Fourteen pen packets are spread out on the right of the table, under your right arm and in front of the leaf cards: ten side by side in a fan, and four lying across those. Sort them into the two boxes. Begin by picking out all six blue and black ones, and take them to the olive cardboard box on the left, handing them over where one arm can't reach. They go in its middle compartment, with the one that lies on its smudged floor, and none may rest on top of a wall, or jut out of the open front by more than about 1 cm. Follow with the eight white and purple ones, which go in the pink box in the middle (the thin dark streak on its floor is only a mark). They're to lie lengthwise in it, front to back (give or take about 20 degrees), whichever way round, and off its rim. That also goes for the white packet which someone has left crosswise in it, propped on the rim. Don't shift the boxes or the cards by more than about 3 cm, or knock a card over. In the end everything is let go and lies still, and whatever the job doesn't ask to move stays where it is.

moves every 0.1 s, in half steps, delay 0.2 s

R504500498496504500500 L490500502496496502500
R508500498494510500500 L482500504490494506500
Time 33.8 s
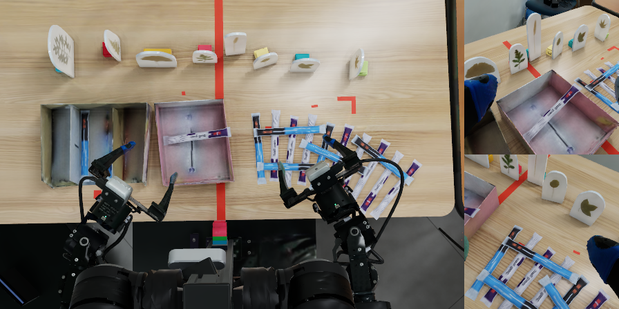C586 R535765273457541581585489551095e560728178 L464753267557519580582497442094e427726174

R518498496488520500500 L464498506482488510500
R524500494482526502500 L450496508476484514500
R526496494482528502500 L444494508474482516500e472472502
R526496492482528500500 L444492508474482516500e470474506
R526496492482528500500 L446494506474482516500
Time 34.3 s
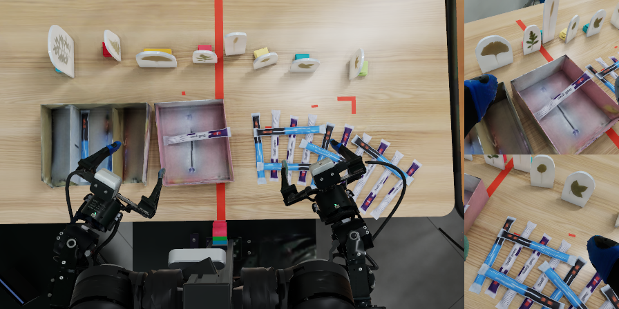C586 R540765272472551581594496535095e558728176 L455752269546537581588492453094e424724174

R526496494482530500500 L446494508474482516500
R526496494482530500500 L444494508474482516500
R524494496484528502500 L444492510474482516500
R522492500486526502500 L448488512478484514500
R520494500488522500500 L456488512484488512500
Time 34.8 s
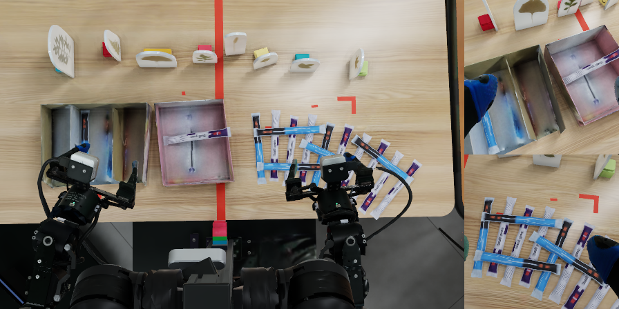C586 R547766269493567574600501509095e554729175 L441753270527563573595493471094e417719178

R516492502492518500500 L462490510486488510500
R508494504496510500500 L478494506492492506500
R506494504498506500500 L480494506494494506500
R510496502496508498500 L478498504492494506500
R510496502496508498500 L478494506494494506500
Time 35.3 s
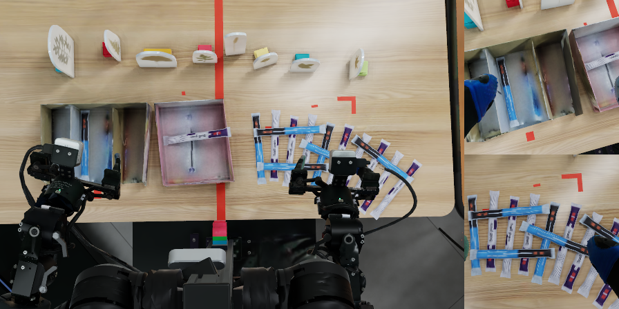C586 R550766268502573568600502495095e553733178 L434751271517573566598496479094e412718184

R508496502498508500500 L480496504492494504500
R508498502496508500500 L480496506492494504500
R508498502496508498500 L480496506494492506500
R506496504498506498500 L482496506494494506500
R500498502 L488496504
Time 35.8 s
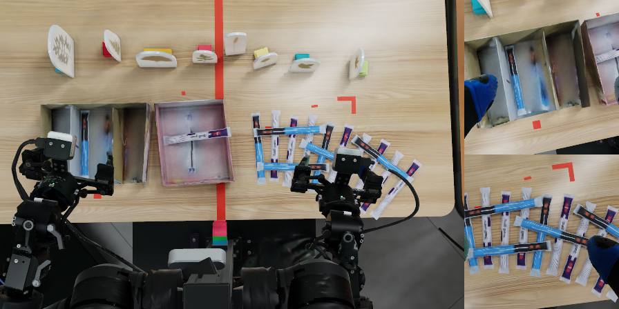C586 R553766267508577564599501486095e553734179 L430751272511578562599498484094e410716187

R500496504 L492496504
R500498504 L496498502
R500498504 L496498502
R500498504 L496498502
L496498502
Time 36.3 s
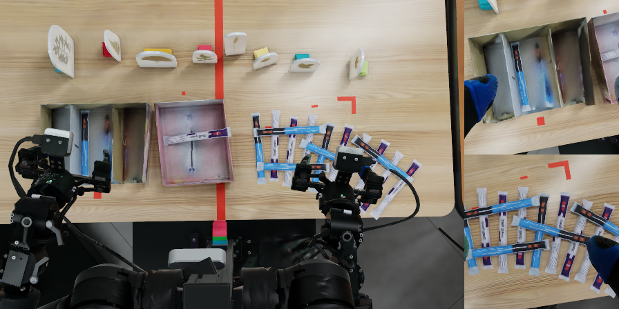C586 R553766267508577563599501485095e553735180 L429751272510579561599499485094e409715188

L496498502
hold
hold
hold
hold
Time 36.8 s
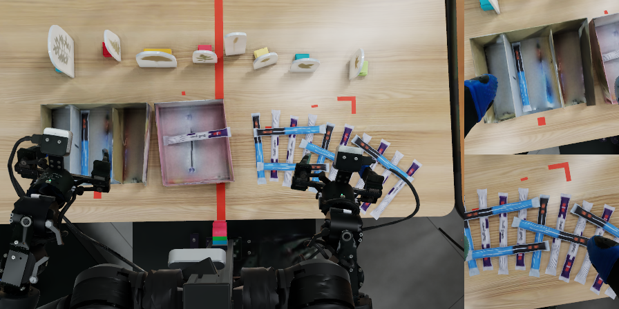C586 R552766268508577563599501485095e553735180 L429750272510579561599499485094e409716188

R504506500498494500460
R506510500498486498460
R516520500496476496460
R522530498492468496470
R528536494490464494483
R528536496490464494494
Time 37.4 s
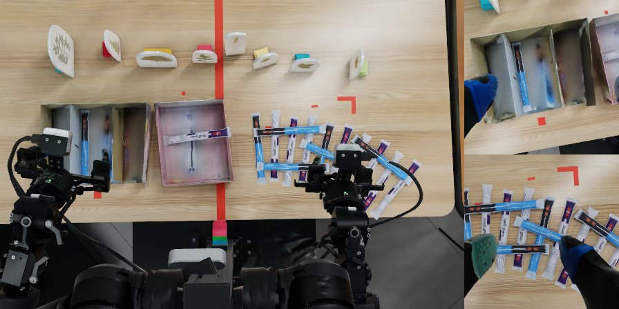C586 R553769269498578562600500503038e557733181 L429750272510579561599499485094e409716188

R528536496490464494500
R528534496492464494500
R528532498492466494500
R526532498492466496500
R522532500492464496500
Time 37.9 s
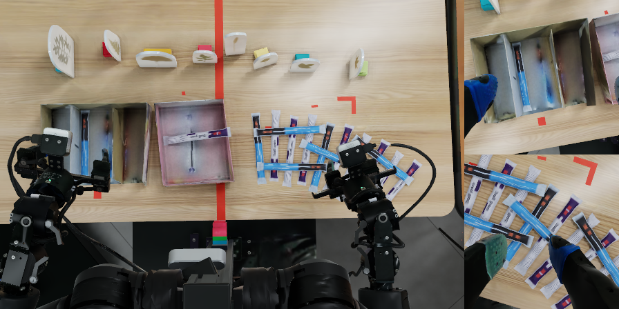C586 R559778268482583553593496537033e568727186 L429750272510579561599499485094e409716188

R522534498490462496500
R522534500492462496500e550462550
R522534500492464496500e548460554
R524538494490462492500
R520536498490462494500
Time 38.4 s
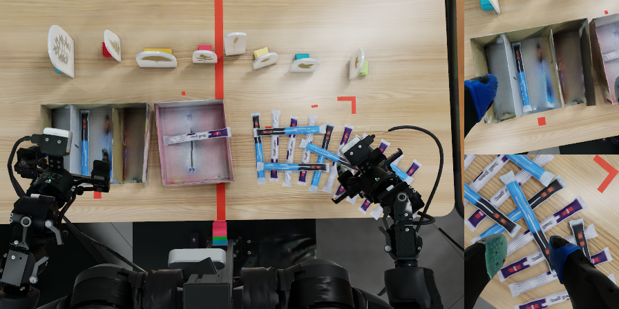C586 R563786268469587539574497567033e577721197 L429750272510579561599499485094e409716188

R516534500492464496500e535454578
R522536498492462492500
R518540496492470494500
R512532502494480496500
R510526502496484496500
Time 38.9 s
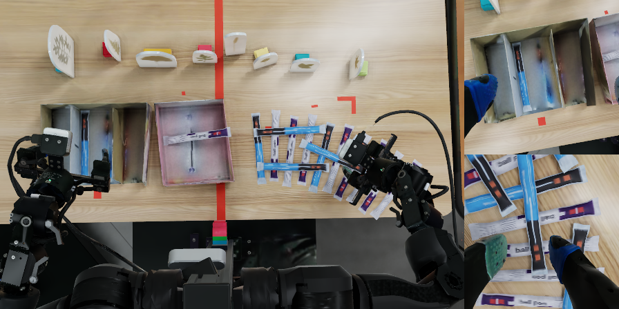C586 R565796267461590522548499588033e583714212 L429750272510579561599499485094e409716188

R506514502498490498500
R500514500
R500514502
R498516500
R498514500e498500516
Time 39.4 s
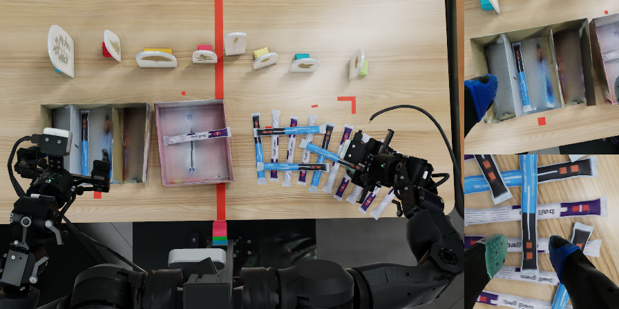C586 R567800267462591517541500591033e583715219 L429750272510579561599499485094e409716188

R498516500e498498518
R500514500
R500508502
R496502502
hold
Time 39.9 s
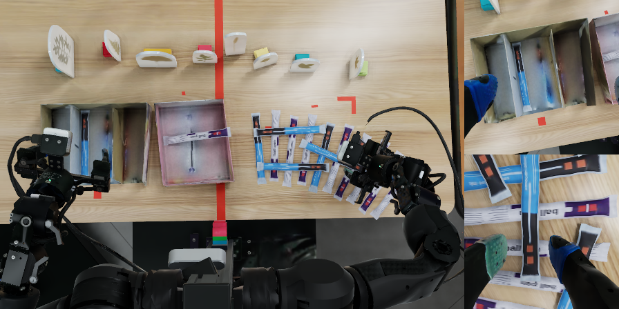C586 R567803267462591516541501591033e582716221 L429750272510579561599499485094e409716188

hold
R496510502
R494518502
R494520500
R498512500
R500512500
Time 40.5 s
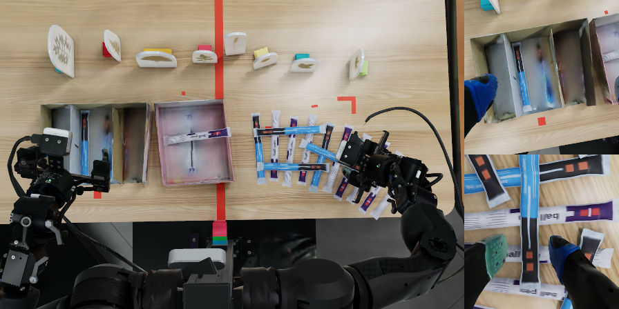C586 R566806267461591517541501591033e581718222 L429750272510579561599499485094e409716188

R500514500
R498516500
R500510502
R500508502
R500508500
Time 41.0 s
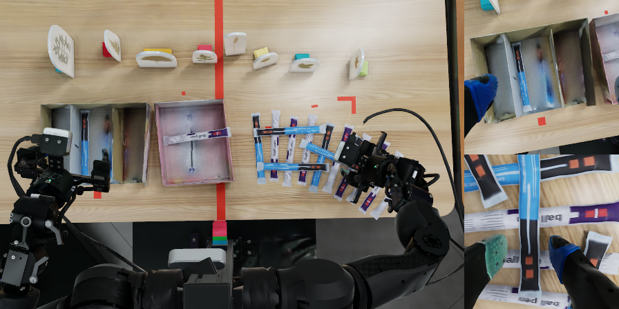C586 R566809267462591517541501591033e579720223 L429750272510579561599499485094e409716188

R498506500500500500468
R498502500500500500468
R498500500500500500482
R498500500500500500485
R498500500500500502485
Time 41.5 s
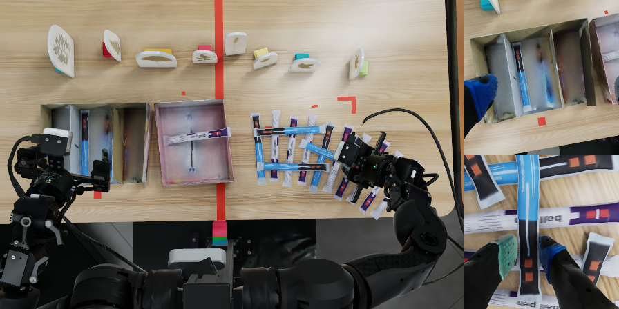C586 R566810267462591517541501591016e579721224 L429750272510579561599499485094e409716188

R500500500500500502485
hold
hold
hold
hold
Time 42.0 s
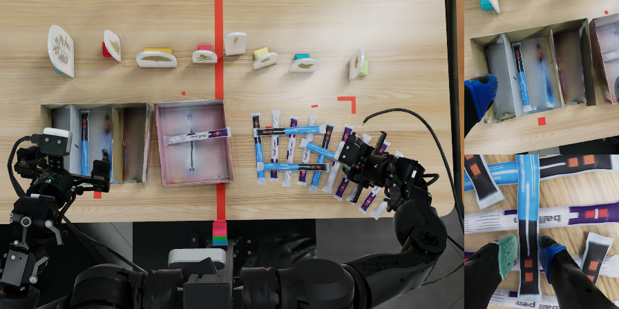C586 R566810267461591517541500591016e579720223 L429750272510579561599499485094e409715188

R490484500 L508502498502504500460
R480466500 L516506494502510502460
R462450502504490500490 L524512490502516502461
R452448500508482500490 L532518484502518502480
R442446502508478504490 L534518482502518502492
R466466500504486502490 L524512486500512500500
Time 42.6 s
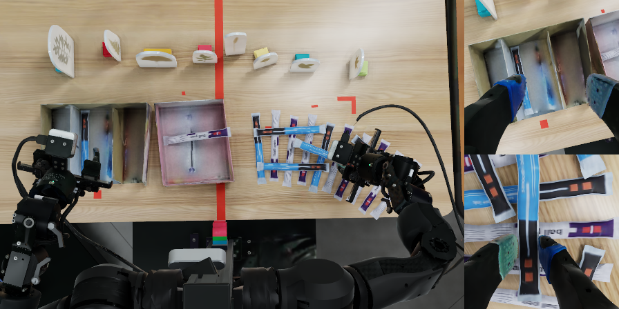C586 R559802268461590517535498594016e582716222 L431751272512577562597503477042e409715187

R464472504506488500490 L530514484500516502500
R450470506508484498490 L540520482502526504500
R430466509510478502490 L552524476502530504500
R428470511510478504490 L550524476502528504500
R430474511510478502490 L552522474502530504500
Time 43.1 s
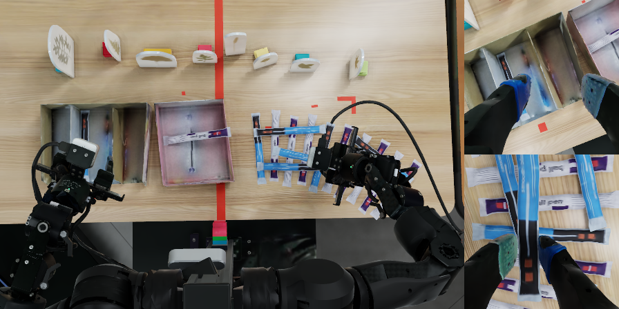C586 R546795267458590514519494598016e583713221 L439755269520576562591508460041e409714186

R426474509510478502490e494504520 L550522474502530504500
R426474509510478502490e492506522 L550522474502532504500
R428476503508478500490 L550524474502532504500
R426476503508478502490 L550522476502530504500
R426476503508476502490 L550520476504530504500
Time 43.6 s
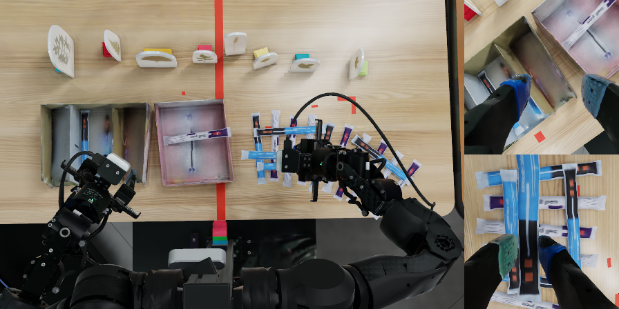C586 R529789269456589513501486599016e581715225 L450760264531576558578515439041e408713187

R428478503508476500490 L550518478504530504500
R428478503508478502490 L552518478502530504500
R428476503508478502490 L550518482504530504500
R430478503508478500490 L550518482506530502500
R456486502506486500490 L532512488502518500500
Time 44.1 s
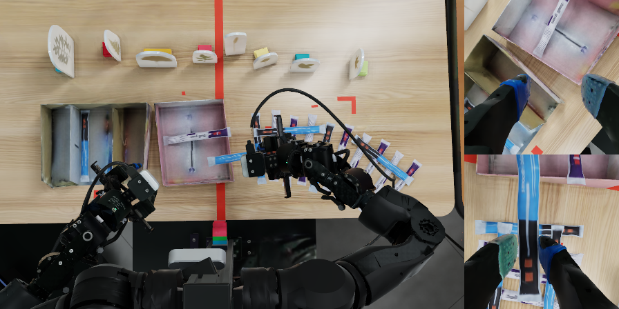C586 R511784270453588510482479596016e576720231 L462765259541576551558522421041e407714191

R462488498504488500490e486500526 L526514494500514500500
R462490498504486500490e484500528 L526518498502518502500
R454488498504486502490 L528520496502518502500
R474494498502492500490 L518512498502510500500
R482496496502496500490 L514510500500506498500
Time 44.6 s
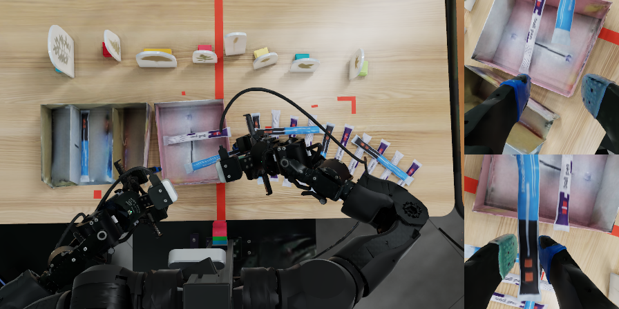C586 R500780270452587508470475592016e572722237 L469769257547575546543526413041e408719194

R480498494502496500490 L514510502500506500500
R476496492 L514510502
R480498492500496500490 L512510502500504500500
R484498494 L510510502500506500500
R484498494500496500490 L512508500
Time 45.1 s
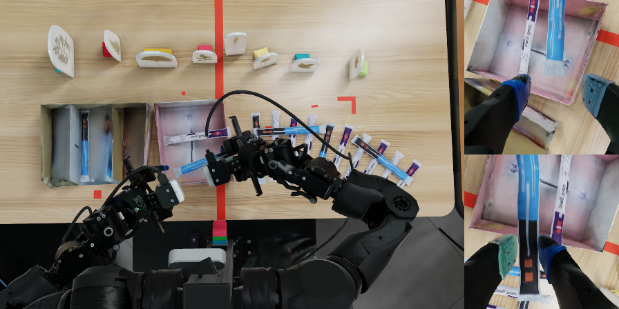C586 R495780269452587507466474590016e568724240 L471772258548575544539527412041e410723195

R486498496 L512508500500504498500
R486498494 L512508500500504498500
R490498496 L508506500
R496498496 L508502498
L506500498
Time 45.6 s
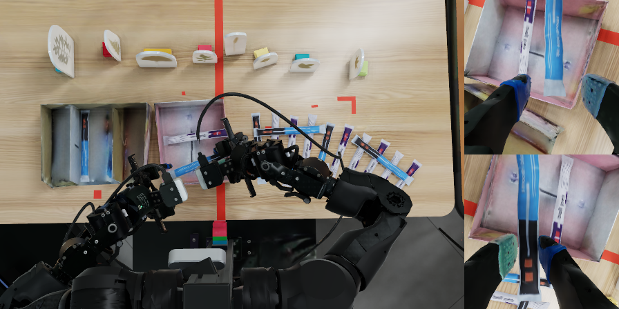C586 R492780268452587507464473590016e567725241 L472774259549576544537527411041e411725196

L506498498
L506498498
L506500498
L504500498
hold
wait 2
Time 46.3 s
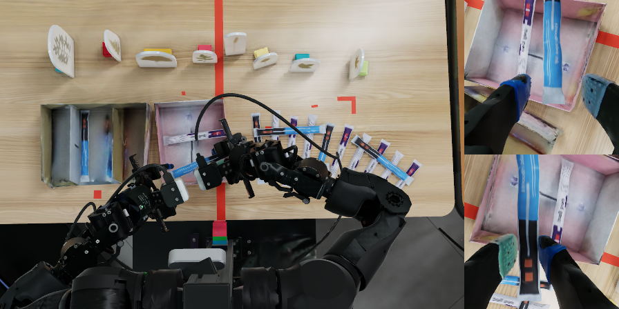C586 R492779267452587507464473590016e566725241 L473774259550575543537527411041e412726196

L504512506500500500494
L508524514500498498494
L508524514500496498492
L506518510498498500495
L504508506500500500467
L500502504500500500469
L498502500500500500485
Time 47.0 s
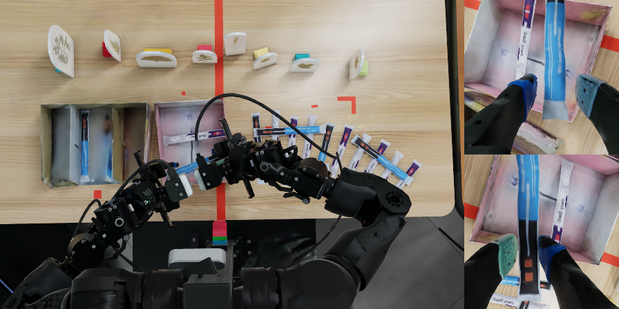C586 R492779267451587507464473590016e566725241 L475778261550575543538526411017e414730197

L498502502500500502485
L498500500500500502485
R500500500500498500519
R500498500500498502519
R528486508502500500514 L486502496
R554474516 L474502490
R540478518 L478502490
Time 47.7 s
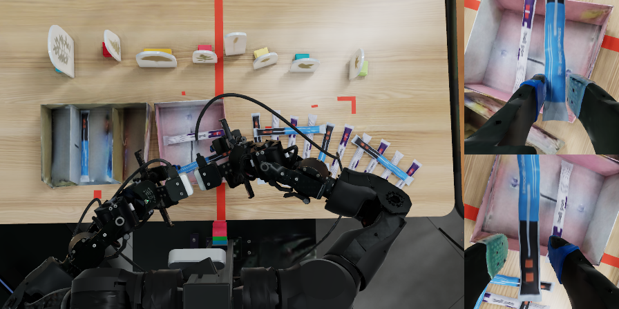C586 R494779267452587506464474590033e568724240 L475778261550575543537527411016e414729197

R516490510500502502500 L480502496498494500490
R508500500496502504500 L478502500498490498490
R528510498494508504500 L462504500498476496490
R542516496492510504500 L448508500496464494490
R550520494492512502500 L442512498494462496490
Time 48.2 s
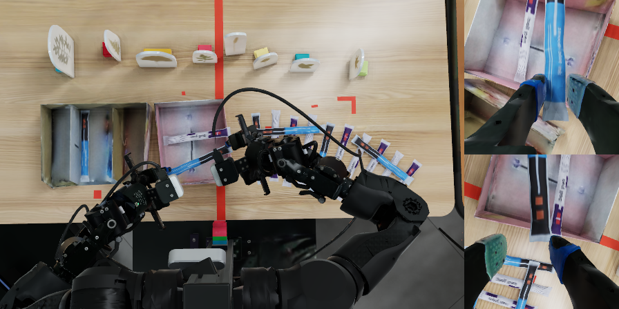C586 R501777269450586506467474591033e573720238 L468778261547574547545525415016e412725194

R548520494490512502500 L440510500494462496490
R546520494490512504500 L442510498496460496490
R546520496492512504500 L442510498496460496490
R548520494490514502500 L444510498494460494490e500486482
R548520496490514502500 L442510500496460494490e502488482
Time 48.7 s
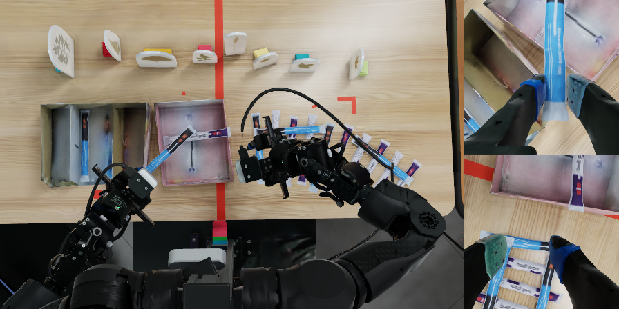C586 R512782267448585504476481595033e578717232 L454781261532575558573519435016e412721188

R548520496492512504500 L442510500496462496490
R548520494492512504500 L442510498494460496490
R548520492490512502500 L442510500496460494490
R548520494490512502500 L442510498496460494490
R548524492490512502500 L440510498494458496490
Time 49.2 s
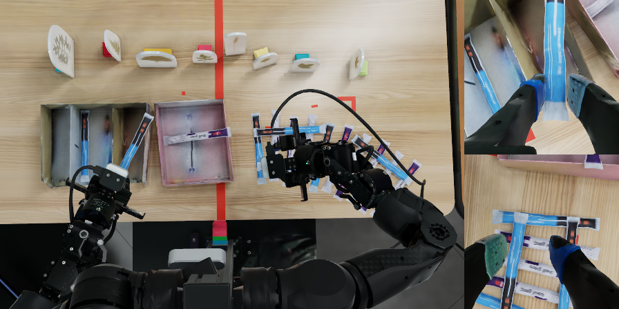C586 R523786267445584503487488599033e581714228 L439783261515576564592512464016e414720183

R550526490488512502500 L442510498494458494490
R544532488488512502500 L442512500496460494490
R542536490490512502500 L442512502496460496490
R530544490490510502500 L452530504498476498490
R518548494492508502500 L460548508502492500490
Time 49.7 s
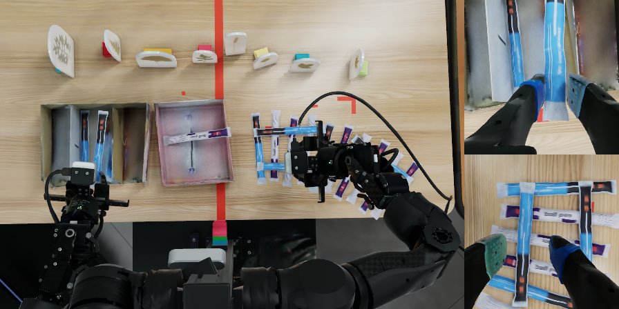C586 R535792265443582502498497600033e581714226 L425786261495579561600507499016e417723181

R506544496496504502500 L476560504
R504538496e484530500 L494556504
R500530496e486528498 L502546506
R496516500 L500526504
R498506500 L500520502
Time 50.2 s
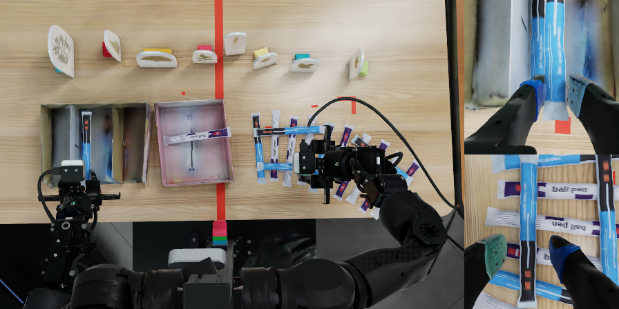C586 R537802265443582501502499600033e579719227 L420798262493578562600507503016e420728184

L500522504
L502522504
L502518502
L502514502
L502516502
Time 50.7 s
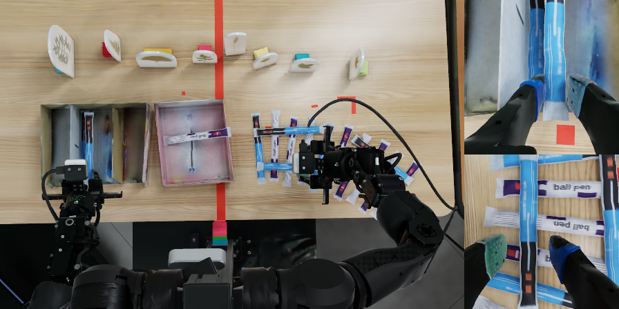C586 R537803265443582501502500600033e578720227 L419803262493578562600507503016e422732186

L502514504
L502514504
L502508504
L502504502
hold
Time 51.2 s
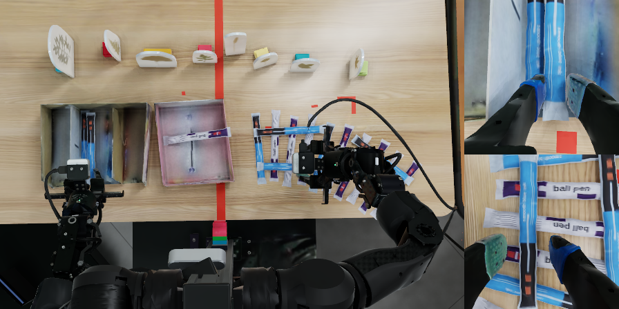C586 R537803265443582501502500600033e578721227 L419807263492579561600507504016e423733187

hold
hold
R500514498 L502498502500500498514
R500528496 L502498500500500500508
R502530494 L500468494500500500505
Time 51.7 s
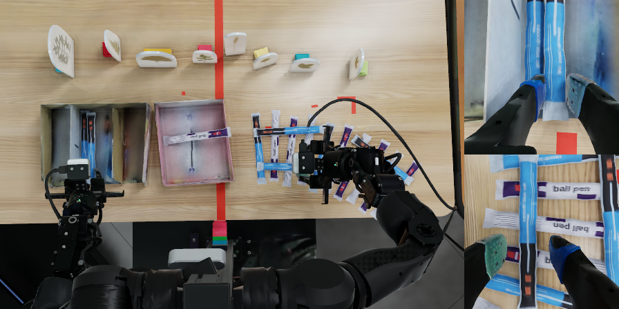C586 R537803265442582502502499600033e577721227 L419807263493578562600507503018e423733187

R504526494 L500444486
R504518496 L496442488
R502510496 L498452494
R500506496 L498458498
R500506496 L498462500
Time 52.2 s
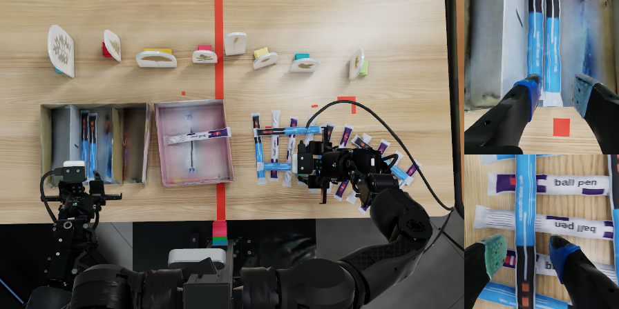C586 R537808265442582502502499600033e575724229 L420797261494578562600506503024e420728183

R500506496 L498470500
R502504494 L498476498
R502504494 L498480498
R502504496 L498482498
R502502496 L498484498
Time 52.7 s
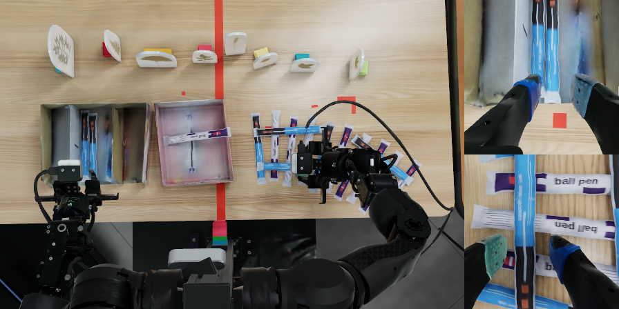C586 R537809265442582502502499600033e574725229 L420790262493578562600506503024e418725181

R500502498 L498484498
L498484498
L498490498
R500500500500500500467 L498496498
R500500500500500500467
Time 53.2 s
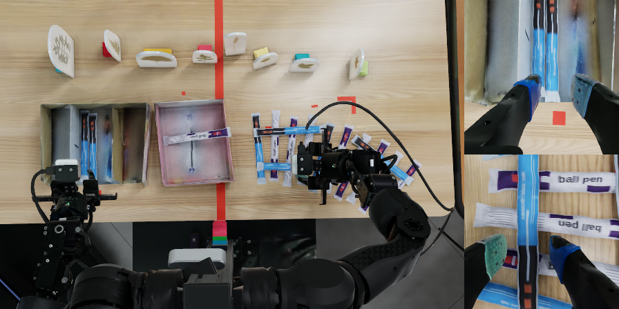C586 R537809264443582501502500600033e574725229 L420787262493578562600506503024e418723181

R500500502500500500481
R500500500500500500485
R500500500500500500485
R500500500500500500485
hold
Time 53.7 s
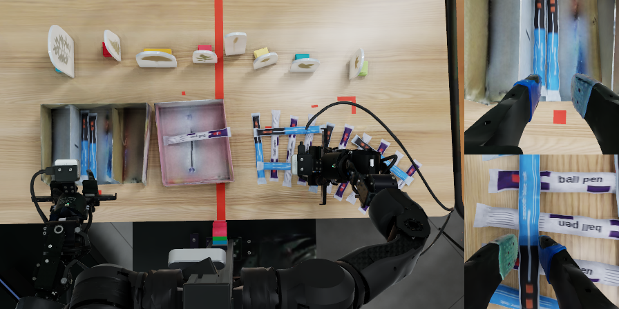C586 R537809264442582501502500600016e575724229 L420787261493579562600506503024e417722181

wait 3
R494486500 L508496500500506502516
R488472500 L518492498502512502516
R474452504504494502490 L534488496502522502509
R466440508508490502490 L544486494502528504500
R464446508508490504490 L538486498504524504500
R458450514512488504490 L542486494502526502500
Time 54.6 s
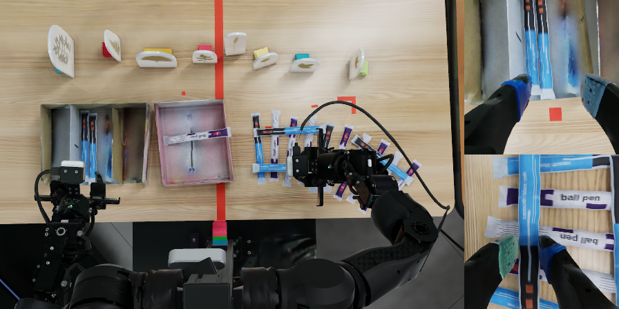C586 R532802263443582500498499600016e577722228 L424784261499578563599509491040e416720180

R450452516512486502490 L550484492502532504500
R460462514510490504490 L538488494502524502500
R464470514510492504490 L542488492502526502500
R460474512508492500490 L550484492504534504500
R448468516510490502490 L562480492504538502500
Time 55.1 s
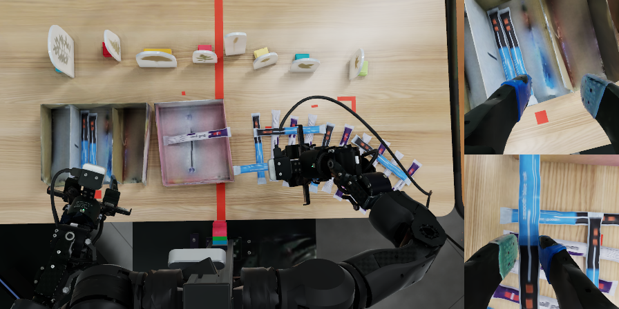C586 R523794264441581499488492599016e578720228 L434781260510577563594513470040e413716181

R442466514512488504490 L560480490504538504500
R446468514510488504490 L560478490504538504500
R446470514510490504490 L560480490502538504500
R448470516510490504490 L560480492502538504500
R448468514510488504490e486500528 L558476494504538504500
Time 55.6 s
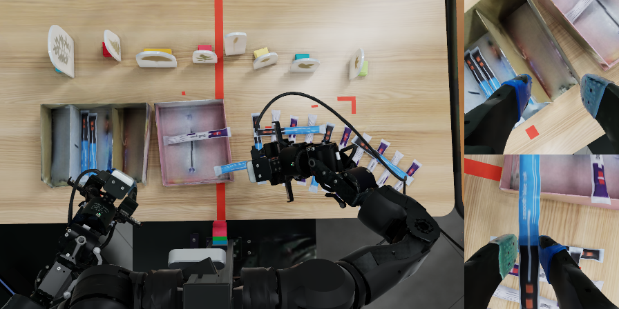C586 R510788266441581500479485596016e576721231 L448775258528576559578518441040e409713185

R448470514510488504490e484500530 L558476494506538504500
R448474508510488502490 L558476494506538506500
R450478504508490502490 L554484498504536504500
R456482500508490504490 L548490504504530502500
R464486498506492502490 L538496504504522504500
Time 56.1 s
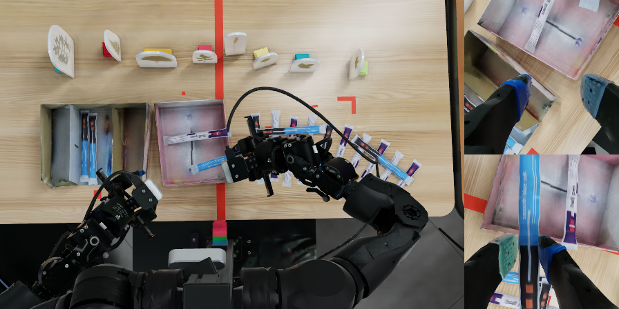C586 R497782267439579500470477592016e572723236 L463770256543576550554523419040e407714191

R474492498504496500490 L530502508504516502500
R478494498 L524506508502512500500
R482496498502498500490 L516510510502508500500
R484496496 L512510508502506500500
R486496496 L512510508502506500500
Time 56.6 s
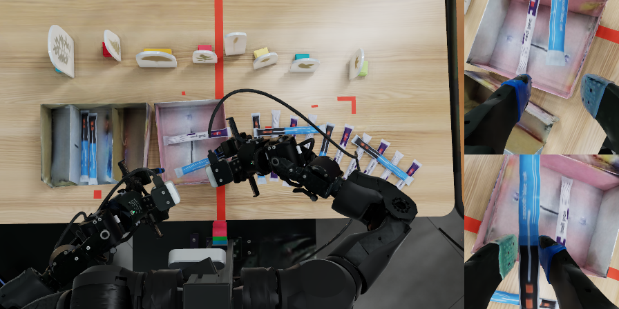C586 R491780266439579500466474590016e568725238 L469771257548576545541526413040e408720195

R486496498502498502490 L512510506500508500500
R486496496 L512510506500508500500
R490496498 L508506506
R496498500 L506502504
L502502502
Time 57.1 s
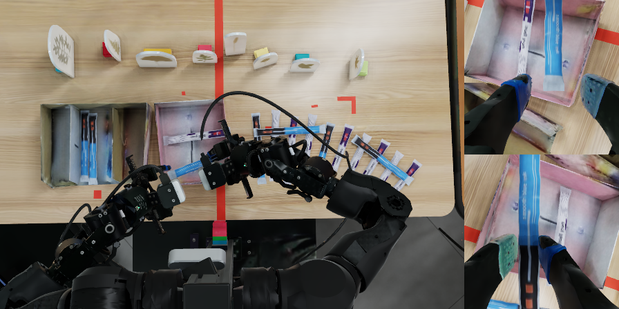C586 R488780266438578500465473590016e567726239 L472773258550575543536527411040e410723196

hold
hold
hold
hold
hold
hold
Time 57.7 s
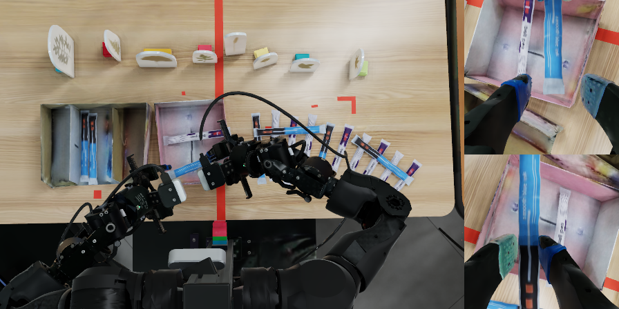C586 R488780266438578500465473590016e567726239 L472773258550576542536527411040e411725197

L512514510500500500494
L524528520500498500494
L520524516500498500493
L510516510
L502510504500500500468
L500504502500500500469
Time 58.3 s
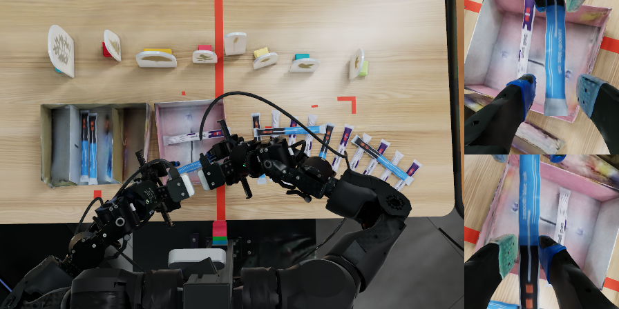C586 R488780266438578500465473590016e567726239 L476777262550575543536527411032e414730198

L498500500500500500484
L498500500500500500485
L498500500500500500485
L500500500500498500485
R500500500500500500519
R500498500500500500519
R526486506500500500515 L486500496
R554474514 L474500490
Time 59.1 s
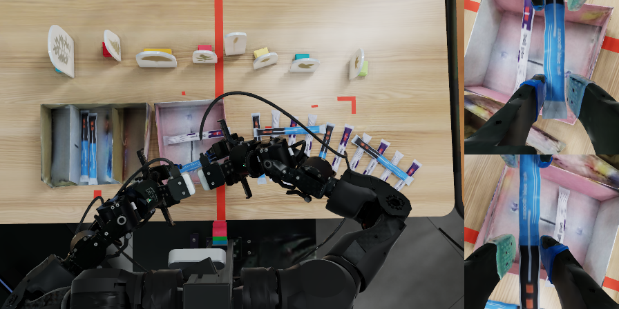C586 R487779266438578500465473590031e568725239 L476778262550575543536527411016e414730198

R544480518 L476502492
R526494510502504498500 L478504496496492498490
R520500498498506500500 L470504500496484496490
R546506496496514496500 L456508500494472494490
R564510496496518494500 L450510498492464492490
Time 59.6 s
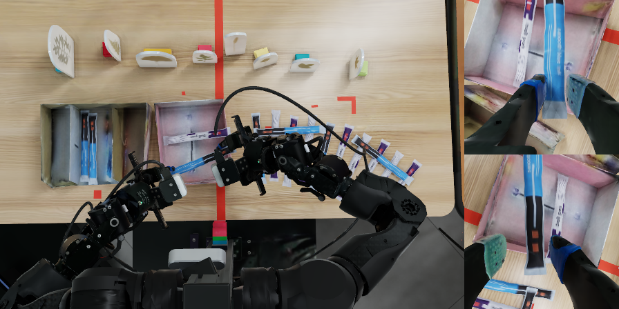C586 R496776267438579501466473590034e573721236 L470778261549575545542525413016e412726196

R572512495494520492500 L448512498492462492490
R570512495494520494500 L448512498492462492490
R568512495496520494500 L448512498492462492490
R570512493496520494500 L448510498492462492490
R570510493494520494500 L448510498492460490490
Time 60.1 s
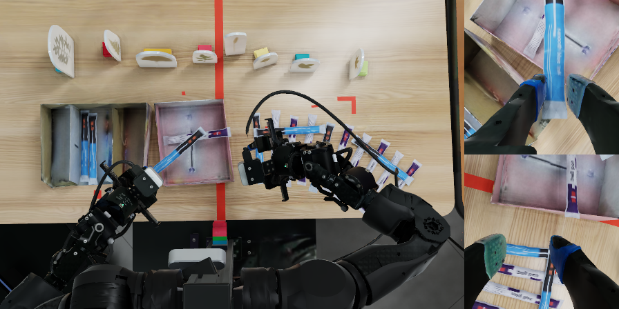C586 R513779267444582508481478596034e580715229 L458780261539574555570515430016e411722190

R572510495494520494500 L448510498492460490490
R570512497496520494500 L448512498492462490490
R574514497494522492500 L448512498492462490490
R572512493494522492500 L448510498492460492490
R574514493496522492500 L450510498492460492490
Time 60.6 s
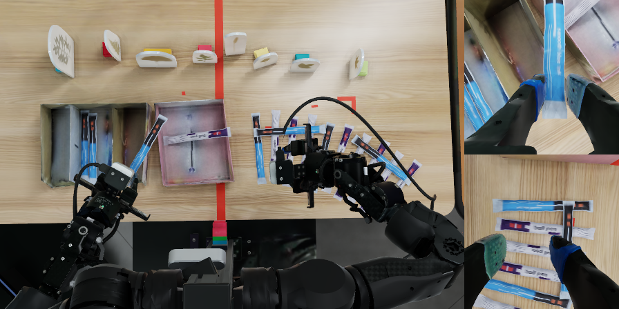C586 R529782265449585513497483599034e584708222 L445782262526575561591503458016e413720185

R574514493494520494500 L450510496492460490490
R576514493492520492500 L448512496492460490490
R576516491492522492500 L448514498490462490490
R574516489494520492500 L450516498490462490490
R576516489494520492500 L456534502496476496490
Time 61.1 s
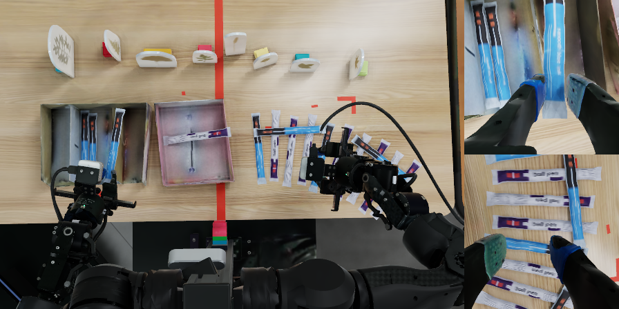C586 R547784265456588518514487598034e586702218 L433785261511577562599492491016e416722181

R576514491494522492500 L462550506500490498490
R576514489494522492500 L478568504
R576514489492520492500 L492574504
R576514489492520492500 L502576504
R576514489494520492500 L500574506
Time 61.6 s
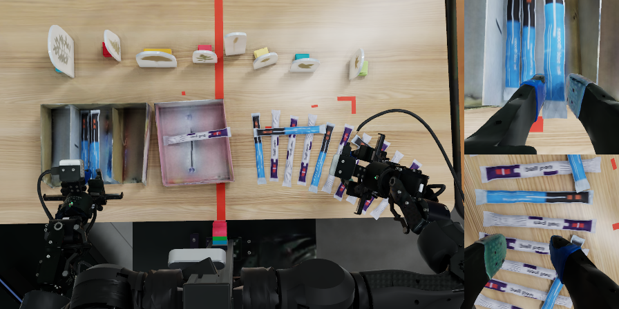C586 R564787264465591521531490595034e587699216 L425797262506578562599490503016e420728184

R578514487494520492500 L500546504
R578514487492522492500 L500516500
R576514489492522492500
R572514489494520492500 L504500502
R568518489494520494500 L504498502
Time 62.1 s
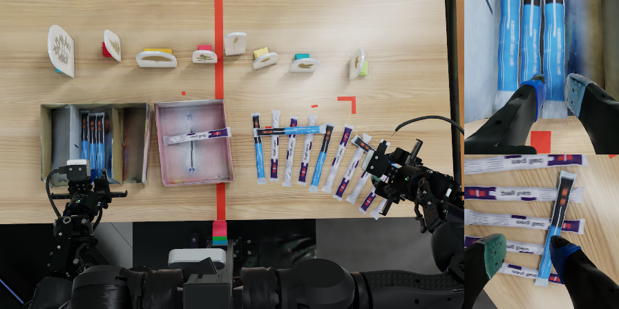C586 R583790262475594523547491588034e587700216 L424807263505579562599490504016e423733187

R566522489492520494500 L504498502
R544516490494512496500e496524500
R528524494496508496500e494530500
R520530500500508498500
R516532496498508498500
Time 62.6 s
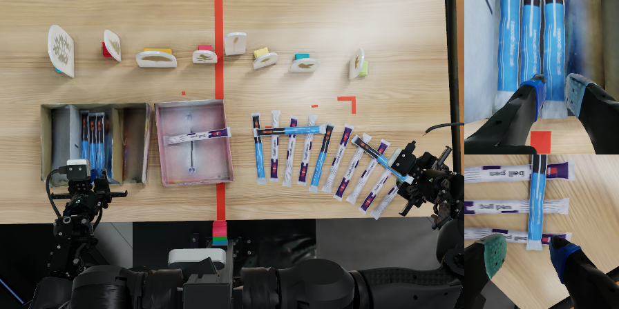C586 R596794261482596522558492581034e586705217 L424807263505579562599490504016e423733187

R518524496498508498500
R512514498
R506512500
R504514500
R500516500
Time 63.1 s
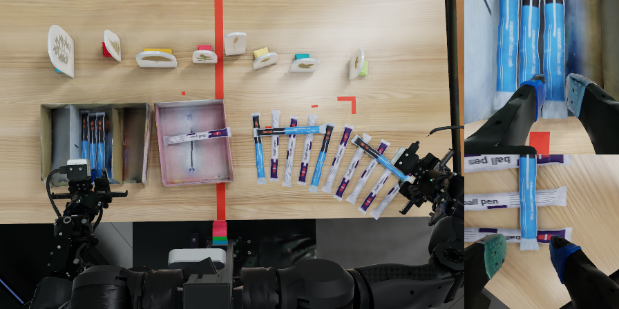C586 R599800260484596522561493579034e584711219 L425807263505578562599490504016e423733187

R502514500
R502514500
R502514500
R502508502
hold
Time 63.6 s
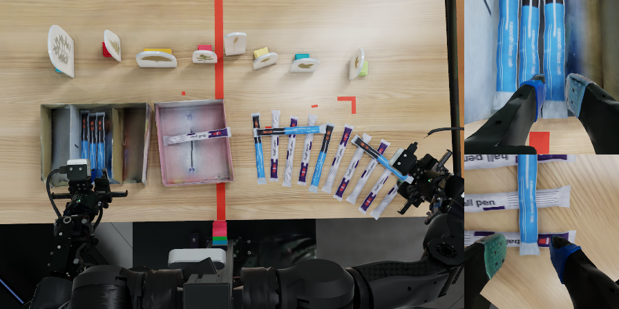C586 R599804260483596521562493579034e583714220 L425807263505578562599490504016e423733187

hold
hold
hold
R496514500 L500500500500500500514
R492526500 L500500500500500500508
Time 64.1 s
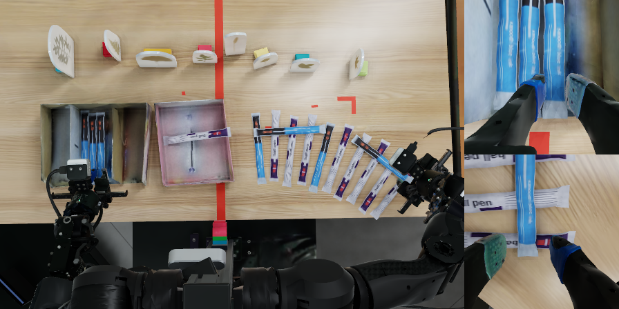C586 R599804261484596522561493579034e582715221 L425807263505578562599490504016e422733187

R494528500 L500470494500500500505
R502520502 L500444488
R506514502 L494444484
R504508502 L496454492
R502504502 L496460496
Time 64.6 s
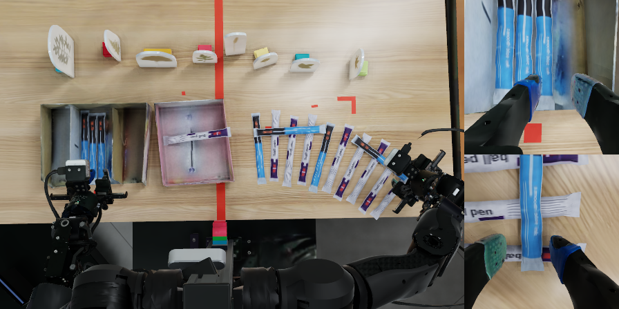C586 R598809260483596521561494579034e580719223 L426799262506578563599489503024e421729184

R502502500 L494464500
R502502500 L494472498
L496478496
R502502500 L496482498
L494484498
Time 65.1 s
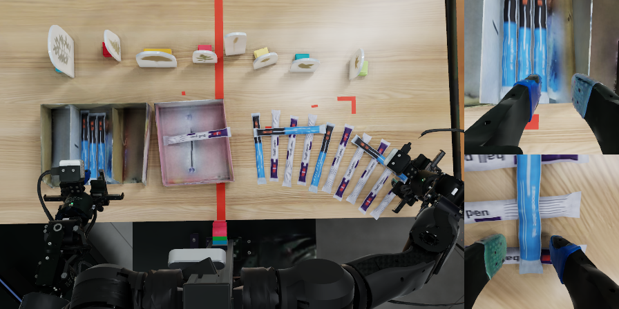C586 R598810260483596521562494579034e579721224 L426791262507578562599489503024e418725182

R500502500 L494484498
R500504500 L494486496
L496486496
L494492498
R498504500500498498466 L494498498
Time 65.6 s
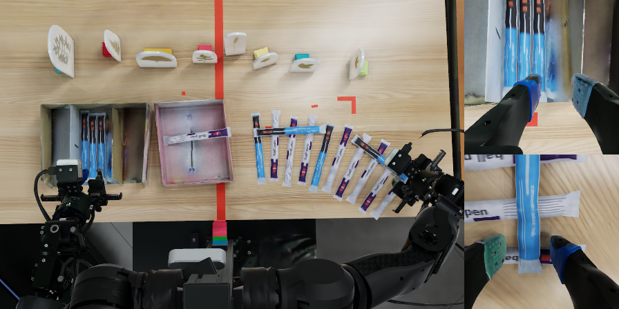C586 R598810261483596521562494578034e579721224 L426787262506578562599489503024e417723181

R498502500500498498466 L494500496
R498502500500498500480 L494500496
R498502500498500500485 L496500498
R498502498498500500485 L496500498
R498502498500500500485
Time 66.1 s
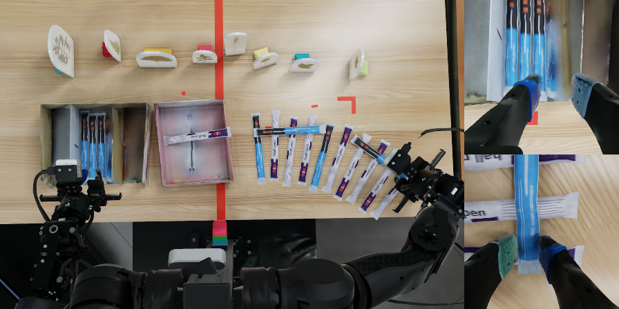C586 R598810261483596521561493579016e579721224 L426786262506578562599489503024e417722181

hold
hold
hold
hold
R486486502 L504498500500504502516
R476470502 L510496500500508502516
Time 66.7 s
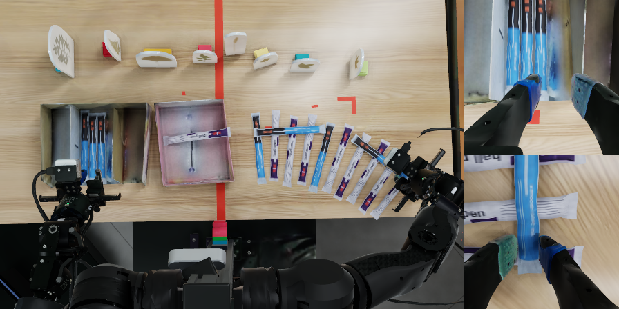C586 R598810261484596521561493579016e580719223 L425786262506578562599490503024e417722181

R460456504500490502490 L518494498502514502509
R454448506502482500490 L522492496502518504500
R444448508504480502490 L524492498502518504500
R444456506504480502490 L530488500502520502500
R442464508504480500490 L534488498502524502500
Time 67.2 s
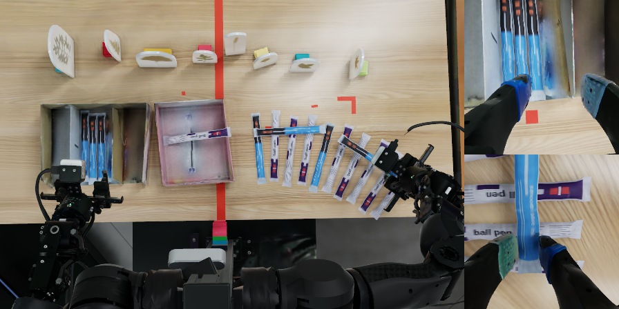C586 R587801262481596521553492585016e584711218 L428784262510578562599493493040e415720181

R438474510504480500490 L536486496504526504500
R436478512504480500490 L536488496504524504500
R438478514504480500490 L538488496502524504500
R438478516506480500490 L536486496502526504500
R440478520506480500490 L536486496504526504500
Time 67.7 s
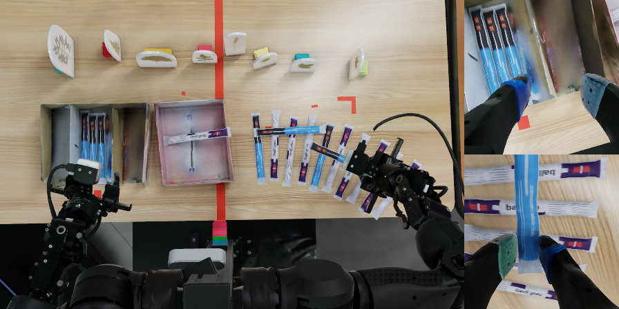C586 R570796263478596518537491593016e586706217 L436781262520577561596497473040e413718183

R438480518506480498490 L536488494504526504500
R436480520506480500490 L538488494502526504500
R432480517504480502490 L536486496502526504500
R436480520506480500490 L536486498502526504500
R434480517506480500490 L534484500504524504500
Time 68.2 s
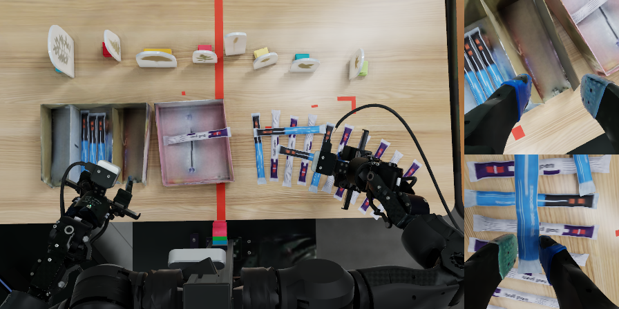C586 R554792266475595518521487597016e585708218 L445778260530577557588502452040e410715185

R434480517504480500490 L536484500504524502500
R434480517506478500490 L536486500504526504500
R434480517506480500490 L534484500506526504500
R436482518504480500490 L534484500504526504500
R436482518504480500490e484516536 L534484500504526504500
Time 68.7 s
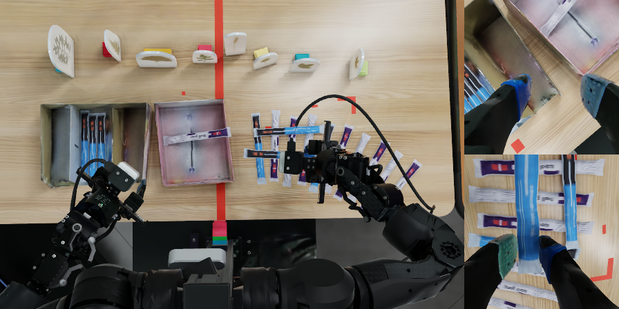C586 R537788269473595517503483598016e582713223 L453774260539576552575507434040e408715189

R436482518504480500490e482512540 L534484500506524504500
R436484514504478500490 L534484498504524504500
R436484514504480500490 L536484500504526504500
R436484512504480498490 L536488504506526504500
R436486512504480498490 L536492504504526504500
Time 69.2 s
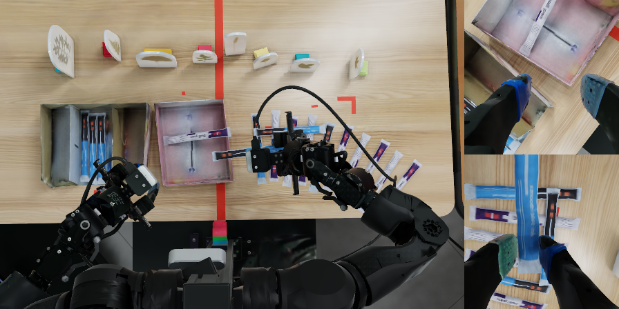C586 R520784273469594516485479597016e577718231 L461770259546577545559511420040e407716194

R464492508502488500490 L522494504502514502500
R472494504500490500490 L520500508504512502500
R470496504500488498490e482498528 L522506506504514502500
R460494502502486500490e478500530 L524504506502514500500
R482498504502492498490 L512504504502508500500
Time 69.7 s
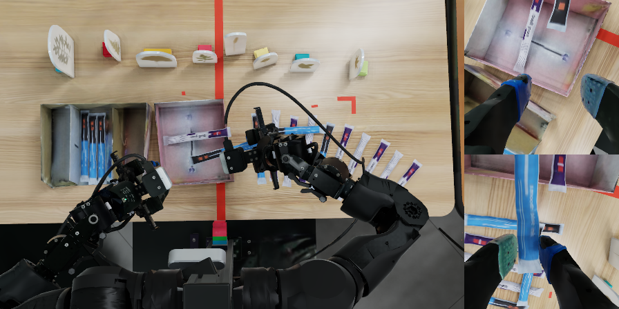C586 R507781274467594513472477593016e571722238 L468770260551577539545515412040e408720198

R490500500 L508506506502506500500
R490500498500498496490 L510510506
R484500496 L510508506500504500500
R486500498500496500490 L508506504
R490500498 L506506506502504500500
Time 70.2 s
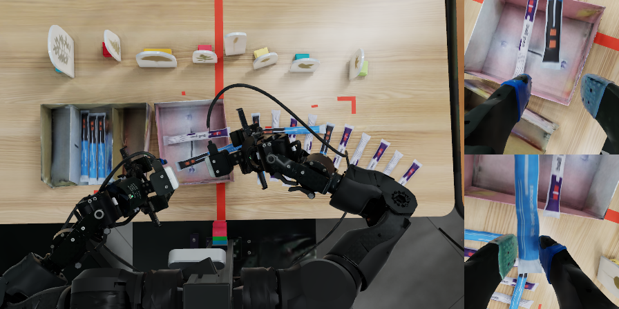C586 R502781273467594513468476592016e567723242 L470771261552577536540516410040e409723200

R490500498 L508508506e498502514
R490500500500498498490 L508508504500504500500e498500516
R490500498 L506506504
L502502504
R504502502
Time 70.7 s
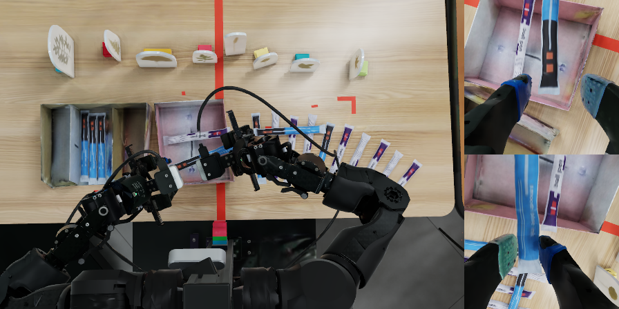C586 R498780272467593512466476591016e565724243 L472773261553577535537516409040e409724202

R506502502
R506502502
R506502502
R506502502
R506502502
R504502502
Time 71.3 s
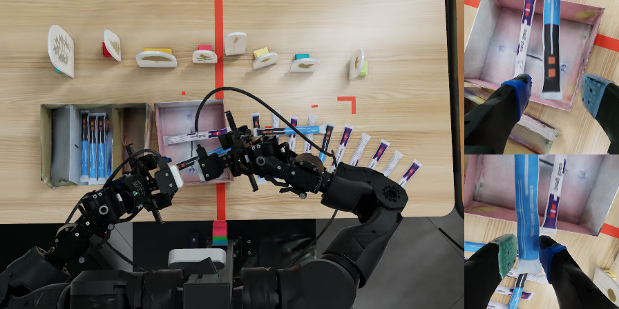C586 R497780272467594512466476591016e565724243 L472773262553577535537516408040e409725202

hold
hold
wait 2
L508520510500500500494
L516538520500500500494
L516532516500498500493
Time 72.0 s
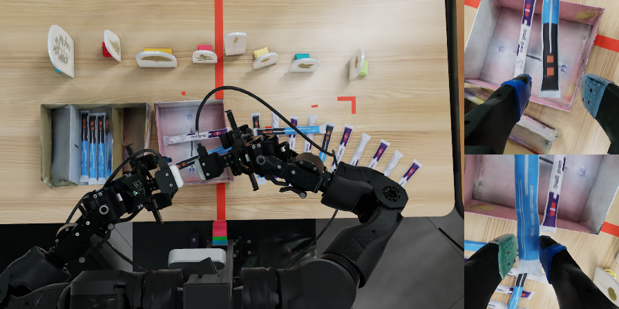C586 R498780273467594512466476591016e565724244 L472774262553577535537517408038e410726203

L512518510
L506506504500500498468e500500512
L500502502500500500469e494494510
L498500502500500500485
L498500502500500500485
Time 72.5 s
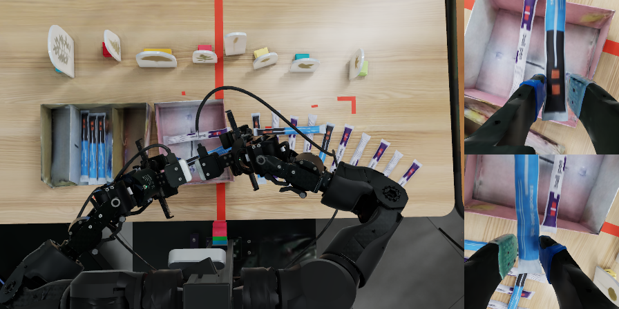C586 R498780273467594512466476591016e565724244 L475779265553577535537517408016e414730205

L498500500500500500485
R500498500500498500519
R500498500500498500519
R526486508502500500514 L484500494
R552474514 L474500490
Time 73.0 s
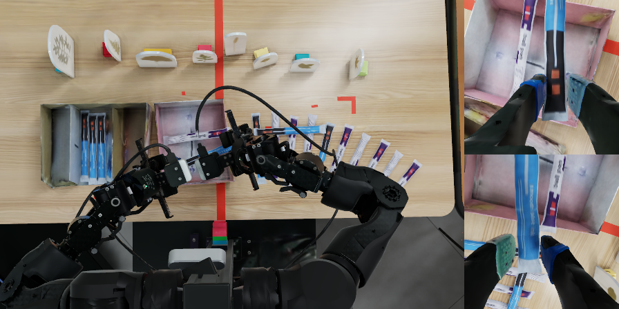C586 R498780273467594512466476591032e566723243 L475779265553577535536517408016e413729205

R542478516 L480502492
R520492510500502502500 L484502496498494500490
R510504498496500504500 L480502498498490500490e486480496
R530512504496504506500 L462504496498478498490e482470486
R540516510496506508500 L452508494498466498490
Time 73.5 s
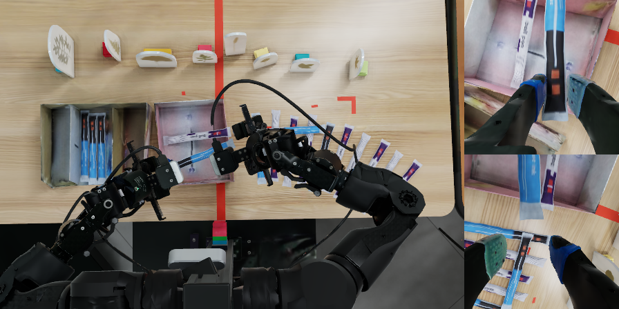C586 R505777275466593512467476591033e571719241 L469779264551577537540517410016e410725203

R548522510494508506500 L448510492498460498490
R546522508494508506500 L450506492498462496490
R546520510494510508500 L448506492496462496490
R546520508494510508500 L448506494498462498490
R548522506492508508500 L448508494498462498490
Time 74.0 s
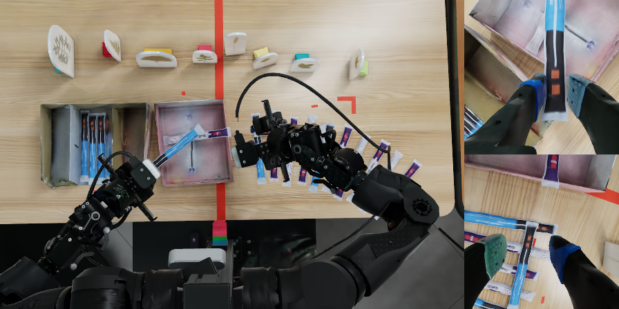C586 R514781278458590511474476594033e575716238 L456781263538577551569513429016e407718198

R546524504492508508500 L448508494496462496490
R550524506494510506500 L446508496498460498490
R546520508494510508500 L444508494498460498490
R548522506492508508500 L446508492498460496490
R548524504492508506500 L446508494498460498490
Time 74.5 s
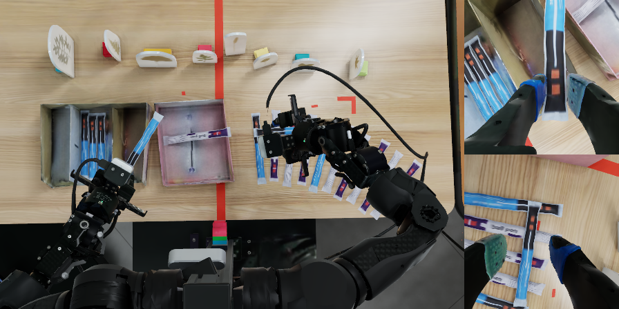C586 R525785281451587510482479596033e577714236 L442783263520577560590510457016e406714193

R548526506492510506500 L446510494496460498490
R544528504492510508500 L446510496498460496490
R540534504494508508500 L446512496498460496490
R532538504494508508500 L446514494498460498490
R524544504494508506500e476540504 L454532496498476500490
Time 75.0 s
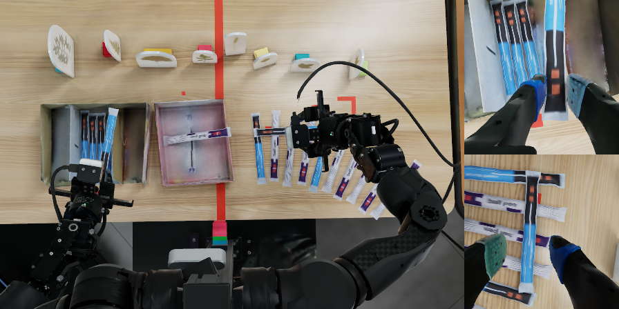C586 R535790283445583509490483598033e576716236 L429785262500578563599506491016e409716189

R518548504494506504500e470546504 L462552498498490500490
R504542504496506506500 L478560504
R502536504 L492556504
R502530502 L502546504
R502518498 L500526504
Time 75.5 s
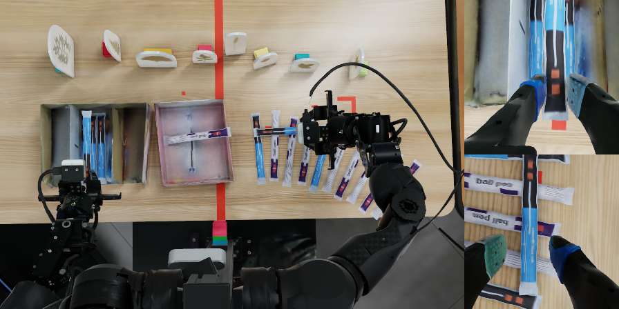C586 R539800285442581509495485599033e571723238 L421796262493579561600507503016e412722188

R502508496 L502520504
R500504496e496512492 L502520504
R498504496e496512490 L504524502
R494500498 L502520502
R496502496 L504516502
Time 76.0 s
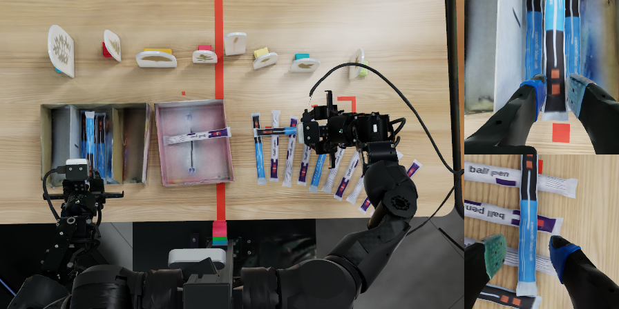C586 R540802285443581509494485599033e568725239 L420802262492579561600507504016e415727190

R500502496 L504516502
L504516502
L504516502
L504510502
L504504500
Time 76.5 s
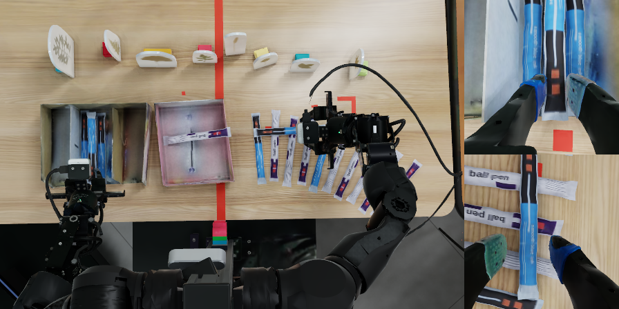C586 R539803285442581509495485599033e568725239 L420806263492579561600507504016e417729191

L504500500
L504500500
L504500500
L504500500
L504500500
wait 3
R500514502 L500500500500500500514
R500528502 L500498500500500500508
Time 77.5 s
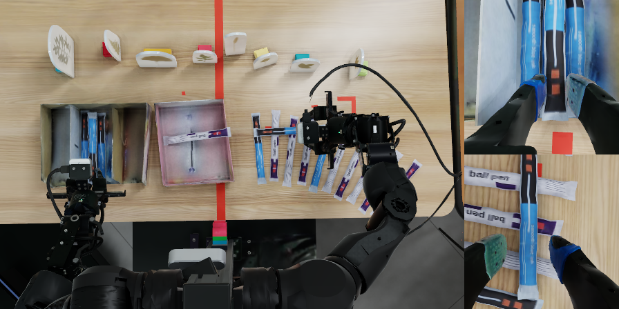C586 R539803285442581509495485599033e567726239 L420807263492579561600507504016e417729191

R502530502 L500470494500500500505
R506524502 L500444488
R506518504 L498442488
R504510504 L502452494
R504502506 L500460498
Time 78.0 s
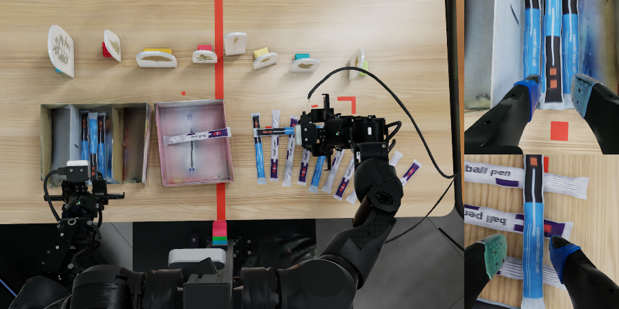C586 R539809284441581508495487599033e562729241 L421799262493578562600507503024e414725189

R504500506 L498464502
R504502506 L498470500
R502502504 L498476498
R502502504 L498480500
R502502504 L498484500
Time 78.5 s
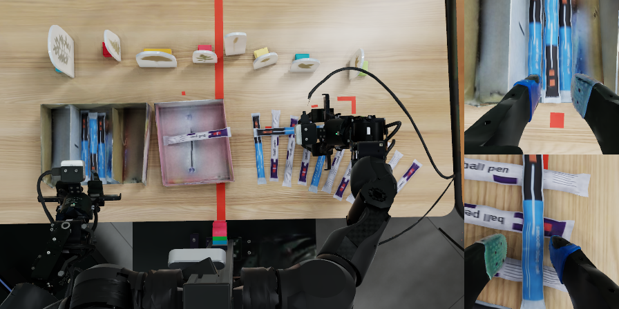C586 R539809284441580508495487599033e560730242 L421791261493578562600506503024e411719187

R502502504 L498484500
R502502502 L498484500
R502502502 L498484500
R504502502 L498490500
R502502500500500498467
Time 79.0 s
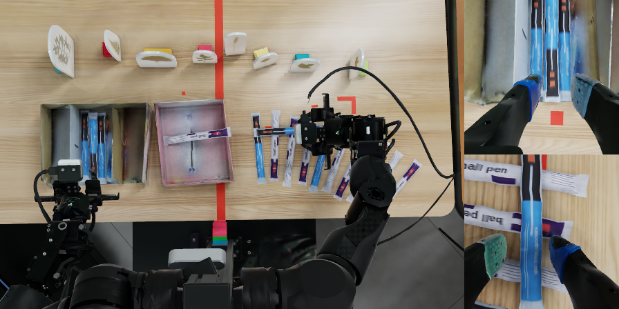C586 R539809285441580508495487599033e560730243 L421787262493578562600506503024e410716187

R502502500500500498467
R502500500500500500481
R502500500500500500485
R500500498498500500485
R500500498498500500485
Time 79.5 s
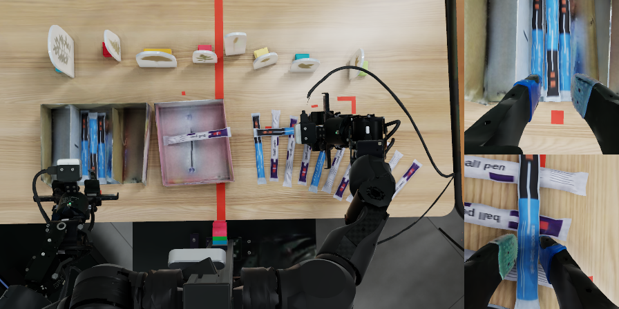C586 R539810285442581508495486599016e560730243 L421786262493578562600507503024e409716187

hold
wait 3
R494484498 L514496498500510500516
R490466496 L528490498502520500516
R478442496506496506490 L538484498502526502509
R466432490508490506490 L542482500502528502500
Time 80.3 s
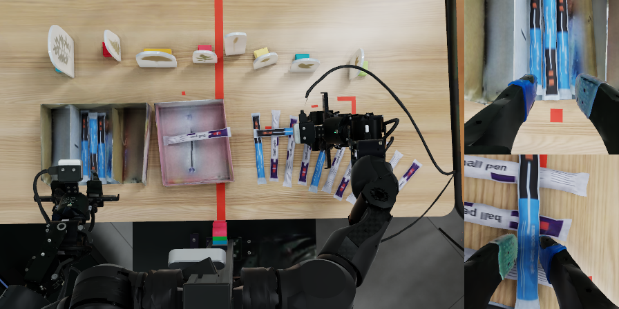C586 R539807285444582508494487599016e564727241 L423786261496579562600507497039e409714187

R462430490506488506490 L542484500502528500500
R450436490506488506490 L544486498502530502500
R446446486508488504490 L548484496502534502500
R450458488506490504490 L542486496500526500500
R450468488506490504490 L546484496500528502500
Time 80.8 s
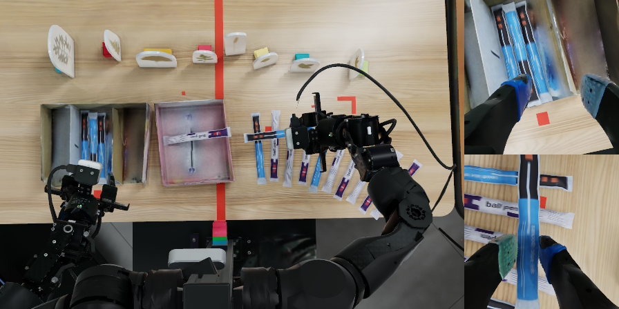C586 R530793281441581507486482597016e574721236 L433781262511577562595509472040e406710190

R448474488506490502490 L556480494502538502500
R438472486506490504490 L562476496504542500500
R434472485506490506490 L560476498502542502500
R432472485506490506490 L562476500502542502500
R432474483506490506490 L560474500504540502500
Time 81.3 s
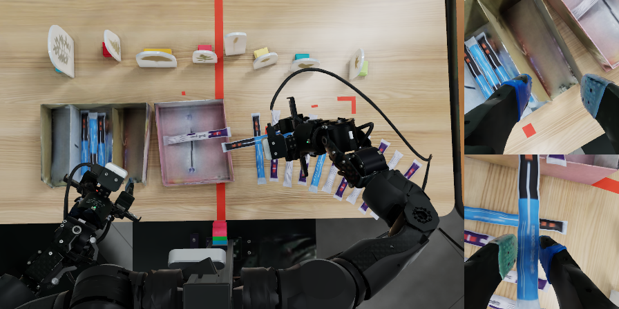C586 R517787278441580506478477595016e575719235 L446776260528578556582511444040e403707195

R432474481506490506490 L560476498504540502500
R434474483504490504490 L560474500504542502500
R456480490502494504490 L538482504504524500500
R462484490504494504490 L534490506504520500500
R462486492504494504490 L538496502502524502500
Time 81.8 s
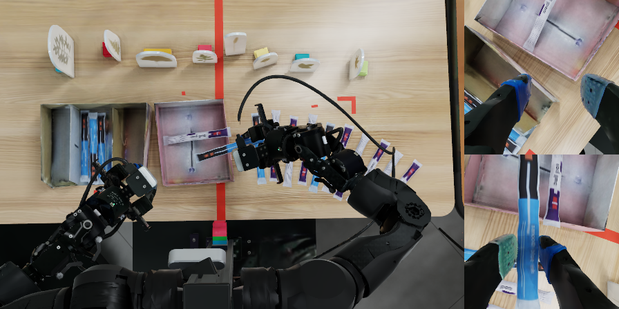C586 R503782274438579503470473592016e572722237 L460771260544577546559514420040e403710199

R456484488502492506490 L540492506502524500500
R472490492 L524494506502514498500
R480492494 L518502508502508498500
R478494494 L518510506502510500500
R474494492500498504490 L518512508502508500500
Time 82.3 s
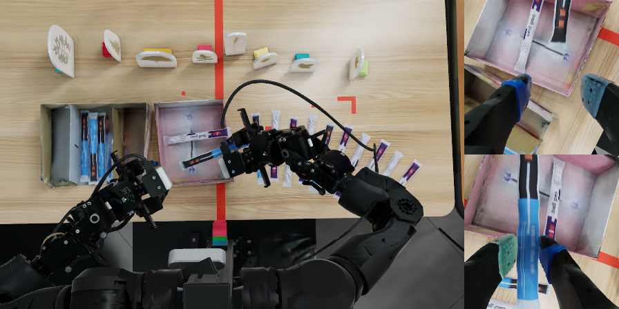C586 R497781272439579503467471590016e570723238 L467770260550577539545515412040e405717201

R478494492 L514512508500506500500
R482494492 L512510506500508500500
R482494492500498502490 L510510508502508500500
R480494492 L512510508502506500500
R484496494 L512508506500504500500
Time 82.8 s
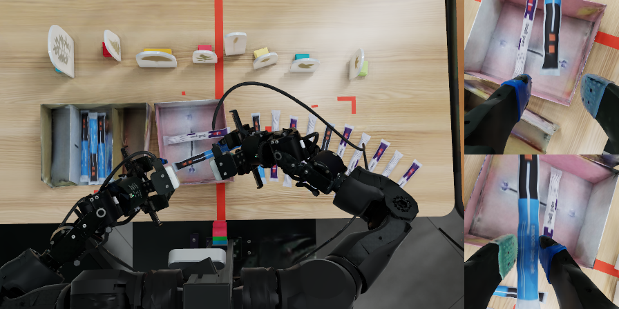C586 R493780271438578503465470589016e569724239 L470773261552577536539516409040e408722202

R490496496 L508502504
R496498496
R496498496
R496498496
R496498496e502492504
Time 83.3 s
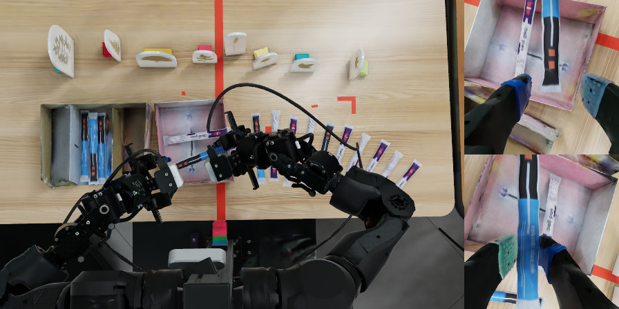C586 R491780270438578503465469589016e568725240 L472773262553577535537517409040e409724203

hold
hold
R500496506
R500496504
hold
hold
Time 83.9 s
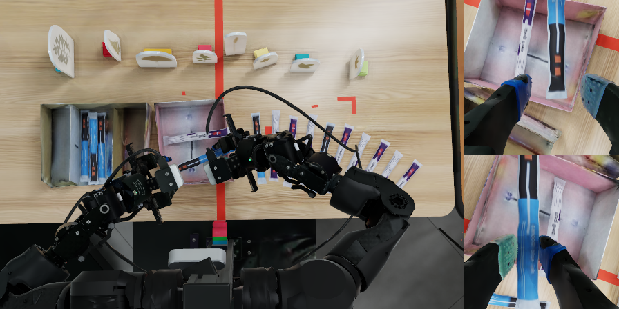C586 R490780269438578502465470589016e568725240 L472773262553577535537516409040e409724203

hold
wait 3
L510516506500502500494
L520532514500504502494
L518528512498502500493
L512518510
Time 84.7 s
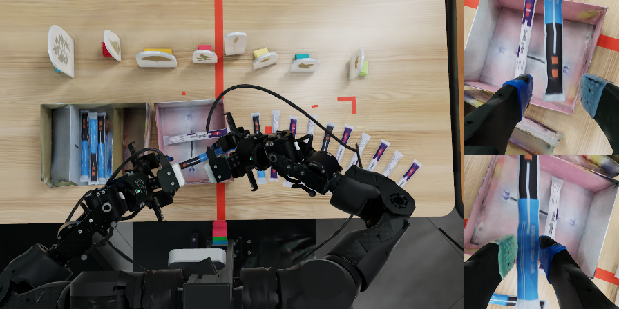C586 R490780270438578502465470589016e568724240 L474777263553577535535517408035e410726204

L504508506500500500468
L502502502500500500469e496496506
L500500500500500500484
L498500500500500500485
L498500500500500500485
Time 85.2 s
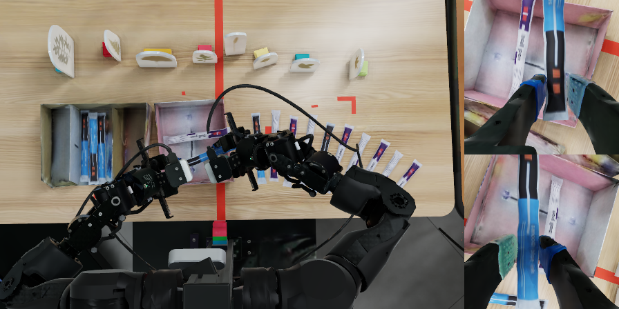C586 R491780270438578502465470589016e568724240 L476779265553578534535516408016e413730206

hold
R500500498500500500519
R500500500500500500519
R526488506500500500514 L486500494
R554474514 L474500490
R546482516 L478502490
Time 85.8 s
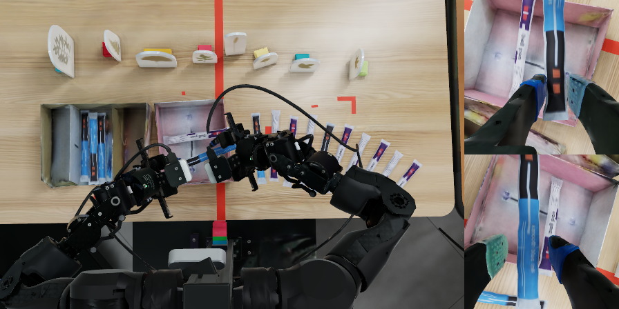C586 R491779269437577501465470589033e569723240 L475779264554577534535516408016e412729206

R516492512502508500495 L484502496500494500490
R502500502500512500495 L480502498500488498490
R510506502496526500500 L466504498496476496490e482470486
R518514498492536500500 L458506496494466492490e482466482
R520518494492538500500 L452508496496462494490
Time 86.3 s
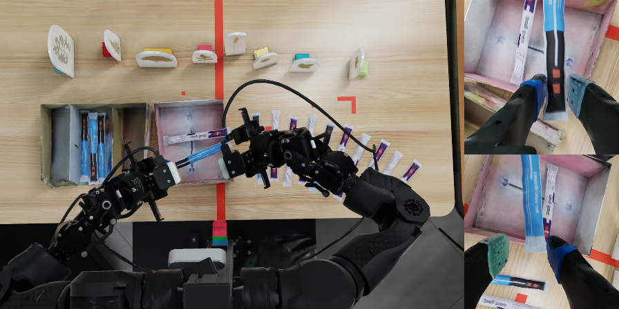C586 R497777272437578507474471592029e573721237 L468780264551577538544514412016e409723203

R518516494492538500500 L452508494494462494490
R520514494490538500500 L454506494494462492490
R518514494490538500500 L454506496496462492490
R518516496490538500500 L452508494494462494490
R518516494490538500500e502516468 L452508494494462494490
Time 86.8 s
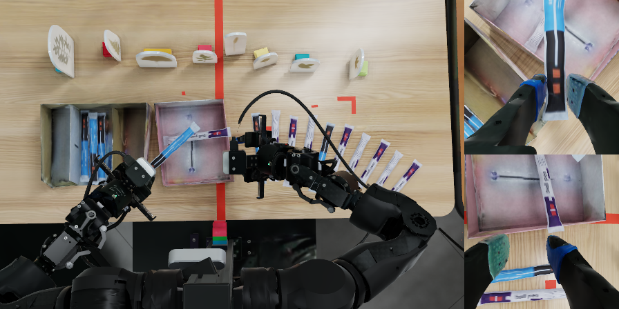C586 R502780272442578522508479597029e575722231 L456781263541576551573507432016e406716199

R522514494492540498500e500518466 L450508496494460494490
R518514492490540500500 L450510496494460494490
R516514492490538502500 L450510496496462494490
R518516496492538500500 L450510496496462494490
R518516494490538500500 L450508496494460494490
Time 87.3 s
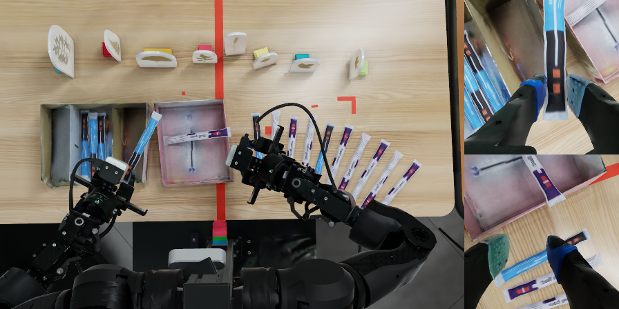C586 R507784271452581534542487590029e576725225 L444783263526576559592498461016e405713195

R516514492490538500500 L452508496494460492490
R514514494490538500500 L452510496496460492490e514510472
R512514492490538502500 L450512496496460494490e516516470
R514516494490538502500 L454528496496472496490
R514518492490538502500 L456544498498484498490
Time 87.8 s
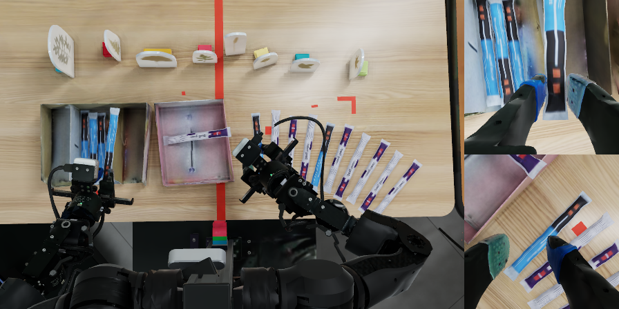C586 R511788271466584543570493571029e574728221 L431785262510577563600491496016e407714191

R514518494490540500500 L472560504498492498490
R514520494490540500500 L490570506
R512520494490538500500e474532474 L500572508
R512520494490534500500e472532470 L500564508
R510514496494526502500 L500544506
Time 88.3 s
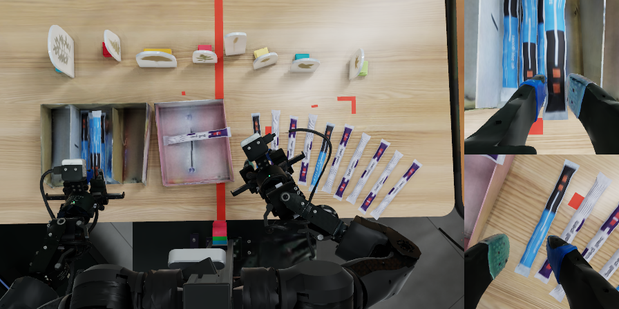C586 R515792270480587545590498544029e571733218 L425800262506579562599490503016e412722190

R512516496494528500500 L500520502
R512520496490536500500 L502504500
R508528494490534500500e458532470
R508530496494526500500e456532464
R508526492492520500500
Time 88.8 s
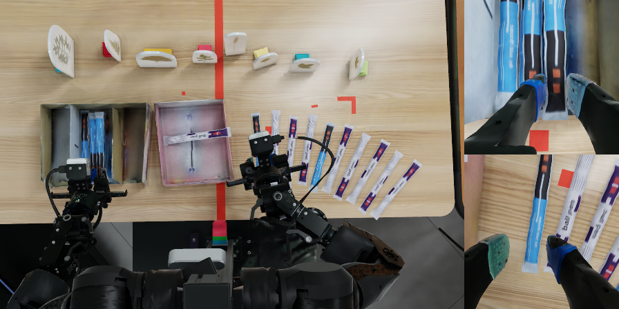C586 R517796270492589544598500518029e564738214 L425805263505579561599490504016e415728192

R508522494496510498500
R504518498e476512478
R504518498e472512472
R504520494
R506520494
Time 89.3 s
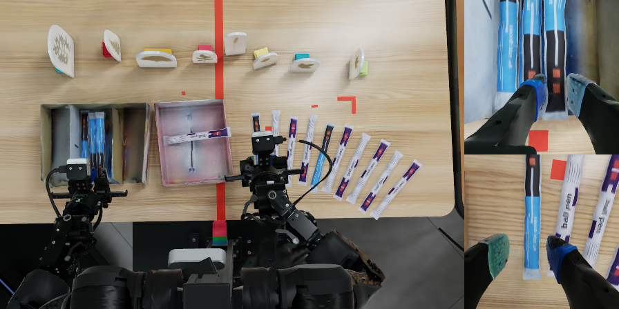C586 R517801270495590543599501510029e558743209 L425805263505579562599490504016e415728192

R504516496
R504510498e480506482
R504506496e484506482
R504504494
R504504494
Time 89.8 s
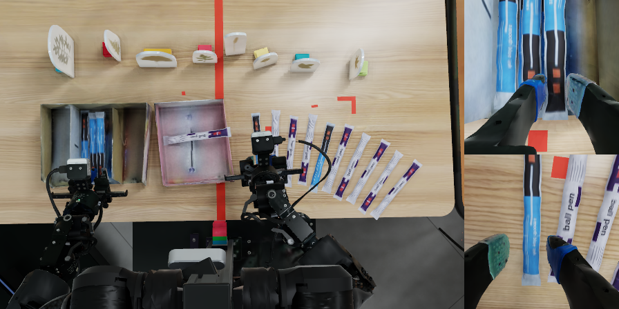C586 R517803270495590543600501510029e554744206 L425806263506579562599490504016e415728192

R504504496
R504502496
R504502498
hold
hold
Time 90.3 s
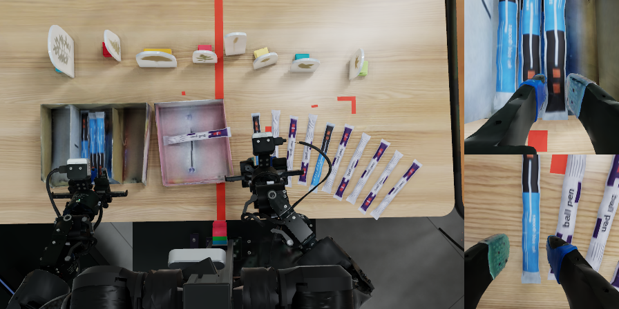C586 R518804269495590542600501509029e553744205 L425806263506579562599490504016e415728192

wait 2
R498514500 L500500500500500500514
R498528500 L500500500500500500508
R498528500 L500470494500500500505
R500522502e478508490 L500444488
R498514504e476506488 L498444488
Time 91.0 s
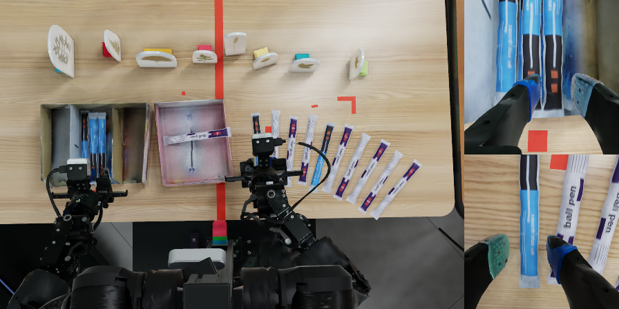C586 R518808269496591542600500509029e552745205 L426804263506578562599489504024e414726191

R500510500 L500454494
R502504500 L500460496
R500502502 L498462502
L500472500
L500478498
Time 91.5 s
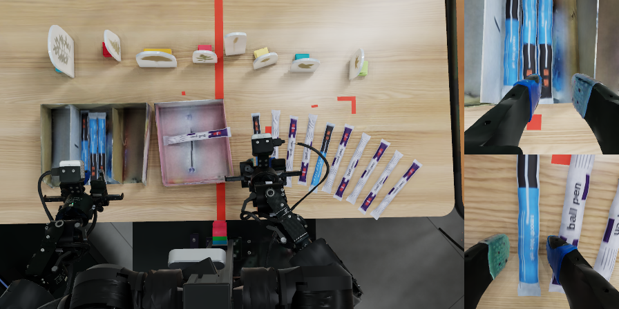C586 R518810269496591542600500509029e549746203 L425792262506578562599490503024e409718189

R500500502e488502492 L500482498
Re486502490 L498484498
L498484500
R500502500 L498486500
L500486498
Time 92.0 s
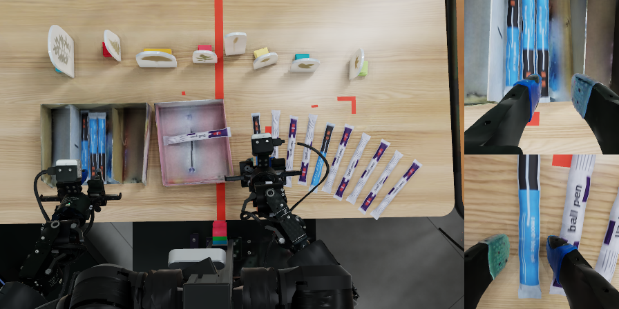C586 R518810269496591542600501509029e547746203 L425787262506578562599490503024e408714189

L498492498
R500500500500500500471
R500500500500500500471
R500500500500500500485
R500500500500500500485
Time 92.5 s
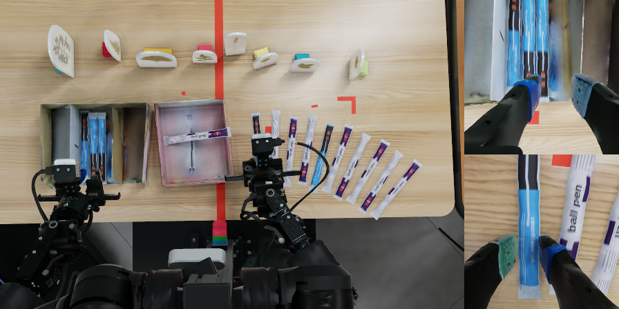C586 R518810269496591542600500509016e547746202 L425785262506578562599490503024e407712189

R500500500500500500485
hold
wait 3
R500482500 L506498500502506502516
R498464500 L512494500502512502516
R498442504502490500490 L524490502502522502509
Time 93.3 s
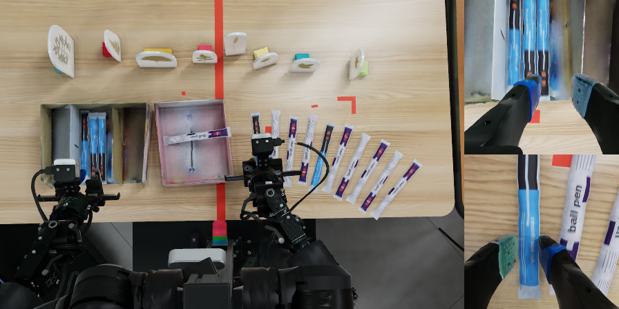C586 R517809269495591541600501509016e548746202 L425785262506578562600491502031e407711189

R498432502502482500490 L534486504504532504500
R496442504506470498490e528490498 L538484504506536504500
R492458502506462498490e528488500 L540488500504534504500
R500468498504462496490 L538488498504534504500
R502468502504462496490 L540486502504534504500
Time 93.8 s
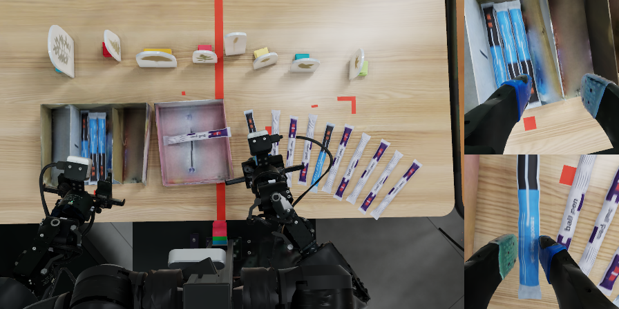C586 R516796269488590542596500528016e554744202 L432782263518577561597495477040e404708193

R496468502504462498490 L538484504506534504500
R494466504506462498490 L538484504506536504500
R492466504506460496490 L536484504504536504500
R490466502506460496490 L538482506506534504500
R486468504506460498490 L538484506506534504500
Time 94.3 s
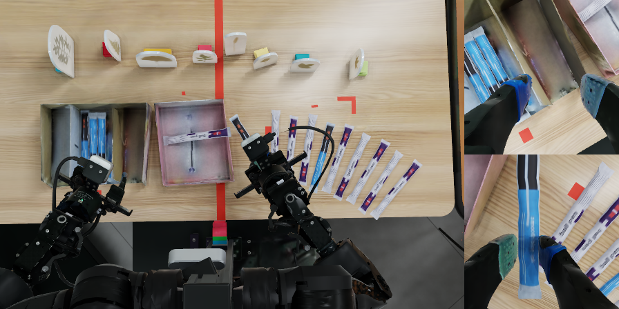C586 R515789269477589539581496559016e561740205 L442778263534576556585500448040e403706197

R482470504504460496490 L538484504504534504500
R478474506504462496490 L536484506506534504500
R474476506506462498490 L536484506506534504500
R474482504506460496490 L536484504506534504500
R472486504504460496490 L538482506506534504500
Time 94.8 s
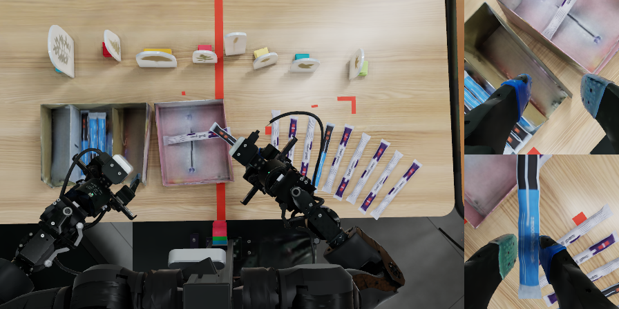C586 R510783269466588532556491582016e565738212 L451775264546576546565506424040e402707201

R472490504504462496490 L538482506506532502500
R472494504504462496490 L538482508506532502500
R468494502504460498490 L540486506506534504500
R468494504504460498490 L542488506506534504500
R468494502504462498490 L540496508506532502500
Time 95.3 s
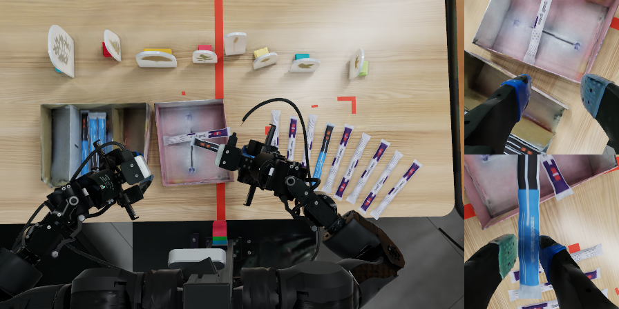C586 R504781269460589522523486596016e565737220 L460771264555577533539511409040e404713204

R470494502504468498490e504480550 L534502510506528502500e508522534
R478496500502478500490e512476548 L522506508504520502500e502506534
R488500502502486496490 L514506506502514502500
R488502500502490496490 L510510506502510502500
R484498500500490500490 L514510506502508500500
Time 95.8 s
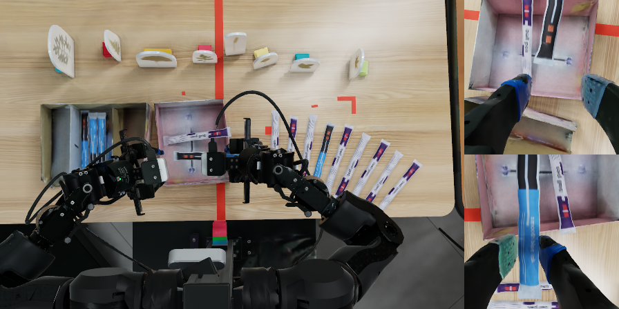C586 R497780269456589514499483599016e565735229 L467771265560577523518515403040e406719210

R484498500500492500490e504482532 L514510504500508500500e500498522
R484498500502494498490e506476536 L512508504500508500500e498492526
R490500500502492498490 L508508506502508502500
R494500500 L504506506
L506502502
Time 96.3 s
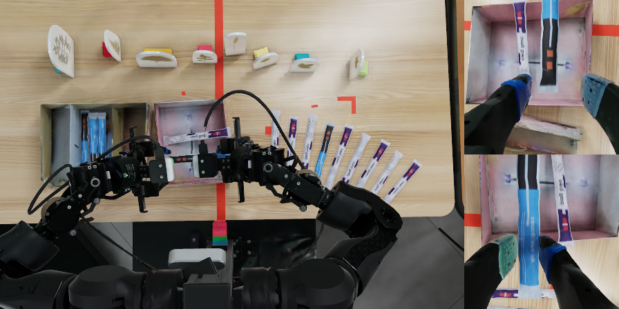C586 R493780269456589512492483598016e564733234 L470773266560578520511516402040e406720214

Re504488512 Le498492508
Re504488512 Le498492508
hold
hold
hold
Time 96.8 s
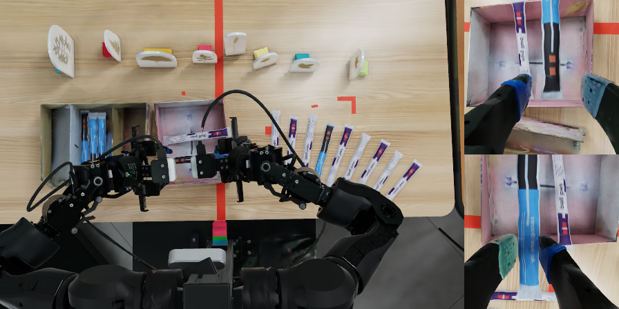C586 R492780268455589512491483598016e564732236 L471774266560577519510516402040e406720215

hold
hold
hold
hold
L512516504500500500494
L524532510500500502494
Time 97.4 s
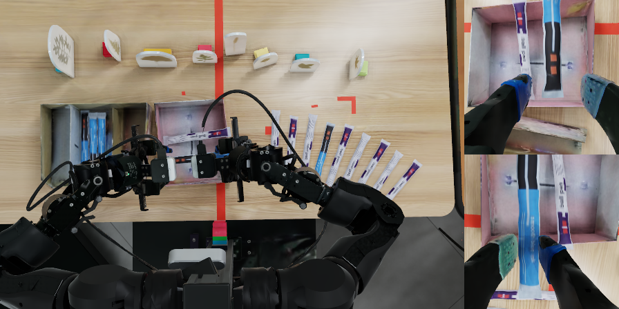C586 R493780268456589512491483598016e564731236 L471774266561577519510517402040e407720216

L524528508500500500493
Re506484514 L514518506e504500520
Re506484514 L504510502500500502468e498492516
L498504500500502502469
L498500500500500500484
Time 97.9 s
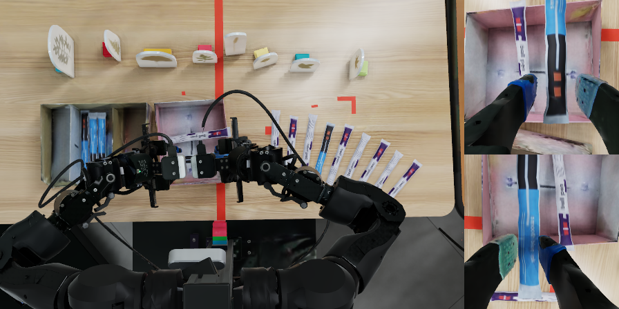C586 R493780268456589511491483598016e565730237 L475779267561577519509517402017e409723218

L496500502500498500485
L496502500500500502485
hold
R500500500500498498519
R502498500500498498519
R528486500500500500515 L486500500
R556476498 L472500498e484470502
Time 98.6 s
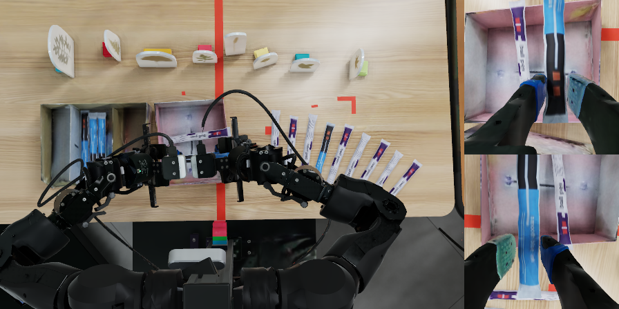C586 R492779269455589512491483598031e566728237 L475779267561577519509517402016e408722219

R542480504 L478500498e486472506
R518490504502508502491 L484502500500496500490
R510498500500514504491e514488492 L488500498500492496490
R528506498498528502495e522486480 L472504496498476498490
R538514492496536502500 L464508490496464498490
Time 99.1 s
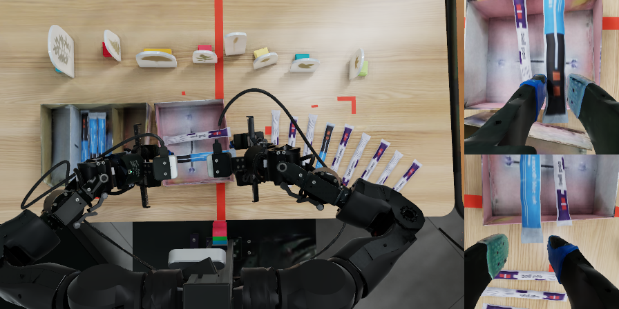C586 R501776269456589515497482598026e572724234 L470779268560577521512518402016e406717218

R538514488494538504500 L462506488496464498490
R538512490496538504500 L462506490498464496490
R538512492496540504500 L462504492498462496490
R540514492496540504500 L464506488496462496490
R538514492496538504500 L464504490498462496490
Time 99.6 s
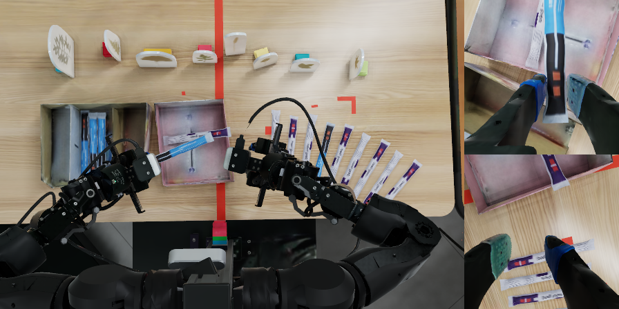C586 R511780269461588527531485594026e577721227 L458781267550577539545515412016e403711212

R538514492496538504500 L464504490498462496490
R538512492496540504500 L462504490498464498490
R540512492496540504500 L464506490496464498490
R540512492496538504500 L464506490496462496490
R540514492496540502500 L464506490498462496490
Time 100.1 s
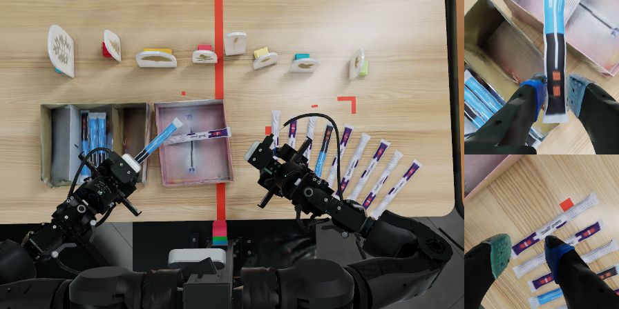C586 R521783268470588537563489577026e581719220 L447782266535577553574512433016e401706209

R540514492496540502500 L462506490498464496490
R538514492496538504500 L464506488498464496490
R540514494496538504500 L462508488496462498490
R542514494496540504500e500502474 L464508488496462496490
R544514494496540502500e500506472 L464506490498464496490
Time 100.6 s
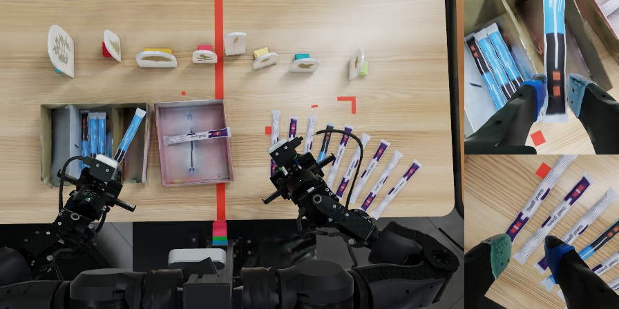C586 R531786267481588543586494550026e582717216 L436784264516577561593509464016e401703208

R542514492496542502500 L462506490498464498490
R538514492496540504500 L460506494498462498490
R538514494498540504500 L460508494498462498490
R540516494498540504500 L464526496500476498490
R536520492496540504500 L468544498500488498490
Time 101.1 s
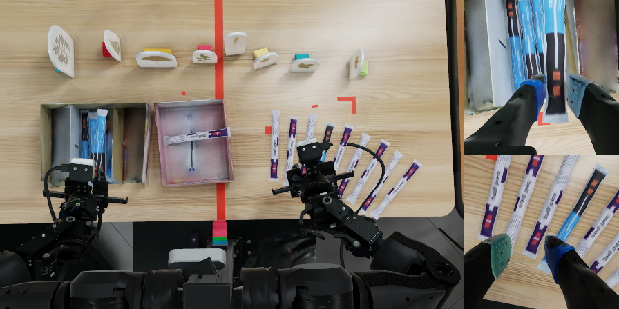C586 R543789266496589545599497516026e582718211 L425785262496579562600506498016e401705207

R534524494496540504500e484528472 L480562500
R530524496498538504500e480534470 L494566502e520566480
R520518494498526502500 L502546502e518548480
R512522494496518502500 L496538498
R508524498498516504500 L498538502
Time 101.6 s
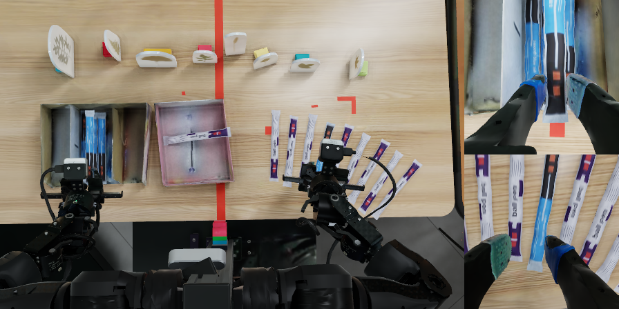C586 R551794265507590543599499485026e579723206 L421798263494578562600505503016e404714205

R508524498498516502500 L504538502
R508520498500512500500e478526482 L502528504
R504516496498508502500 L504518500
R502516496 L504508500
R500514498 L506504500
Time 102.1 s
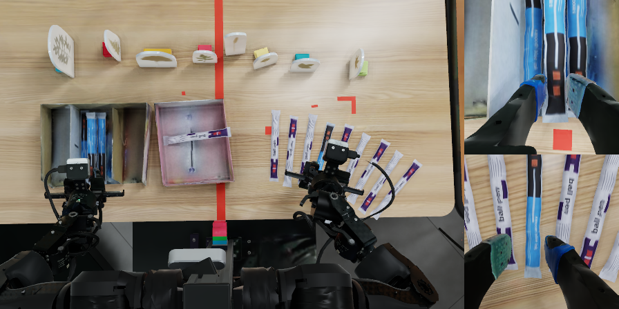C586 R553799265511591541596500474026e575727203 L420805263492579561600506504016e407720204

R498516500 L506502502e506508490
R498516500e480520484 L508502500e506508490
R496516500e476522482 L506502498
R498516496 L504504496
R502510494 L504502498
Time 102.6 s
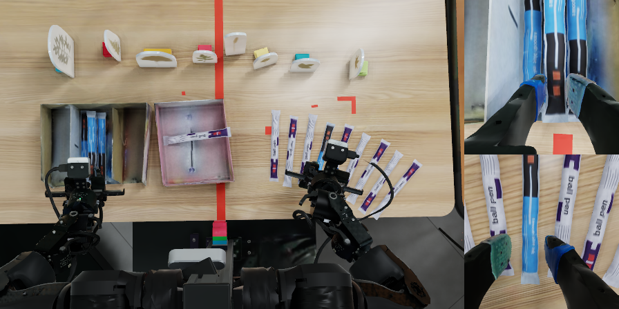C586 R553803265511590541597501474026e573730202 L420805264493578562600507503016e407721203

R502504496
hold
hold
hold
hold
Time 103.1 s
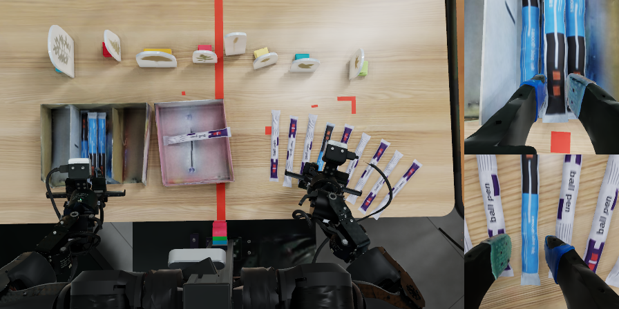C586 R553804264511591540596500473026e572731201 L420805263493578562600506504016e407721203

hold
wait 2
R498514500 L500500500500502500514
R498528500 L500498500500500500508
R498528500 L498468494500500502505
R498522500e478518492 L498444488
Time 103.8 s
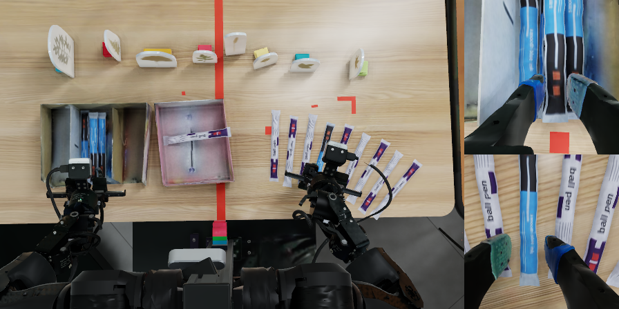C586 R553807263511591540596500473026e570732201 L421805263494578562600505503025e407720203

R498514504e478518490 L500444490
R500508502 L506452496
R502506498 L502458500
L502462504
R500502500 L502470502e494478494
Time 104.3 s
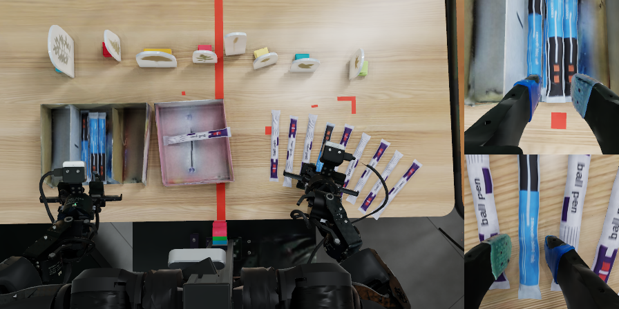C586 R553810264511591541596501473026e566736199 L421794261493579561600506503024e403711203

Re486508490 L500474502e496482492
Re484510488 L498480500
L500482500
R502502500 L500484500
L500482502
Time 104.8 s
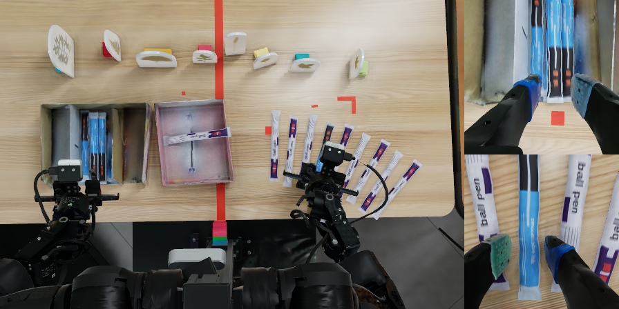C586 R552810264510591541596501473026e565737198 L421788261493579561600506503024e402706203

R500502500 L500482502
Re482510490 L500488502
R500502498500502500474e482510490 L500496502
R500502496500504502474 Le502504490
R498502498500500500485 Le502502490
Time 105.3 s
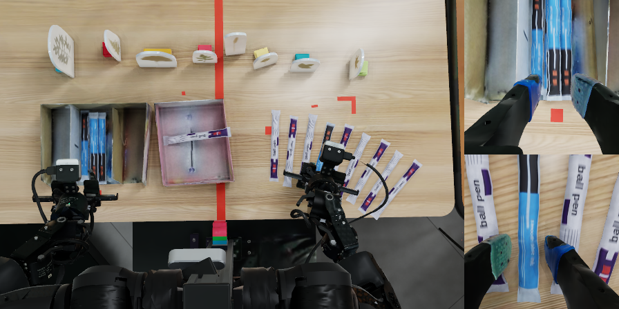C586 R553810265511590541596500473016e564737198 L421785261493579561600506503024e401703204

R498502498498500500485
R500500498500500500485
hold
hold
hold
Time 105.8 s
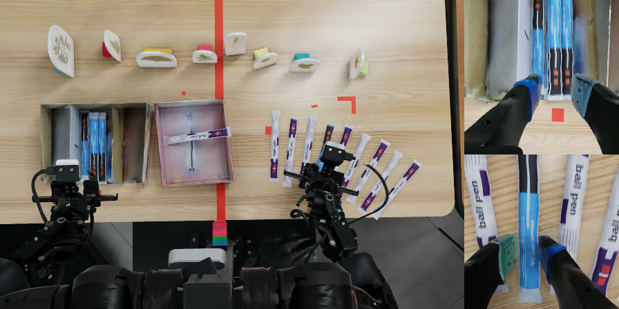C586 R553810265511590541596501473016e563738197 L420785261493579561600507503024e401703203

hold
hold
hold
hold
R492484502 L504498500500504500517
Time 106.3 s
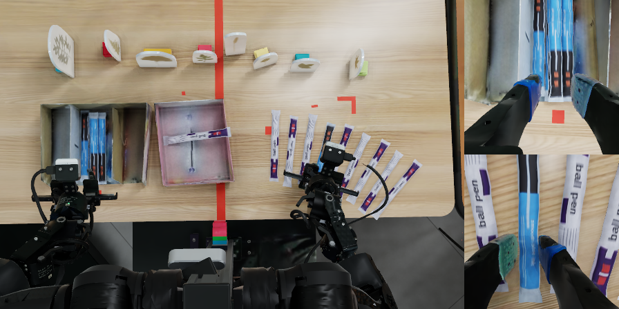C586 R553810265511590541596501473016e563737197 L420785262493578562600507503024e401703203

R482466502 L510496500500508500517
R478456510504482498490 L522492500500516500509
R478456516506466496490 L528490498500524502500
R478460512506460496490e516486494 L532488498500526502500
R474462512506458496490e512488494 L532490498500524502500
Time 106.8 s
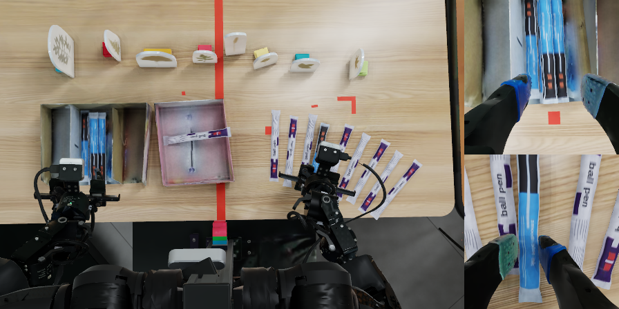C586 R548804264507591541598501482016e565736196 L424783262499578563599507493040e401702204

R474464512508462496490 L532490498500526502500
R472466516508460496490 L532488500500526500500
R466472512506458496490 L530486502502524502500
R464472514506458496490 L530488502502524502500
R464472520508460496490 L532488500500526502500
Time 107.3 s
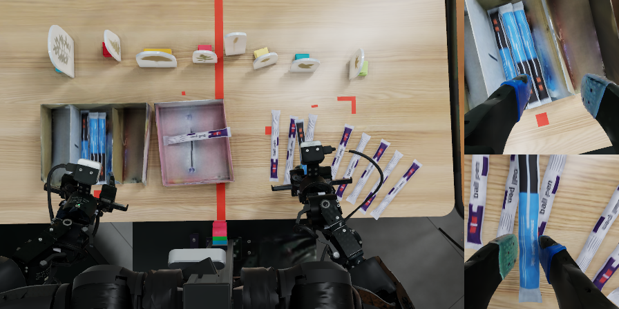C586 R540798264493590542598499518016e570732197 L432781262512577562595509471040e400700205

R464474520508460496490 L530486502502526502500
R462476518508460498490 L532486502502526502500
R462474520508460498490 L530488500500524502500
R462476520508458496490 L530488502502524502500
R462476520510458496490 L530486504502526502500
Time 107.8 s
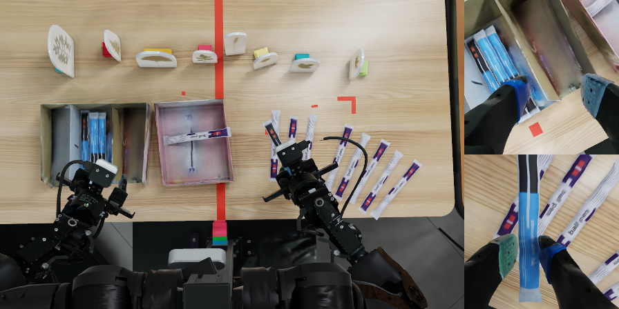C586 R530793266480589540586497551016e572731202 L441778262525577558586510450040e400699206

R462476518508460498490 L532486504502524502500
R462476516508460498490 L532484506504524502500
R464476518508460496490 L534484504502524500500
R464476518508460496490 L532484506502524500500
R462476520508460498490 L532484506504524500500
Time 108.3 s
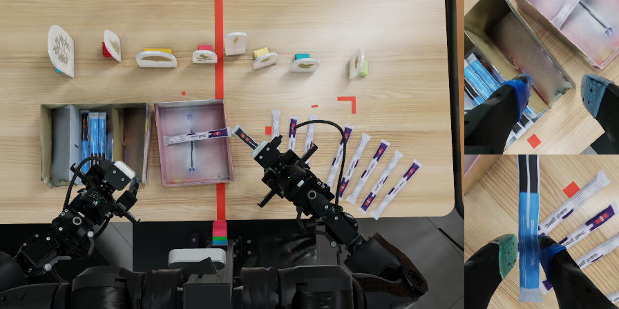C586 R520789267468589533562493578016e573731209 L449775261536578551572511432040e400700206

R460478518508460498490 L532484506504524500500
R460478516508462498490 L532484506504524502500
R460478516508462498490 L532484508504524502500
R462478518506460498490 L532486506504524500500
R462478518506460498490 L532486508504524500500
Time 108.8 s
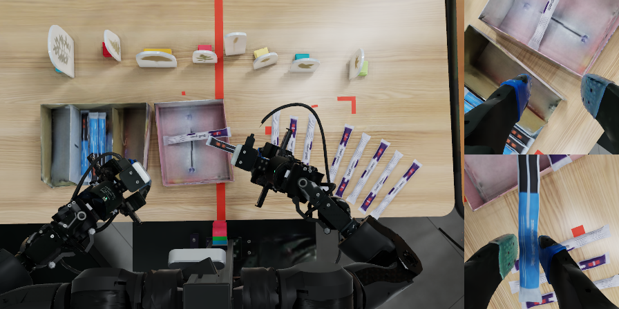C586 R510784268459588524530489595016e571733218 L457772261546578543555513417040e401705205

R462480516508462498490 L532490506502524502500e512544498
R460480512506460498490e492486558 L534494508504524502500
R460484510506462498490e494480562 L530500512504522500500
R466486510506466498490 L524506512502520500500
R474490506504476500490 L516508508502514502500
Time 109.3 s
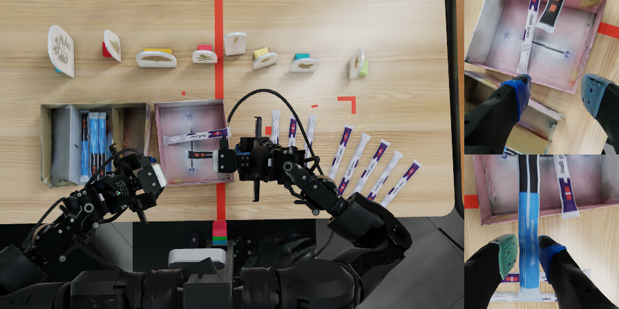C586 R501781270456589511495485599016e567733228 L466770262555577533534515407040e404714205

R478490506504486500490 L510508508502508502500
R482492504504490500490 L508510506500506500500
R480494502502490502490e500480530 L506510506
R484496502502492500490e502476532 L506508504500504502500e500500516
R488494506504494500490 L506508504e498496518
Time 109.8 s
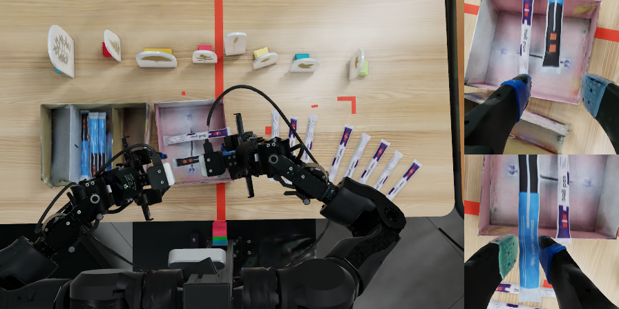C586 R495780269454589505480484597016e565731235 L470772263557577529527516405040e406719208

R488494504502494500490 L504508506500504502500
R486494504502494500490 L502508506
R490494504e500484520 L502504504
R498496506e504482516
R502494508
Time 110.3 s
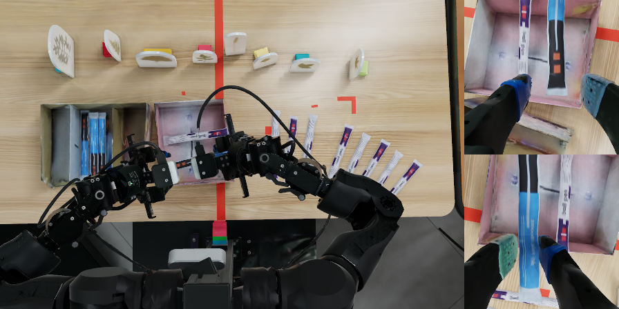C586 R491780268455589504476484596016e564729240 L471774264557577527524516404040e406720210

R502496508
R502496506
R502496506
R502496504
hold
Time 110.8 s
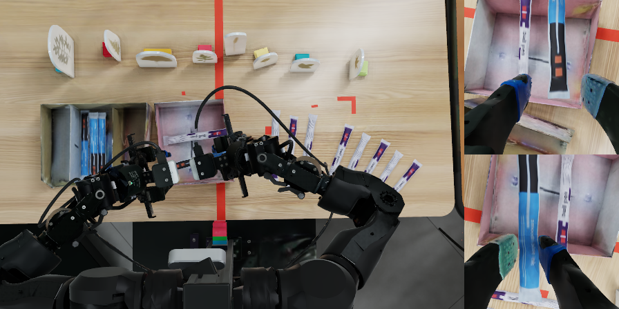C586 R492780269455589504476483596016e564727241 L471774264557577527524516404040e407721210

hold
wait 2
L512518504500496498494
L524534508502494498494
L522532506500494498493
L514520504498498498495
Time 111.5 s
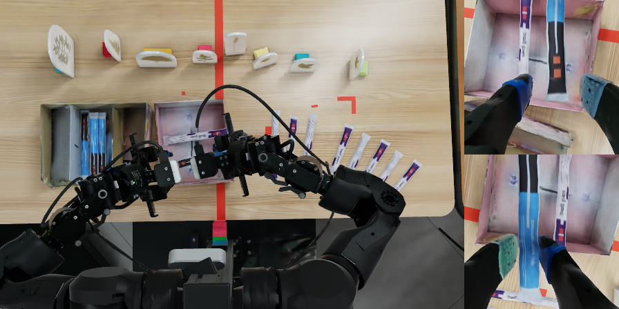C586 R492779269455589505476483595016e564727241 L473777265557577529526517405036e408723210

L504510502500500500467
Re502492506 L500502502500500500469e496494508
Re502492506 L500500500500498500485e496492506
L498498500500500500485
L498498500500500500485
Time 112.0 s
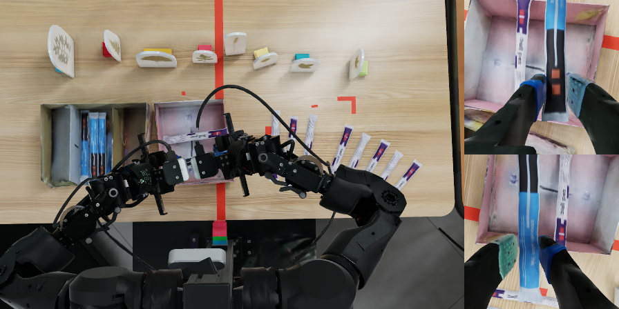C586 R492779269455589505476483596016e564727242 L475780266557577529526516405017e410726211

R498500500500500502519
R500500500500500502519
R528486506500500500515 L486500498
R556474510 L472500494
R542478514 L478502494
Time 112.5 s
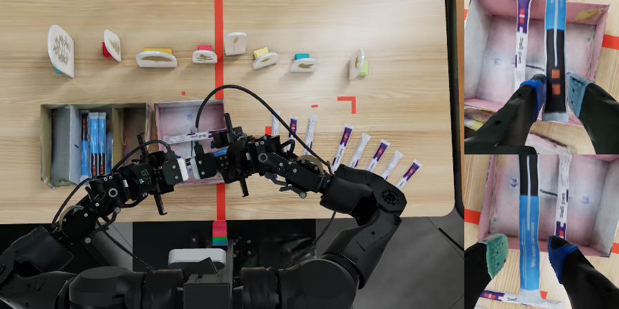C586 R493779269454589503476484596033e565726242 L474779266557577529526516405017e409725211

R508492510502502498500 L484504494498494500490
R490500504 L484502496498492498490
R482506510498504494500e480500524 L470506496496478496490e484472490
R478510514498506490500e470504530 L460506498496466494490e484468484
R474512514498504490500 L456512488494464496490
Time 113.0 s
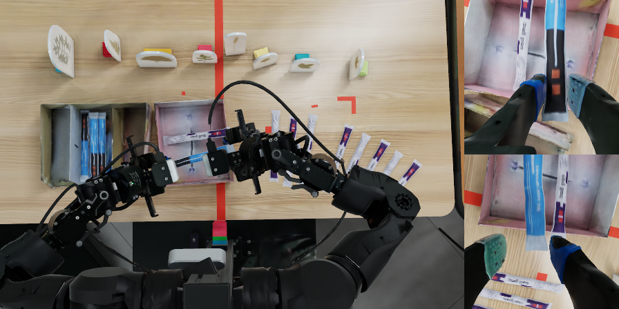C586 R497777271457590504477485596034e567723242 L468779266556576534536516408017e407720209

R476514514496504490500 L462508488492464494490
R478514514498506488500 L460506492494464494490
R476512514498506488500 L460506494496464494490
R476512512496504490500 L460508492494464494490
R476514516498506490500 L460508492494464494490
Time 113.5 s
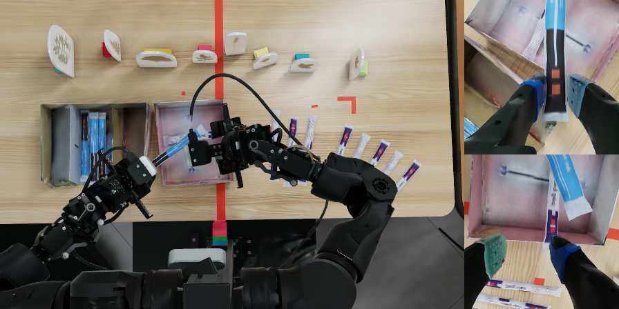C586 R491780273465594503480489597034e558725248 L457782264545575548565508425017e403713205

R478516516498506488500e456518510 L458506494494464494490
R476514512496506488500e454518508 L458506492494466494490
R474512512496506492500 L458506494494464494490
R476514510496506490500 L458508494494464494490
R478516512496506488500 L458508494494464496490
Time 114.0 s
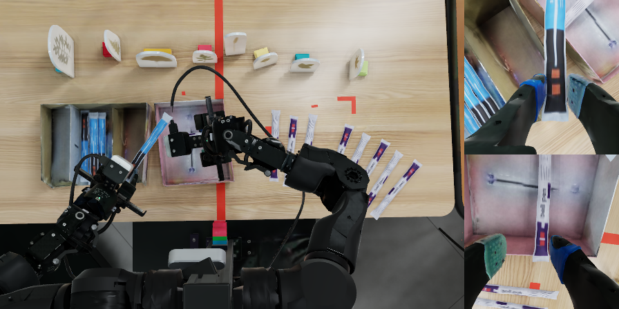C586 R484783277474597503483493598034e547728252 L446783263532576557587500451017e402708203

R476516512498506490500 L456508494494464496490
R482518514498506488500 L458506494496464494490
R484522514498506488500 L456508494496464496490
R488524514498506488500 L456510494494464496490
R492528512498506488500 L456510494494464494490
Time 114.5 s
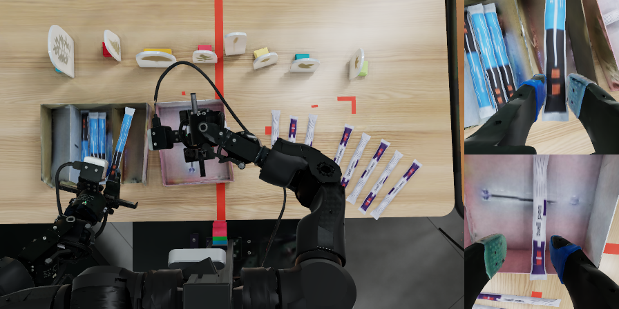C586 R478787279483598500488498599034e537729254 L436784262517577562598493483017e402706202

R500530510498504490500 L456524498496476498490
R504530508500502494500 L456540498498486500490e512534472
R512534506 L474550500500492500490e522556466
R512532502e492516486 L486552500
R512530498e492518484 L496546500
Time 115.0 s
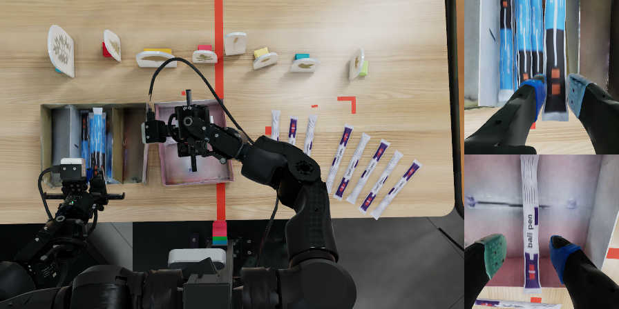C586 R478794282488599501492498600034e530729254 L426791262506578563600491502017e403710200

R502518494 L496524504
R500506496 L500522500
L502522502
L504524500
L502520500
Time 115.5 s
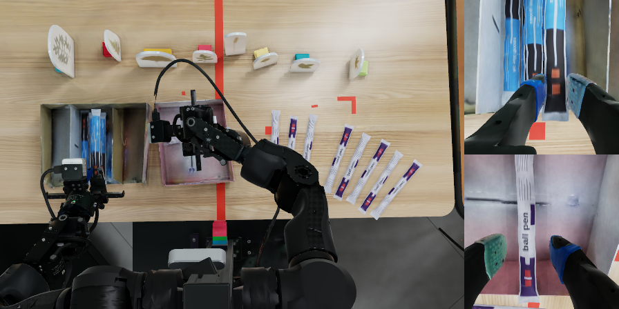C586 R480797282490599500492499600034e529731252 L425799263506578562600490503017e407718197

L502518500
L502518500
L502518500
L502516500
L502510500
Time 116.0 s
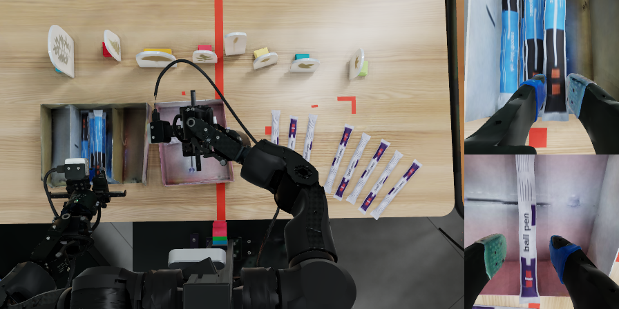C586 R480798282490599500492499600034e529731252 L425803263505578562600491503016e409722197

L502504500
L504502500
L504502500
L504502498
L504502498
L504502498
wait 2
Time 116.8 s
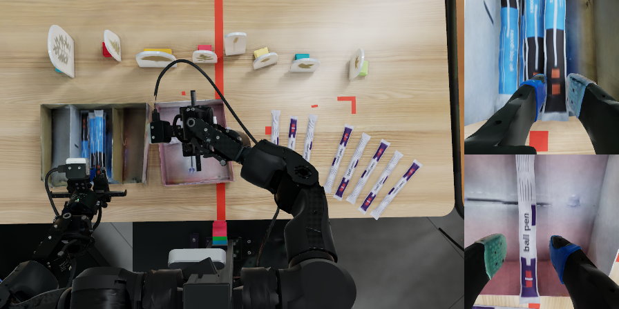C586 R480798282490599500492499600034e529731252 L425804263506578562599490503016e409723197

hold
hold
R500514498 L500500500500500500514
R502528494498498500500 L500498500500500498508
R508530494 L500470494500500500505
R512526498 L498444488
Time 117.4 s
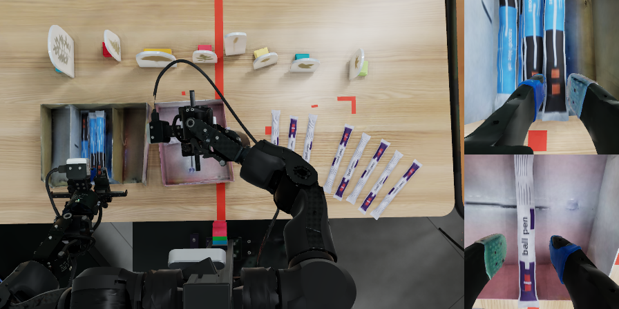C586 R478799282488599500491499600034e529731252 L425804263506578562599490502025e408721197

R510518500 L500442490
R508512498 L504450494
R506508498 L504458498
R506506498 L502462504
R504504498 L502468502
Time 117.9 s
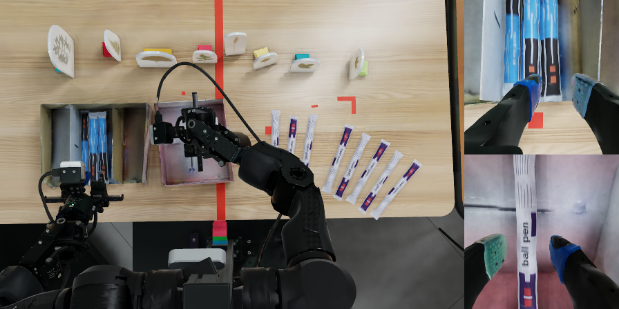C586 R480803282488599500491499600034e527732251 L425793261506578562599490503024e404712197

R504504498 L500474502e498484490
R506504500 L502480502e502492484
R504504500 L502484500
R504504500e496508492 L502484498
Re496508492 L500484500
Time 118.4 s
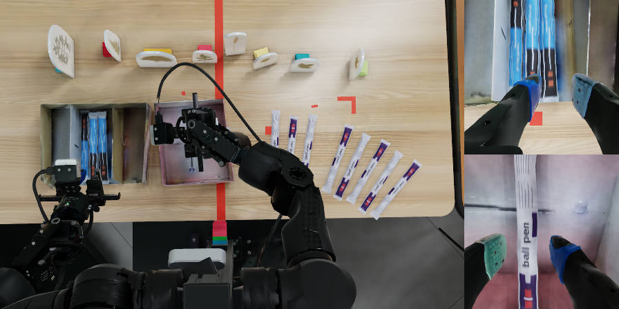C586 R480804282489599500491499600034e527732251 L425787262506578562599490503024e403707197

R498500496 L500482502e502492488
L502488502e506504480
R502500502502500498466 L502496500
R502500502502500498466
R500500502500500500481
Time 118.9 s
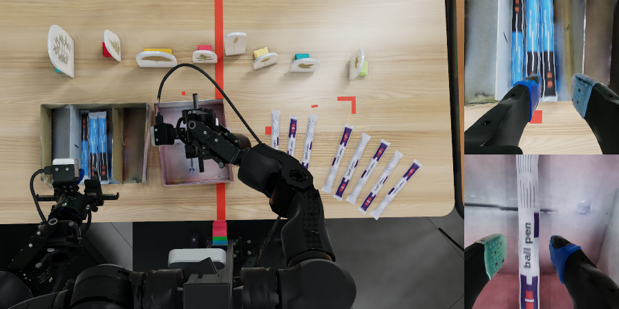C586 R480804281489599499491500600020e527733250 L425784262505578562600491503024e403706196

R498500500500500500485
R500500500500500500485
R500500500500500500485
hold
hold
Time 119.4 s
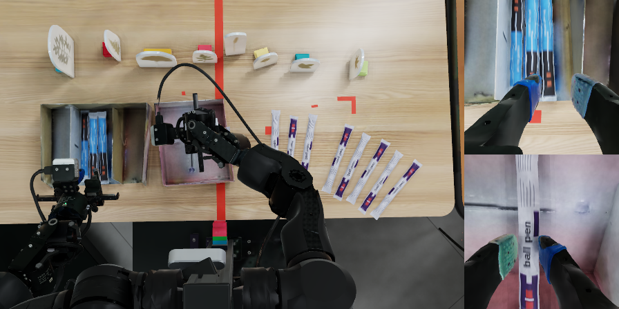C586 R480804281489599500491499600016e528733250 L425784262505578562600491503024e403705196

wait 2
R508490500500500502490 L508486506498500496540
R516478502500500506490 L514474514498502492540
R516476502498500516490 L524456528500504490540
R510478502496500526490 L530446532498504488537e504504488
R504482498496502528490 L530446532498504488524e508518478
R504480498498502528490 L528444534500500486509
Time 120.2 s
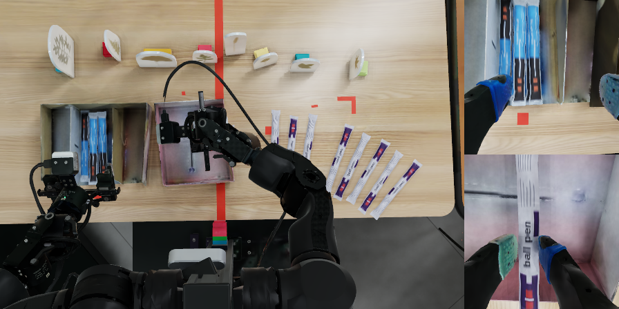C586 R483800282480598499490499599016e535733250 L429777266513579560599483501085e402703197

R500478496496500530490e546490500 L532438540502502484500
R500480496496500526490e540486504 L530440538502504488500
R504486500500510512490 L528442536500502488500e502522510
R500486502500520506490 L530440538500502488500e510548508
R498488498498522506490 L530440540502502486500
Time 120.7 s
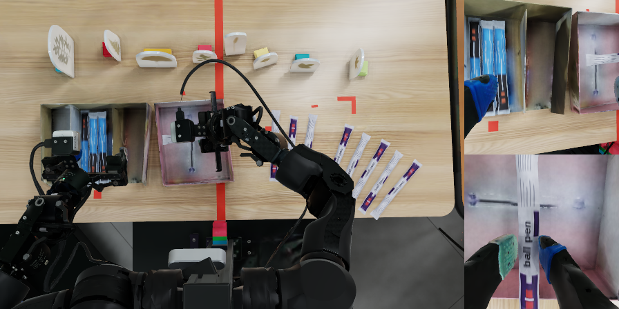C586 R483795281459591497494500600016e545733248 L437764273524579557596471501094e403706197

R498490494498530504490 L518464524504502492500
R498490496498538502490 L504488510
R492488492496538504490 Le514534494
R492488494496538504490 Le518542492
R492490492496540504490 L502494506
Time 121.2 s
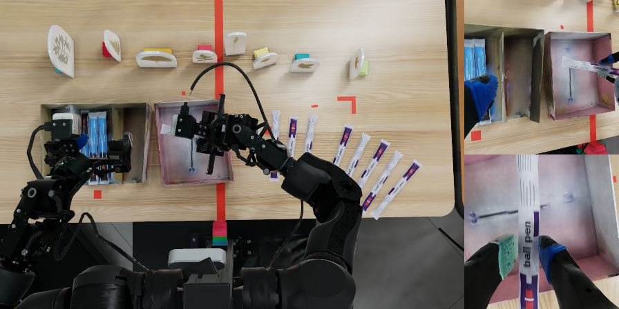C586 R482792281458590508523501597016e548735244 L440757277528578556594466500094e404713198

R490492492496540504490 L500494506
R488496490496538504490 L498498504
R486496490498538504490 Le522542496
R484496488498538504490 Le528550494
R484496488496538504490 L502496502
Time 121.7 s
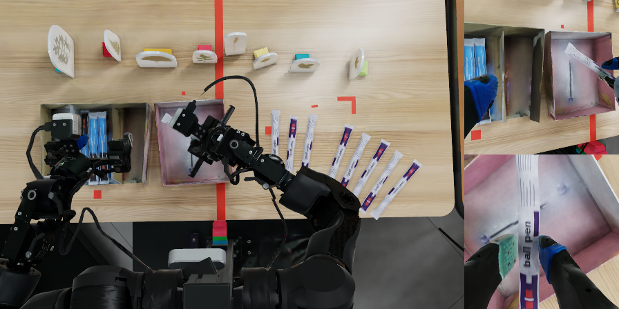C586 R481791280461590521556504583016e547739239 L440757277528577557594466499094e407717197

R484498490496538502490
R484500492498540502490 Le522534498
R486502490498540504490 Le526540498
R488504488496538504490
R488504490496538504490
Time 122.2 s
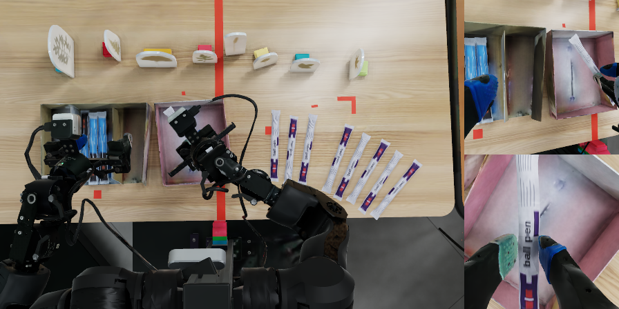C586 R478791279470590532582507557016e541743234 L441756278529577557594465499094e410723196

R486506492496538504490e456518466
R490510494496540502490e452518460 Le520528502
R492514490494542504490 Le520528502
R494536500496526502490
R494550510498510500490
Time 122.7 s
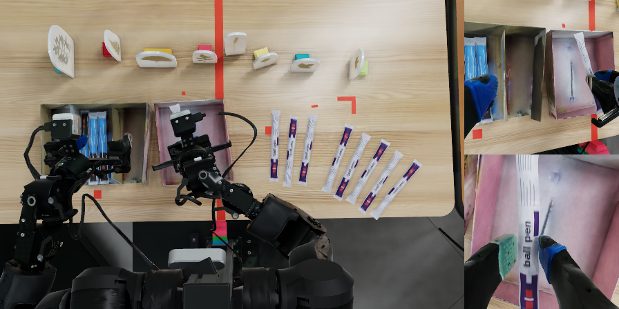C586 R476792277480590539596511524016e532746227 L441756278529577557594465500094e413727196

R500542506e472502482
R500534500e476502480
R498532496 Le514518502
R502532496 Le514518502
R500526496
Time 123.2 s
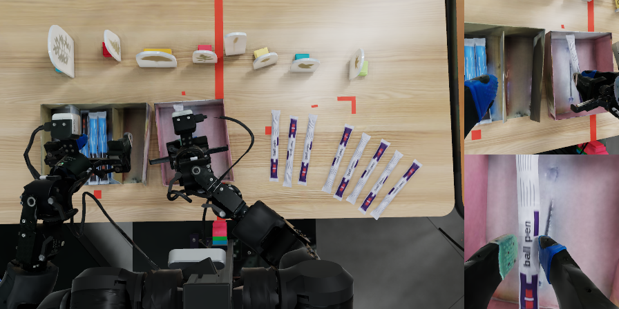C586 R475801279483590540598510520016e526747223 L440757278529577557594465500094e414728196

R498520498
R500518496
R500516498
R498516498
R498516498
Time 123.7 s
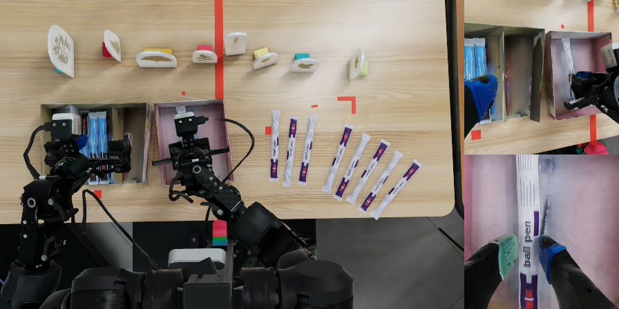C586 R476807279483590539598510519016e524747223 L441756278529577557594465500094e415730196

R498510498
R498504498
hold
hold
hold
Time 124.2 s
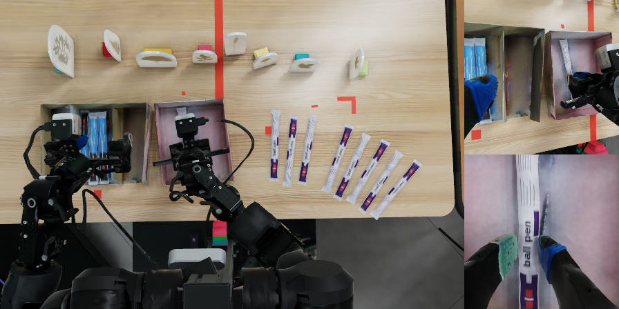C586 R475809279483590539598510519016e524747222 L441756278529577557594465500094e415730196

R498500500500500500514
R498498500500500500510
R510474500500500500507
R520448502
R552432506504506498500
R574426503504510496500
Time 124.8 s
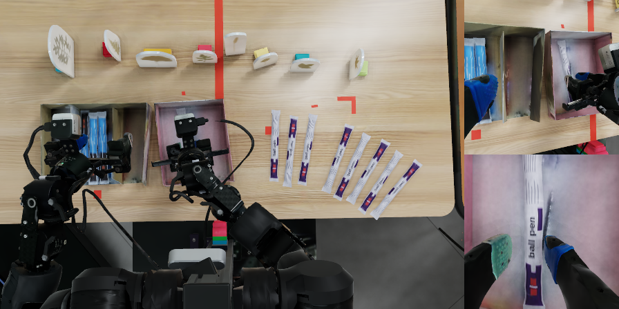C586 R477804279482591538598511519025e527747222 L441756278529577557594465500094e415730196

R578442501504510494500
R568458503504506496500e534502472
R570480499500508496507e520504460
R576492499498512498507
R578500499500510496500
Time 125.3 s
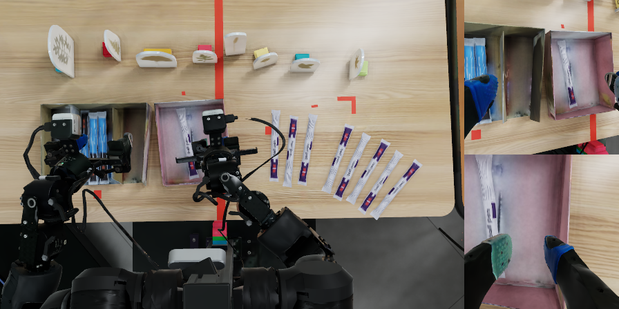C586 R494792279488590541599508511028e538748218 L441756278529577557594465500094e415730196

R578502501500510494500
R576502499500510494500e514498464
R576502501502510496500e506498460
R576508497500510496500
R570510499500508496500
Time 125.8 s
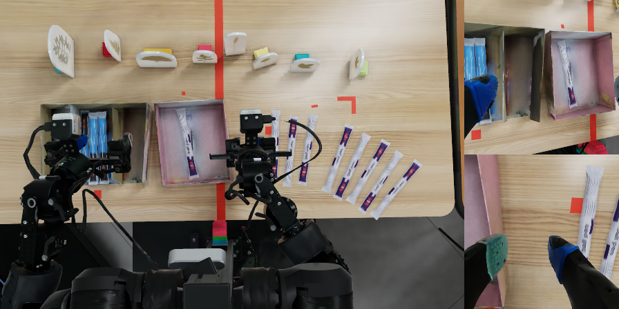C586 R513792279495591542600504503031e545748211 L441756278529577557594465500094e415730196

R550506502500506496500
R530518500500504496500e492500486
R522528500500504498500e486502486
R522532494498506498500
R520524498
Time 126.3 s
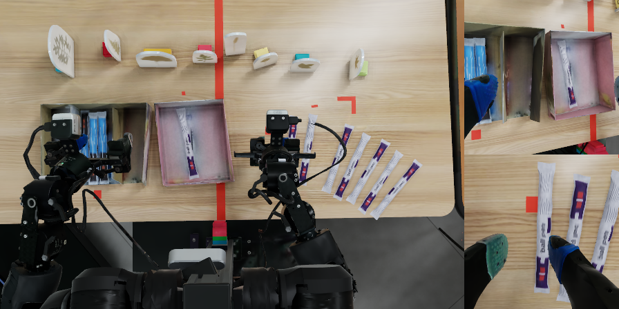C586 R524796279499591542600501498031e547747207 L441756278529577557594465500094e415730196

R510514498
R506514498
R504516500
R502518498
R500516498
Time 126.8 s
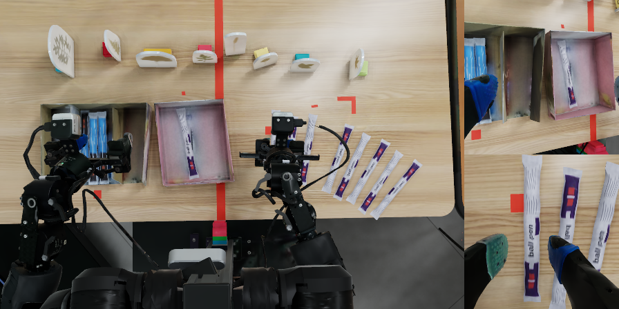C586 R527800279501591542600500497031e546747206 L441756278529577557594465500094e415730196

R500514500
R500514500
R500508500
hold
hold
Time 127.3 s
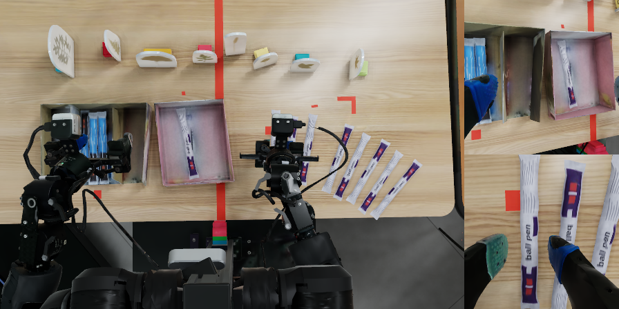C586 R527804279501591542600500497031e545747206 L441756278529577557594465500094e415730196

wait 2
R498510502
R496518502500502500500
R496520500
R498512502
R500508502
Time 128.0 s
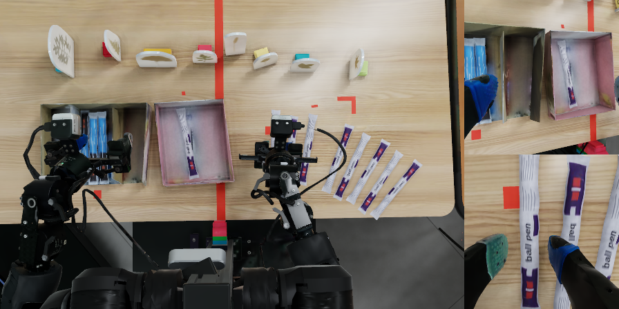C586 R527807278501591541600500496031e544747206 L441756278529577557594465500094e415730196

R498510502
R498514502
R498510502
R498506502
R498506504
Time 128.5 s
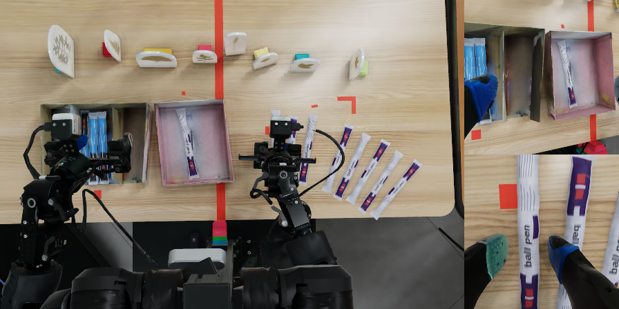C586 R527810278502591541600500496031e543748206 L441756278529577557594465500094e415730196

R498504504500500500469
R500502500498500500469
R500502496498500500483
R500502496498500500485
R500502498498500500485
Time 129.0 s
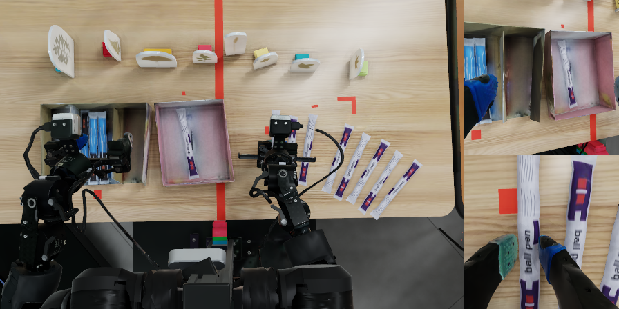C586 R527810279502591542600500496016e543748207 L441756278529577557594465500094e415730196

R498502498498500500485
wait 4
R496482498
R490462498
R454434508504492502490
R422420509506484504490
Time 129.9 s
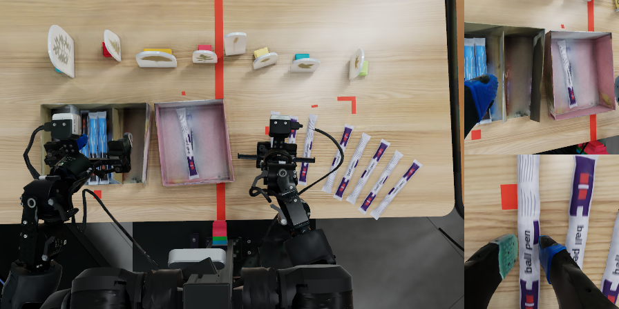C586 R525807278501592540600501495016e542748207 L441756278529577557594465500094e415730196

R412426507506484504490
R416436509508486504490
R422456507506488504490
R424472505506490504490
R426484507506490502490
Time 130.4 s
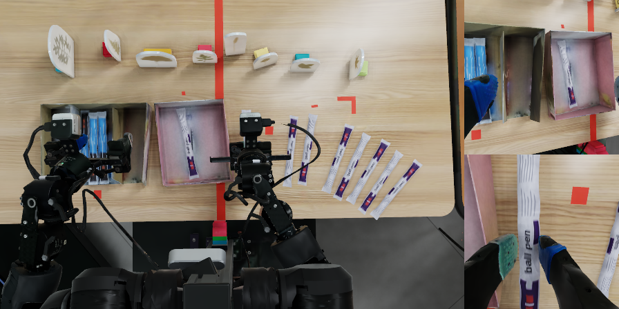C586 R506794277494592539600503506016e538749210 L441756278529577557594465500094e415730196

R426494507504490502490
R426502509504490502490
R430508509504492502490
R442522516
R456530524
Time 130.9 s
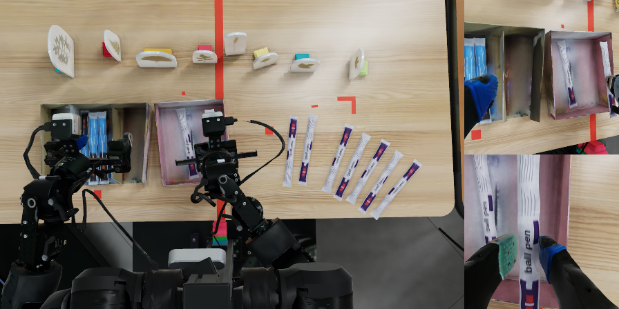C586 R488794277489592538599506514016e529749214 L441756278529577557594465500094e415730196

R470528520
R484526512e496496522
R494526508
R498524506
R498518506
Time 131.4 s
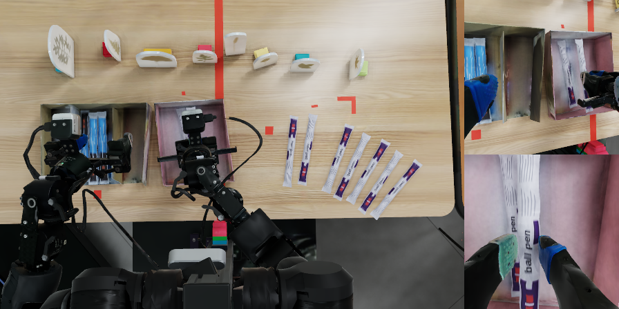C586 R480802279488591539599506514016e523748218 L441756278529577557594465500094e415730196

R498512508
R498508508
R498508508
R496508510
R496508508
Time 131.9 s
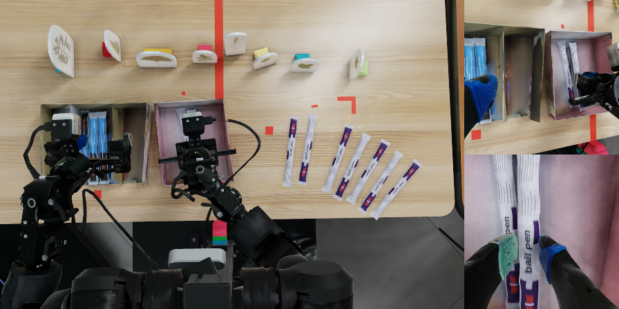C586 R480807279489592538599506514016e523748220 L441756278529577557594465500094e415730196

R498502508
R498496508
R500496508
R500496508
R500496508
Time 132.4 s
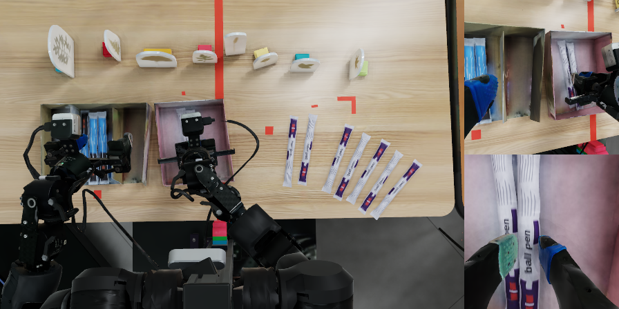C586 R480809279489592539599506514016e523747221 L441756278529577557594465500094e415730196

R500496508
R500496506
R500496504
R500498504
hold
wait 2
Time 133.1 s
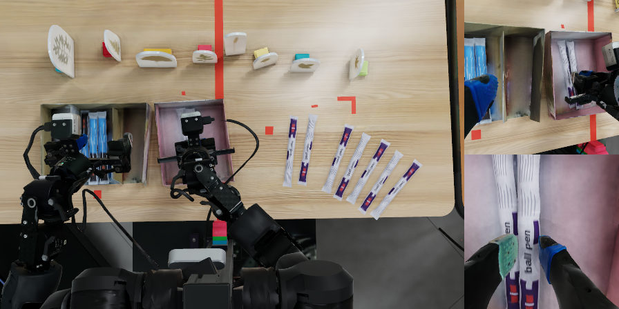C586 R480808280489591540599506515016e523747221 L441756278529577557594465500094e415730196

hold
R500500500500500500514
R500498500500500500510
R504480500500500500507
R506462498
R542442496500504498500
R574430493500508498500
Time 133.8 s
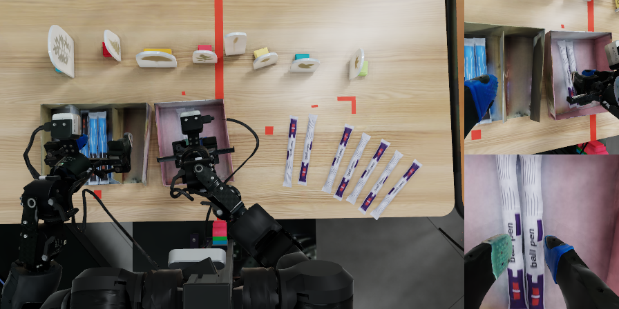C586 R480804281488591540599506514025e526748221 L441756278529577557594465500094e415730196

R580444493502510498500
R566460491502508500500
R568480489500510500507e524502458
R574488491500512498507e516502450
R572500485496512500500
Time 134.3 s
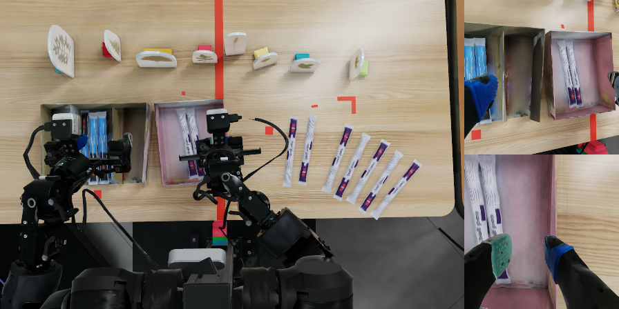C586 R498791280493590543600504508028e538748217 L441756278529577557594465500094e415730196

R576504489498510498500
R578506491498510498500
R574506491498512498500e512496460
R574504491500512498500e504496458
R574506487498512498500
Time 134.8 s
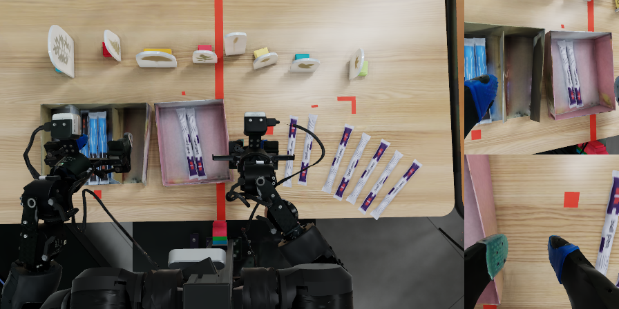C586 R516792278498591542600502500031e545747209 L441756278529577557594465500094e415730196

R574510489498510498500
R572512491500510498500
R546510490498508498500
R530522490498506498500e494500486
R524532494e490500488
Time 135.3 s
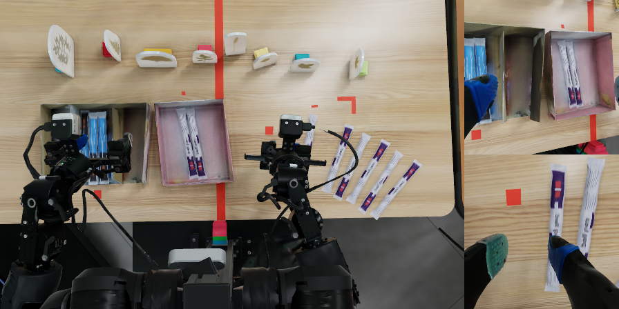C586 R531793277502591542600501491031e548746203 L441756278529577557594465500094e415730196

R522536488496504500500
R518528490496504500500
R510518492
R506516494
R502516494
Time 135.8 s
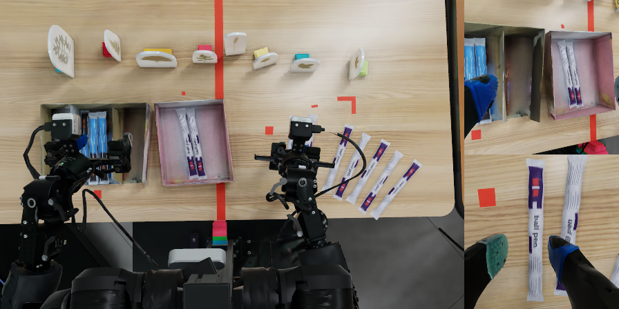C586 R536799276504591542599501490031e548746201 L441756278529577557594465500094e415730196

R502518494
R500520496
R500520496
R500516494
R500510494
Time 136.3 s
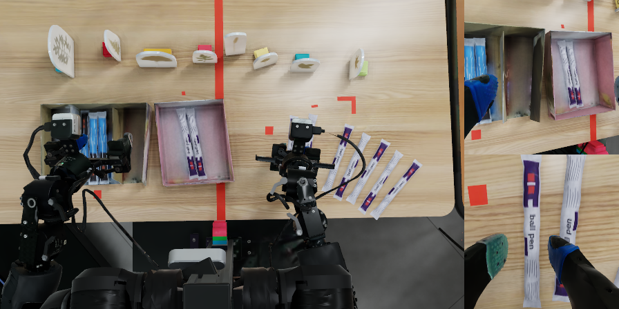C586 R536803276504591542599500489031e547746201 L441756278529577557594465500094e415730196

R498506496
R498504498
R498502496
hold
hold
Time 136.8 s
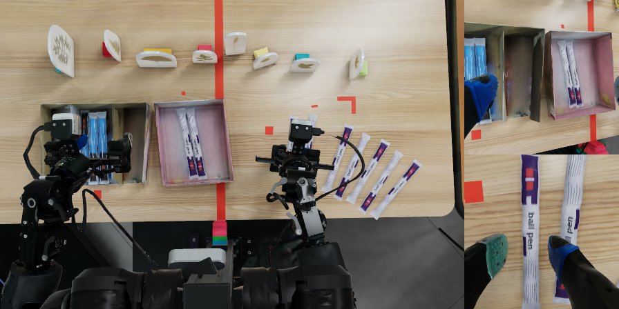C586 R536804275504591541599501489031e546746201 L441756278529577557594465500094e415730196

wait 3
R500510502
R502518502
R502522498
R502512502
R500510504
R500512504
R500516502
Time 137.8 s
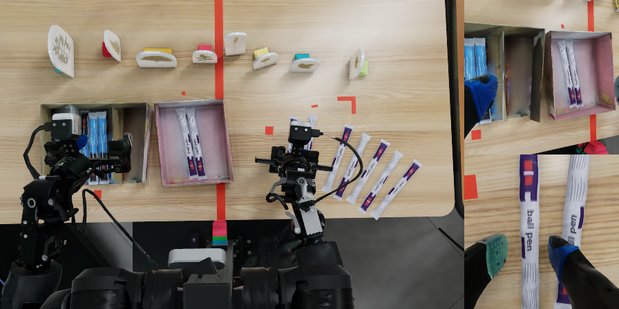C586 R536808275504591541599501489031e546746201 L441756278529577557594465500094e415730196

R500512500
R500508500
R500508502
R500506502500498500469
R500504500500498500469
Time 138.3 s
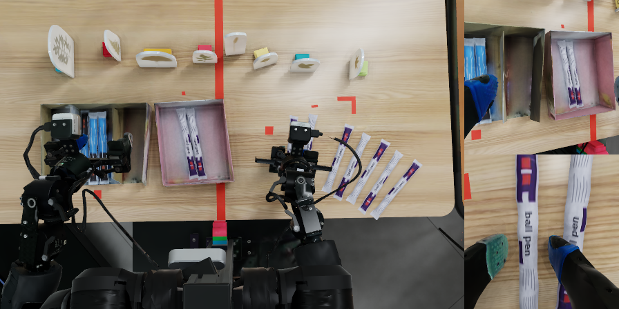C586 R536810275504591541599501489031e545747202 L441756278529577557594465500094e415730196

R500504498498498500483
R500504496498500500485
R502502498498500500485
R502504496498500498485
R500504496
R500502498
R500502498
R500502496
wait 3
R496484500
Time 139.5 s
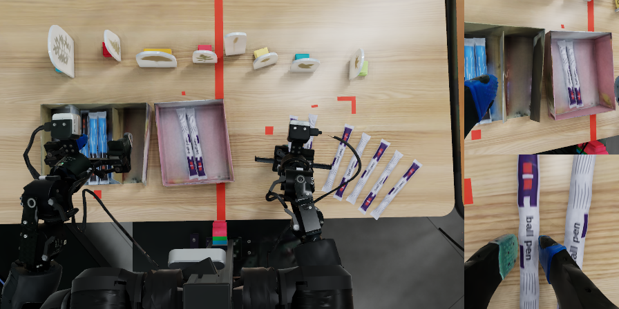C586 R536810276504591542599500490016e545747202 L441756278529577557594465500094e415730196

R492466500
R454440512504492502490
R426428515506484502490
R412430515506482506490
R418436513506484506490
R428450513506488504490
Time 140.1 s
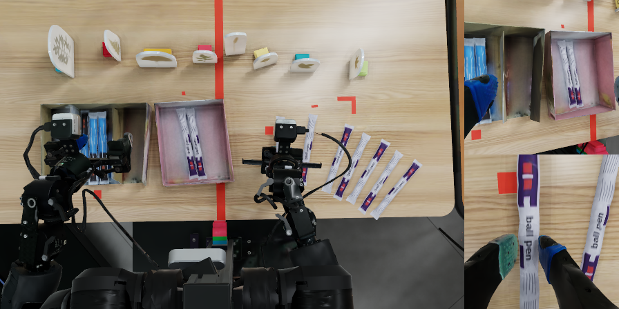C586 R524800275499592539600501498016e543747203 L441756278529577557594465500094e415730196

R430462513506490504490
R430474513506490504490
R428482513506488504490
R428490513504488504490
R430494513502490504490
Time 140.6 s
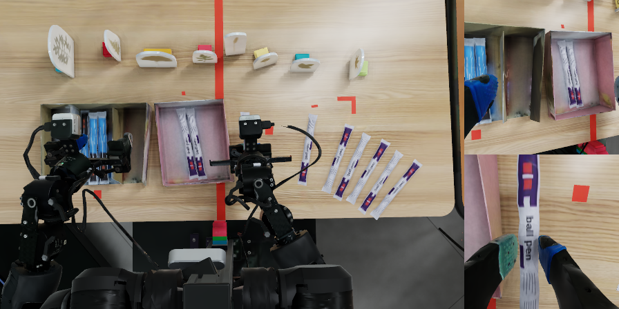C586 R506793276493591540600504509016e537749208 L441756278529577557594465500094e415730196

R432500513504492502490
R432506513504492502490e474500532
R442522520e476498536
R456528528
R472524522
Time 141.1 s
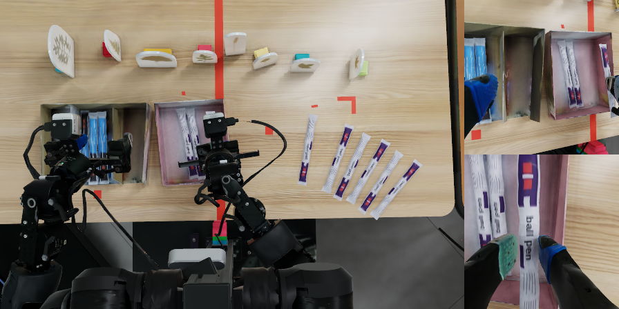C586 R490796278488591539598505517016e530749213 L441756278529577557594465500094e415730196

R484524512
R492524508
R494522506e504498512
R494516508e506498514
R500510512
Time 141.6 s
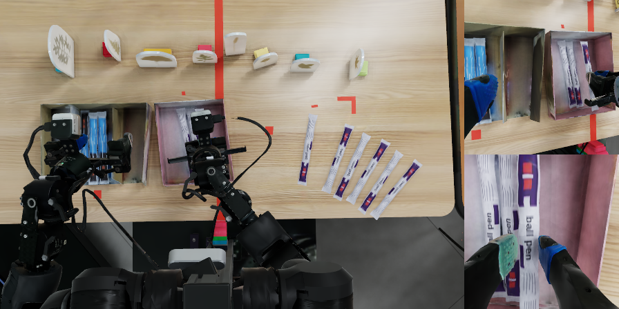C586 R485804279488592538598506516016e526748217 L441756278529577557594465500094e415730196

R502510508
R498508508
R498508508
R496506508
R496502510
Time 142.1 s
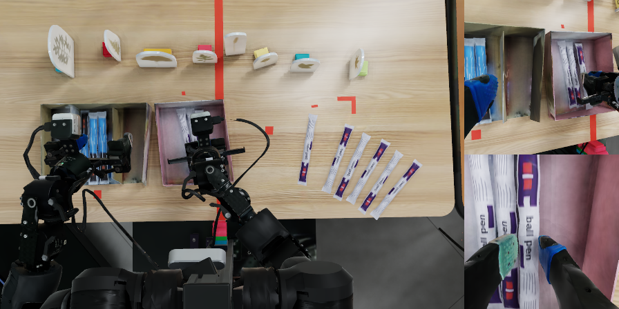C586 R485808279490592539599504517016e526748218 L441756278529577557594465500094e415730196

R496496510e506498512
R500496506e508500510
R502496508
R502496508
R502496508
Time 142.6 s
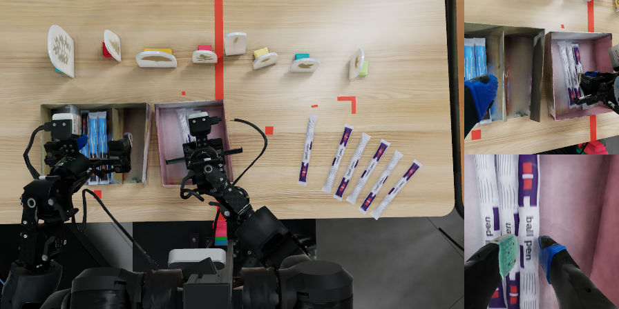C586 R484809279488591539598506517016e526748219 L441756278529577557594465500094e415730196

R502496506
R502496506
R500496504
R500498504
hold
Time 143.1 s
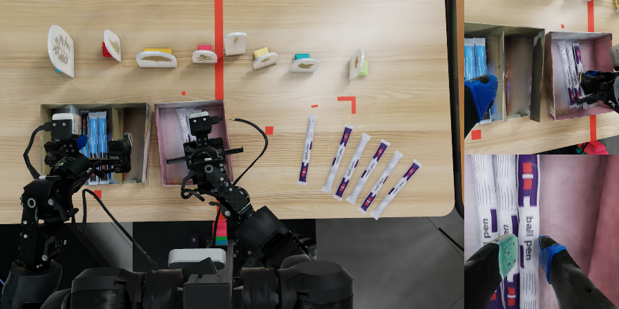C586 R484809280488591540598505517016e526748219 L441756278529577557594465500094e415730196

hold
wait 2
R500500500500502500514
R500498500500502500510
R502480498500500500507
R504462498
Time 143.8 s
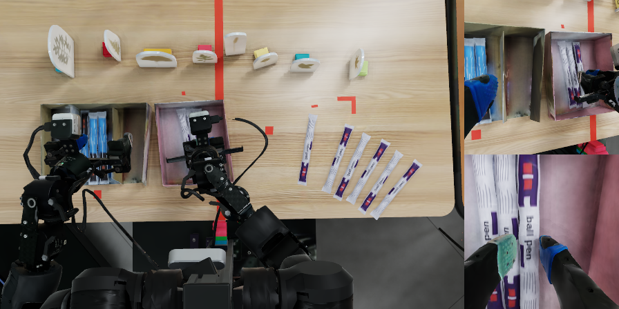C586 R484808280488591540599505516025e528748219 L441756278529577557594465500094e415730196

R532434496502504500500
R556416492500508500500
R568436493502510498507
R562462492502510500507
R568488487498512498500e522502460
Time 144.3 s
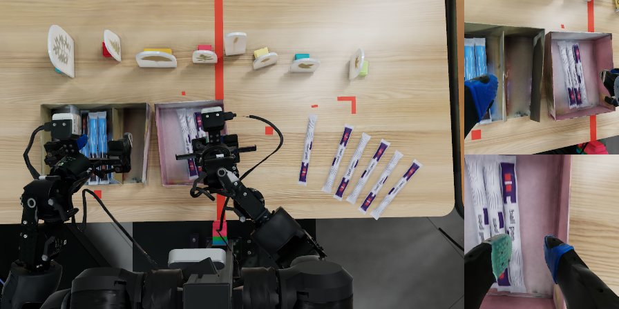C586 R494793281490590542599505512028e535748217 L441756278529577557594465500094e415730196

R570498489500512498500e514500454
R570506485498512500500
R572506485498512500500
R574504489500512498500
R572504489498512498500e510496462
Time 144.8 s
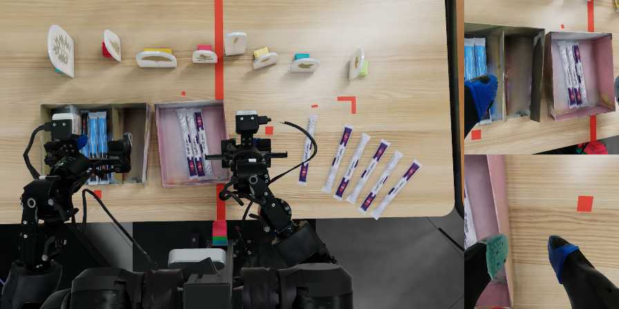C586 R512792279496591542600504502031e542748210 L441756278529577557594465500094e415730196

R572504489498512498500e504496462
R572504487498514498500
R570504487498512498500
R574504489500510498500
R572508489500510498500
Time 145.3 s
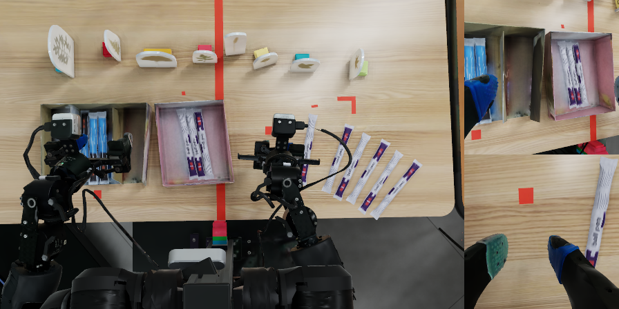C586 R529792277501591542600502492031e547746203 L441756278529577557594465500094e415730196

R568512487498512496500
R544512488498508498500
R528524490
R522532492498504500500
R522534490496506498500e490502494
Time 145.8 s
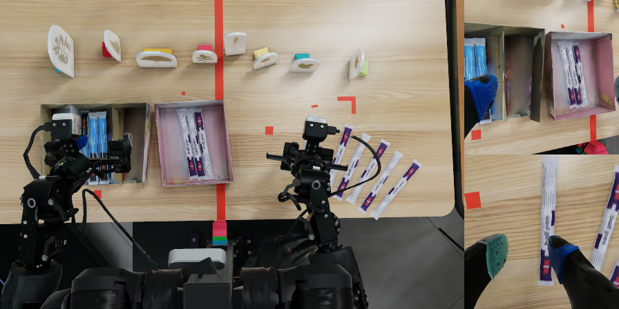C586 R542794276504590543599502486031e551744200 L441756278529577557594465500094e415730196

R516528490
R508518492
R504516492
R500518494
R498520492
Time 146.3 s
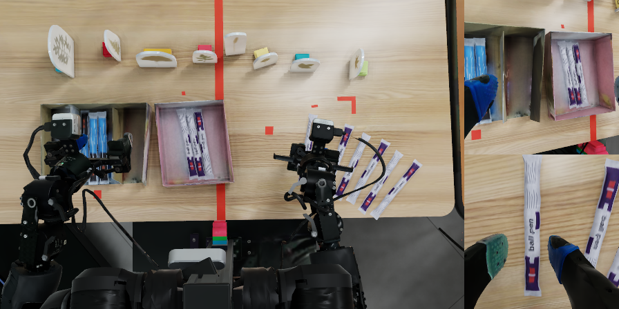C586 R546799275507590542599500483031e551744199 L441756278529577557594465500094e415730196

R498520494
R496518496
R496518494
R496512494
R494506496
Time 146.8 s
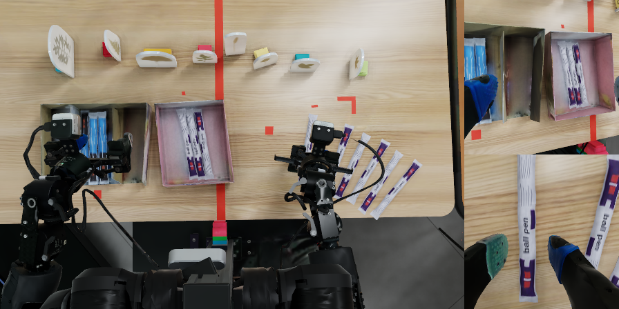C586 R547804274507591541598500483031e550745199 L441756278529577557594465500094e415730196

R494504498
R494504496
R494502498
R494502498
R496502498
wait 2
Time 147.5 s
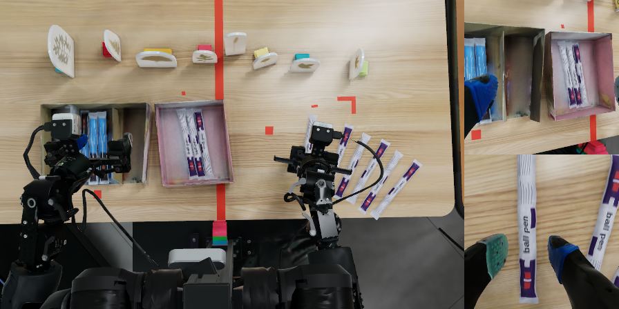C586 R547804274507591541598500483031e550745199 L441756278529577557594465500094e415730196

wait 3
R498510500
R496518502
R496520504
R500510504
R502508502
R502510504
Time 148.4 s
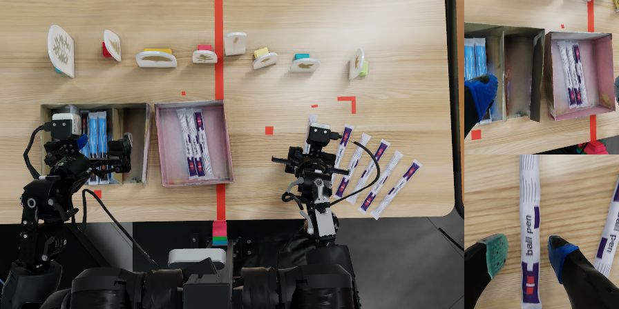C586 R546808274507591540598500483031e549745200 L441756278529577557594465500094e415730196

R500514504
R500508504
R500506504
R502506504
R500504502502500500469
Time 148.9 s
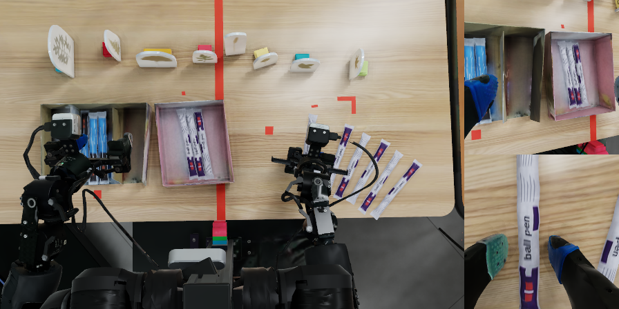C586 R546810274507591540598500483031e548746201 L441756278529577557594465500094e415730196

R500504498500502500469
R500502498498502500483
R500502498498500500485
R500502496498500500485
R500502496498500500485
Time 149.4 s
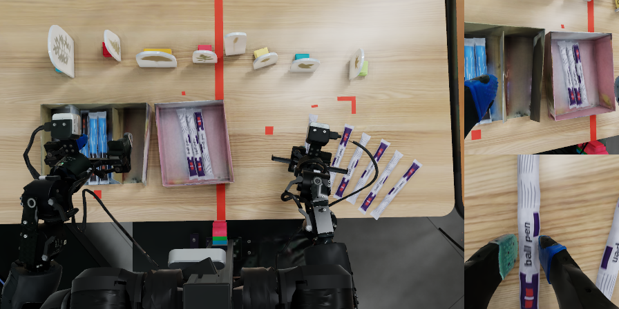C586 R546810275507591542598500482016e548746201 L441756278529577557594465500094e415730196

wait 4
R496484500
R492468500
R458444510504490502490
R428432513504482502490
R420432513506480502490
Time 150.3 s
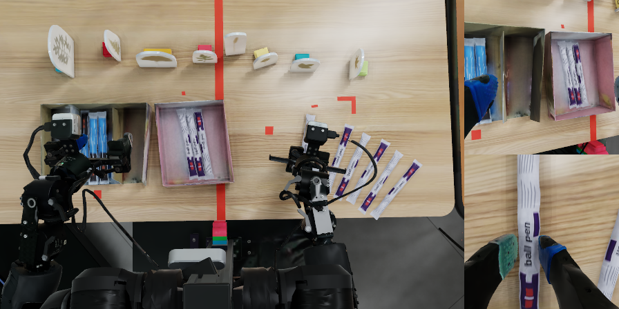C586 R542805274505592539599501484016e547746201 L441756278529577557594465500094e415730196

R424440511506482502490
R430452511506484502490
R434462513508486504490
R436474512506486504490
R434482511504486502490
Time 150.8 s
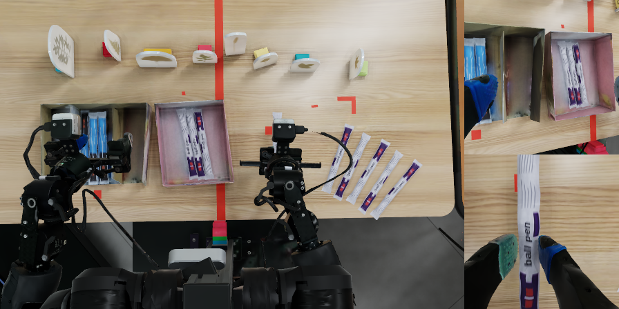C586 R523794274497592540600503500016e545747203 L441756278529577557594465500094e415730196

R434488513504488502490
R434494511504488502490
R436498512504488502490
R434498511504488502490
R436502514504490502490
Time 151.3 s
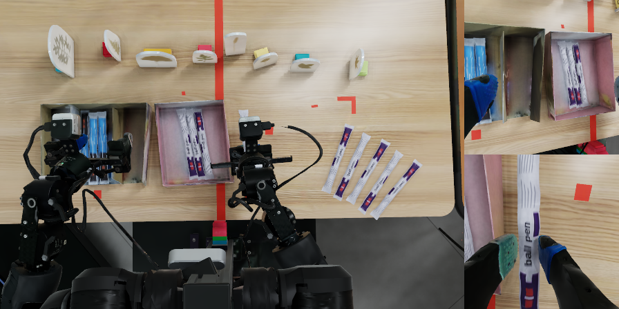C586 R506793275491592539599505512016e539748207 L441756278529577557594465500094e415730196

R436508514504490502490
R448524520504496500490e480500534
R460532524e484500536
R478526522
R486524514
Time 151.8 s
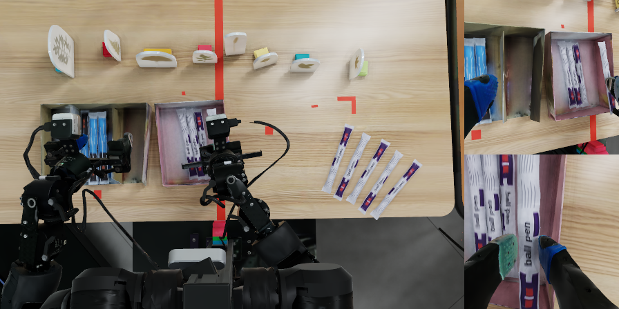C586 R492798277488591539598506518016e532749212 L441756278529577557594465500094e415730196

R494526510
R498524506
R498518506
R498512508e508500512
R500510510e512500514
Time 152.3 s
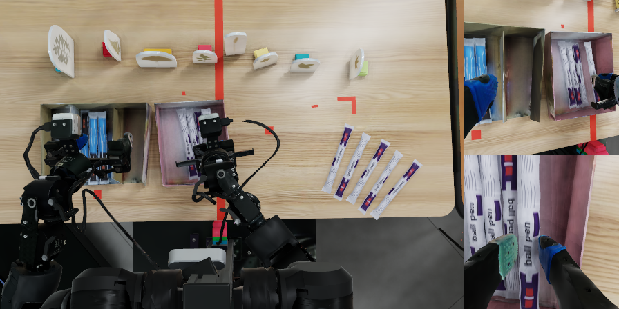C586 R489805278488592538598505518016e530749215 L441756278529577557594465500094e415730196

R504510512506498498490
R504512508
R502512506
R500506508
R500500508
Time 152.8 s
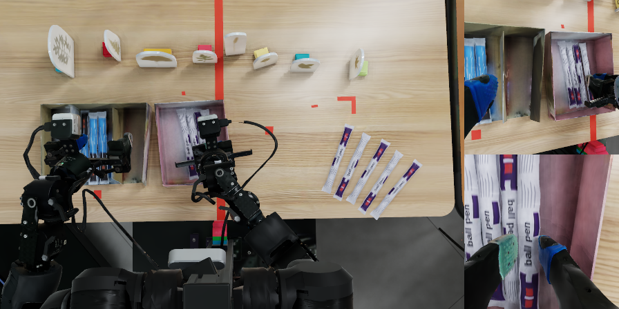C586 R489809278488591539598505518016e530749216 L441756278529577557594465500094e415730196

R502498508
R502496506
R502498506
R502496508
R500496506
R500498504
R502498504
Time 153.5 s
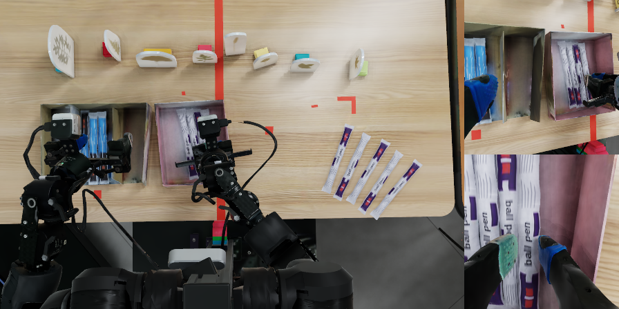C586 R489809278488591540598505518016e530749216 L441756278529577557594465500094e415730196

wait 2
R500498502500502500514
R500498502500502500510
R502478500500500500507
R502460500
R520430500502506500500
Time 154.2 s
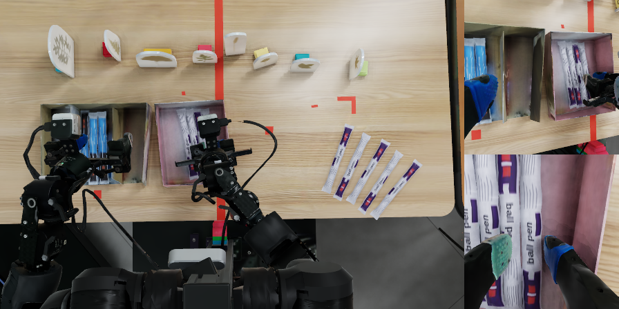C586 R488807279487591539598506518025e531749216 L441756278529577557594465500094e415730196

R534410494500512498500
R552434494502514498507
R558470490502514500507
R574498485498516498500
R576504485498516500500e518498454
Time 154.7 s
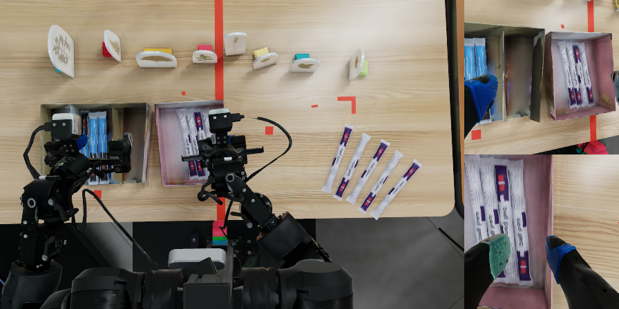C586 R498791279492590542599505509031e537749214 L441756278529577557594465500094e415730196

R576506485498516500500e510498452
R576506485498518498500
R576504489498516498500
R574504489498514498500
R576504489500516496500e506494464
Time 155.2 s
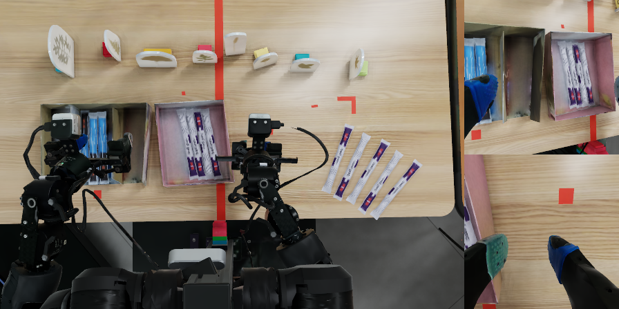C586 R517792277498591542600505495031e543748206 L441756278529577557594465500094e415730196

R576506487498516498500e498494464
R574506485498518500500
R574504487498516498500
R578504487498516496500
R578506487498516498500
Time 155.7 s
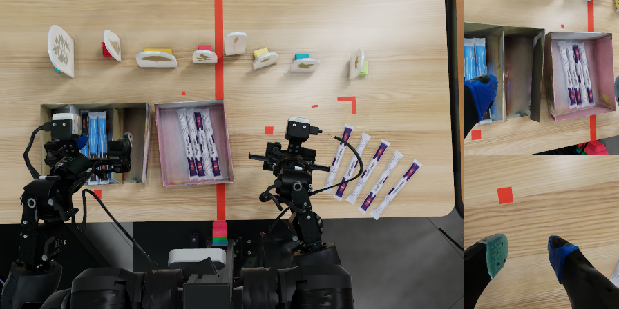C586 R535792275504591542598503482031e547746200 L441756278529577557594465500094e415730196

R576506487498516498500
R578506485498516496500
R576510485498514498500
R572514485498514498500
R550512486498510498500
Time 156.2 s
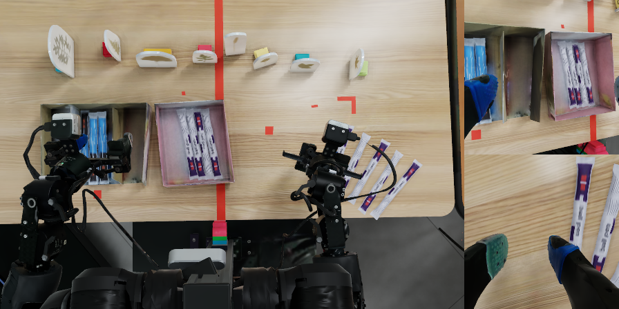C586 R554792273510591541595503470031e551744197 L441756278529577557594465500094e415730196

R530522488496508498500
R522532490496506498500
R522534492498506500500
R518528494498506500500
R510518494
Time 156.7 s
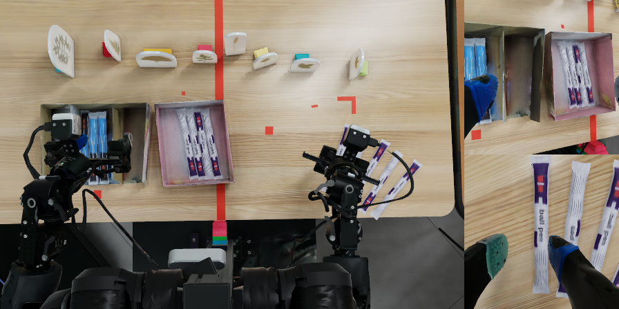C586 R563798271515591540593501464031e552743196 L441756278529577557594465500094e415730196

R502514498
R500516498
R498518498
R498518496
R496518498
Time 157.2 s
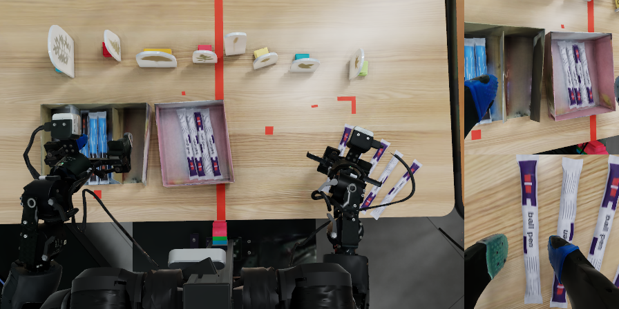C586 R565801271516591539592500462031e552743197 L441756278529577557594465500094e415730196

R496518496
R494512498
R496508498
R494504498
R494504496
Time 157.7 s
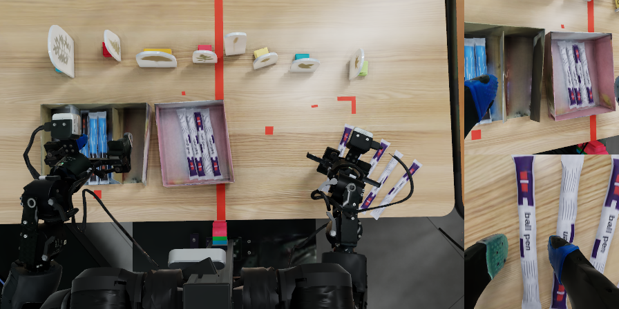C586 R565804271516591539592500462031e551744197 L441756278529577557594465500094e415730196

R494504496
R496504496
R498504498
R498502498
hold
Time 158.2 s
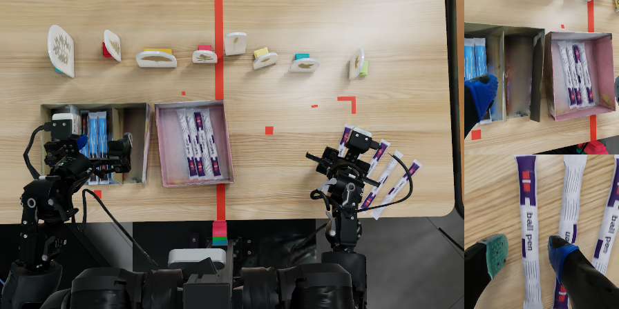C586 R564804271515591538592500462031e551744197 L441756278529577557594465500094e415730196

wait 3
R500510500500498500500
R500518500500494500500
R498522498
R500512502
R498510502
R500512504
R500514502
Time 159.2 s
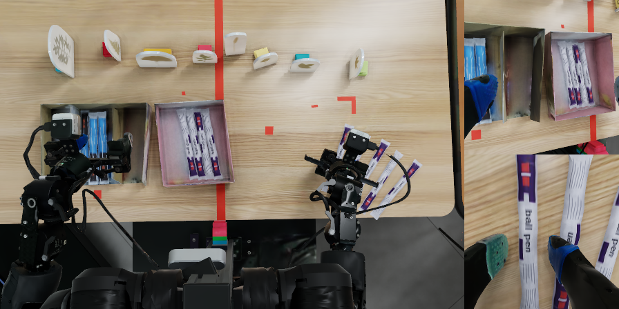C586 R564808271515591539593500464031e551744198 L441756278529577557594465500094e415730196

R500508502
R498506502
R500508502
R500506502500498500469
R500504500500500500469
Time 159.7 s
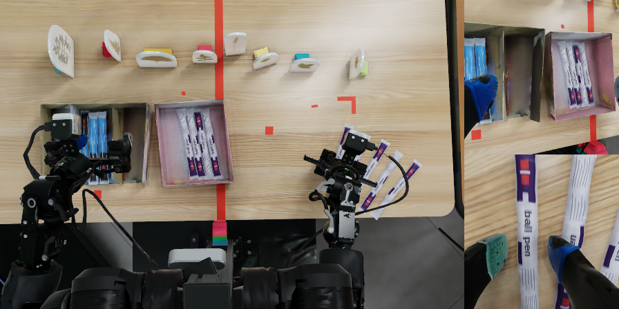C586 R564810271515591539593500464031e550744199 L441756278529577557594465500094e415730196

R500504498498500502483
R498504496498500502485
R498504496498500502485
R500504496498500500485
R500502496
R500502496
R498502496
R500502498
R494484498
R490466498
R456440510504490502490
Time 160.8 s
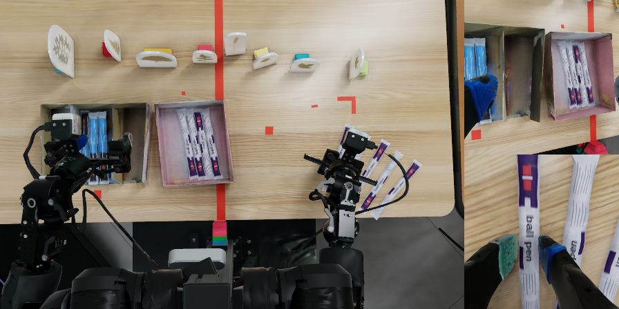C586 R564810271514591538594500465016e550744199 L441756278529577557594465500094e415730196

R424426515506482502490
R416428517506480502490
R422438515506482502490
R430454511506484502490
R432464513506486502490
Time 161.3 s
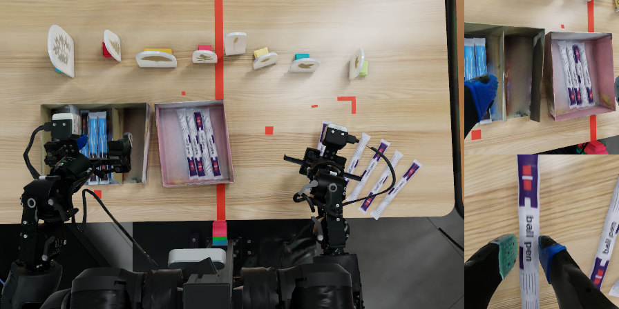C586 R547796272507592539597503477016e549744197 L441756278529577557594465500094e415730196

R432478513506486502490
R430482517506486502490
R428488513504488502490
R428488515506488502490
R428492515506488502490
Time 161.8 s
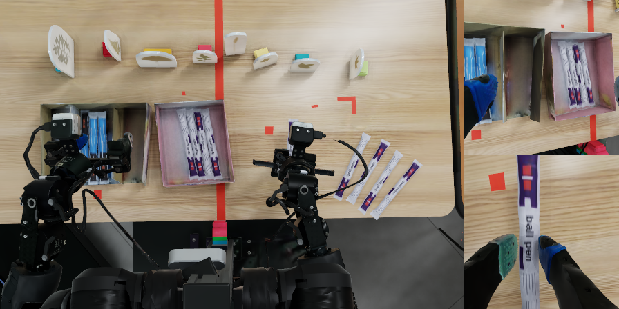C586 R530793273500592539599505489016e546746199 L441756278529577557594465500094e415730196

R430494513504488502490
R430492513504488504490
R430492513506488504490
R432492513506488502490
R430492513504488502490
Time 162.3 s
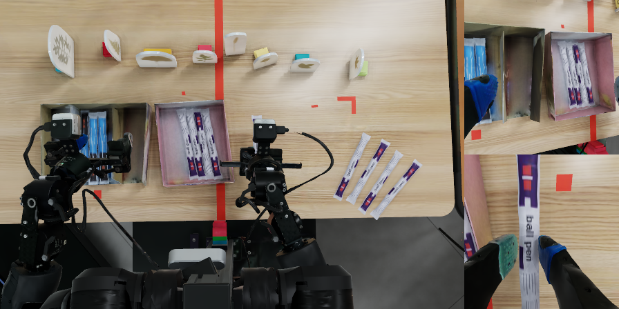C586 R512793274492592540600508501016e539748204 L441756278529577557594465500094e415730196

R430492515504488502490
R430494515504488502490
R432494515504488502490
R432492515506488502490e482500536
R432498515506490502490e482498538
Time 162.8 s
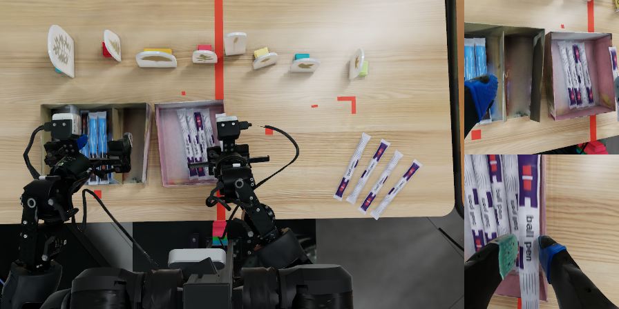C586 R493793275486591538599510512016e531749209 L441756278529577557594465500094e415730196

R432504517506490502490
R442520522504496502490
R456528526
R472526522
R486522516
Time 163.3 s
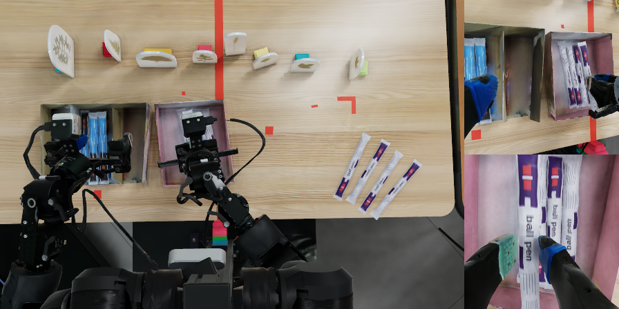C586 R478798278482591538598512519016e525748216 L441756278529577557594465500094e415730196

R494522512
R498520508
R500514508
R498510510
R496508510
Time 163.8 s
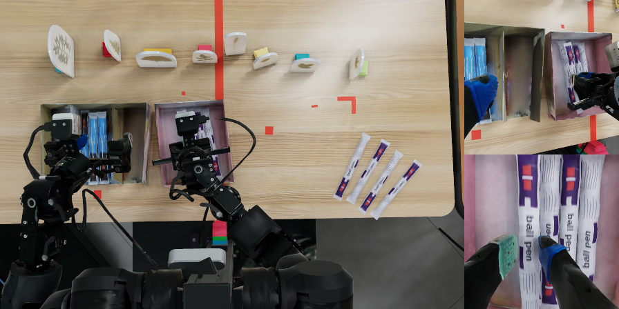C586 R476805279483591538598511519016e523747220 L441756278529577557594465500094e415730196

R498506510
R498506510
R496506510
R498500510
R500496506
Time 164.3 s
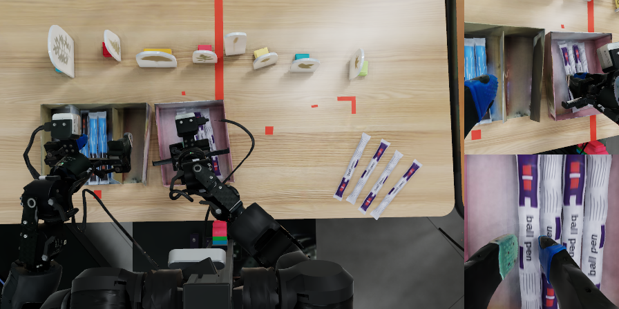C586 R475808279482591538598511518016e523747222 L441756278529577557594465500094e415730196

R502496506
R500496506
R500496506
R502496506
R502496504
R500496504
R498498504
R500498502
hold
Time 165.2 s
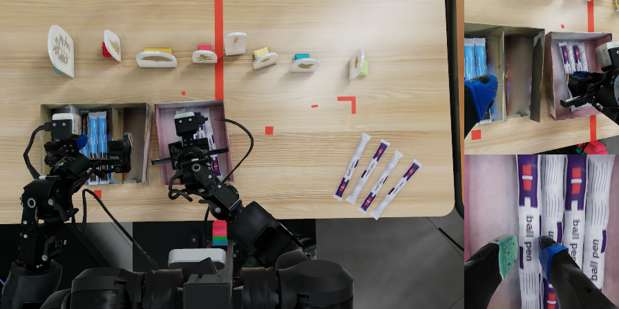C586 R475808279482590539598511518016e523747223 L441756278529577557594465500094e415730196

hold
hold
hold
R500500500500500500514
R500498500500500500510
R504480500500500500507
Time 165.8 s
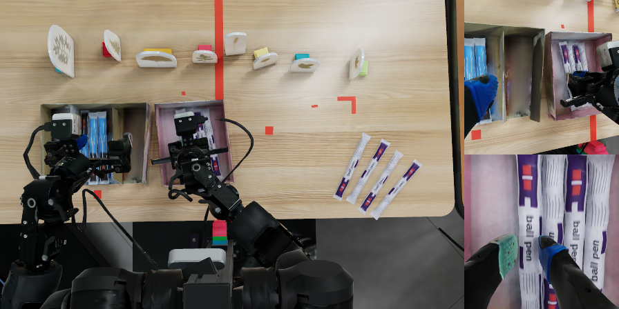C586 R475808279482590539598511518018e524747223 L441756278529577557594465500094e415730196

R508464500
R538444496502504500500
R568432491502508498500
R574446489500512498500
R560460488500510500500
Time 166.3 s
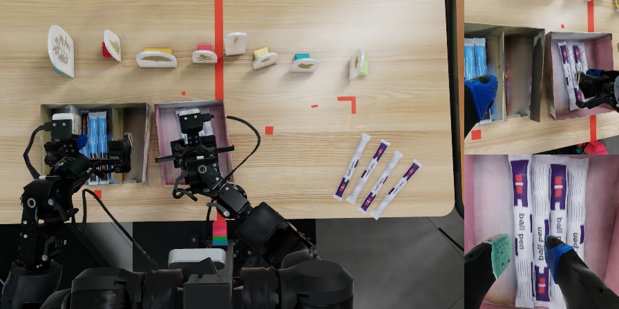C586 R483797280485590540598510515025e529748221 L441756278529577557594465500094e415730196

R560476486500510500507e522504454
R568484491500514498507e514504446
R568498483496516500500
R570500487500512500500
R574502487500512498500e514496452
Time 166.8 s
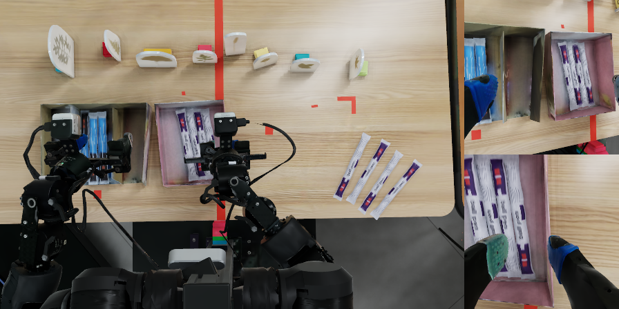C586 R499791277490590542600509504031e539748213 L441756278529577557594465500094e415730196

R572502489498512498500e504496450
R570504487498516500500
R570504487498514498500
R574504487498512496500
R572502491500512498500e504492464
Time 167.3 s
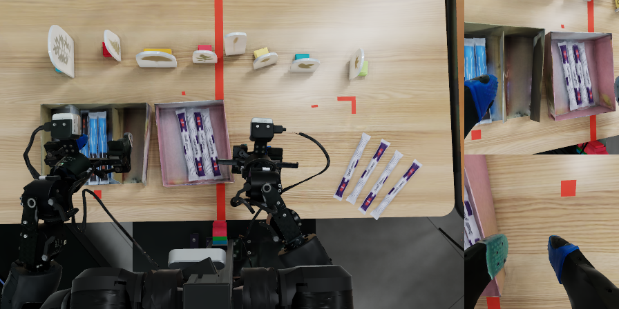C586 R517792274496591542600507494031e544747203 L441756278529577557594465500094e415730196

R574502489500514498500e498492464
R572502487498516498500
R572502487500514498500
R574502489500512496500
R574504487498512496500
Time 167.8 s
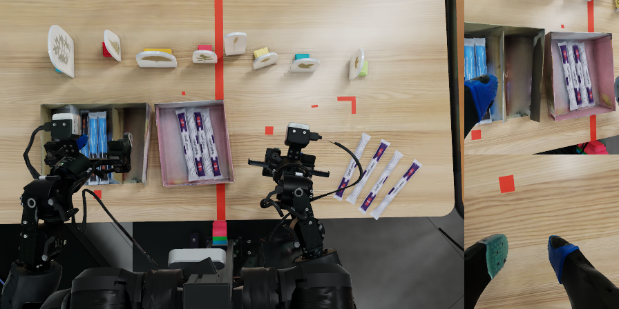C586 R535792272502591542598506483031e547745197 L441756278529577557594465500094e415730196

R574502489500512498500
R576502487500514498500
R576504485498514496500
R574504487498514496500
R576504487498514496500
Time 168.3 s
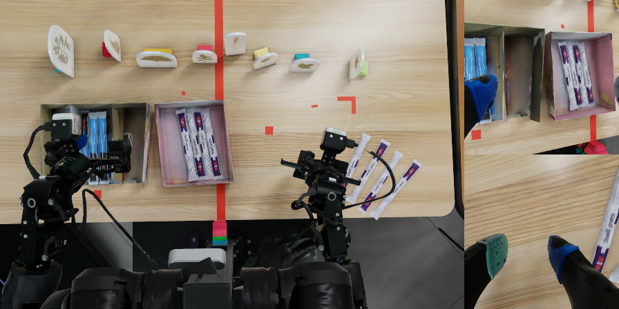C586 R552792270508591541596504472031e552742193 L441756278529577557594465500094e415730196

R576508487498512496500
R570512485498512496500
R546510488498508498500e498500496
R530520490498506500500
R522528494500506500500
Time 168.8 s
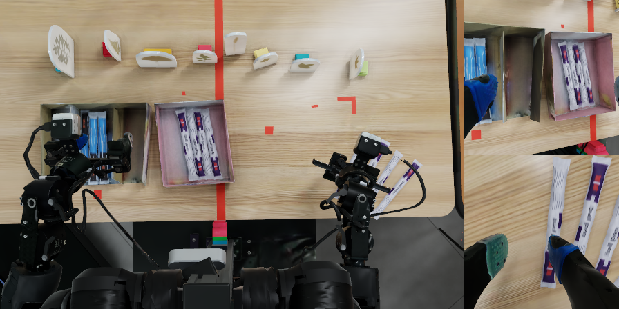C586 R568794267514591540593501464031e555740192 L441756278529577557594465500094e415730196

R520532492498506500500
R516524496500506500500
R510512500
R502512500
R500514502
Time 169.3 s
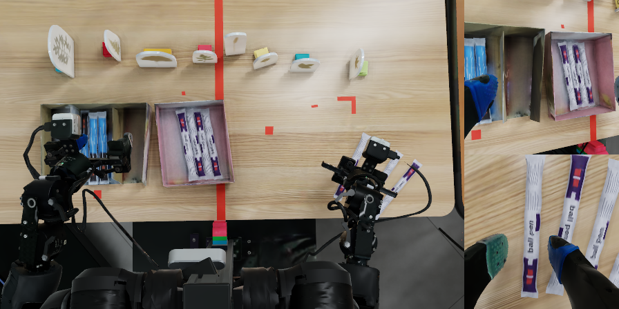C586 R572800265516591538592500460031e554741192 L441756278529577557594465500094e415730196

R500518500
R498516500
R496518500
R496516502
R496510500
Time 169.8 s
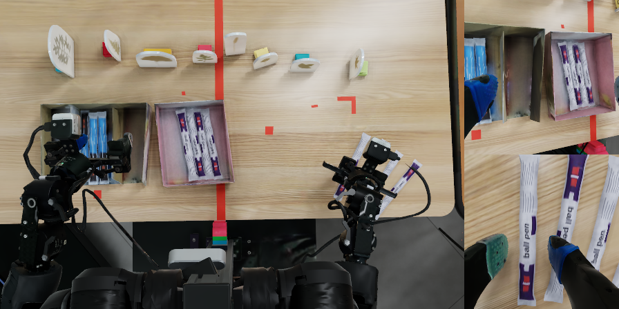C586 R573803266517591539591501459031e554741193 L441756278529577557594465500094e415730196

R496504502
R496502502
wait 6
R500510500500504500500
R498520500500506500500
R498522500498506500500
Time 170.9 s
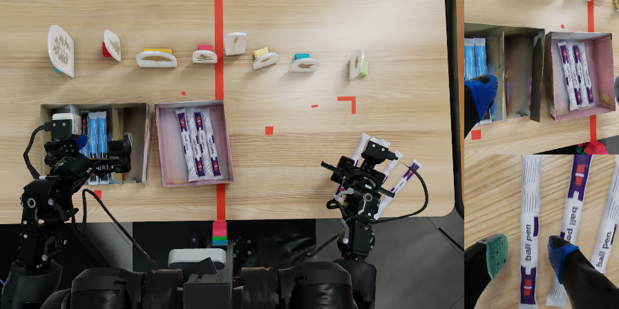C586 R573805266517591539591501459031e553742194 L441756278529577557594465500094e415730196

R500512500
R500510500
R500512500
R500516498
R502510500
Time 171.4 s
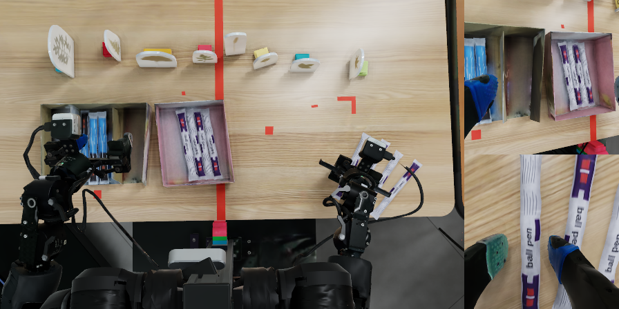C586 R572809266518591537590500457031e552743196 L441756278529577557594465500094e415730196

R500508498
R500508500
R500506500500502500469
R498504498500502502469
R498504494498500502483
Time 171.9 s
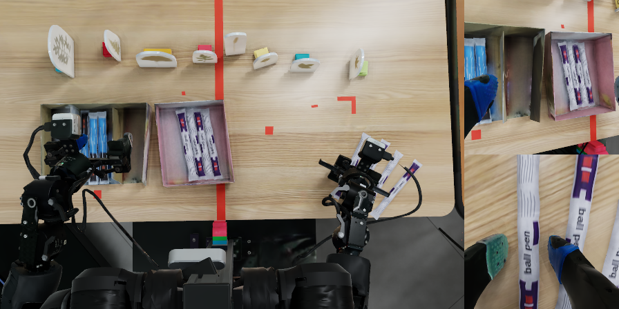C586 R573810267518590539590500456018e551744196 L441756278529577557594465500094e415730196

R498504494498500502485
R500504494498500502485
R500504494498500500485
R500502494
R500502496
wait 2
R488476500
R474452502500496502490
R440430516504486500490
R416424519504478500490
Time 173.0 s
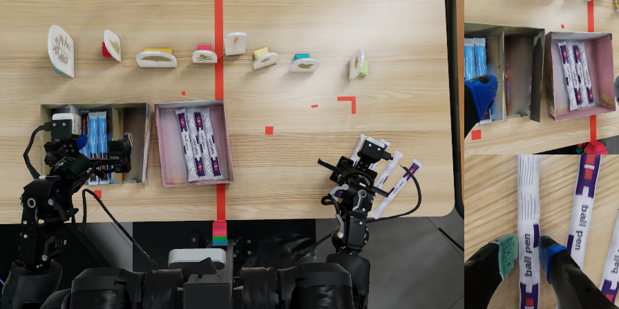C586 R570807267516591537590502457016e551743196 L441756278529577557594465500094e415730196

R414436521506478502490
R428450515506482500490
R458470508504490500490
R454478510504490500490
R444482510502488498490
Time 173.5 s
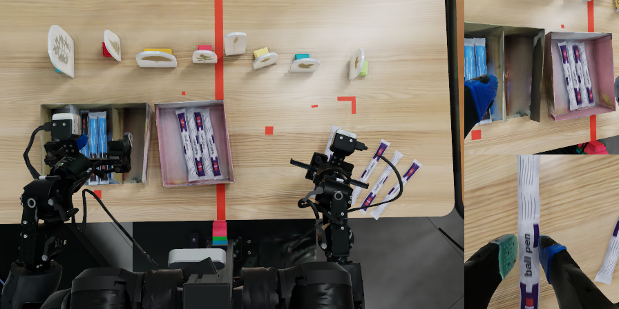C586 R552794270509591541596503471016e550743194 L441756278529577557594465500094e415730196

R424486515502484502490
R424488519504486502490
R424490519504486502490
R424492519504484502490
R428492519506486502490
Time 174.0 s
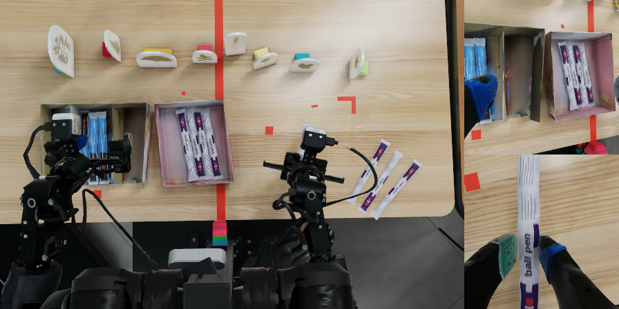C586 R536793270505592539598503482016e546745196 L441756278529577557594465500094e415730196

R428494515504486502490
R426496515504486502490
R426496517504486500490
R426494517504486500490
R426494517504486502490
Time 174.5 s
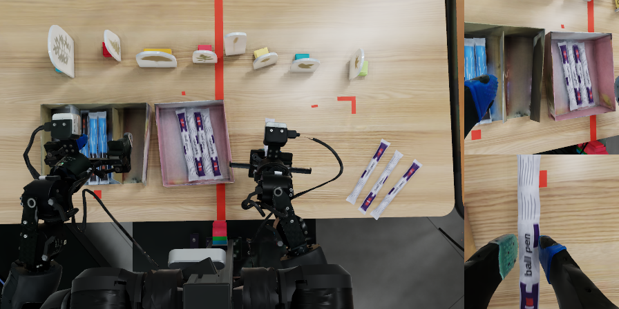C586 R518793273499591541600504495016e540747201 L441756278529577557594465500094e415730196

R428494515502486502490
R428494515502486502490
R426494517504486502490
R428496517504486500490
R430500517504488500490e478500540
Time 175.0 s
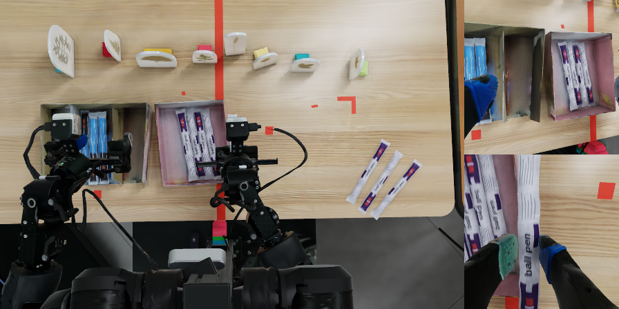C586 R499793275492591540600506507016e532749208 L441756278529577557594465500094e415730196

R430504521504490500490e478498542
R442518526504492500490
R454526526
R470530522
R484514514
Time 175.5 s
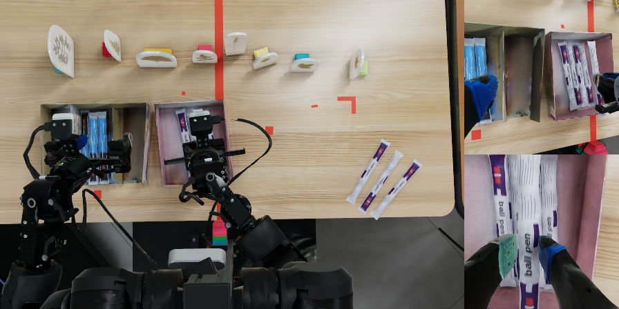C586 R483797279489591539599506515016e525748215 L441756278529577557594465500094e415730196

R496512512
R496516508
R496518506
R496514506
R498510508
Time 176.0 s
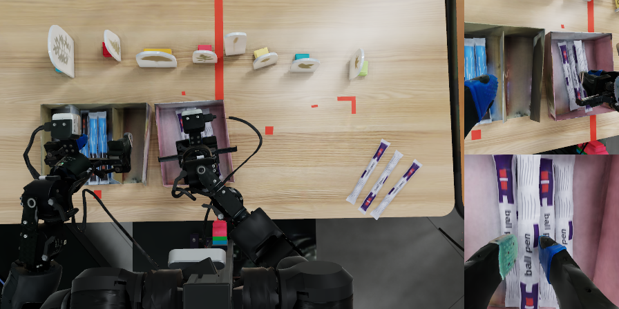C586 R480803279489592539599506515016e523748219 L441756278529577557594465500094e415730196

R498508508
R496508508
R496508510
R498504508
R500498508
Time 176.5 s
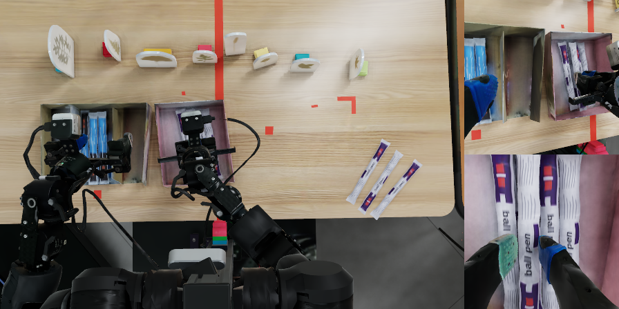C586 R480807279489592539599506515016e523747220 L441756278529577557594465500094e415730196

R498494508
R498494508
R498494508
R500496506
R500498504
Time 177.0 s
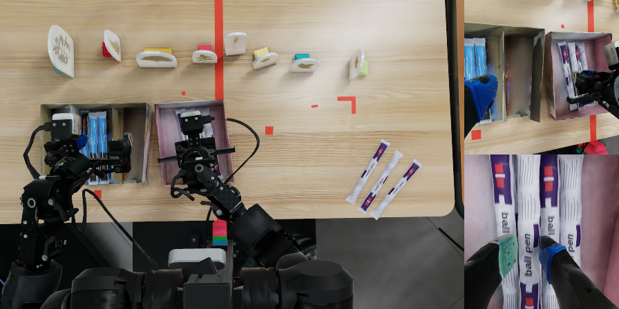C586 R480807280489591540599506515016e523747221 L441756278529577557594465500094e415730196

hold
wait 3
R500498500500500500514
R500498500500500500510
R508476500500500500507
R516456498
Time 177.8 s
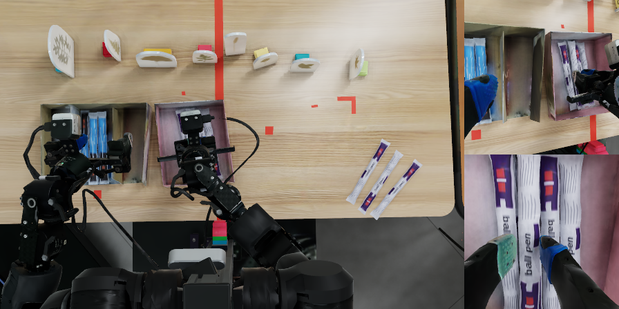C586 R479807281488591540599506515025e525748221 L441756278529577557594465500094e415730196

R546442494502508500500
R572440487502514500500
R580456483500514498500
R572468485500514500500
R572480487500514500507e520502452
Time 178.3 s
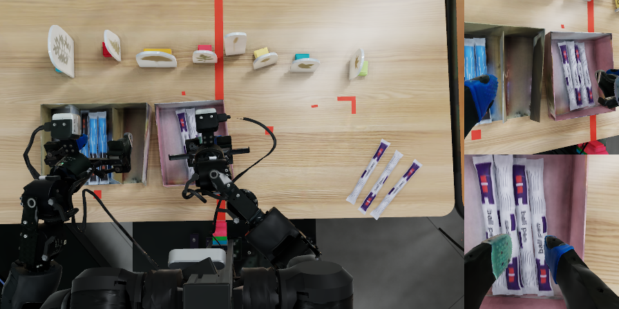C586 R491794279491590542599505509025e533748217 L441756278529577557594465500094e415730196

R574490485498514498507e510502444
R576502479496518500500
R576504483498516500500
R580506483498516498500
R578502485500514498500e508494454
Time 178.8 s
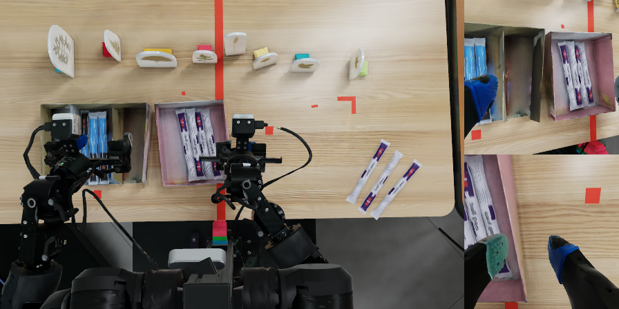C586 R509791276497591542600505496031e539748208 L441756278529577557594465500094e415730196

R578502485500514498500e500494454
R578504483498518498500
R576504483498516498500
R580504483498516498500
R582504483498516496500e506490470
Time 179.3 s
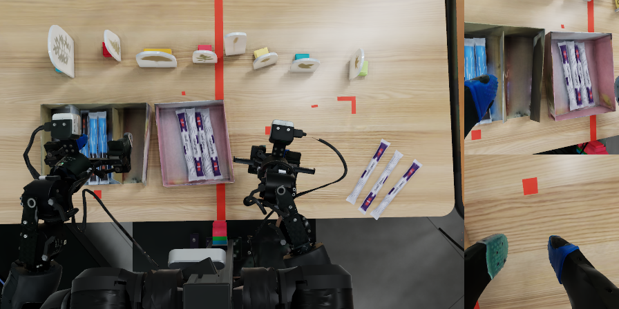C586 R527792273503591542599505483031e543747199 L441756278529577557594465500094e415730196

R580502485500514496500e502492472
R578502483500516498500
R578504481498516498500
R582502483498516496500
R580502483498514496500
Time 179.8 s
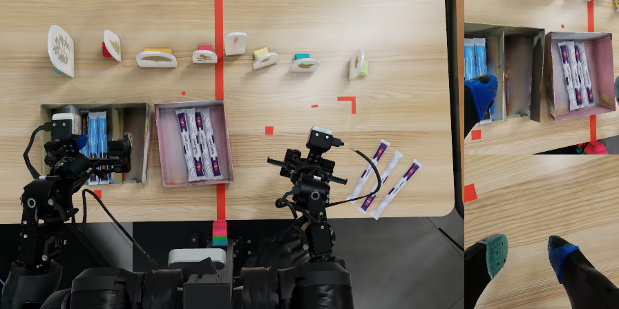C586 R546792270509591541596504471031e547744194 L441756278529577557594465500094e415730196

R580504481498514498500
R582504481498516498500
R582504481498516496500
R580504481498514496500
R580508479496514496500
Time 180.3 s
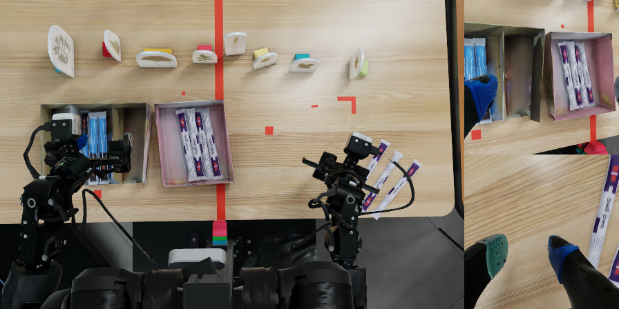C586 R564792267514591540591503459031e551742192 L441756278529577557594465500094e415730196

R576510481498514496500
R550508486498510498500
R534520488498508498500
R526528492498506500500
R524530490498506500500
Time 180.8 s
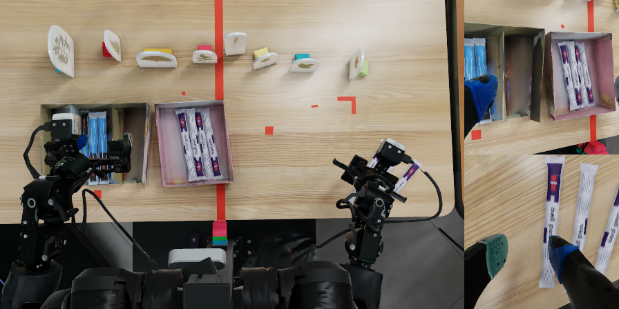C586 R578795264520591538587501451031e554741192 L441756278529577557594465500094e415730196

R520522496500506500500
R514512496
R508510498
R504512500
R502516498
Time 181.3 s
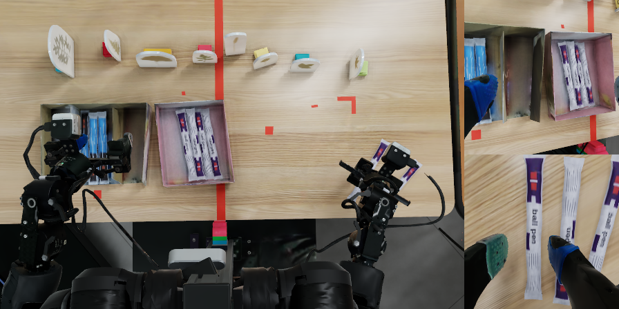C586 R582800263521591536586501449031e554741193 L441756278529577557594465500094e415730196

R500516498
R498518496
R498516498
R500510498
R500504498
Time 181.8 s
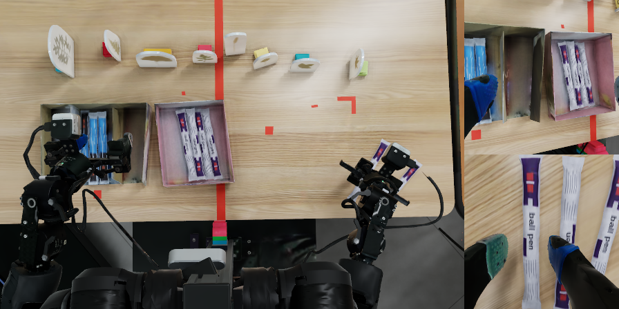C586 R582804263521591536585501448031e553742194 L441756278529577557594465500094e415730196

hold
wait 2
R500512498
R500520498
R496522498
R498514500
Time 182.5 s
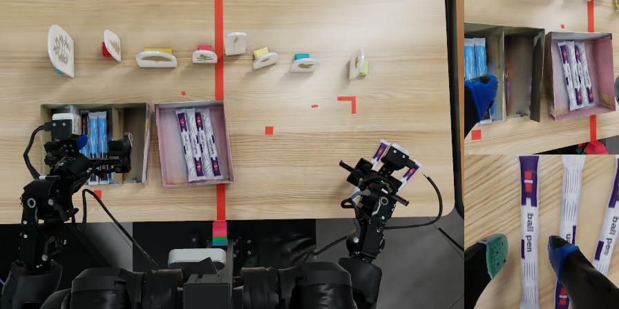C586 R582806263521591536585501448031e553742195 L441756278529577557594465500094e415730196

R498512500
R500512502
R498516500
R498512500
R498510500
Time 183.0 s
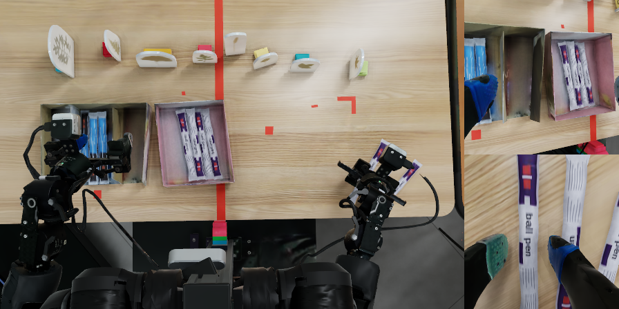C586 R582809263521591536585501448031e552743196 L441756278529577557594465500094e415730196

R498508500
R498506500500502500469
R498504498498502500469
R494504498498500502483
R494504498498500502485
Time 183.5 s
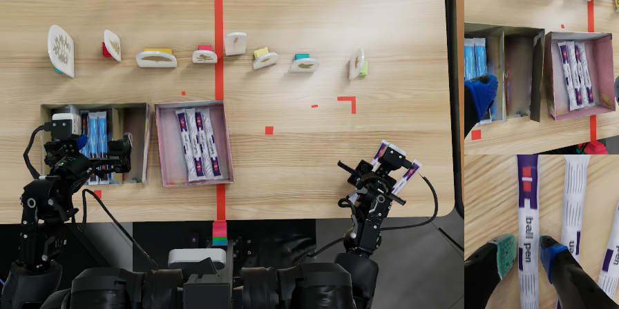C586 R583810264523590537585500447016e552743197 L441756278529577557594465500094e415730196

R496504498498500502485
R496504496498500502485
R496504496
R496504496
R496502496
R496502496
R496502498
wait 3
R494482500
R488464502
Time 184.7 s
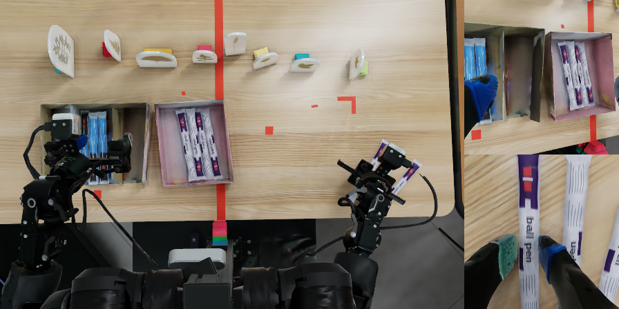C586 R583810264522591536585500447016e552743196 L441756278529577557594465500094e415730196

R462438514504488496490
R436422524506478494490
R426428525508474496490
R434436521508478496490
R442452518506482496490
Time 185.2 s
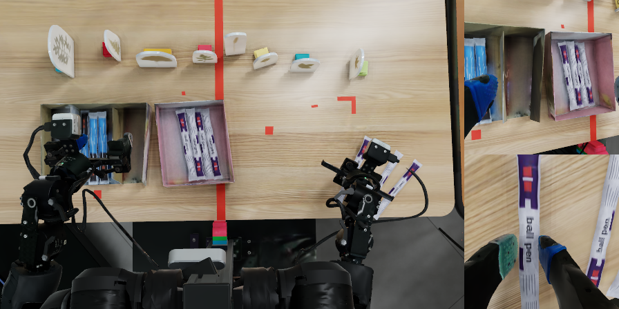C586 R567799266514592537591503459016e551742193 L441756278529577557594465500094e415730196

R442464520506484496490
R442476520504486496490
R438484522506484498490
R438486526508484498490
R440488524506486498490
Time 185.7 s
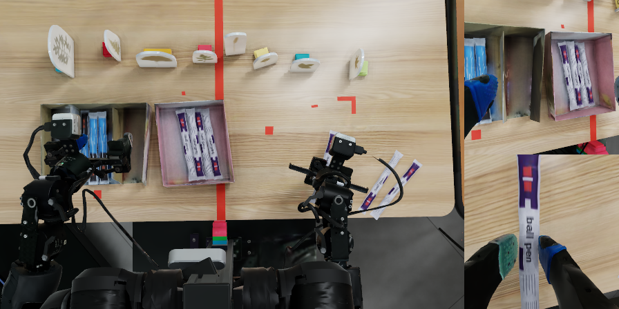C586 R550793267507592538596503473016e549743192 L441756278529577557594465500094e415730196

R438488526506484498490
R440490526508484498490
R438490526508486498490
R440492524506486498490
R438492524506486498490
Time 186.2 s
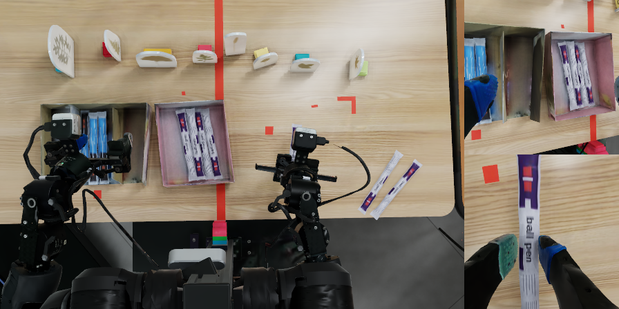C586 R531793270501592539599504487016e544745196 L441756278529577557594465500094e415730196

R440494524506486498490
R438494524506486500490
R442494524506486498490
R440494524506486498490
R440494524506486498490e490506538
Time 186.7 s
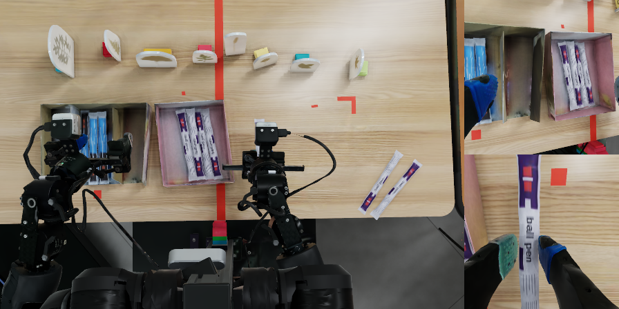C586 R513793273494592539600506502016e538748202 L441756278529577557594465500094e415730196

R440494524506486498490e492504540
R440494526506486498490
R440502526506488500490
R442508528506490498490
R456522530506496498490
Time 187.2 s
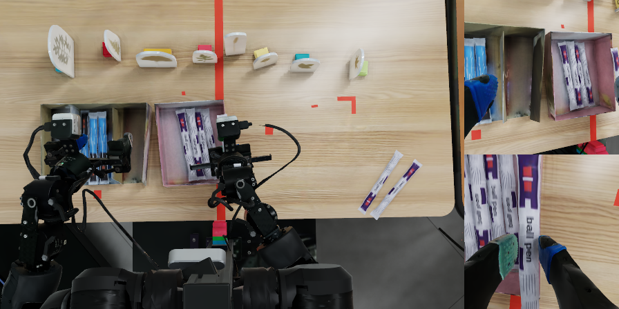C586 R495793275487592538598507516016e533749210 L441756278529577557594465500094e415730196

R468526534506500498490e486498538
R482530530504502496490e494496538
R498514526508502496490
R504514516506504498490
R506518514506504498490
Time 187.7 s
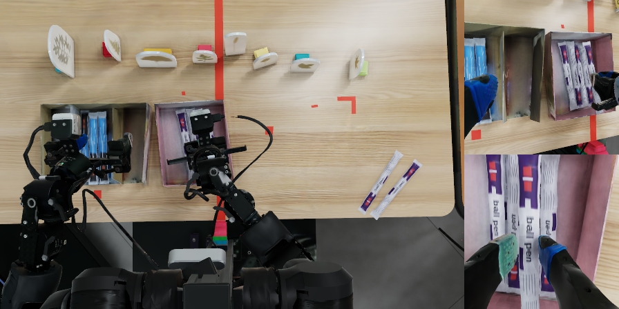C586 R485800279487592537598506519016e527748217 L441756278529577557594465500094e415730196

R506520512
R508516514506502500490e510500512
R508512514e514500514
R516510516506502496490
R514512516506504496490
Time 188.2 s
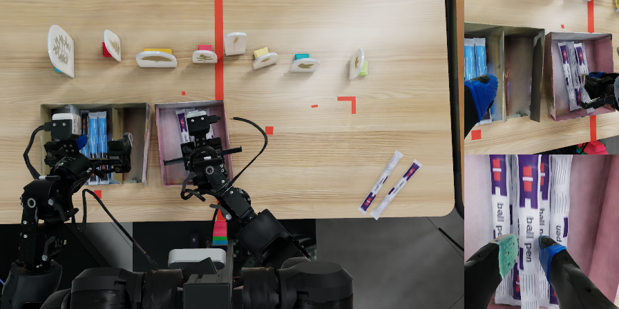C586 R483804279485591537598508520016e526748218 L441756278529577557594465500094e415730196

R510512516506504498490
R510508514504504498490
R510500514506502498490
R512498514506502498490
R512498512504504498490
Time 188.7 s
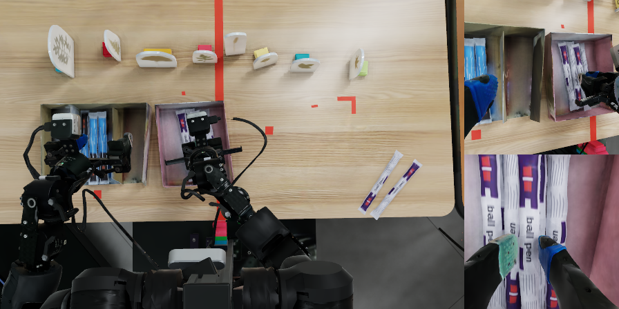C586 R483807279487592538598506519016e526748219 L441756278529577557594465500094e415730196

R512498512504504498490
R512498514506504500490
R510498510
R508498506
R506498504e508500508
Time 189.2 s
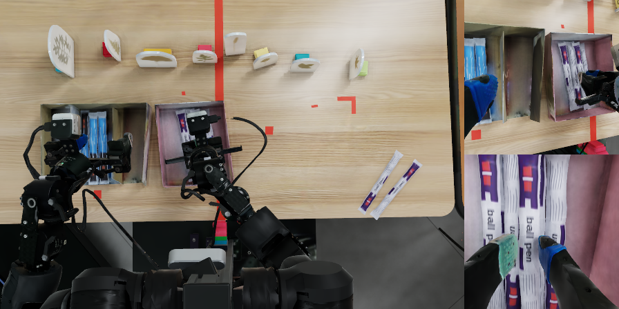C586 R483807280487591540598506519016e526748219 L441756278529577557594465500094e415730196

R504500502
hold
R496496502
R498498502
R498498500
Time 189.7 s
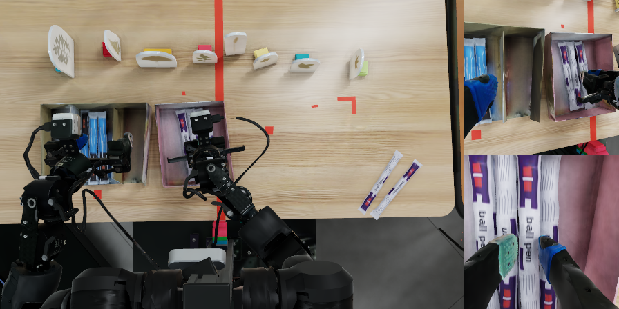C586 R485807280487591540598506518016e527748219 L441756278529577557594465500094e415730196

hold
hold
hold
hold
R502500500500500498514
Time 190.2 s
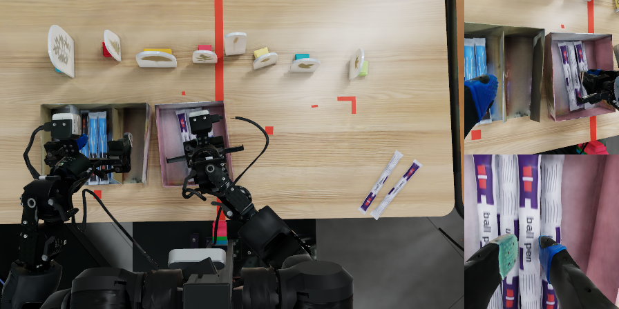C586 R484807280487591540598506518016e528748220 L441756278529577557594465500094e415730196

R500500500500500500510
R502480500500500500507
R506462498
R532438494500504500500
R560424486500510500500
R570444487502514498507
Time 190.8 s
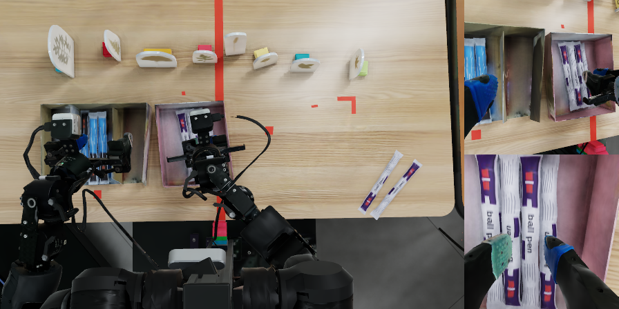C586 R487799280488591540598506517025e531748219 L441756278529577557594465500094e415730196

R564470482502514500507
R570490481500516500500e518502448
R574498481498516500500e510500442
R572504477496518500500
R574504481498516498500
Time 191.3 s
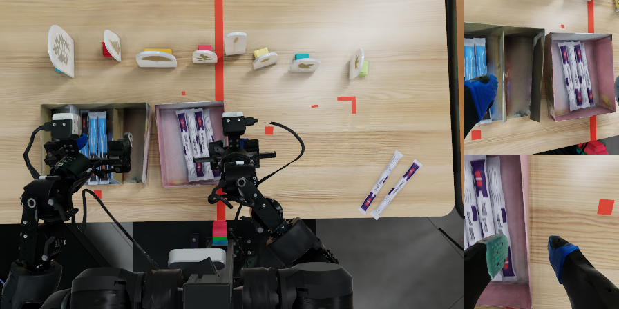C586 R504791277493590542600505505031e541748212 L441756278529577557594465500094e415730196

R574504481498516498500
R574502481498516498500e504492450
R574502481500516500500e494492448
R574506479498518500500
R574506479498516498500
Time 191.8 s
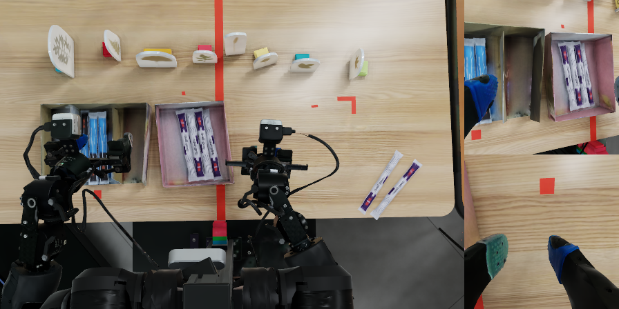C586 R523791273500591542600504492031e546746202 L441756278529577557594465500094e415730196

R576502483500516498500
R576502481500516498500e506488468
R576502481498514498500e504488470
R576504479498516498500
R576504481500516498500
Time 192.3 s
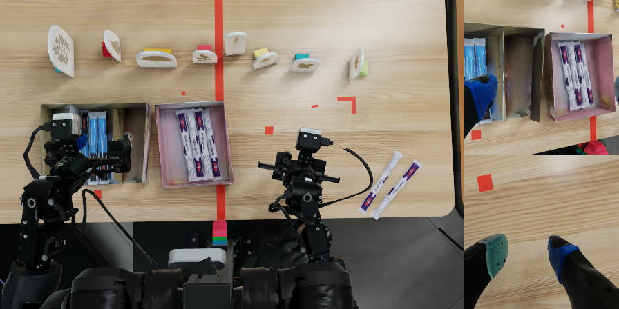C586 R540792269505591541598504479031e548744194 L441756278529577557594465500094e415730196

R578504479498516498500
R578504479498516496500
R578504479498516496500
R576506477498516498500
R578504477498516496500
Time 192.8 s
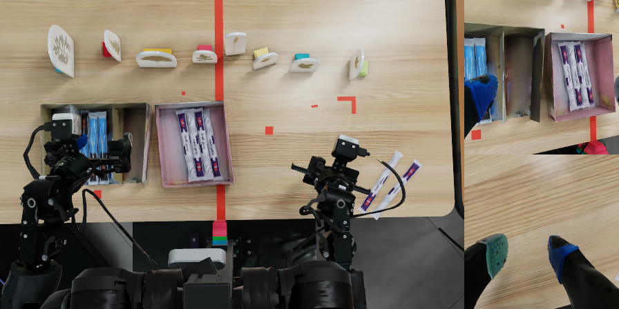C586 R558792266511591541594504467031e552741190 L441756278529577557594465500094e415730196

R578504477496516496500
R578504479498516498500
R578504479498516498500
R578508475498516498500
R572512477498516498500
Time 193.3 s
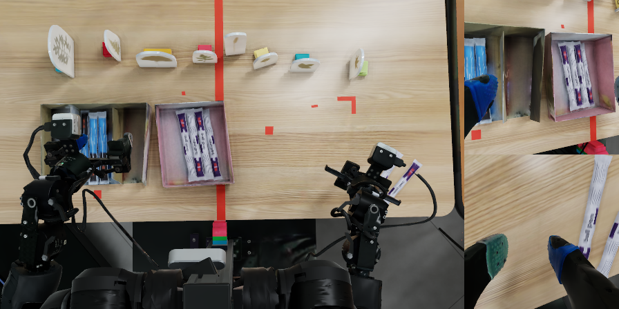C586 R576793262517591538589502455031e555739188 L441756278529577557594465500094e415730196

R548510480498510498500
R530520488498508498500
R526528492498506498500
R522532490498506500500
R518524494500504500500
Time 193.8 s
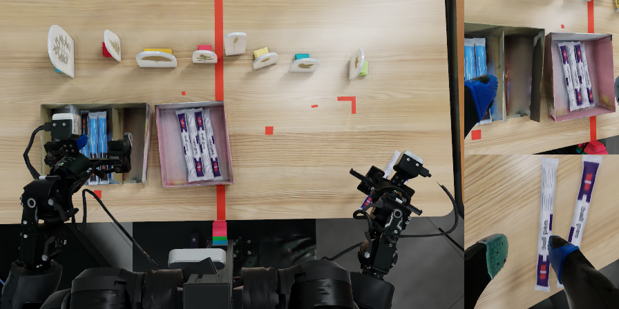C586 R587797258521591536585501447031e556738189 L441756278529577557594465500094e415730196

R510516496
R504514496
R500514500
R498518498
R498518498
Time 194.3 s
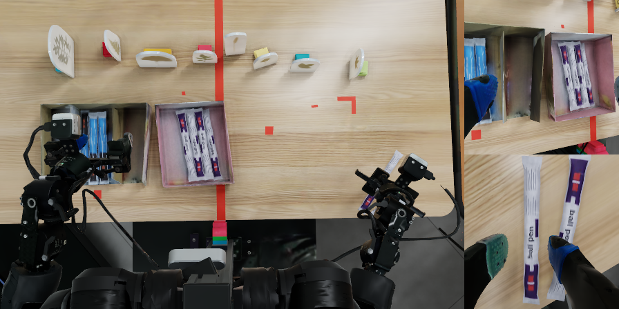C586 R590801258522591535584501446031e556739190 L441756278529577557594465500094e415730196

R498520496
R498518496
R498512496
R498506498
R498504498
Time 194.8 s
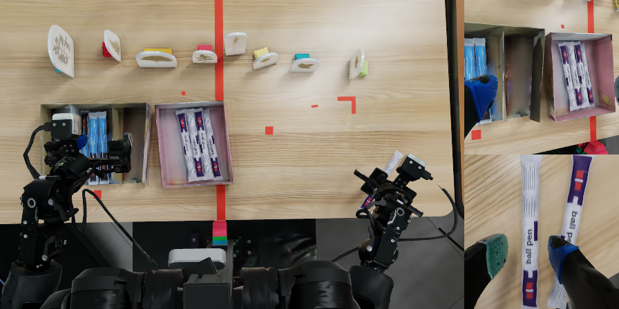C586 R590804258522591535584501446031e556739191 L441756278529577557594465500094e415730196

R498504498
R498504498
R498504498
hold
hold
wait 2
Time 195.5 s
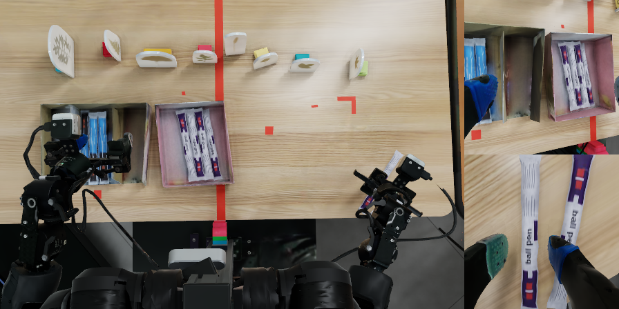C586 R590804257522591535584500446031e556740191 L441756278529577557594465500094e415730196

R498510498
R496518496
R494522494
R496514496
R500512498
R500512500
R500514500
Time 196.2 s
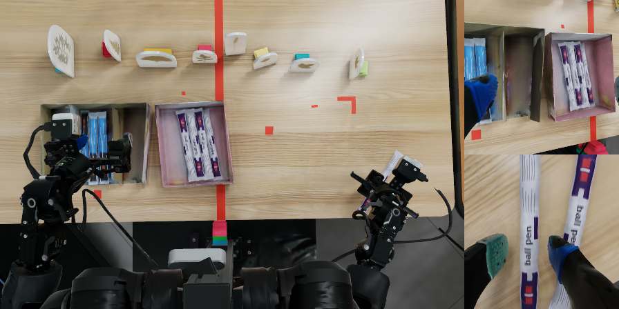C586 R589808257522591535584500446031e555740192 L441756278529577557594465500094e415730196

R500510500
R500508500
R500508500
R498506500500502500469
R498504496498502502469
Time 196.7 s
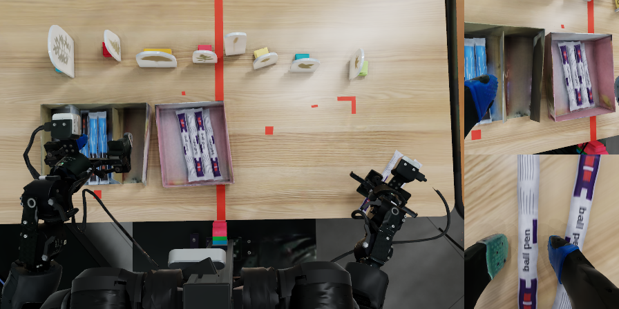C586 R590810257523591536584500446031e555741193 L441756278529577557594465500094e415730196

R496504496498500502483
R498504496498500502485
R498504494498500502485
R498504494498500502485
R498504494
R498502496
R498504496
R498502496
R498502496
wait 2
R494484500
R490466502
R460440516504490498490
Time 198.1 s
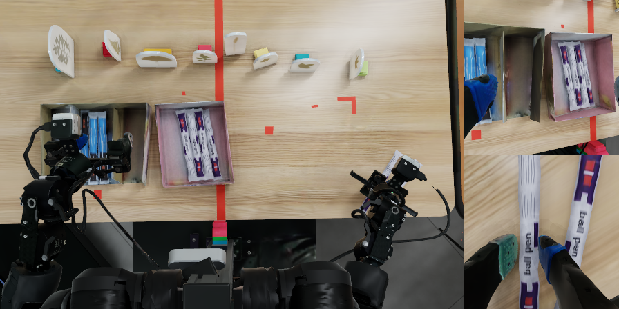C586 R588810257521591535584501446016e554741192 L441756278529577557594465500094e415730196

R436422530506480496490
R426426531508476496490
R428436527508478496490
R434452521506482496490
R438462524506482498490
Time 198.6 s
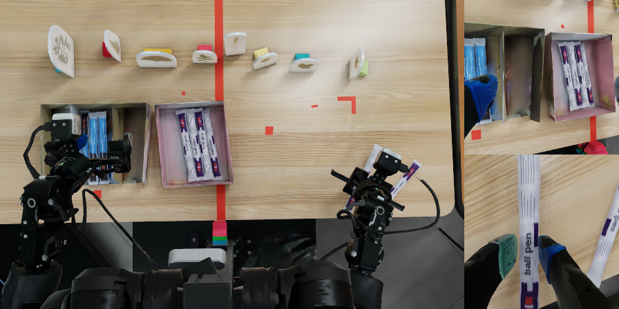C586 R573796260515592537591502458016e553739188 L441756278529577557594465500094e415730196

R436476524506484498490
R436484524506484498490
R432488523506484500490
R436486530508484498490
R434488529508484500490
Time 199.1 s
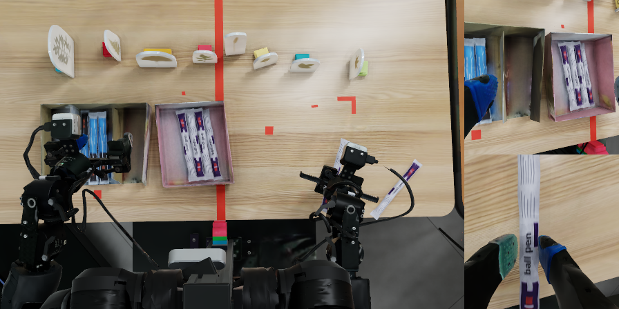C586 R556793262509592538596503471016e551740188 L441756278529577557594465500094e415730196

R434488529506484500490
R434488529506486498490
R432488529508486500490
R432490527508484502490
R434490527508484500490
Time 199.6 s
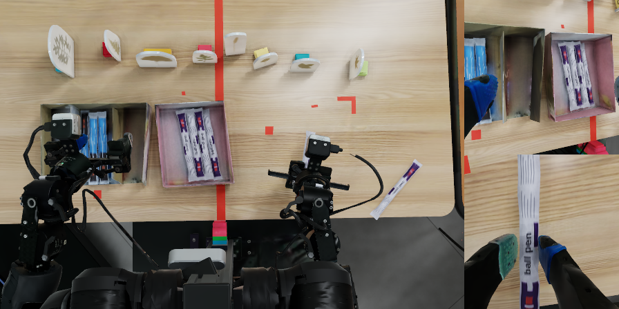C586 R538793266502592538599504485016e548743192 L441756278529577557594465500094e415730196

R436490528508486500490
R434490527506486500490
R436492528506486500490
R434490527508486500490
R434492527508486500490
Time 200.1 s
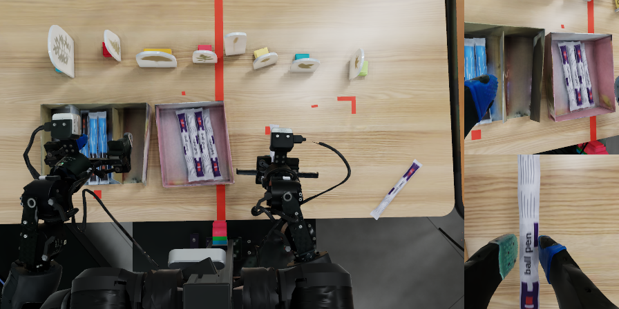C586 R521793270496592539600505499016e542746198 L441756278529577557594465500094e415730196

R432492527506486502490
R436490528506486500490
R436490528508486500490e488506542
R434498529508488502490e488504544
R436504530506488500490
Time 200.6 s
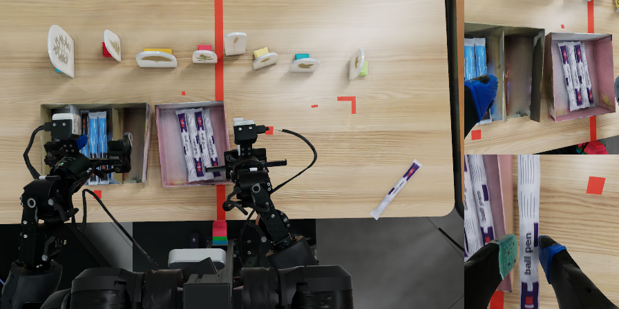C586 R503793274490592538599506512016e535748206 L441756278529577557594465500094e415730196

R448516532506494500490
R460522536508500500490
R476524530506502498490
R486520522506502500490e498498524
R494520516506502500490e508500520
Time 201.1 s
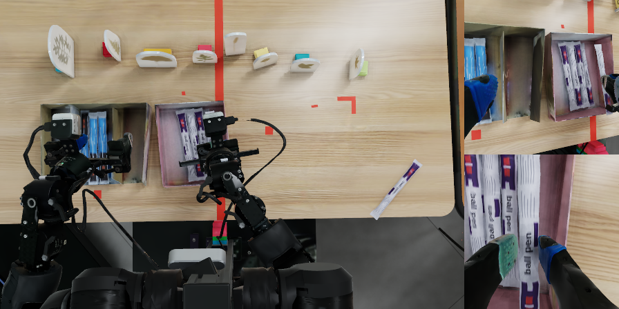C586 R490799278488592538598506518016e530749213 L441756278529577557594465500094e415730196

R504518514506502498490
R504514514506502498490
R502508514506502500490
R500506514506502500490
R500506514508502500490
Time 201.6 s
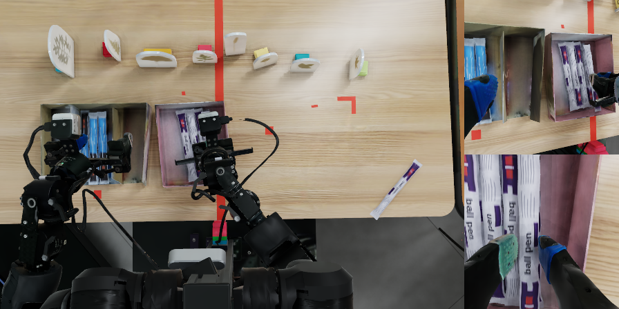C586 R489805278488592537598506517016e529749216 L441756278529577557594465500094e415730196

R500506514506502500490e508500512
R500502512e512500512
R504496514508500500490
R508496512506500500490
R508496512506502498490
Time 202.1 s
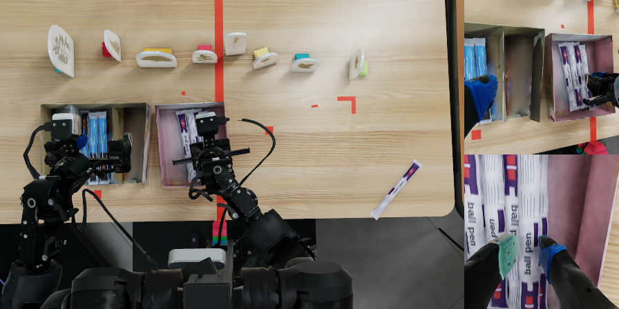C586 R487807279487592538598507517016e529749218 L441756278529577557594465500094e415730196

R508496512506502498490
R506496510
R506496508
R502496506
R500496506
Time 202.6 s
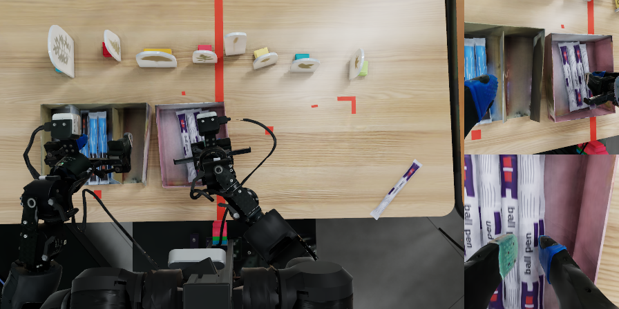C586 R488807279487591539598506517016e530749218 L441756278529577557594465500094e415730196

R500496504
hold
hold
hold
hold
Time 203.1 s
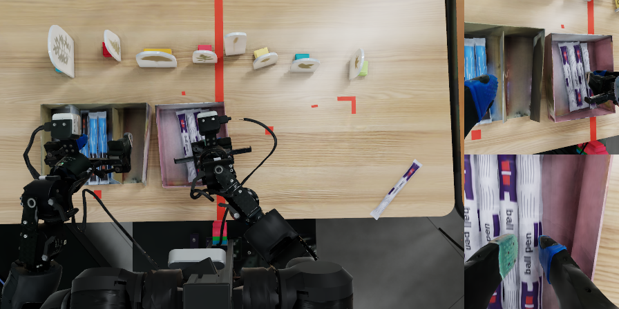C586 R488807280488591540598506517016e530749218 L441756278529577557594465500094e415730196

R500500500500500500514
R500498500500500500510
R502480500500500500507
R502462500
R518434496500506502500
R534414490500512502500
R552440486502514500507
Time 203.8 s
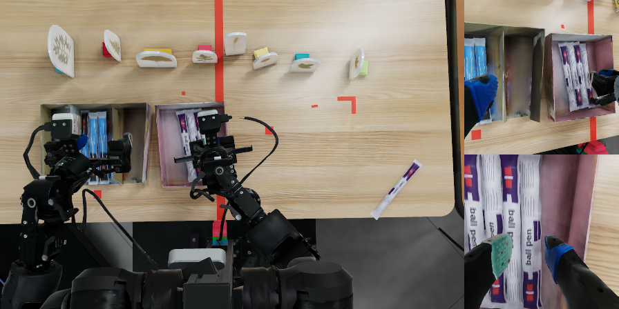C586 R490799280489591540599506515025e533749217 L441756278529577557594465500094e415730196

R560476478500514502507
R572502473496516500500e518500444
R572504475498518500500e508498440
R570506471496518500500
R570504473496516500500
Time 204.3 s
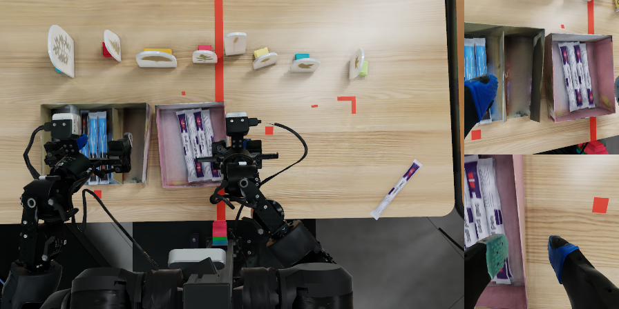C586 R506791277494590543600505502031e541748210 L441756278529577557594465500094e415730196

R574504479498516500500
R574504477498516500500e502490448
R574504477498516498500e492490448
R572506473498520500500
R572504475498518500500
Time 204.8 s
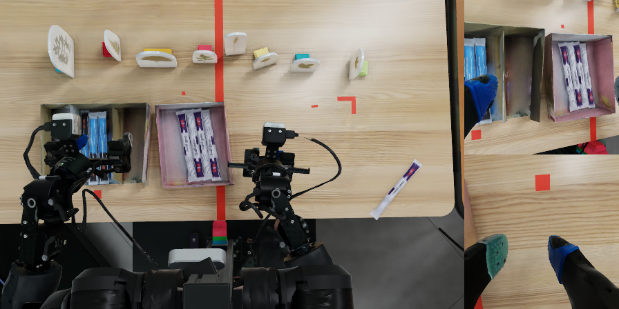C586 R524791272501591542599504489031e545746199 L441756278529577557594465500094e415730196

R574504475498516498500
R574504477498516498500e504488468
R574504475498516500500e500488468
R574504475498518500500
R574504475498518498500
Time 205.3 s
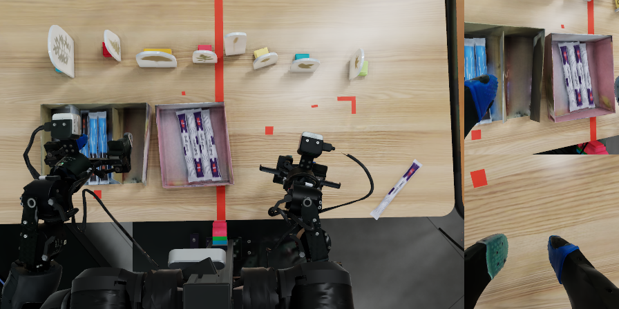C586 R541792267507591542597504475031e547743191 L441756278529577557594465500094e415730196

R576504475498516498500
R576504475498516498500
R578506473496518498500
R576506473496518500500
R576504473498516498500
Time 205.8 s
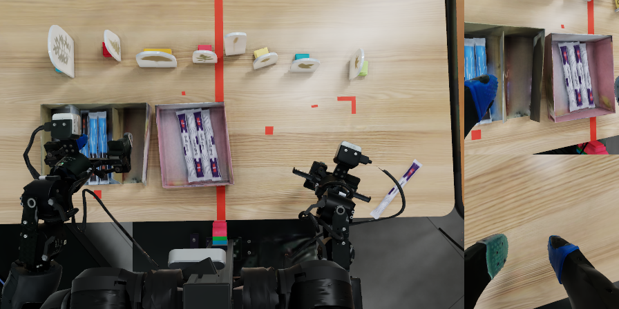C586 R559792262513591540592503462031e550740187 L441756278529577557594465500094e415730196

R576504473498516498500
R576506473496518498500
R578504473498518498500
R574504473498516498500
R576504471498516498500
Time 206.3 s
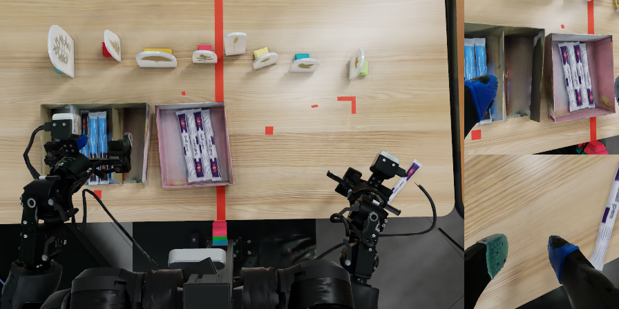C586 R577793258519591538586503449031e553738185 L441756278529577557594465500094e415730196

R574506475498518500500
R570510475498518500500
R546508482498510500500
R530518490500508500500
R524526494500508500500
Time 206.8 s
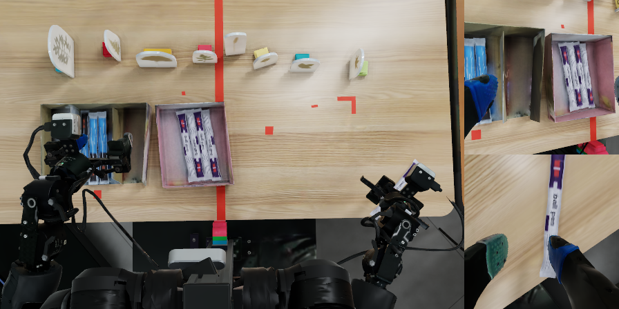C586 R593795251524591533579500439031e555737186 L441756278529577557594465500094e415730196

R520530490500508500500
R516524494
R508516494
R500514496
R498516498
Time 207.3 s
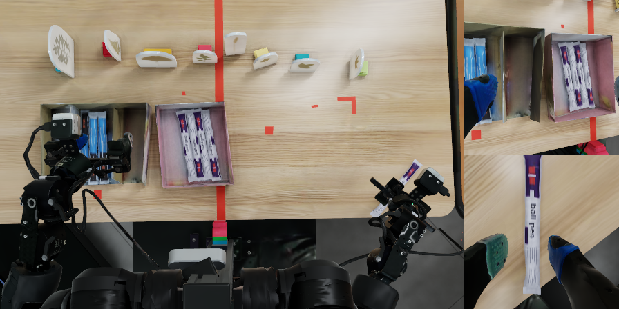C586 R597800250527591533577500436031e556738188 L441756278529577557594465500094e415730196

R498518498
R500518498
R498518498
R496518498
R496512496
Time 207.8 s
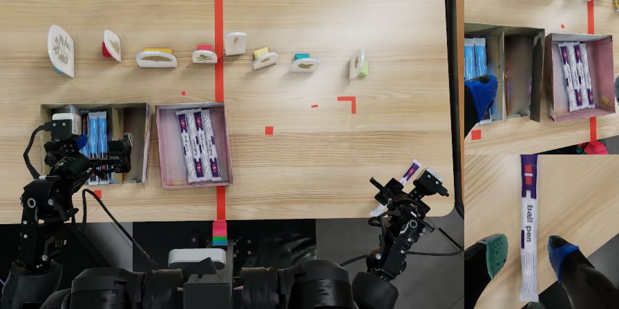C586 R598803251527590533577500436031e556739189 L441756278529577557594465500094e415730196

R496506496
R498504498
R498504498
R498504498
R498502498
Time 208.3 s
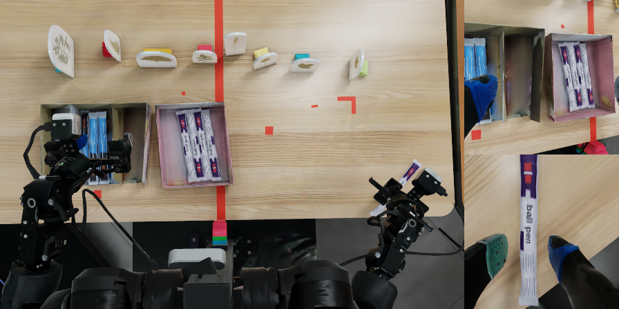C586 R598804251527591533577500436031e556739190 L441756278529577557594465500094e415730196

hold
R496512500498502502500
R496520500
R496522502500504500500
R498514500
R498512500
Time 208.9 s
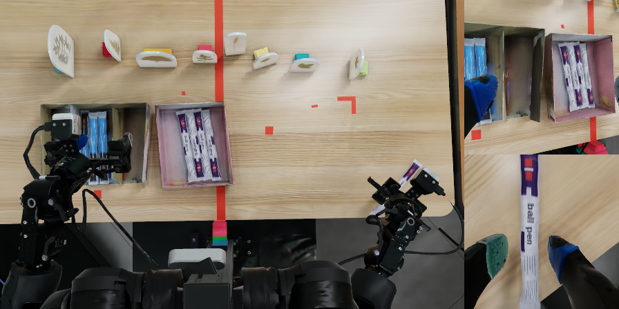C586 R597807251527591532576500435031e555740191 L441756278529577557594465500094e415730196

R502512500
R500514500
R498510498
R498508500
R500510500
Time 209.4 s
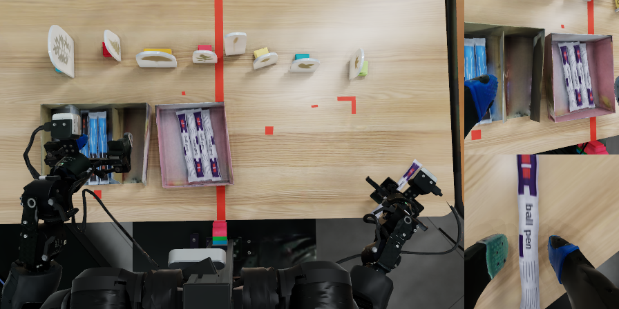C586 R597810251527591532575500434031e555741192 L441756278529577557594465500094e415730196

R500506500500500500469
R498504496498500502469
R496504496498500502483
R496504496498500502485
R496504496498500502485
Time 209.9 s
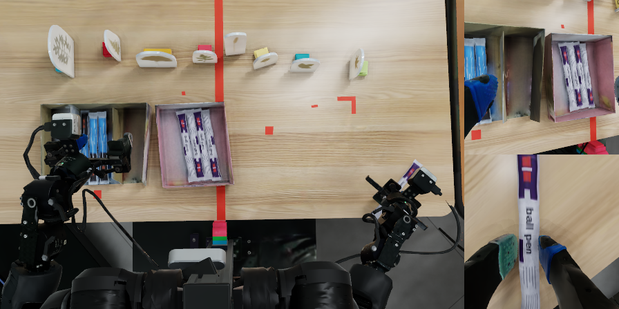C586 R598810251528590533575500434016e554741192 L441756278529577557594465500094e415730196

R496504496498500502485
R496504496
R496504496
R498504496
R498504496
R498504496
R498504496
R498504496
R498504496
R498504496
R498504496
R498504496
R498504496
R498504496
R494486498
R488468498
R458442514504488500490
R434426523506478498490
R426428525506478498490
R430438521506480498490
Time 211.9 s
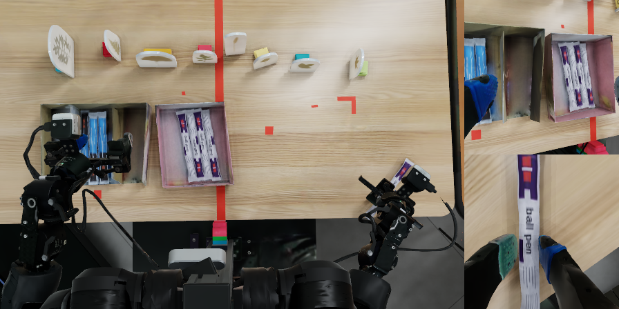C586 R588802253522592533580502440016e553739189 L441756278529577557594465500094e415730196

R436452520504482498490
R440464518504484498490
R438478520506484500490
R436486518504484500490
R436490518504486498490
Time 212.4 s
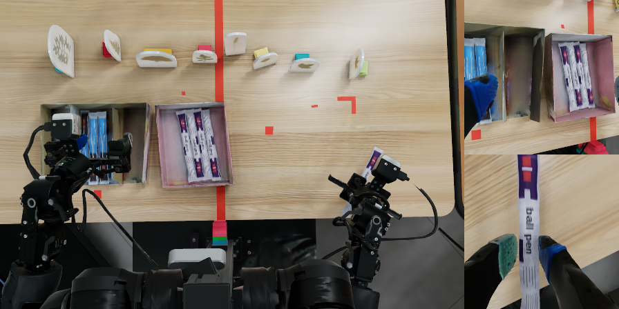C586 R570793257515591537589504454016e551738184 L441756278529577557594465500094e415730196

R436490522506486500490
R434492521506486502490
R436492524506486500490
R434492525506484500490
R434490525506484500490
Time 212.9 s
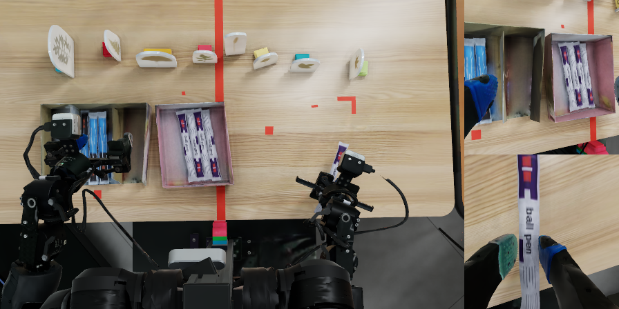C586 R553793259509592538594505466016e548739184 L441756278529577557594465500094e415730196

R434490523506486500490
R434490523506486502490
R434492523506486502490
R436492526506486500490
R434492523506486502490
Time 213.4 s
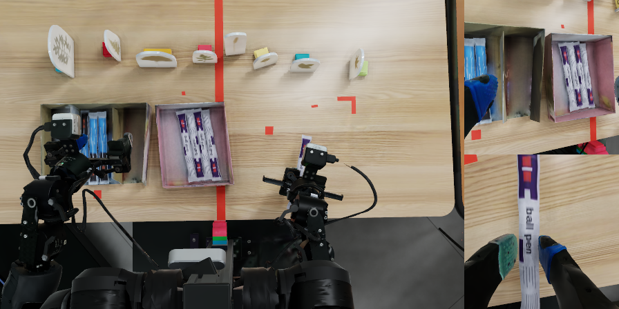C586 R535793262502592540598506480016e544742188 L441756278529577557594465500094e415730196

R436492526506486502490
R436494524506488500490
R436494524506488500490
R434494521504486502490
R436494524504486502490
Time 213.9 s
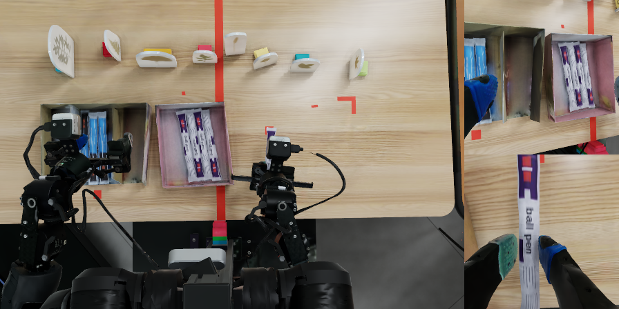C586 R518793266496591540599508493016e539745193 L441756278529577557594465500094e415730196

R436494524506486502490
R436494524506488502490e488510538
R436494524504488502490e490510542
R436494526506486500490
R434494525506486502490
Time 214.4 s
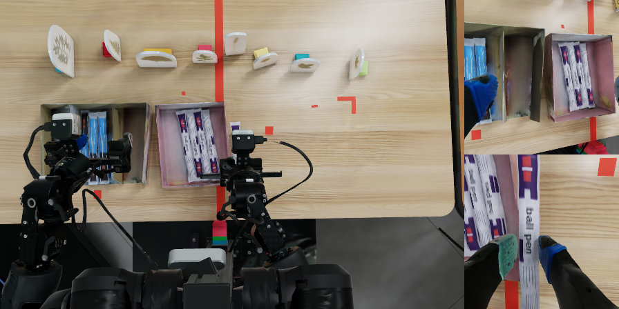C586 R501793269489591539599510506016e533748201 L441756278529577557594465500094e415730196

R434494523504486502490
R438500526506488500490
R436506526506490502490e478500544
R450520528504496502490e482498546
R466526532
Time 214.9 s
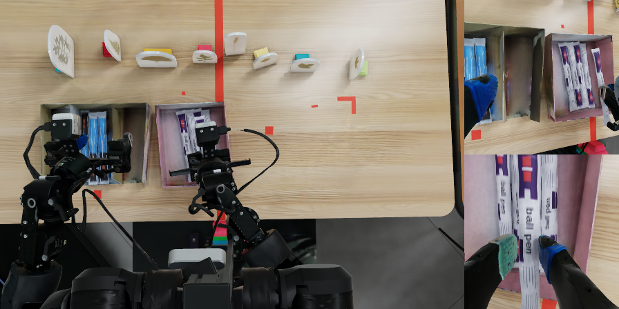C586 R483794273482591538598512518016e527749209 L441756278529577557594465500094e415730196

R476526528
R486514520
R496512514
R498516512
R498518508
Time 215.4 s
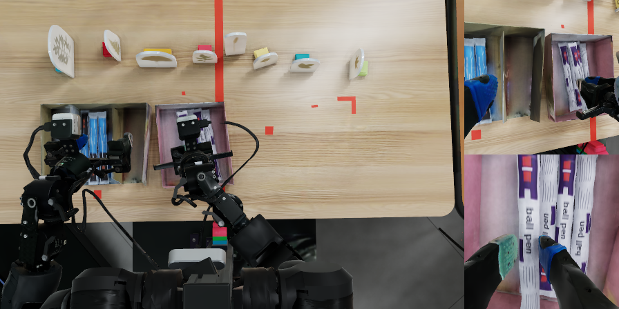C586 R477800276482591538597511519016e523748216 L441756278529577557594465500094e415730196

R500512510
R500508510
R498508510
R498508510
R500508512
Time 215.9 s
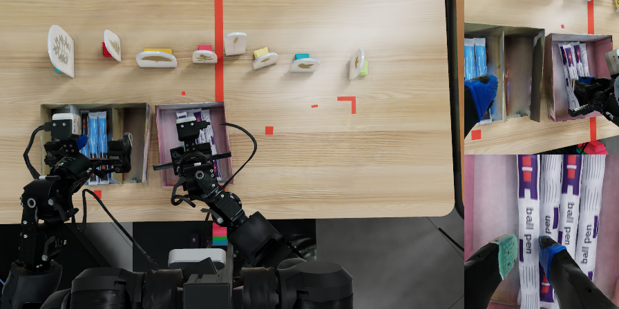C586 R476805276482591538597511519016e523748217 L441756278529577557594465500094e415730196

R500504512
R502498512
R502496508
R502496508
R502496508
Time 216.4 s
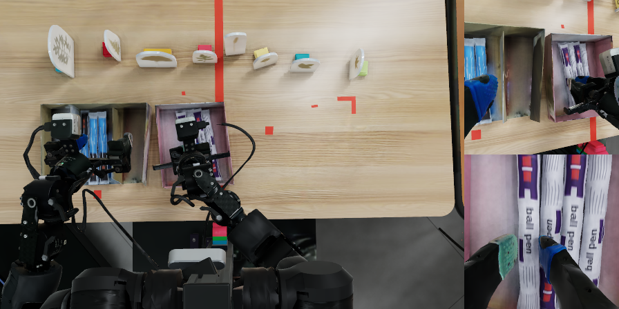C586 R476807276482591538597511519016e523748218 L441756278529577557594465500094e415730196

R502496508
R502496508
R502496506
R502498504
hold
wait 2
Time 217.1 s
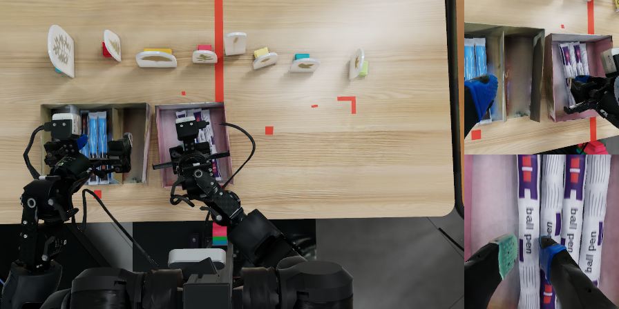C586 R475807277482590539598511519016e523748218 L441756278529577557594465500094e415730196

R500498500500500500514
R500498500500500500510
R500480500500500498507
R500462500
R512426502502500500540
R526400504502500500540
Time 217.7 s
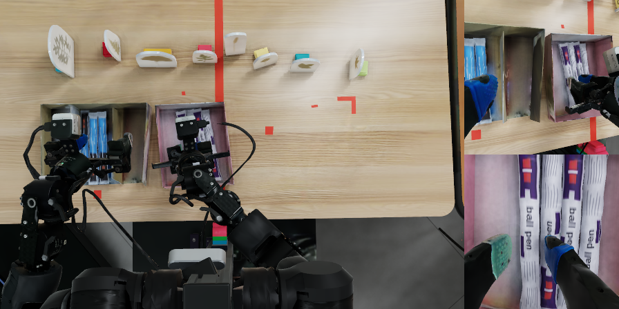C586 R475803277483590539598511518025e525748219 L441756278529577557594465500094e415730196

R546404508506506496540
R560420508508510492536
R564444504506510492524
R558454504506510494510e510504478
R558460502504510494500e496504470
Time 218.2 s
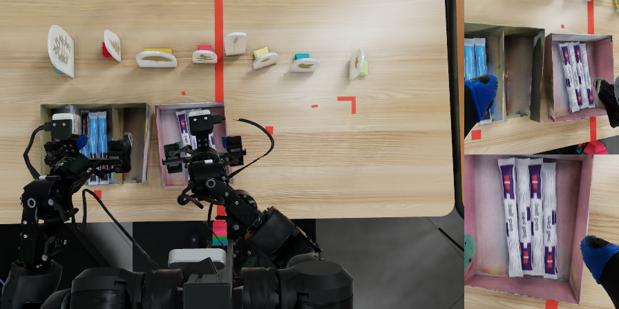C586 R488783278490590542599506512092e532748220 L441756278529577557594465500094e415730196

R556464494500512496500
R534480496500508496500
R514494500e496500492
R504502496e492502492
R502504496
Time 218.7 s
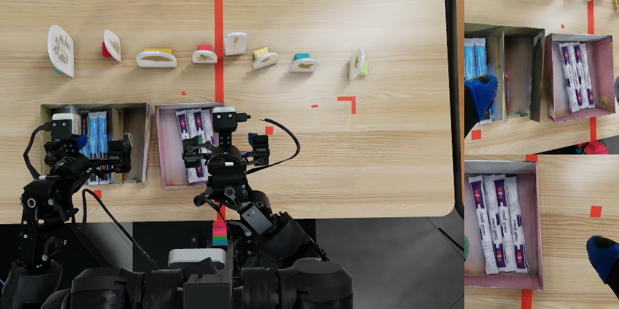C586 R498775280497589546600501506094e534749217 L441756278529577557594465500094e415730196

R502504496
R500504496
R500502496
hold
hold
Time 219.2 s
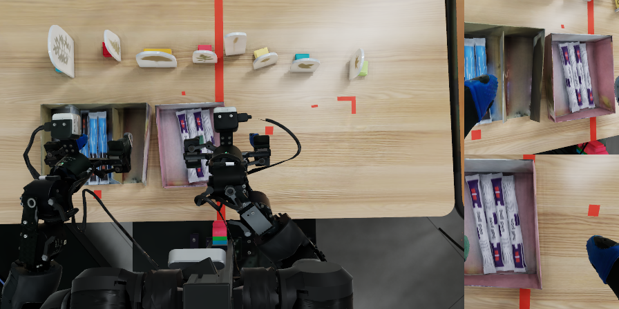C586 R498775279497589546600501505094e534749216 L441756278529577557594465500094e415730196

hold
hold
hold
hold
hold
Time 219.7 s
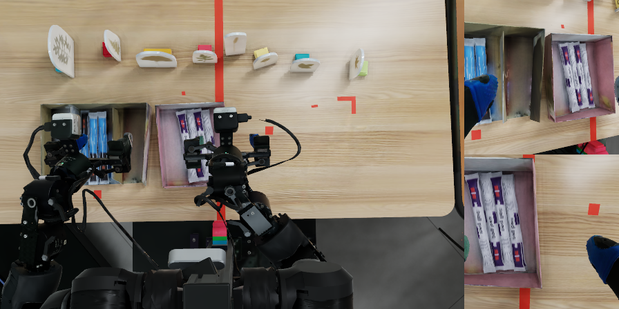C586 R499775279497589545600501505094e534749216 L441756278529577557594465500094e415730196

hold
hold
hold
hold
hold
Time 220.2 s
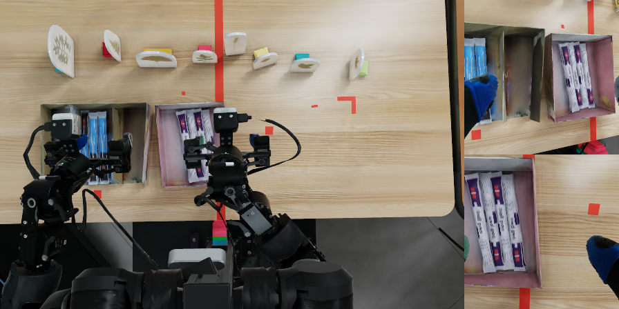C586 R499775279497589545600501505094e534749216 L441756278529577557594465500094e415730196

hold
hold
hold
hold
hold
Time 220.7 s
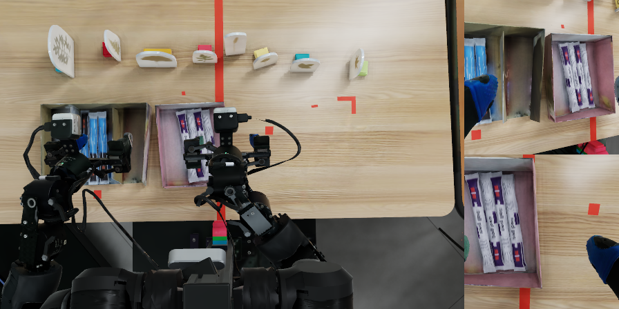C586 R499775279497589545600501505094e534749216 L441756278529577557594465500094e415730196

done
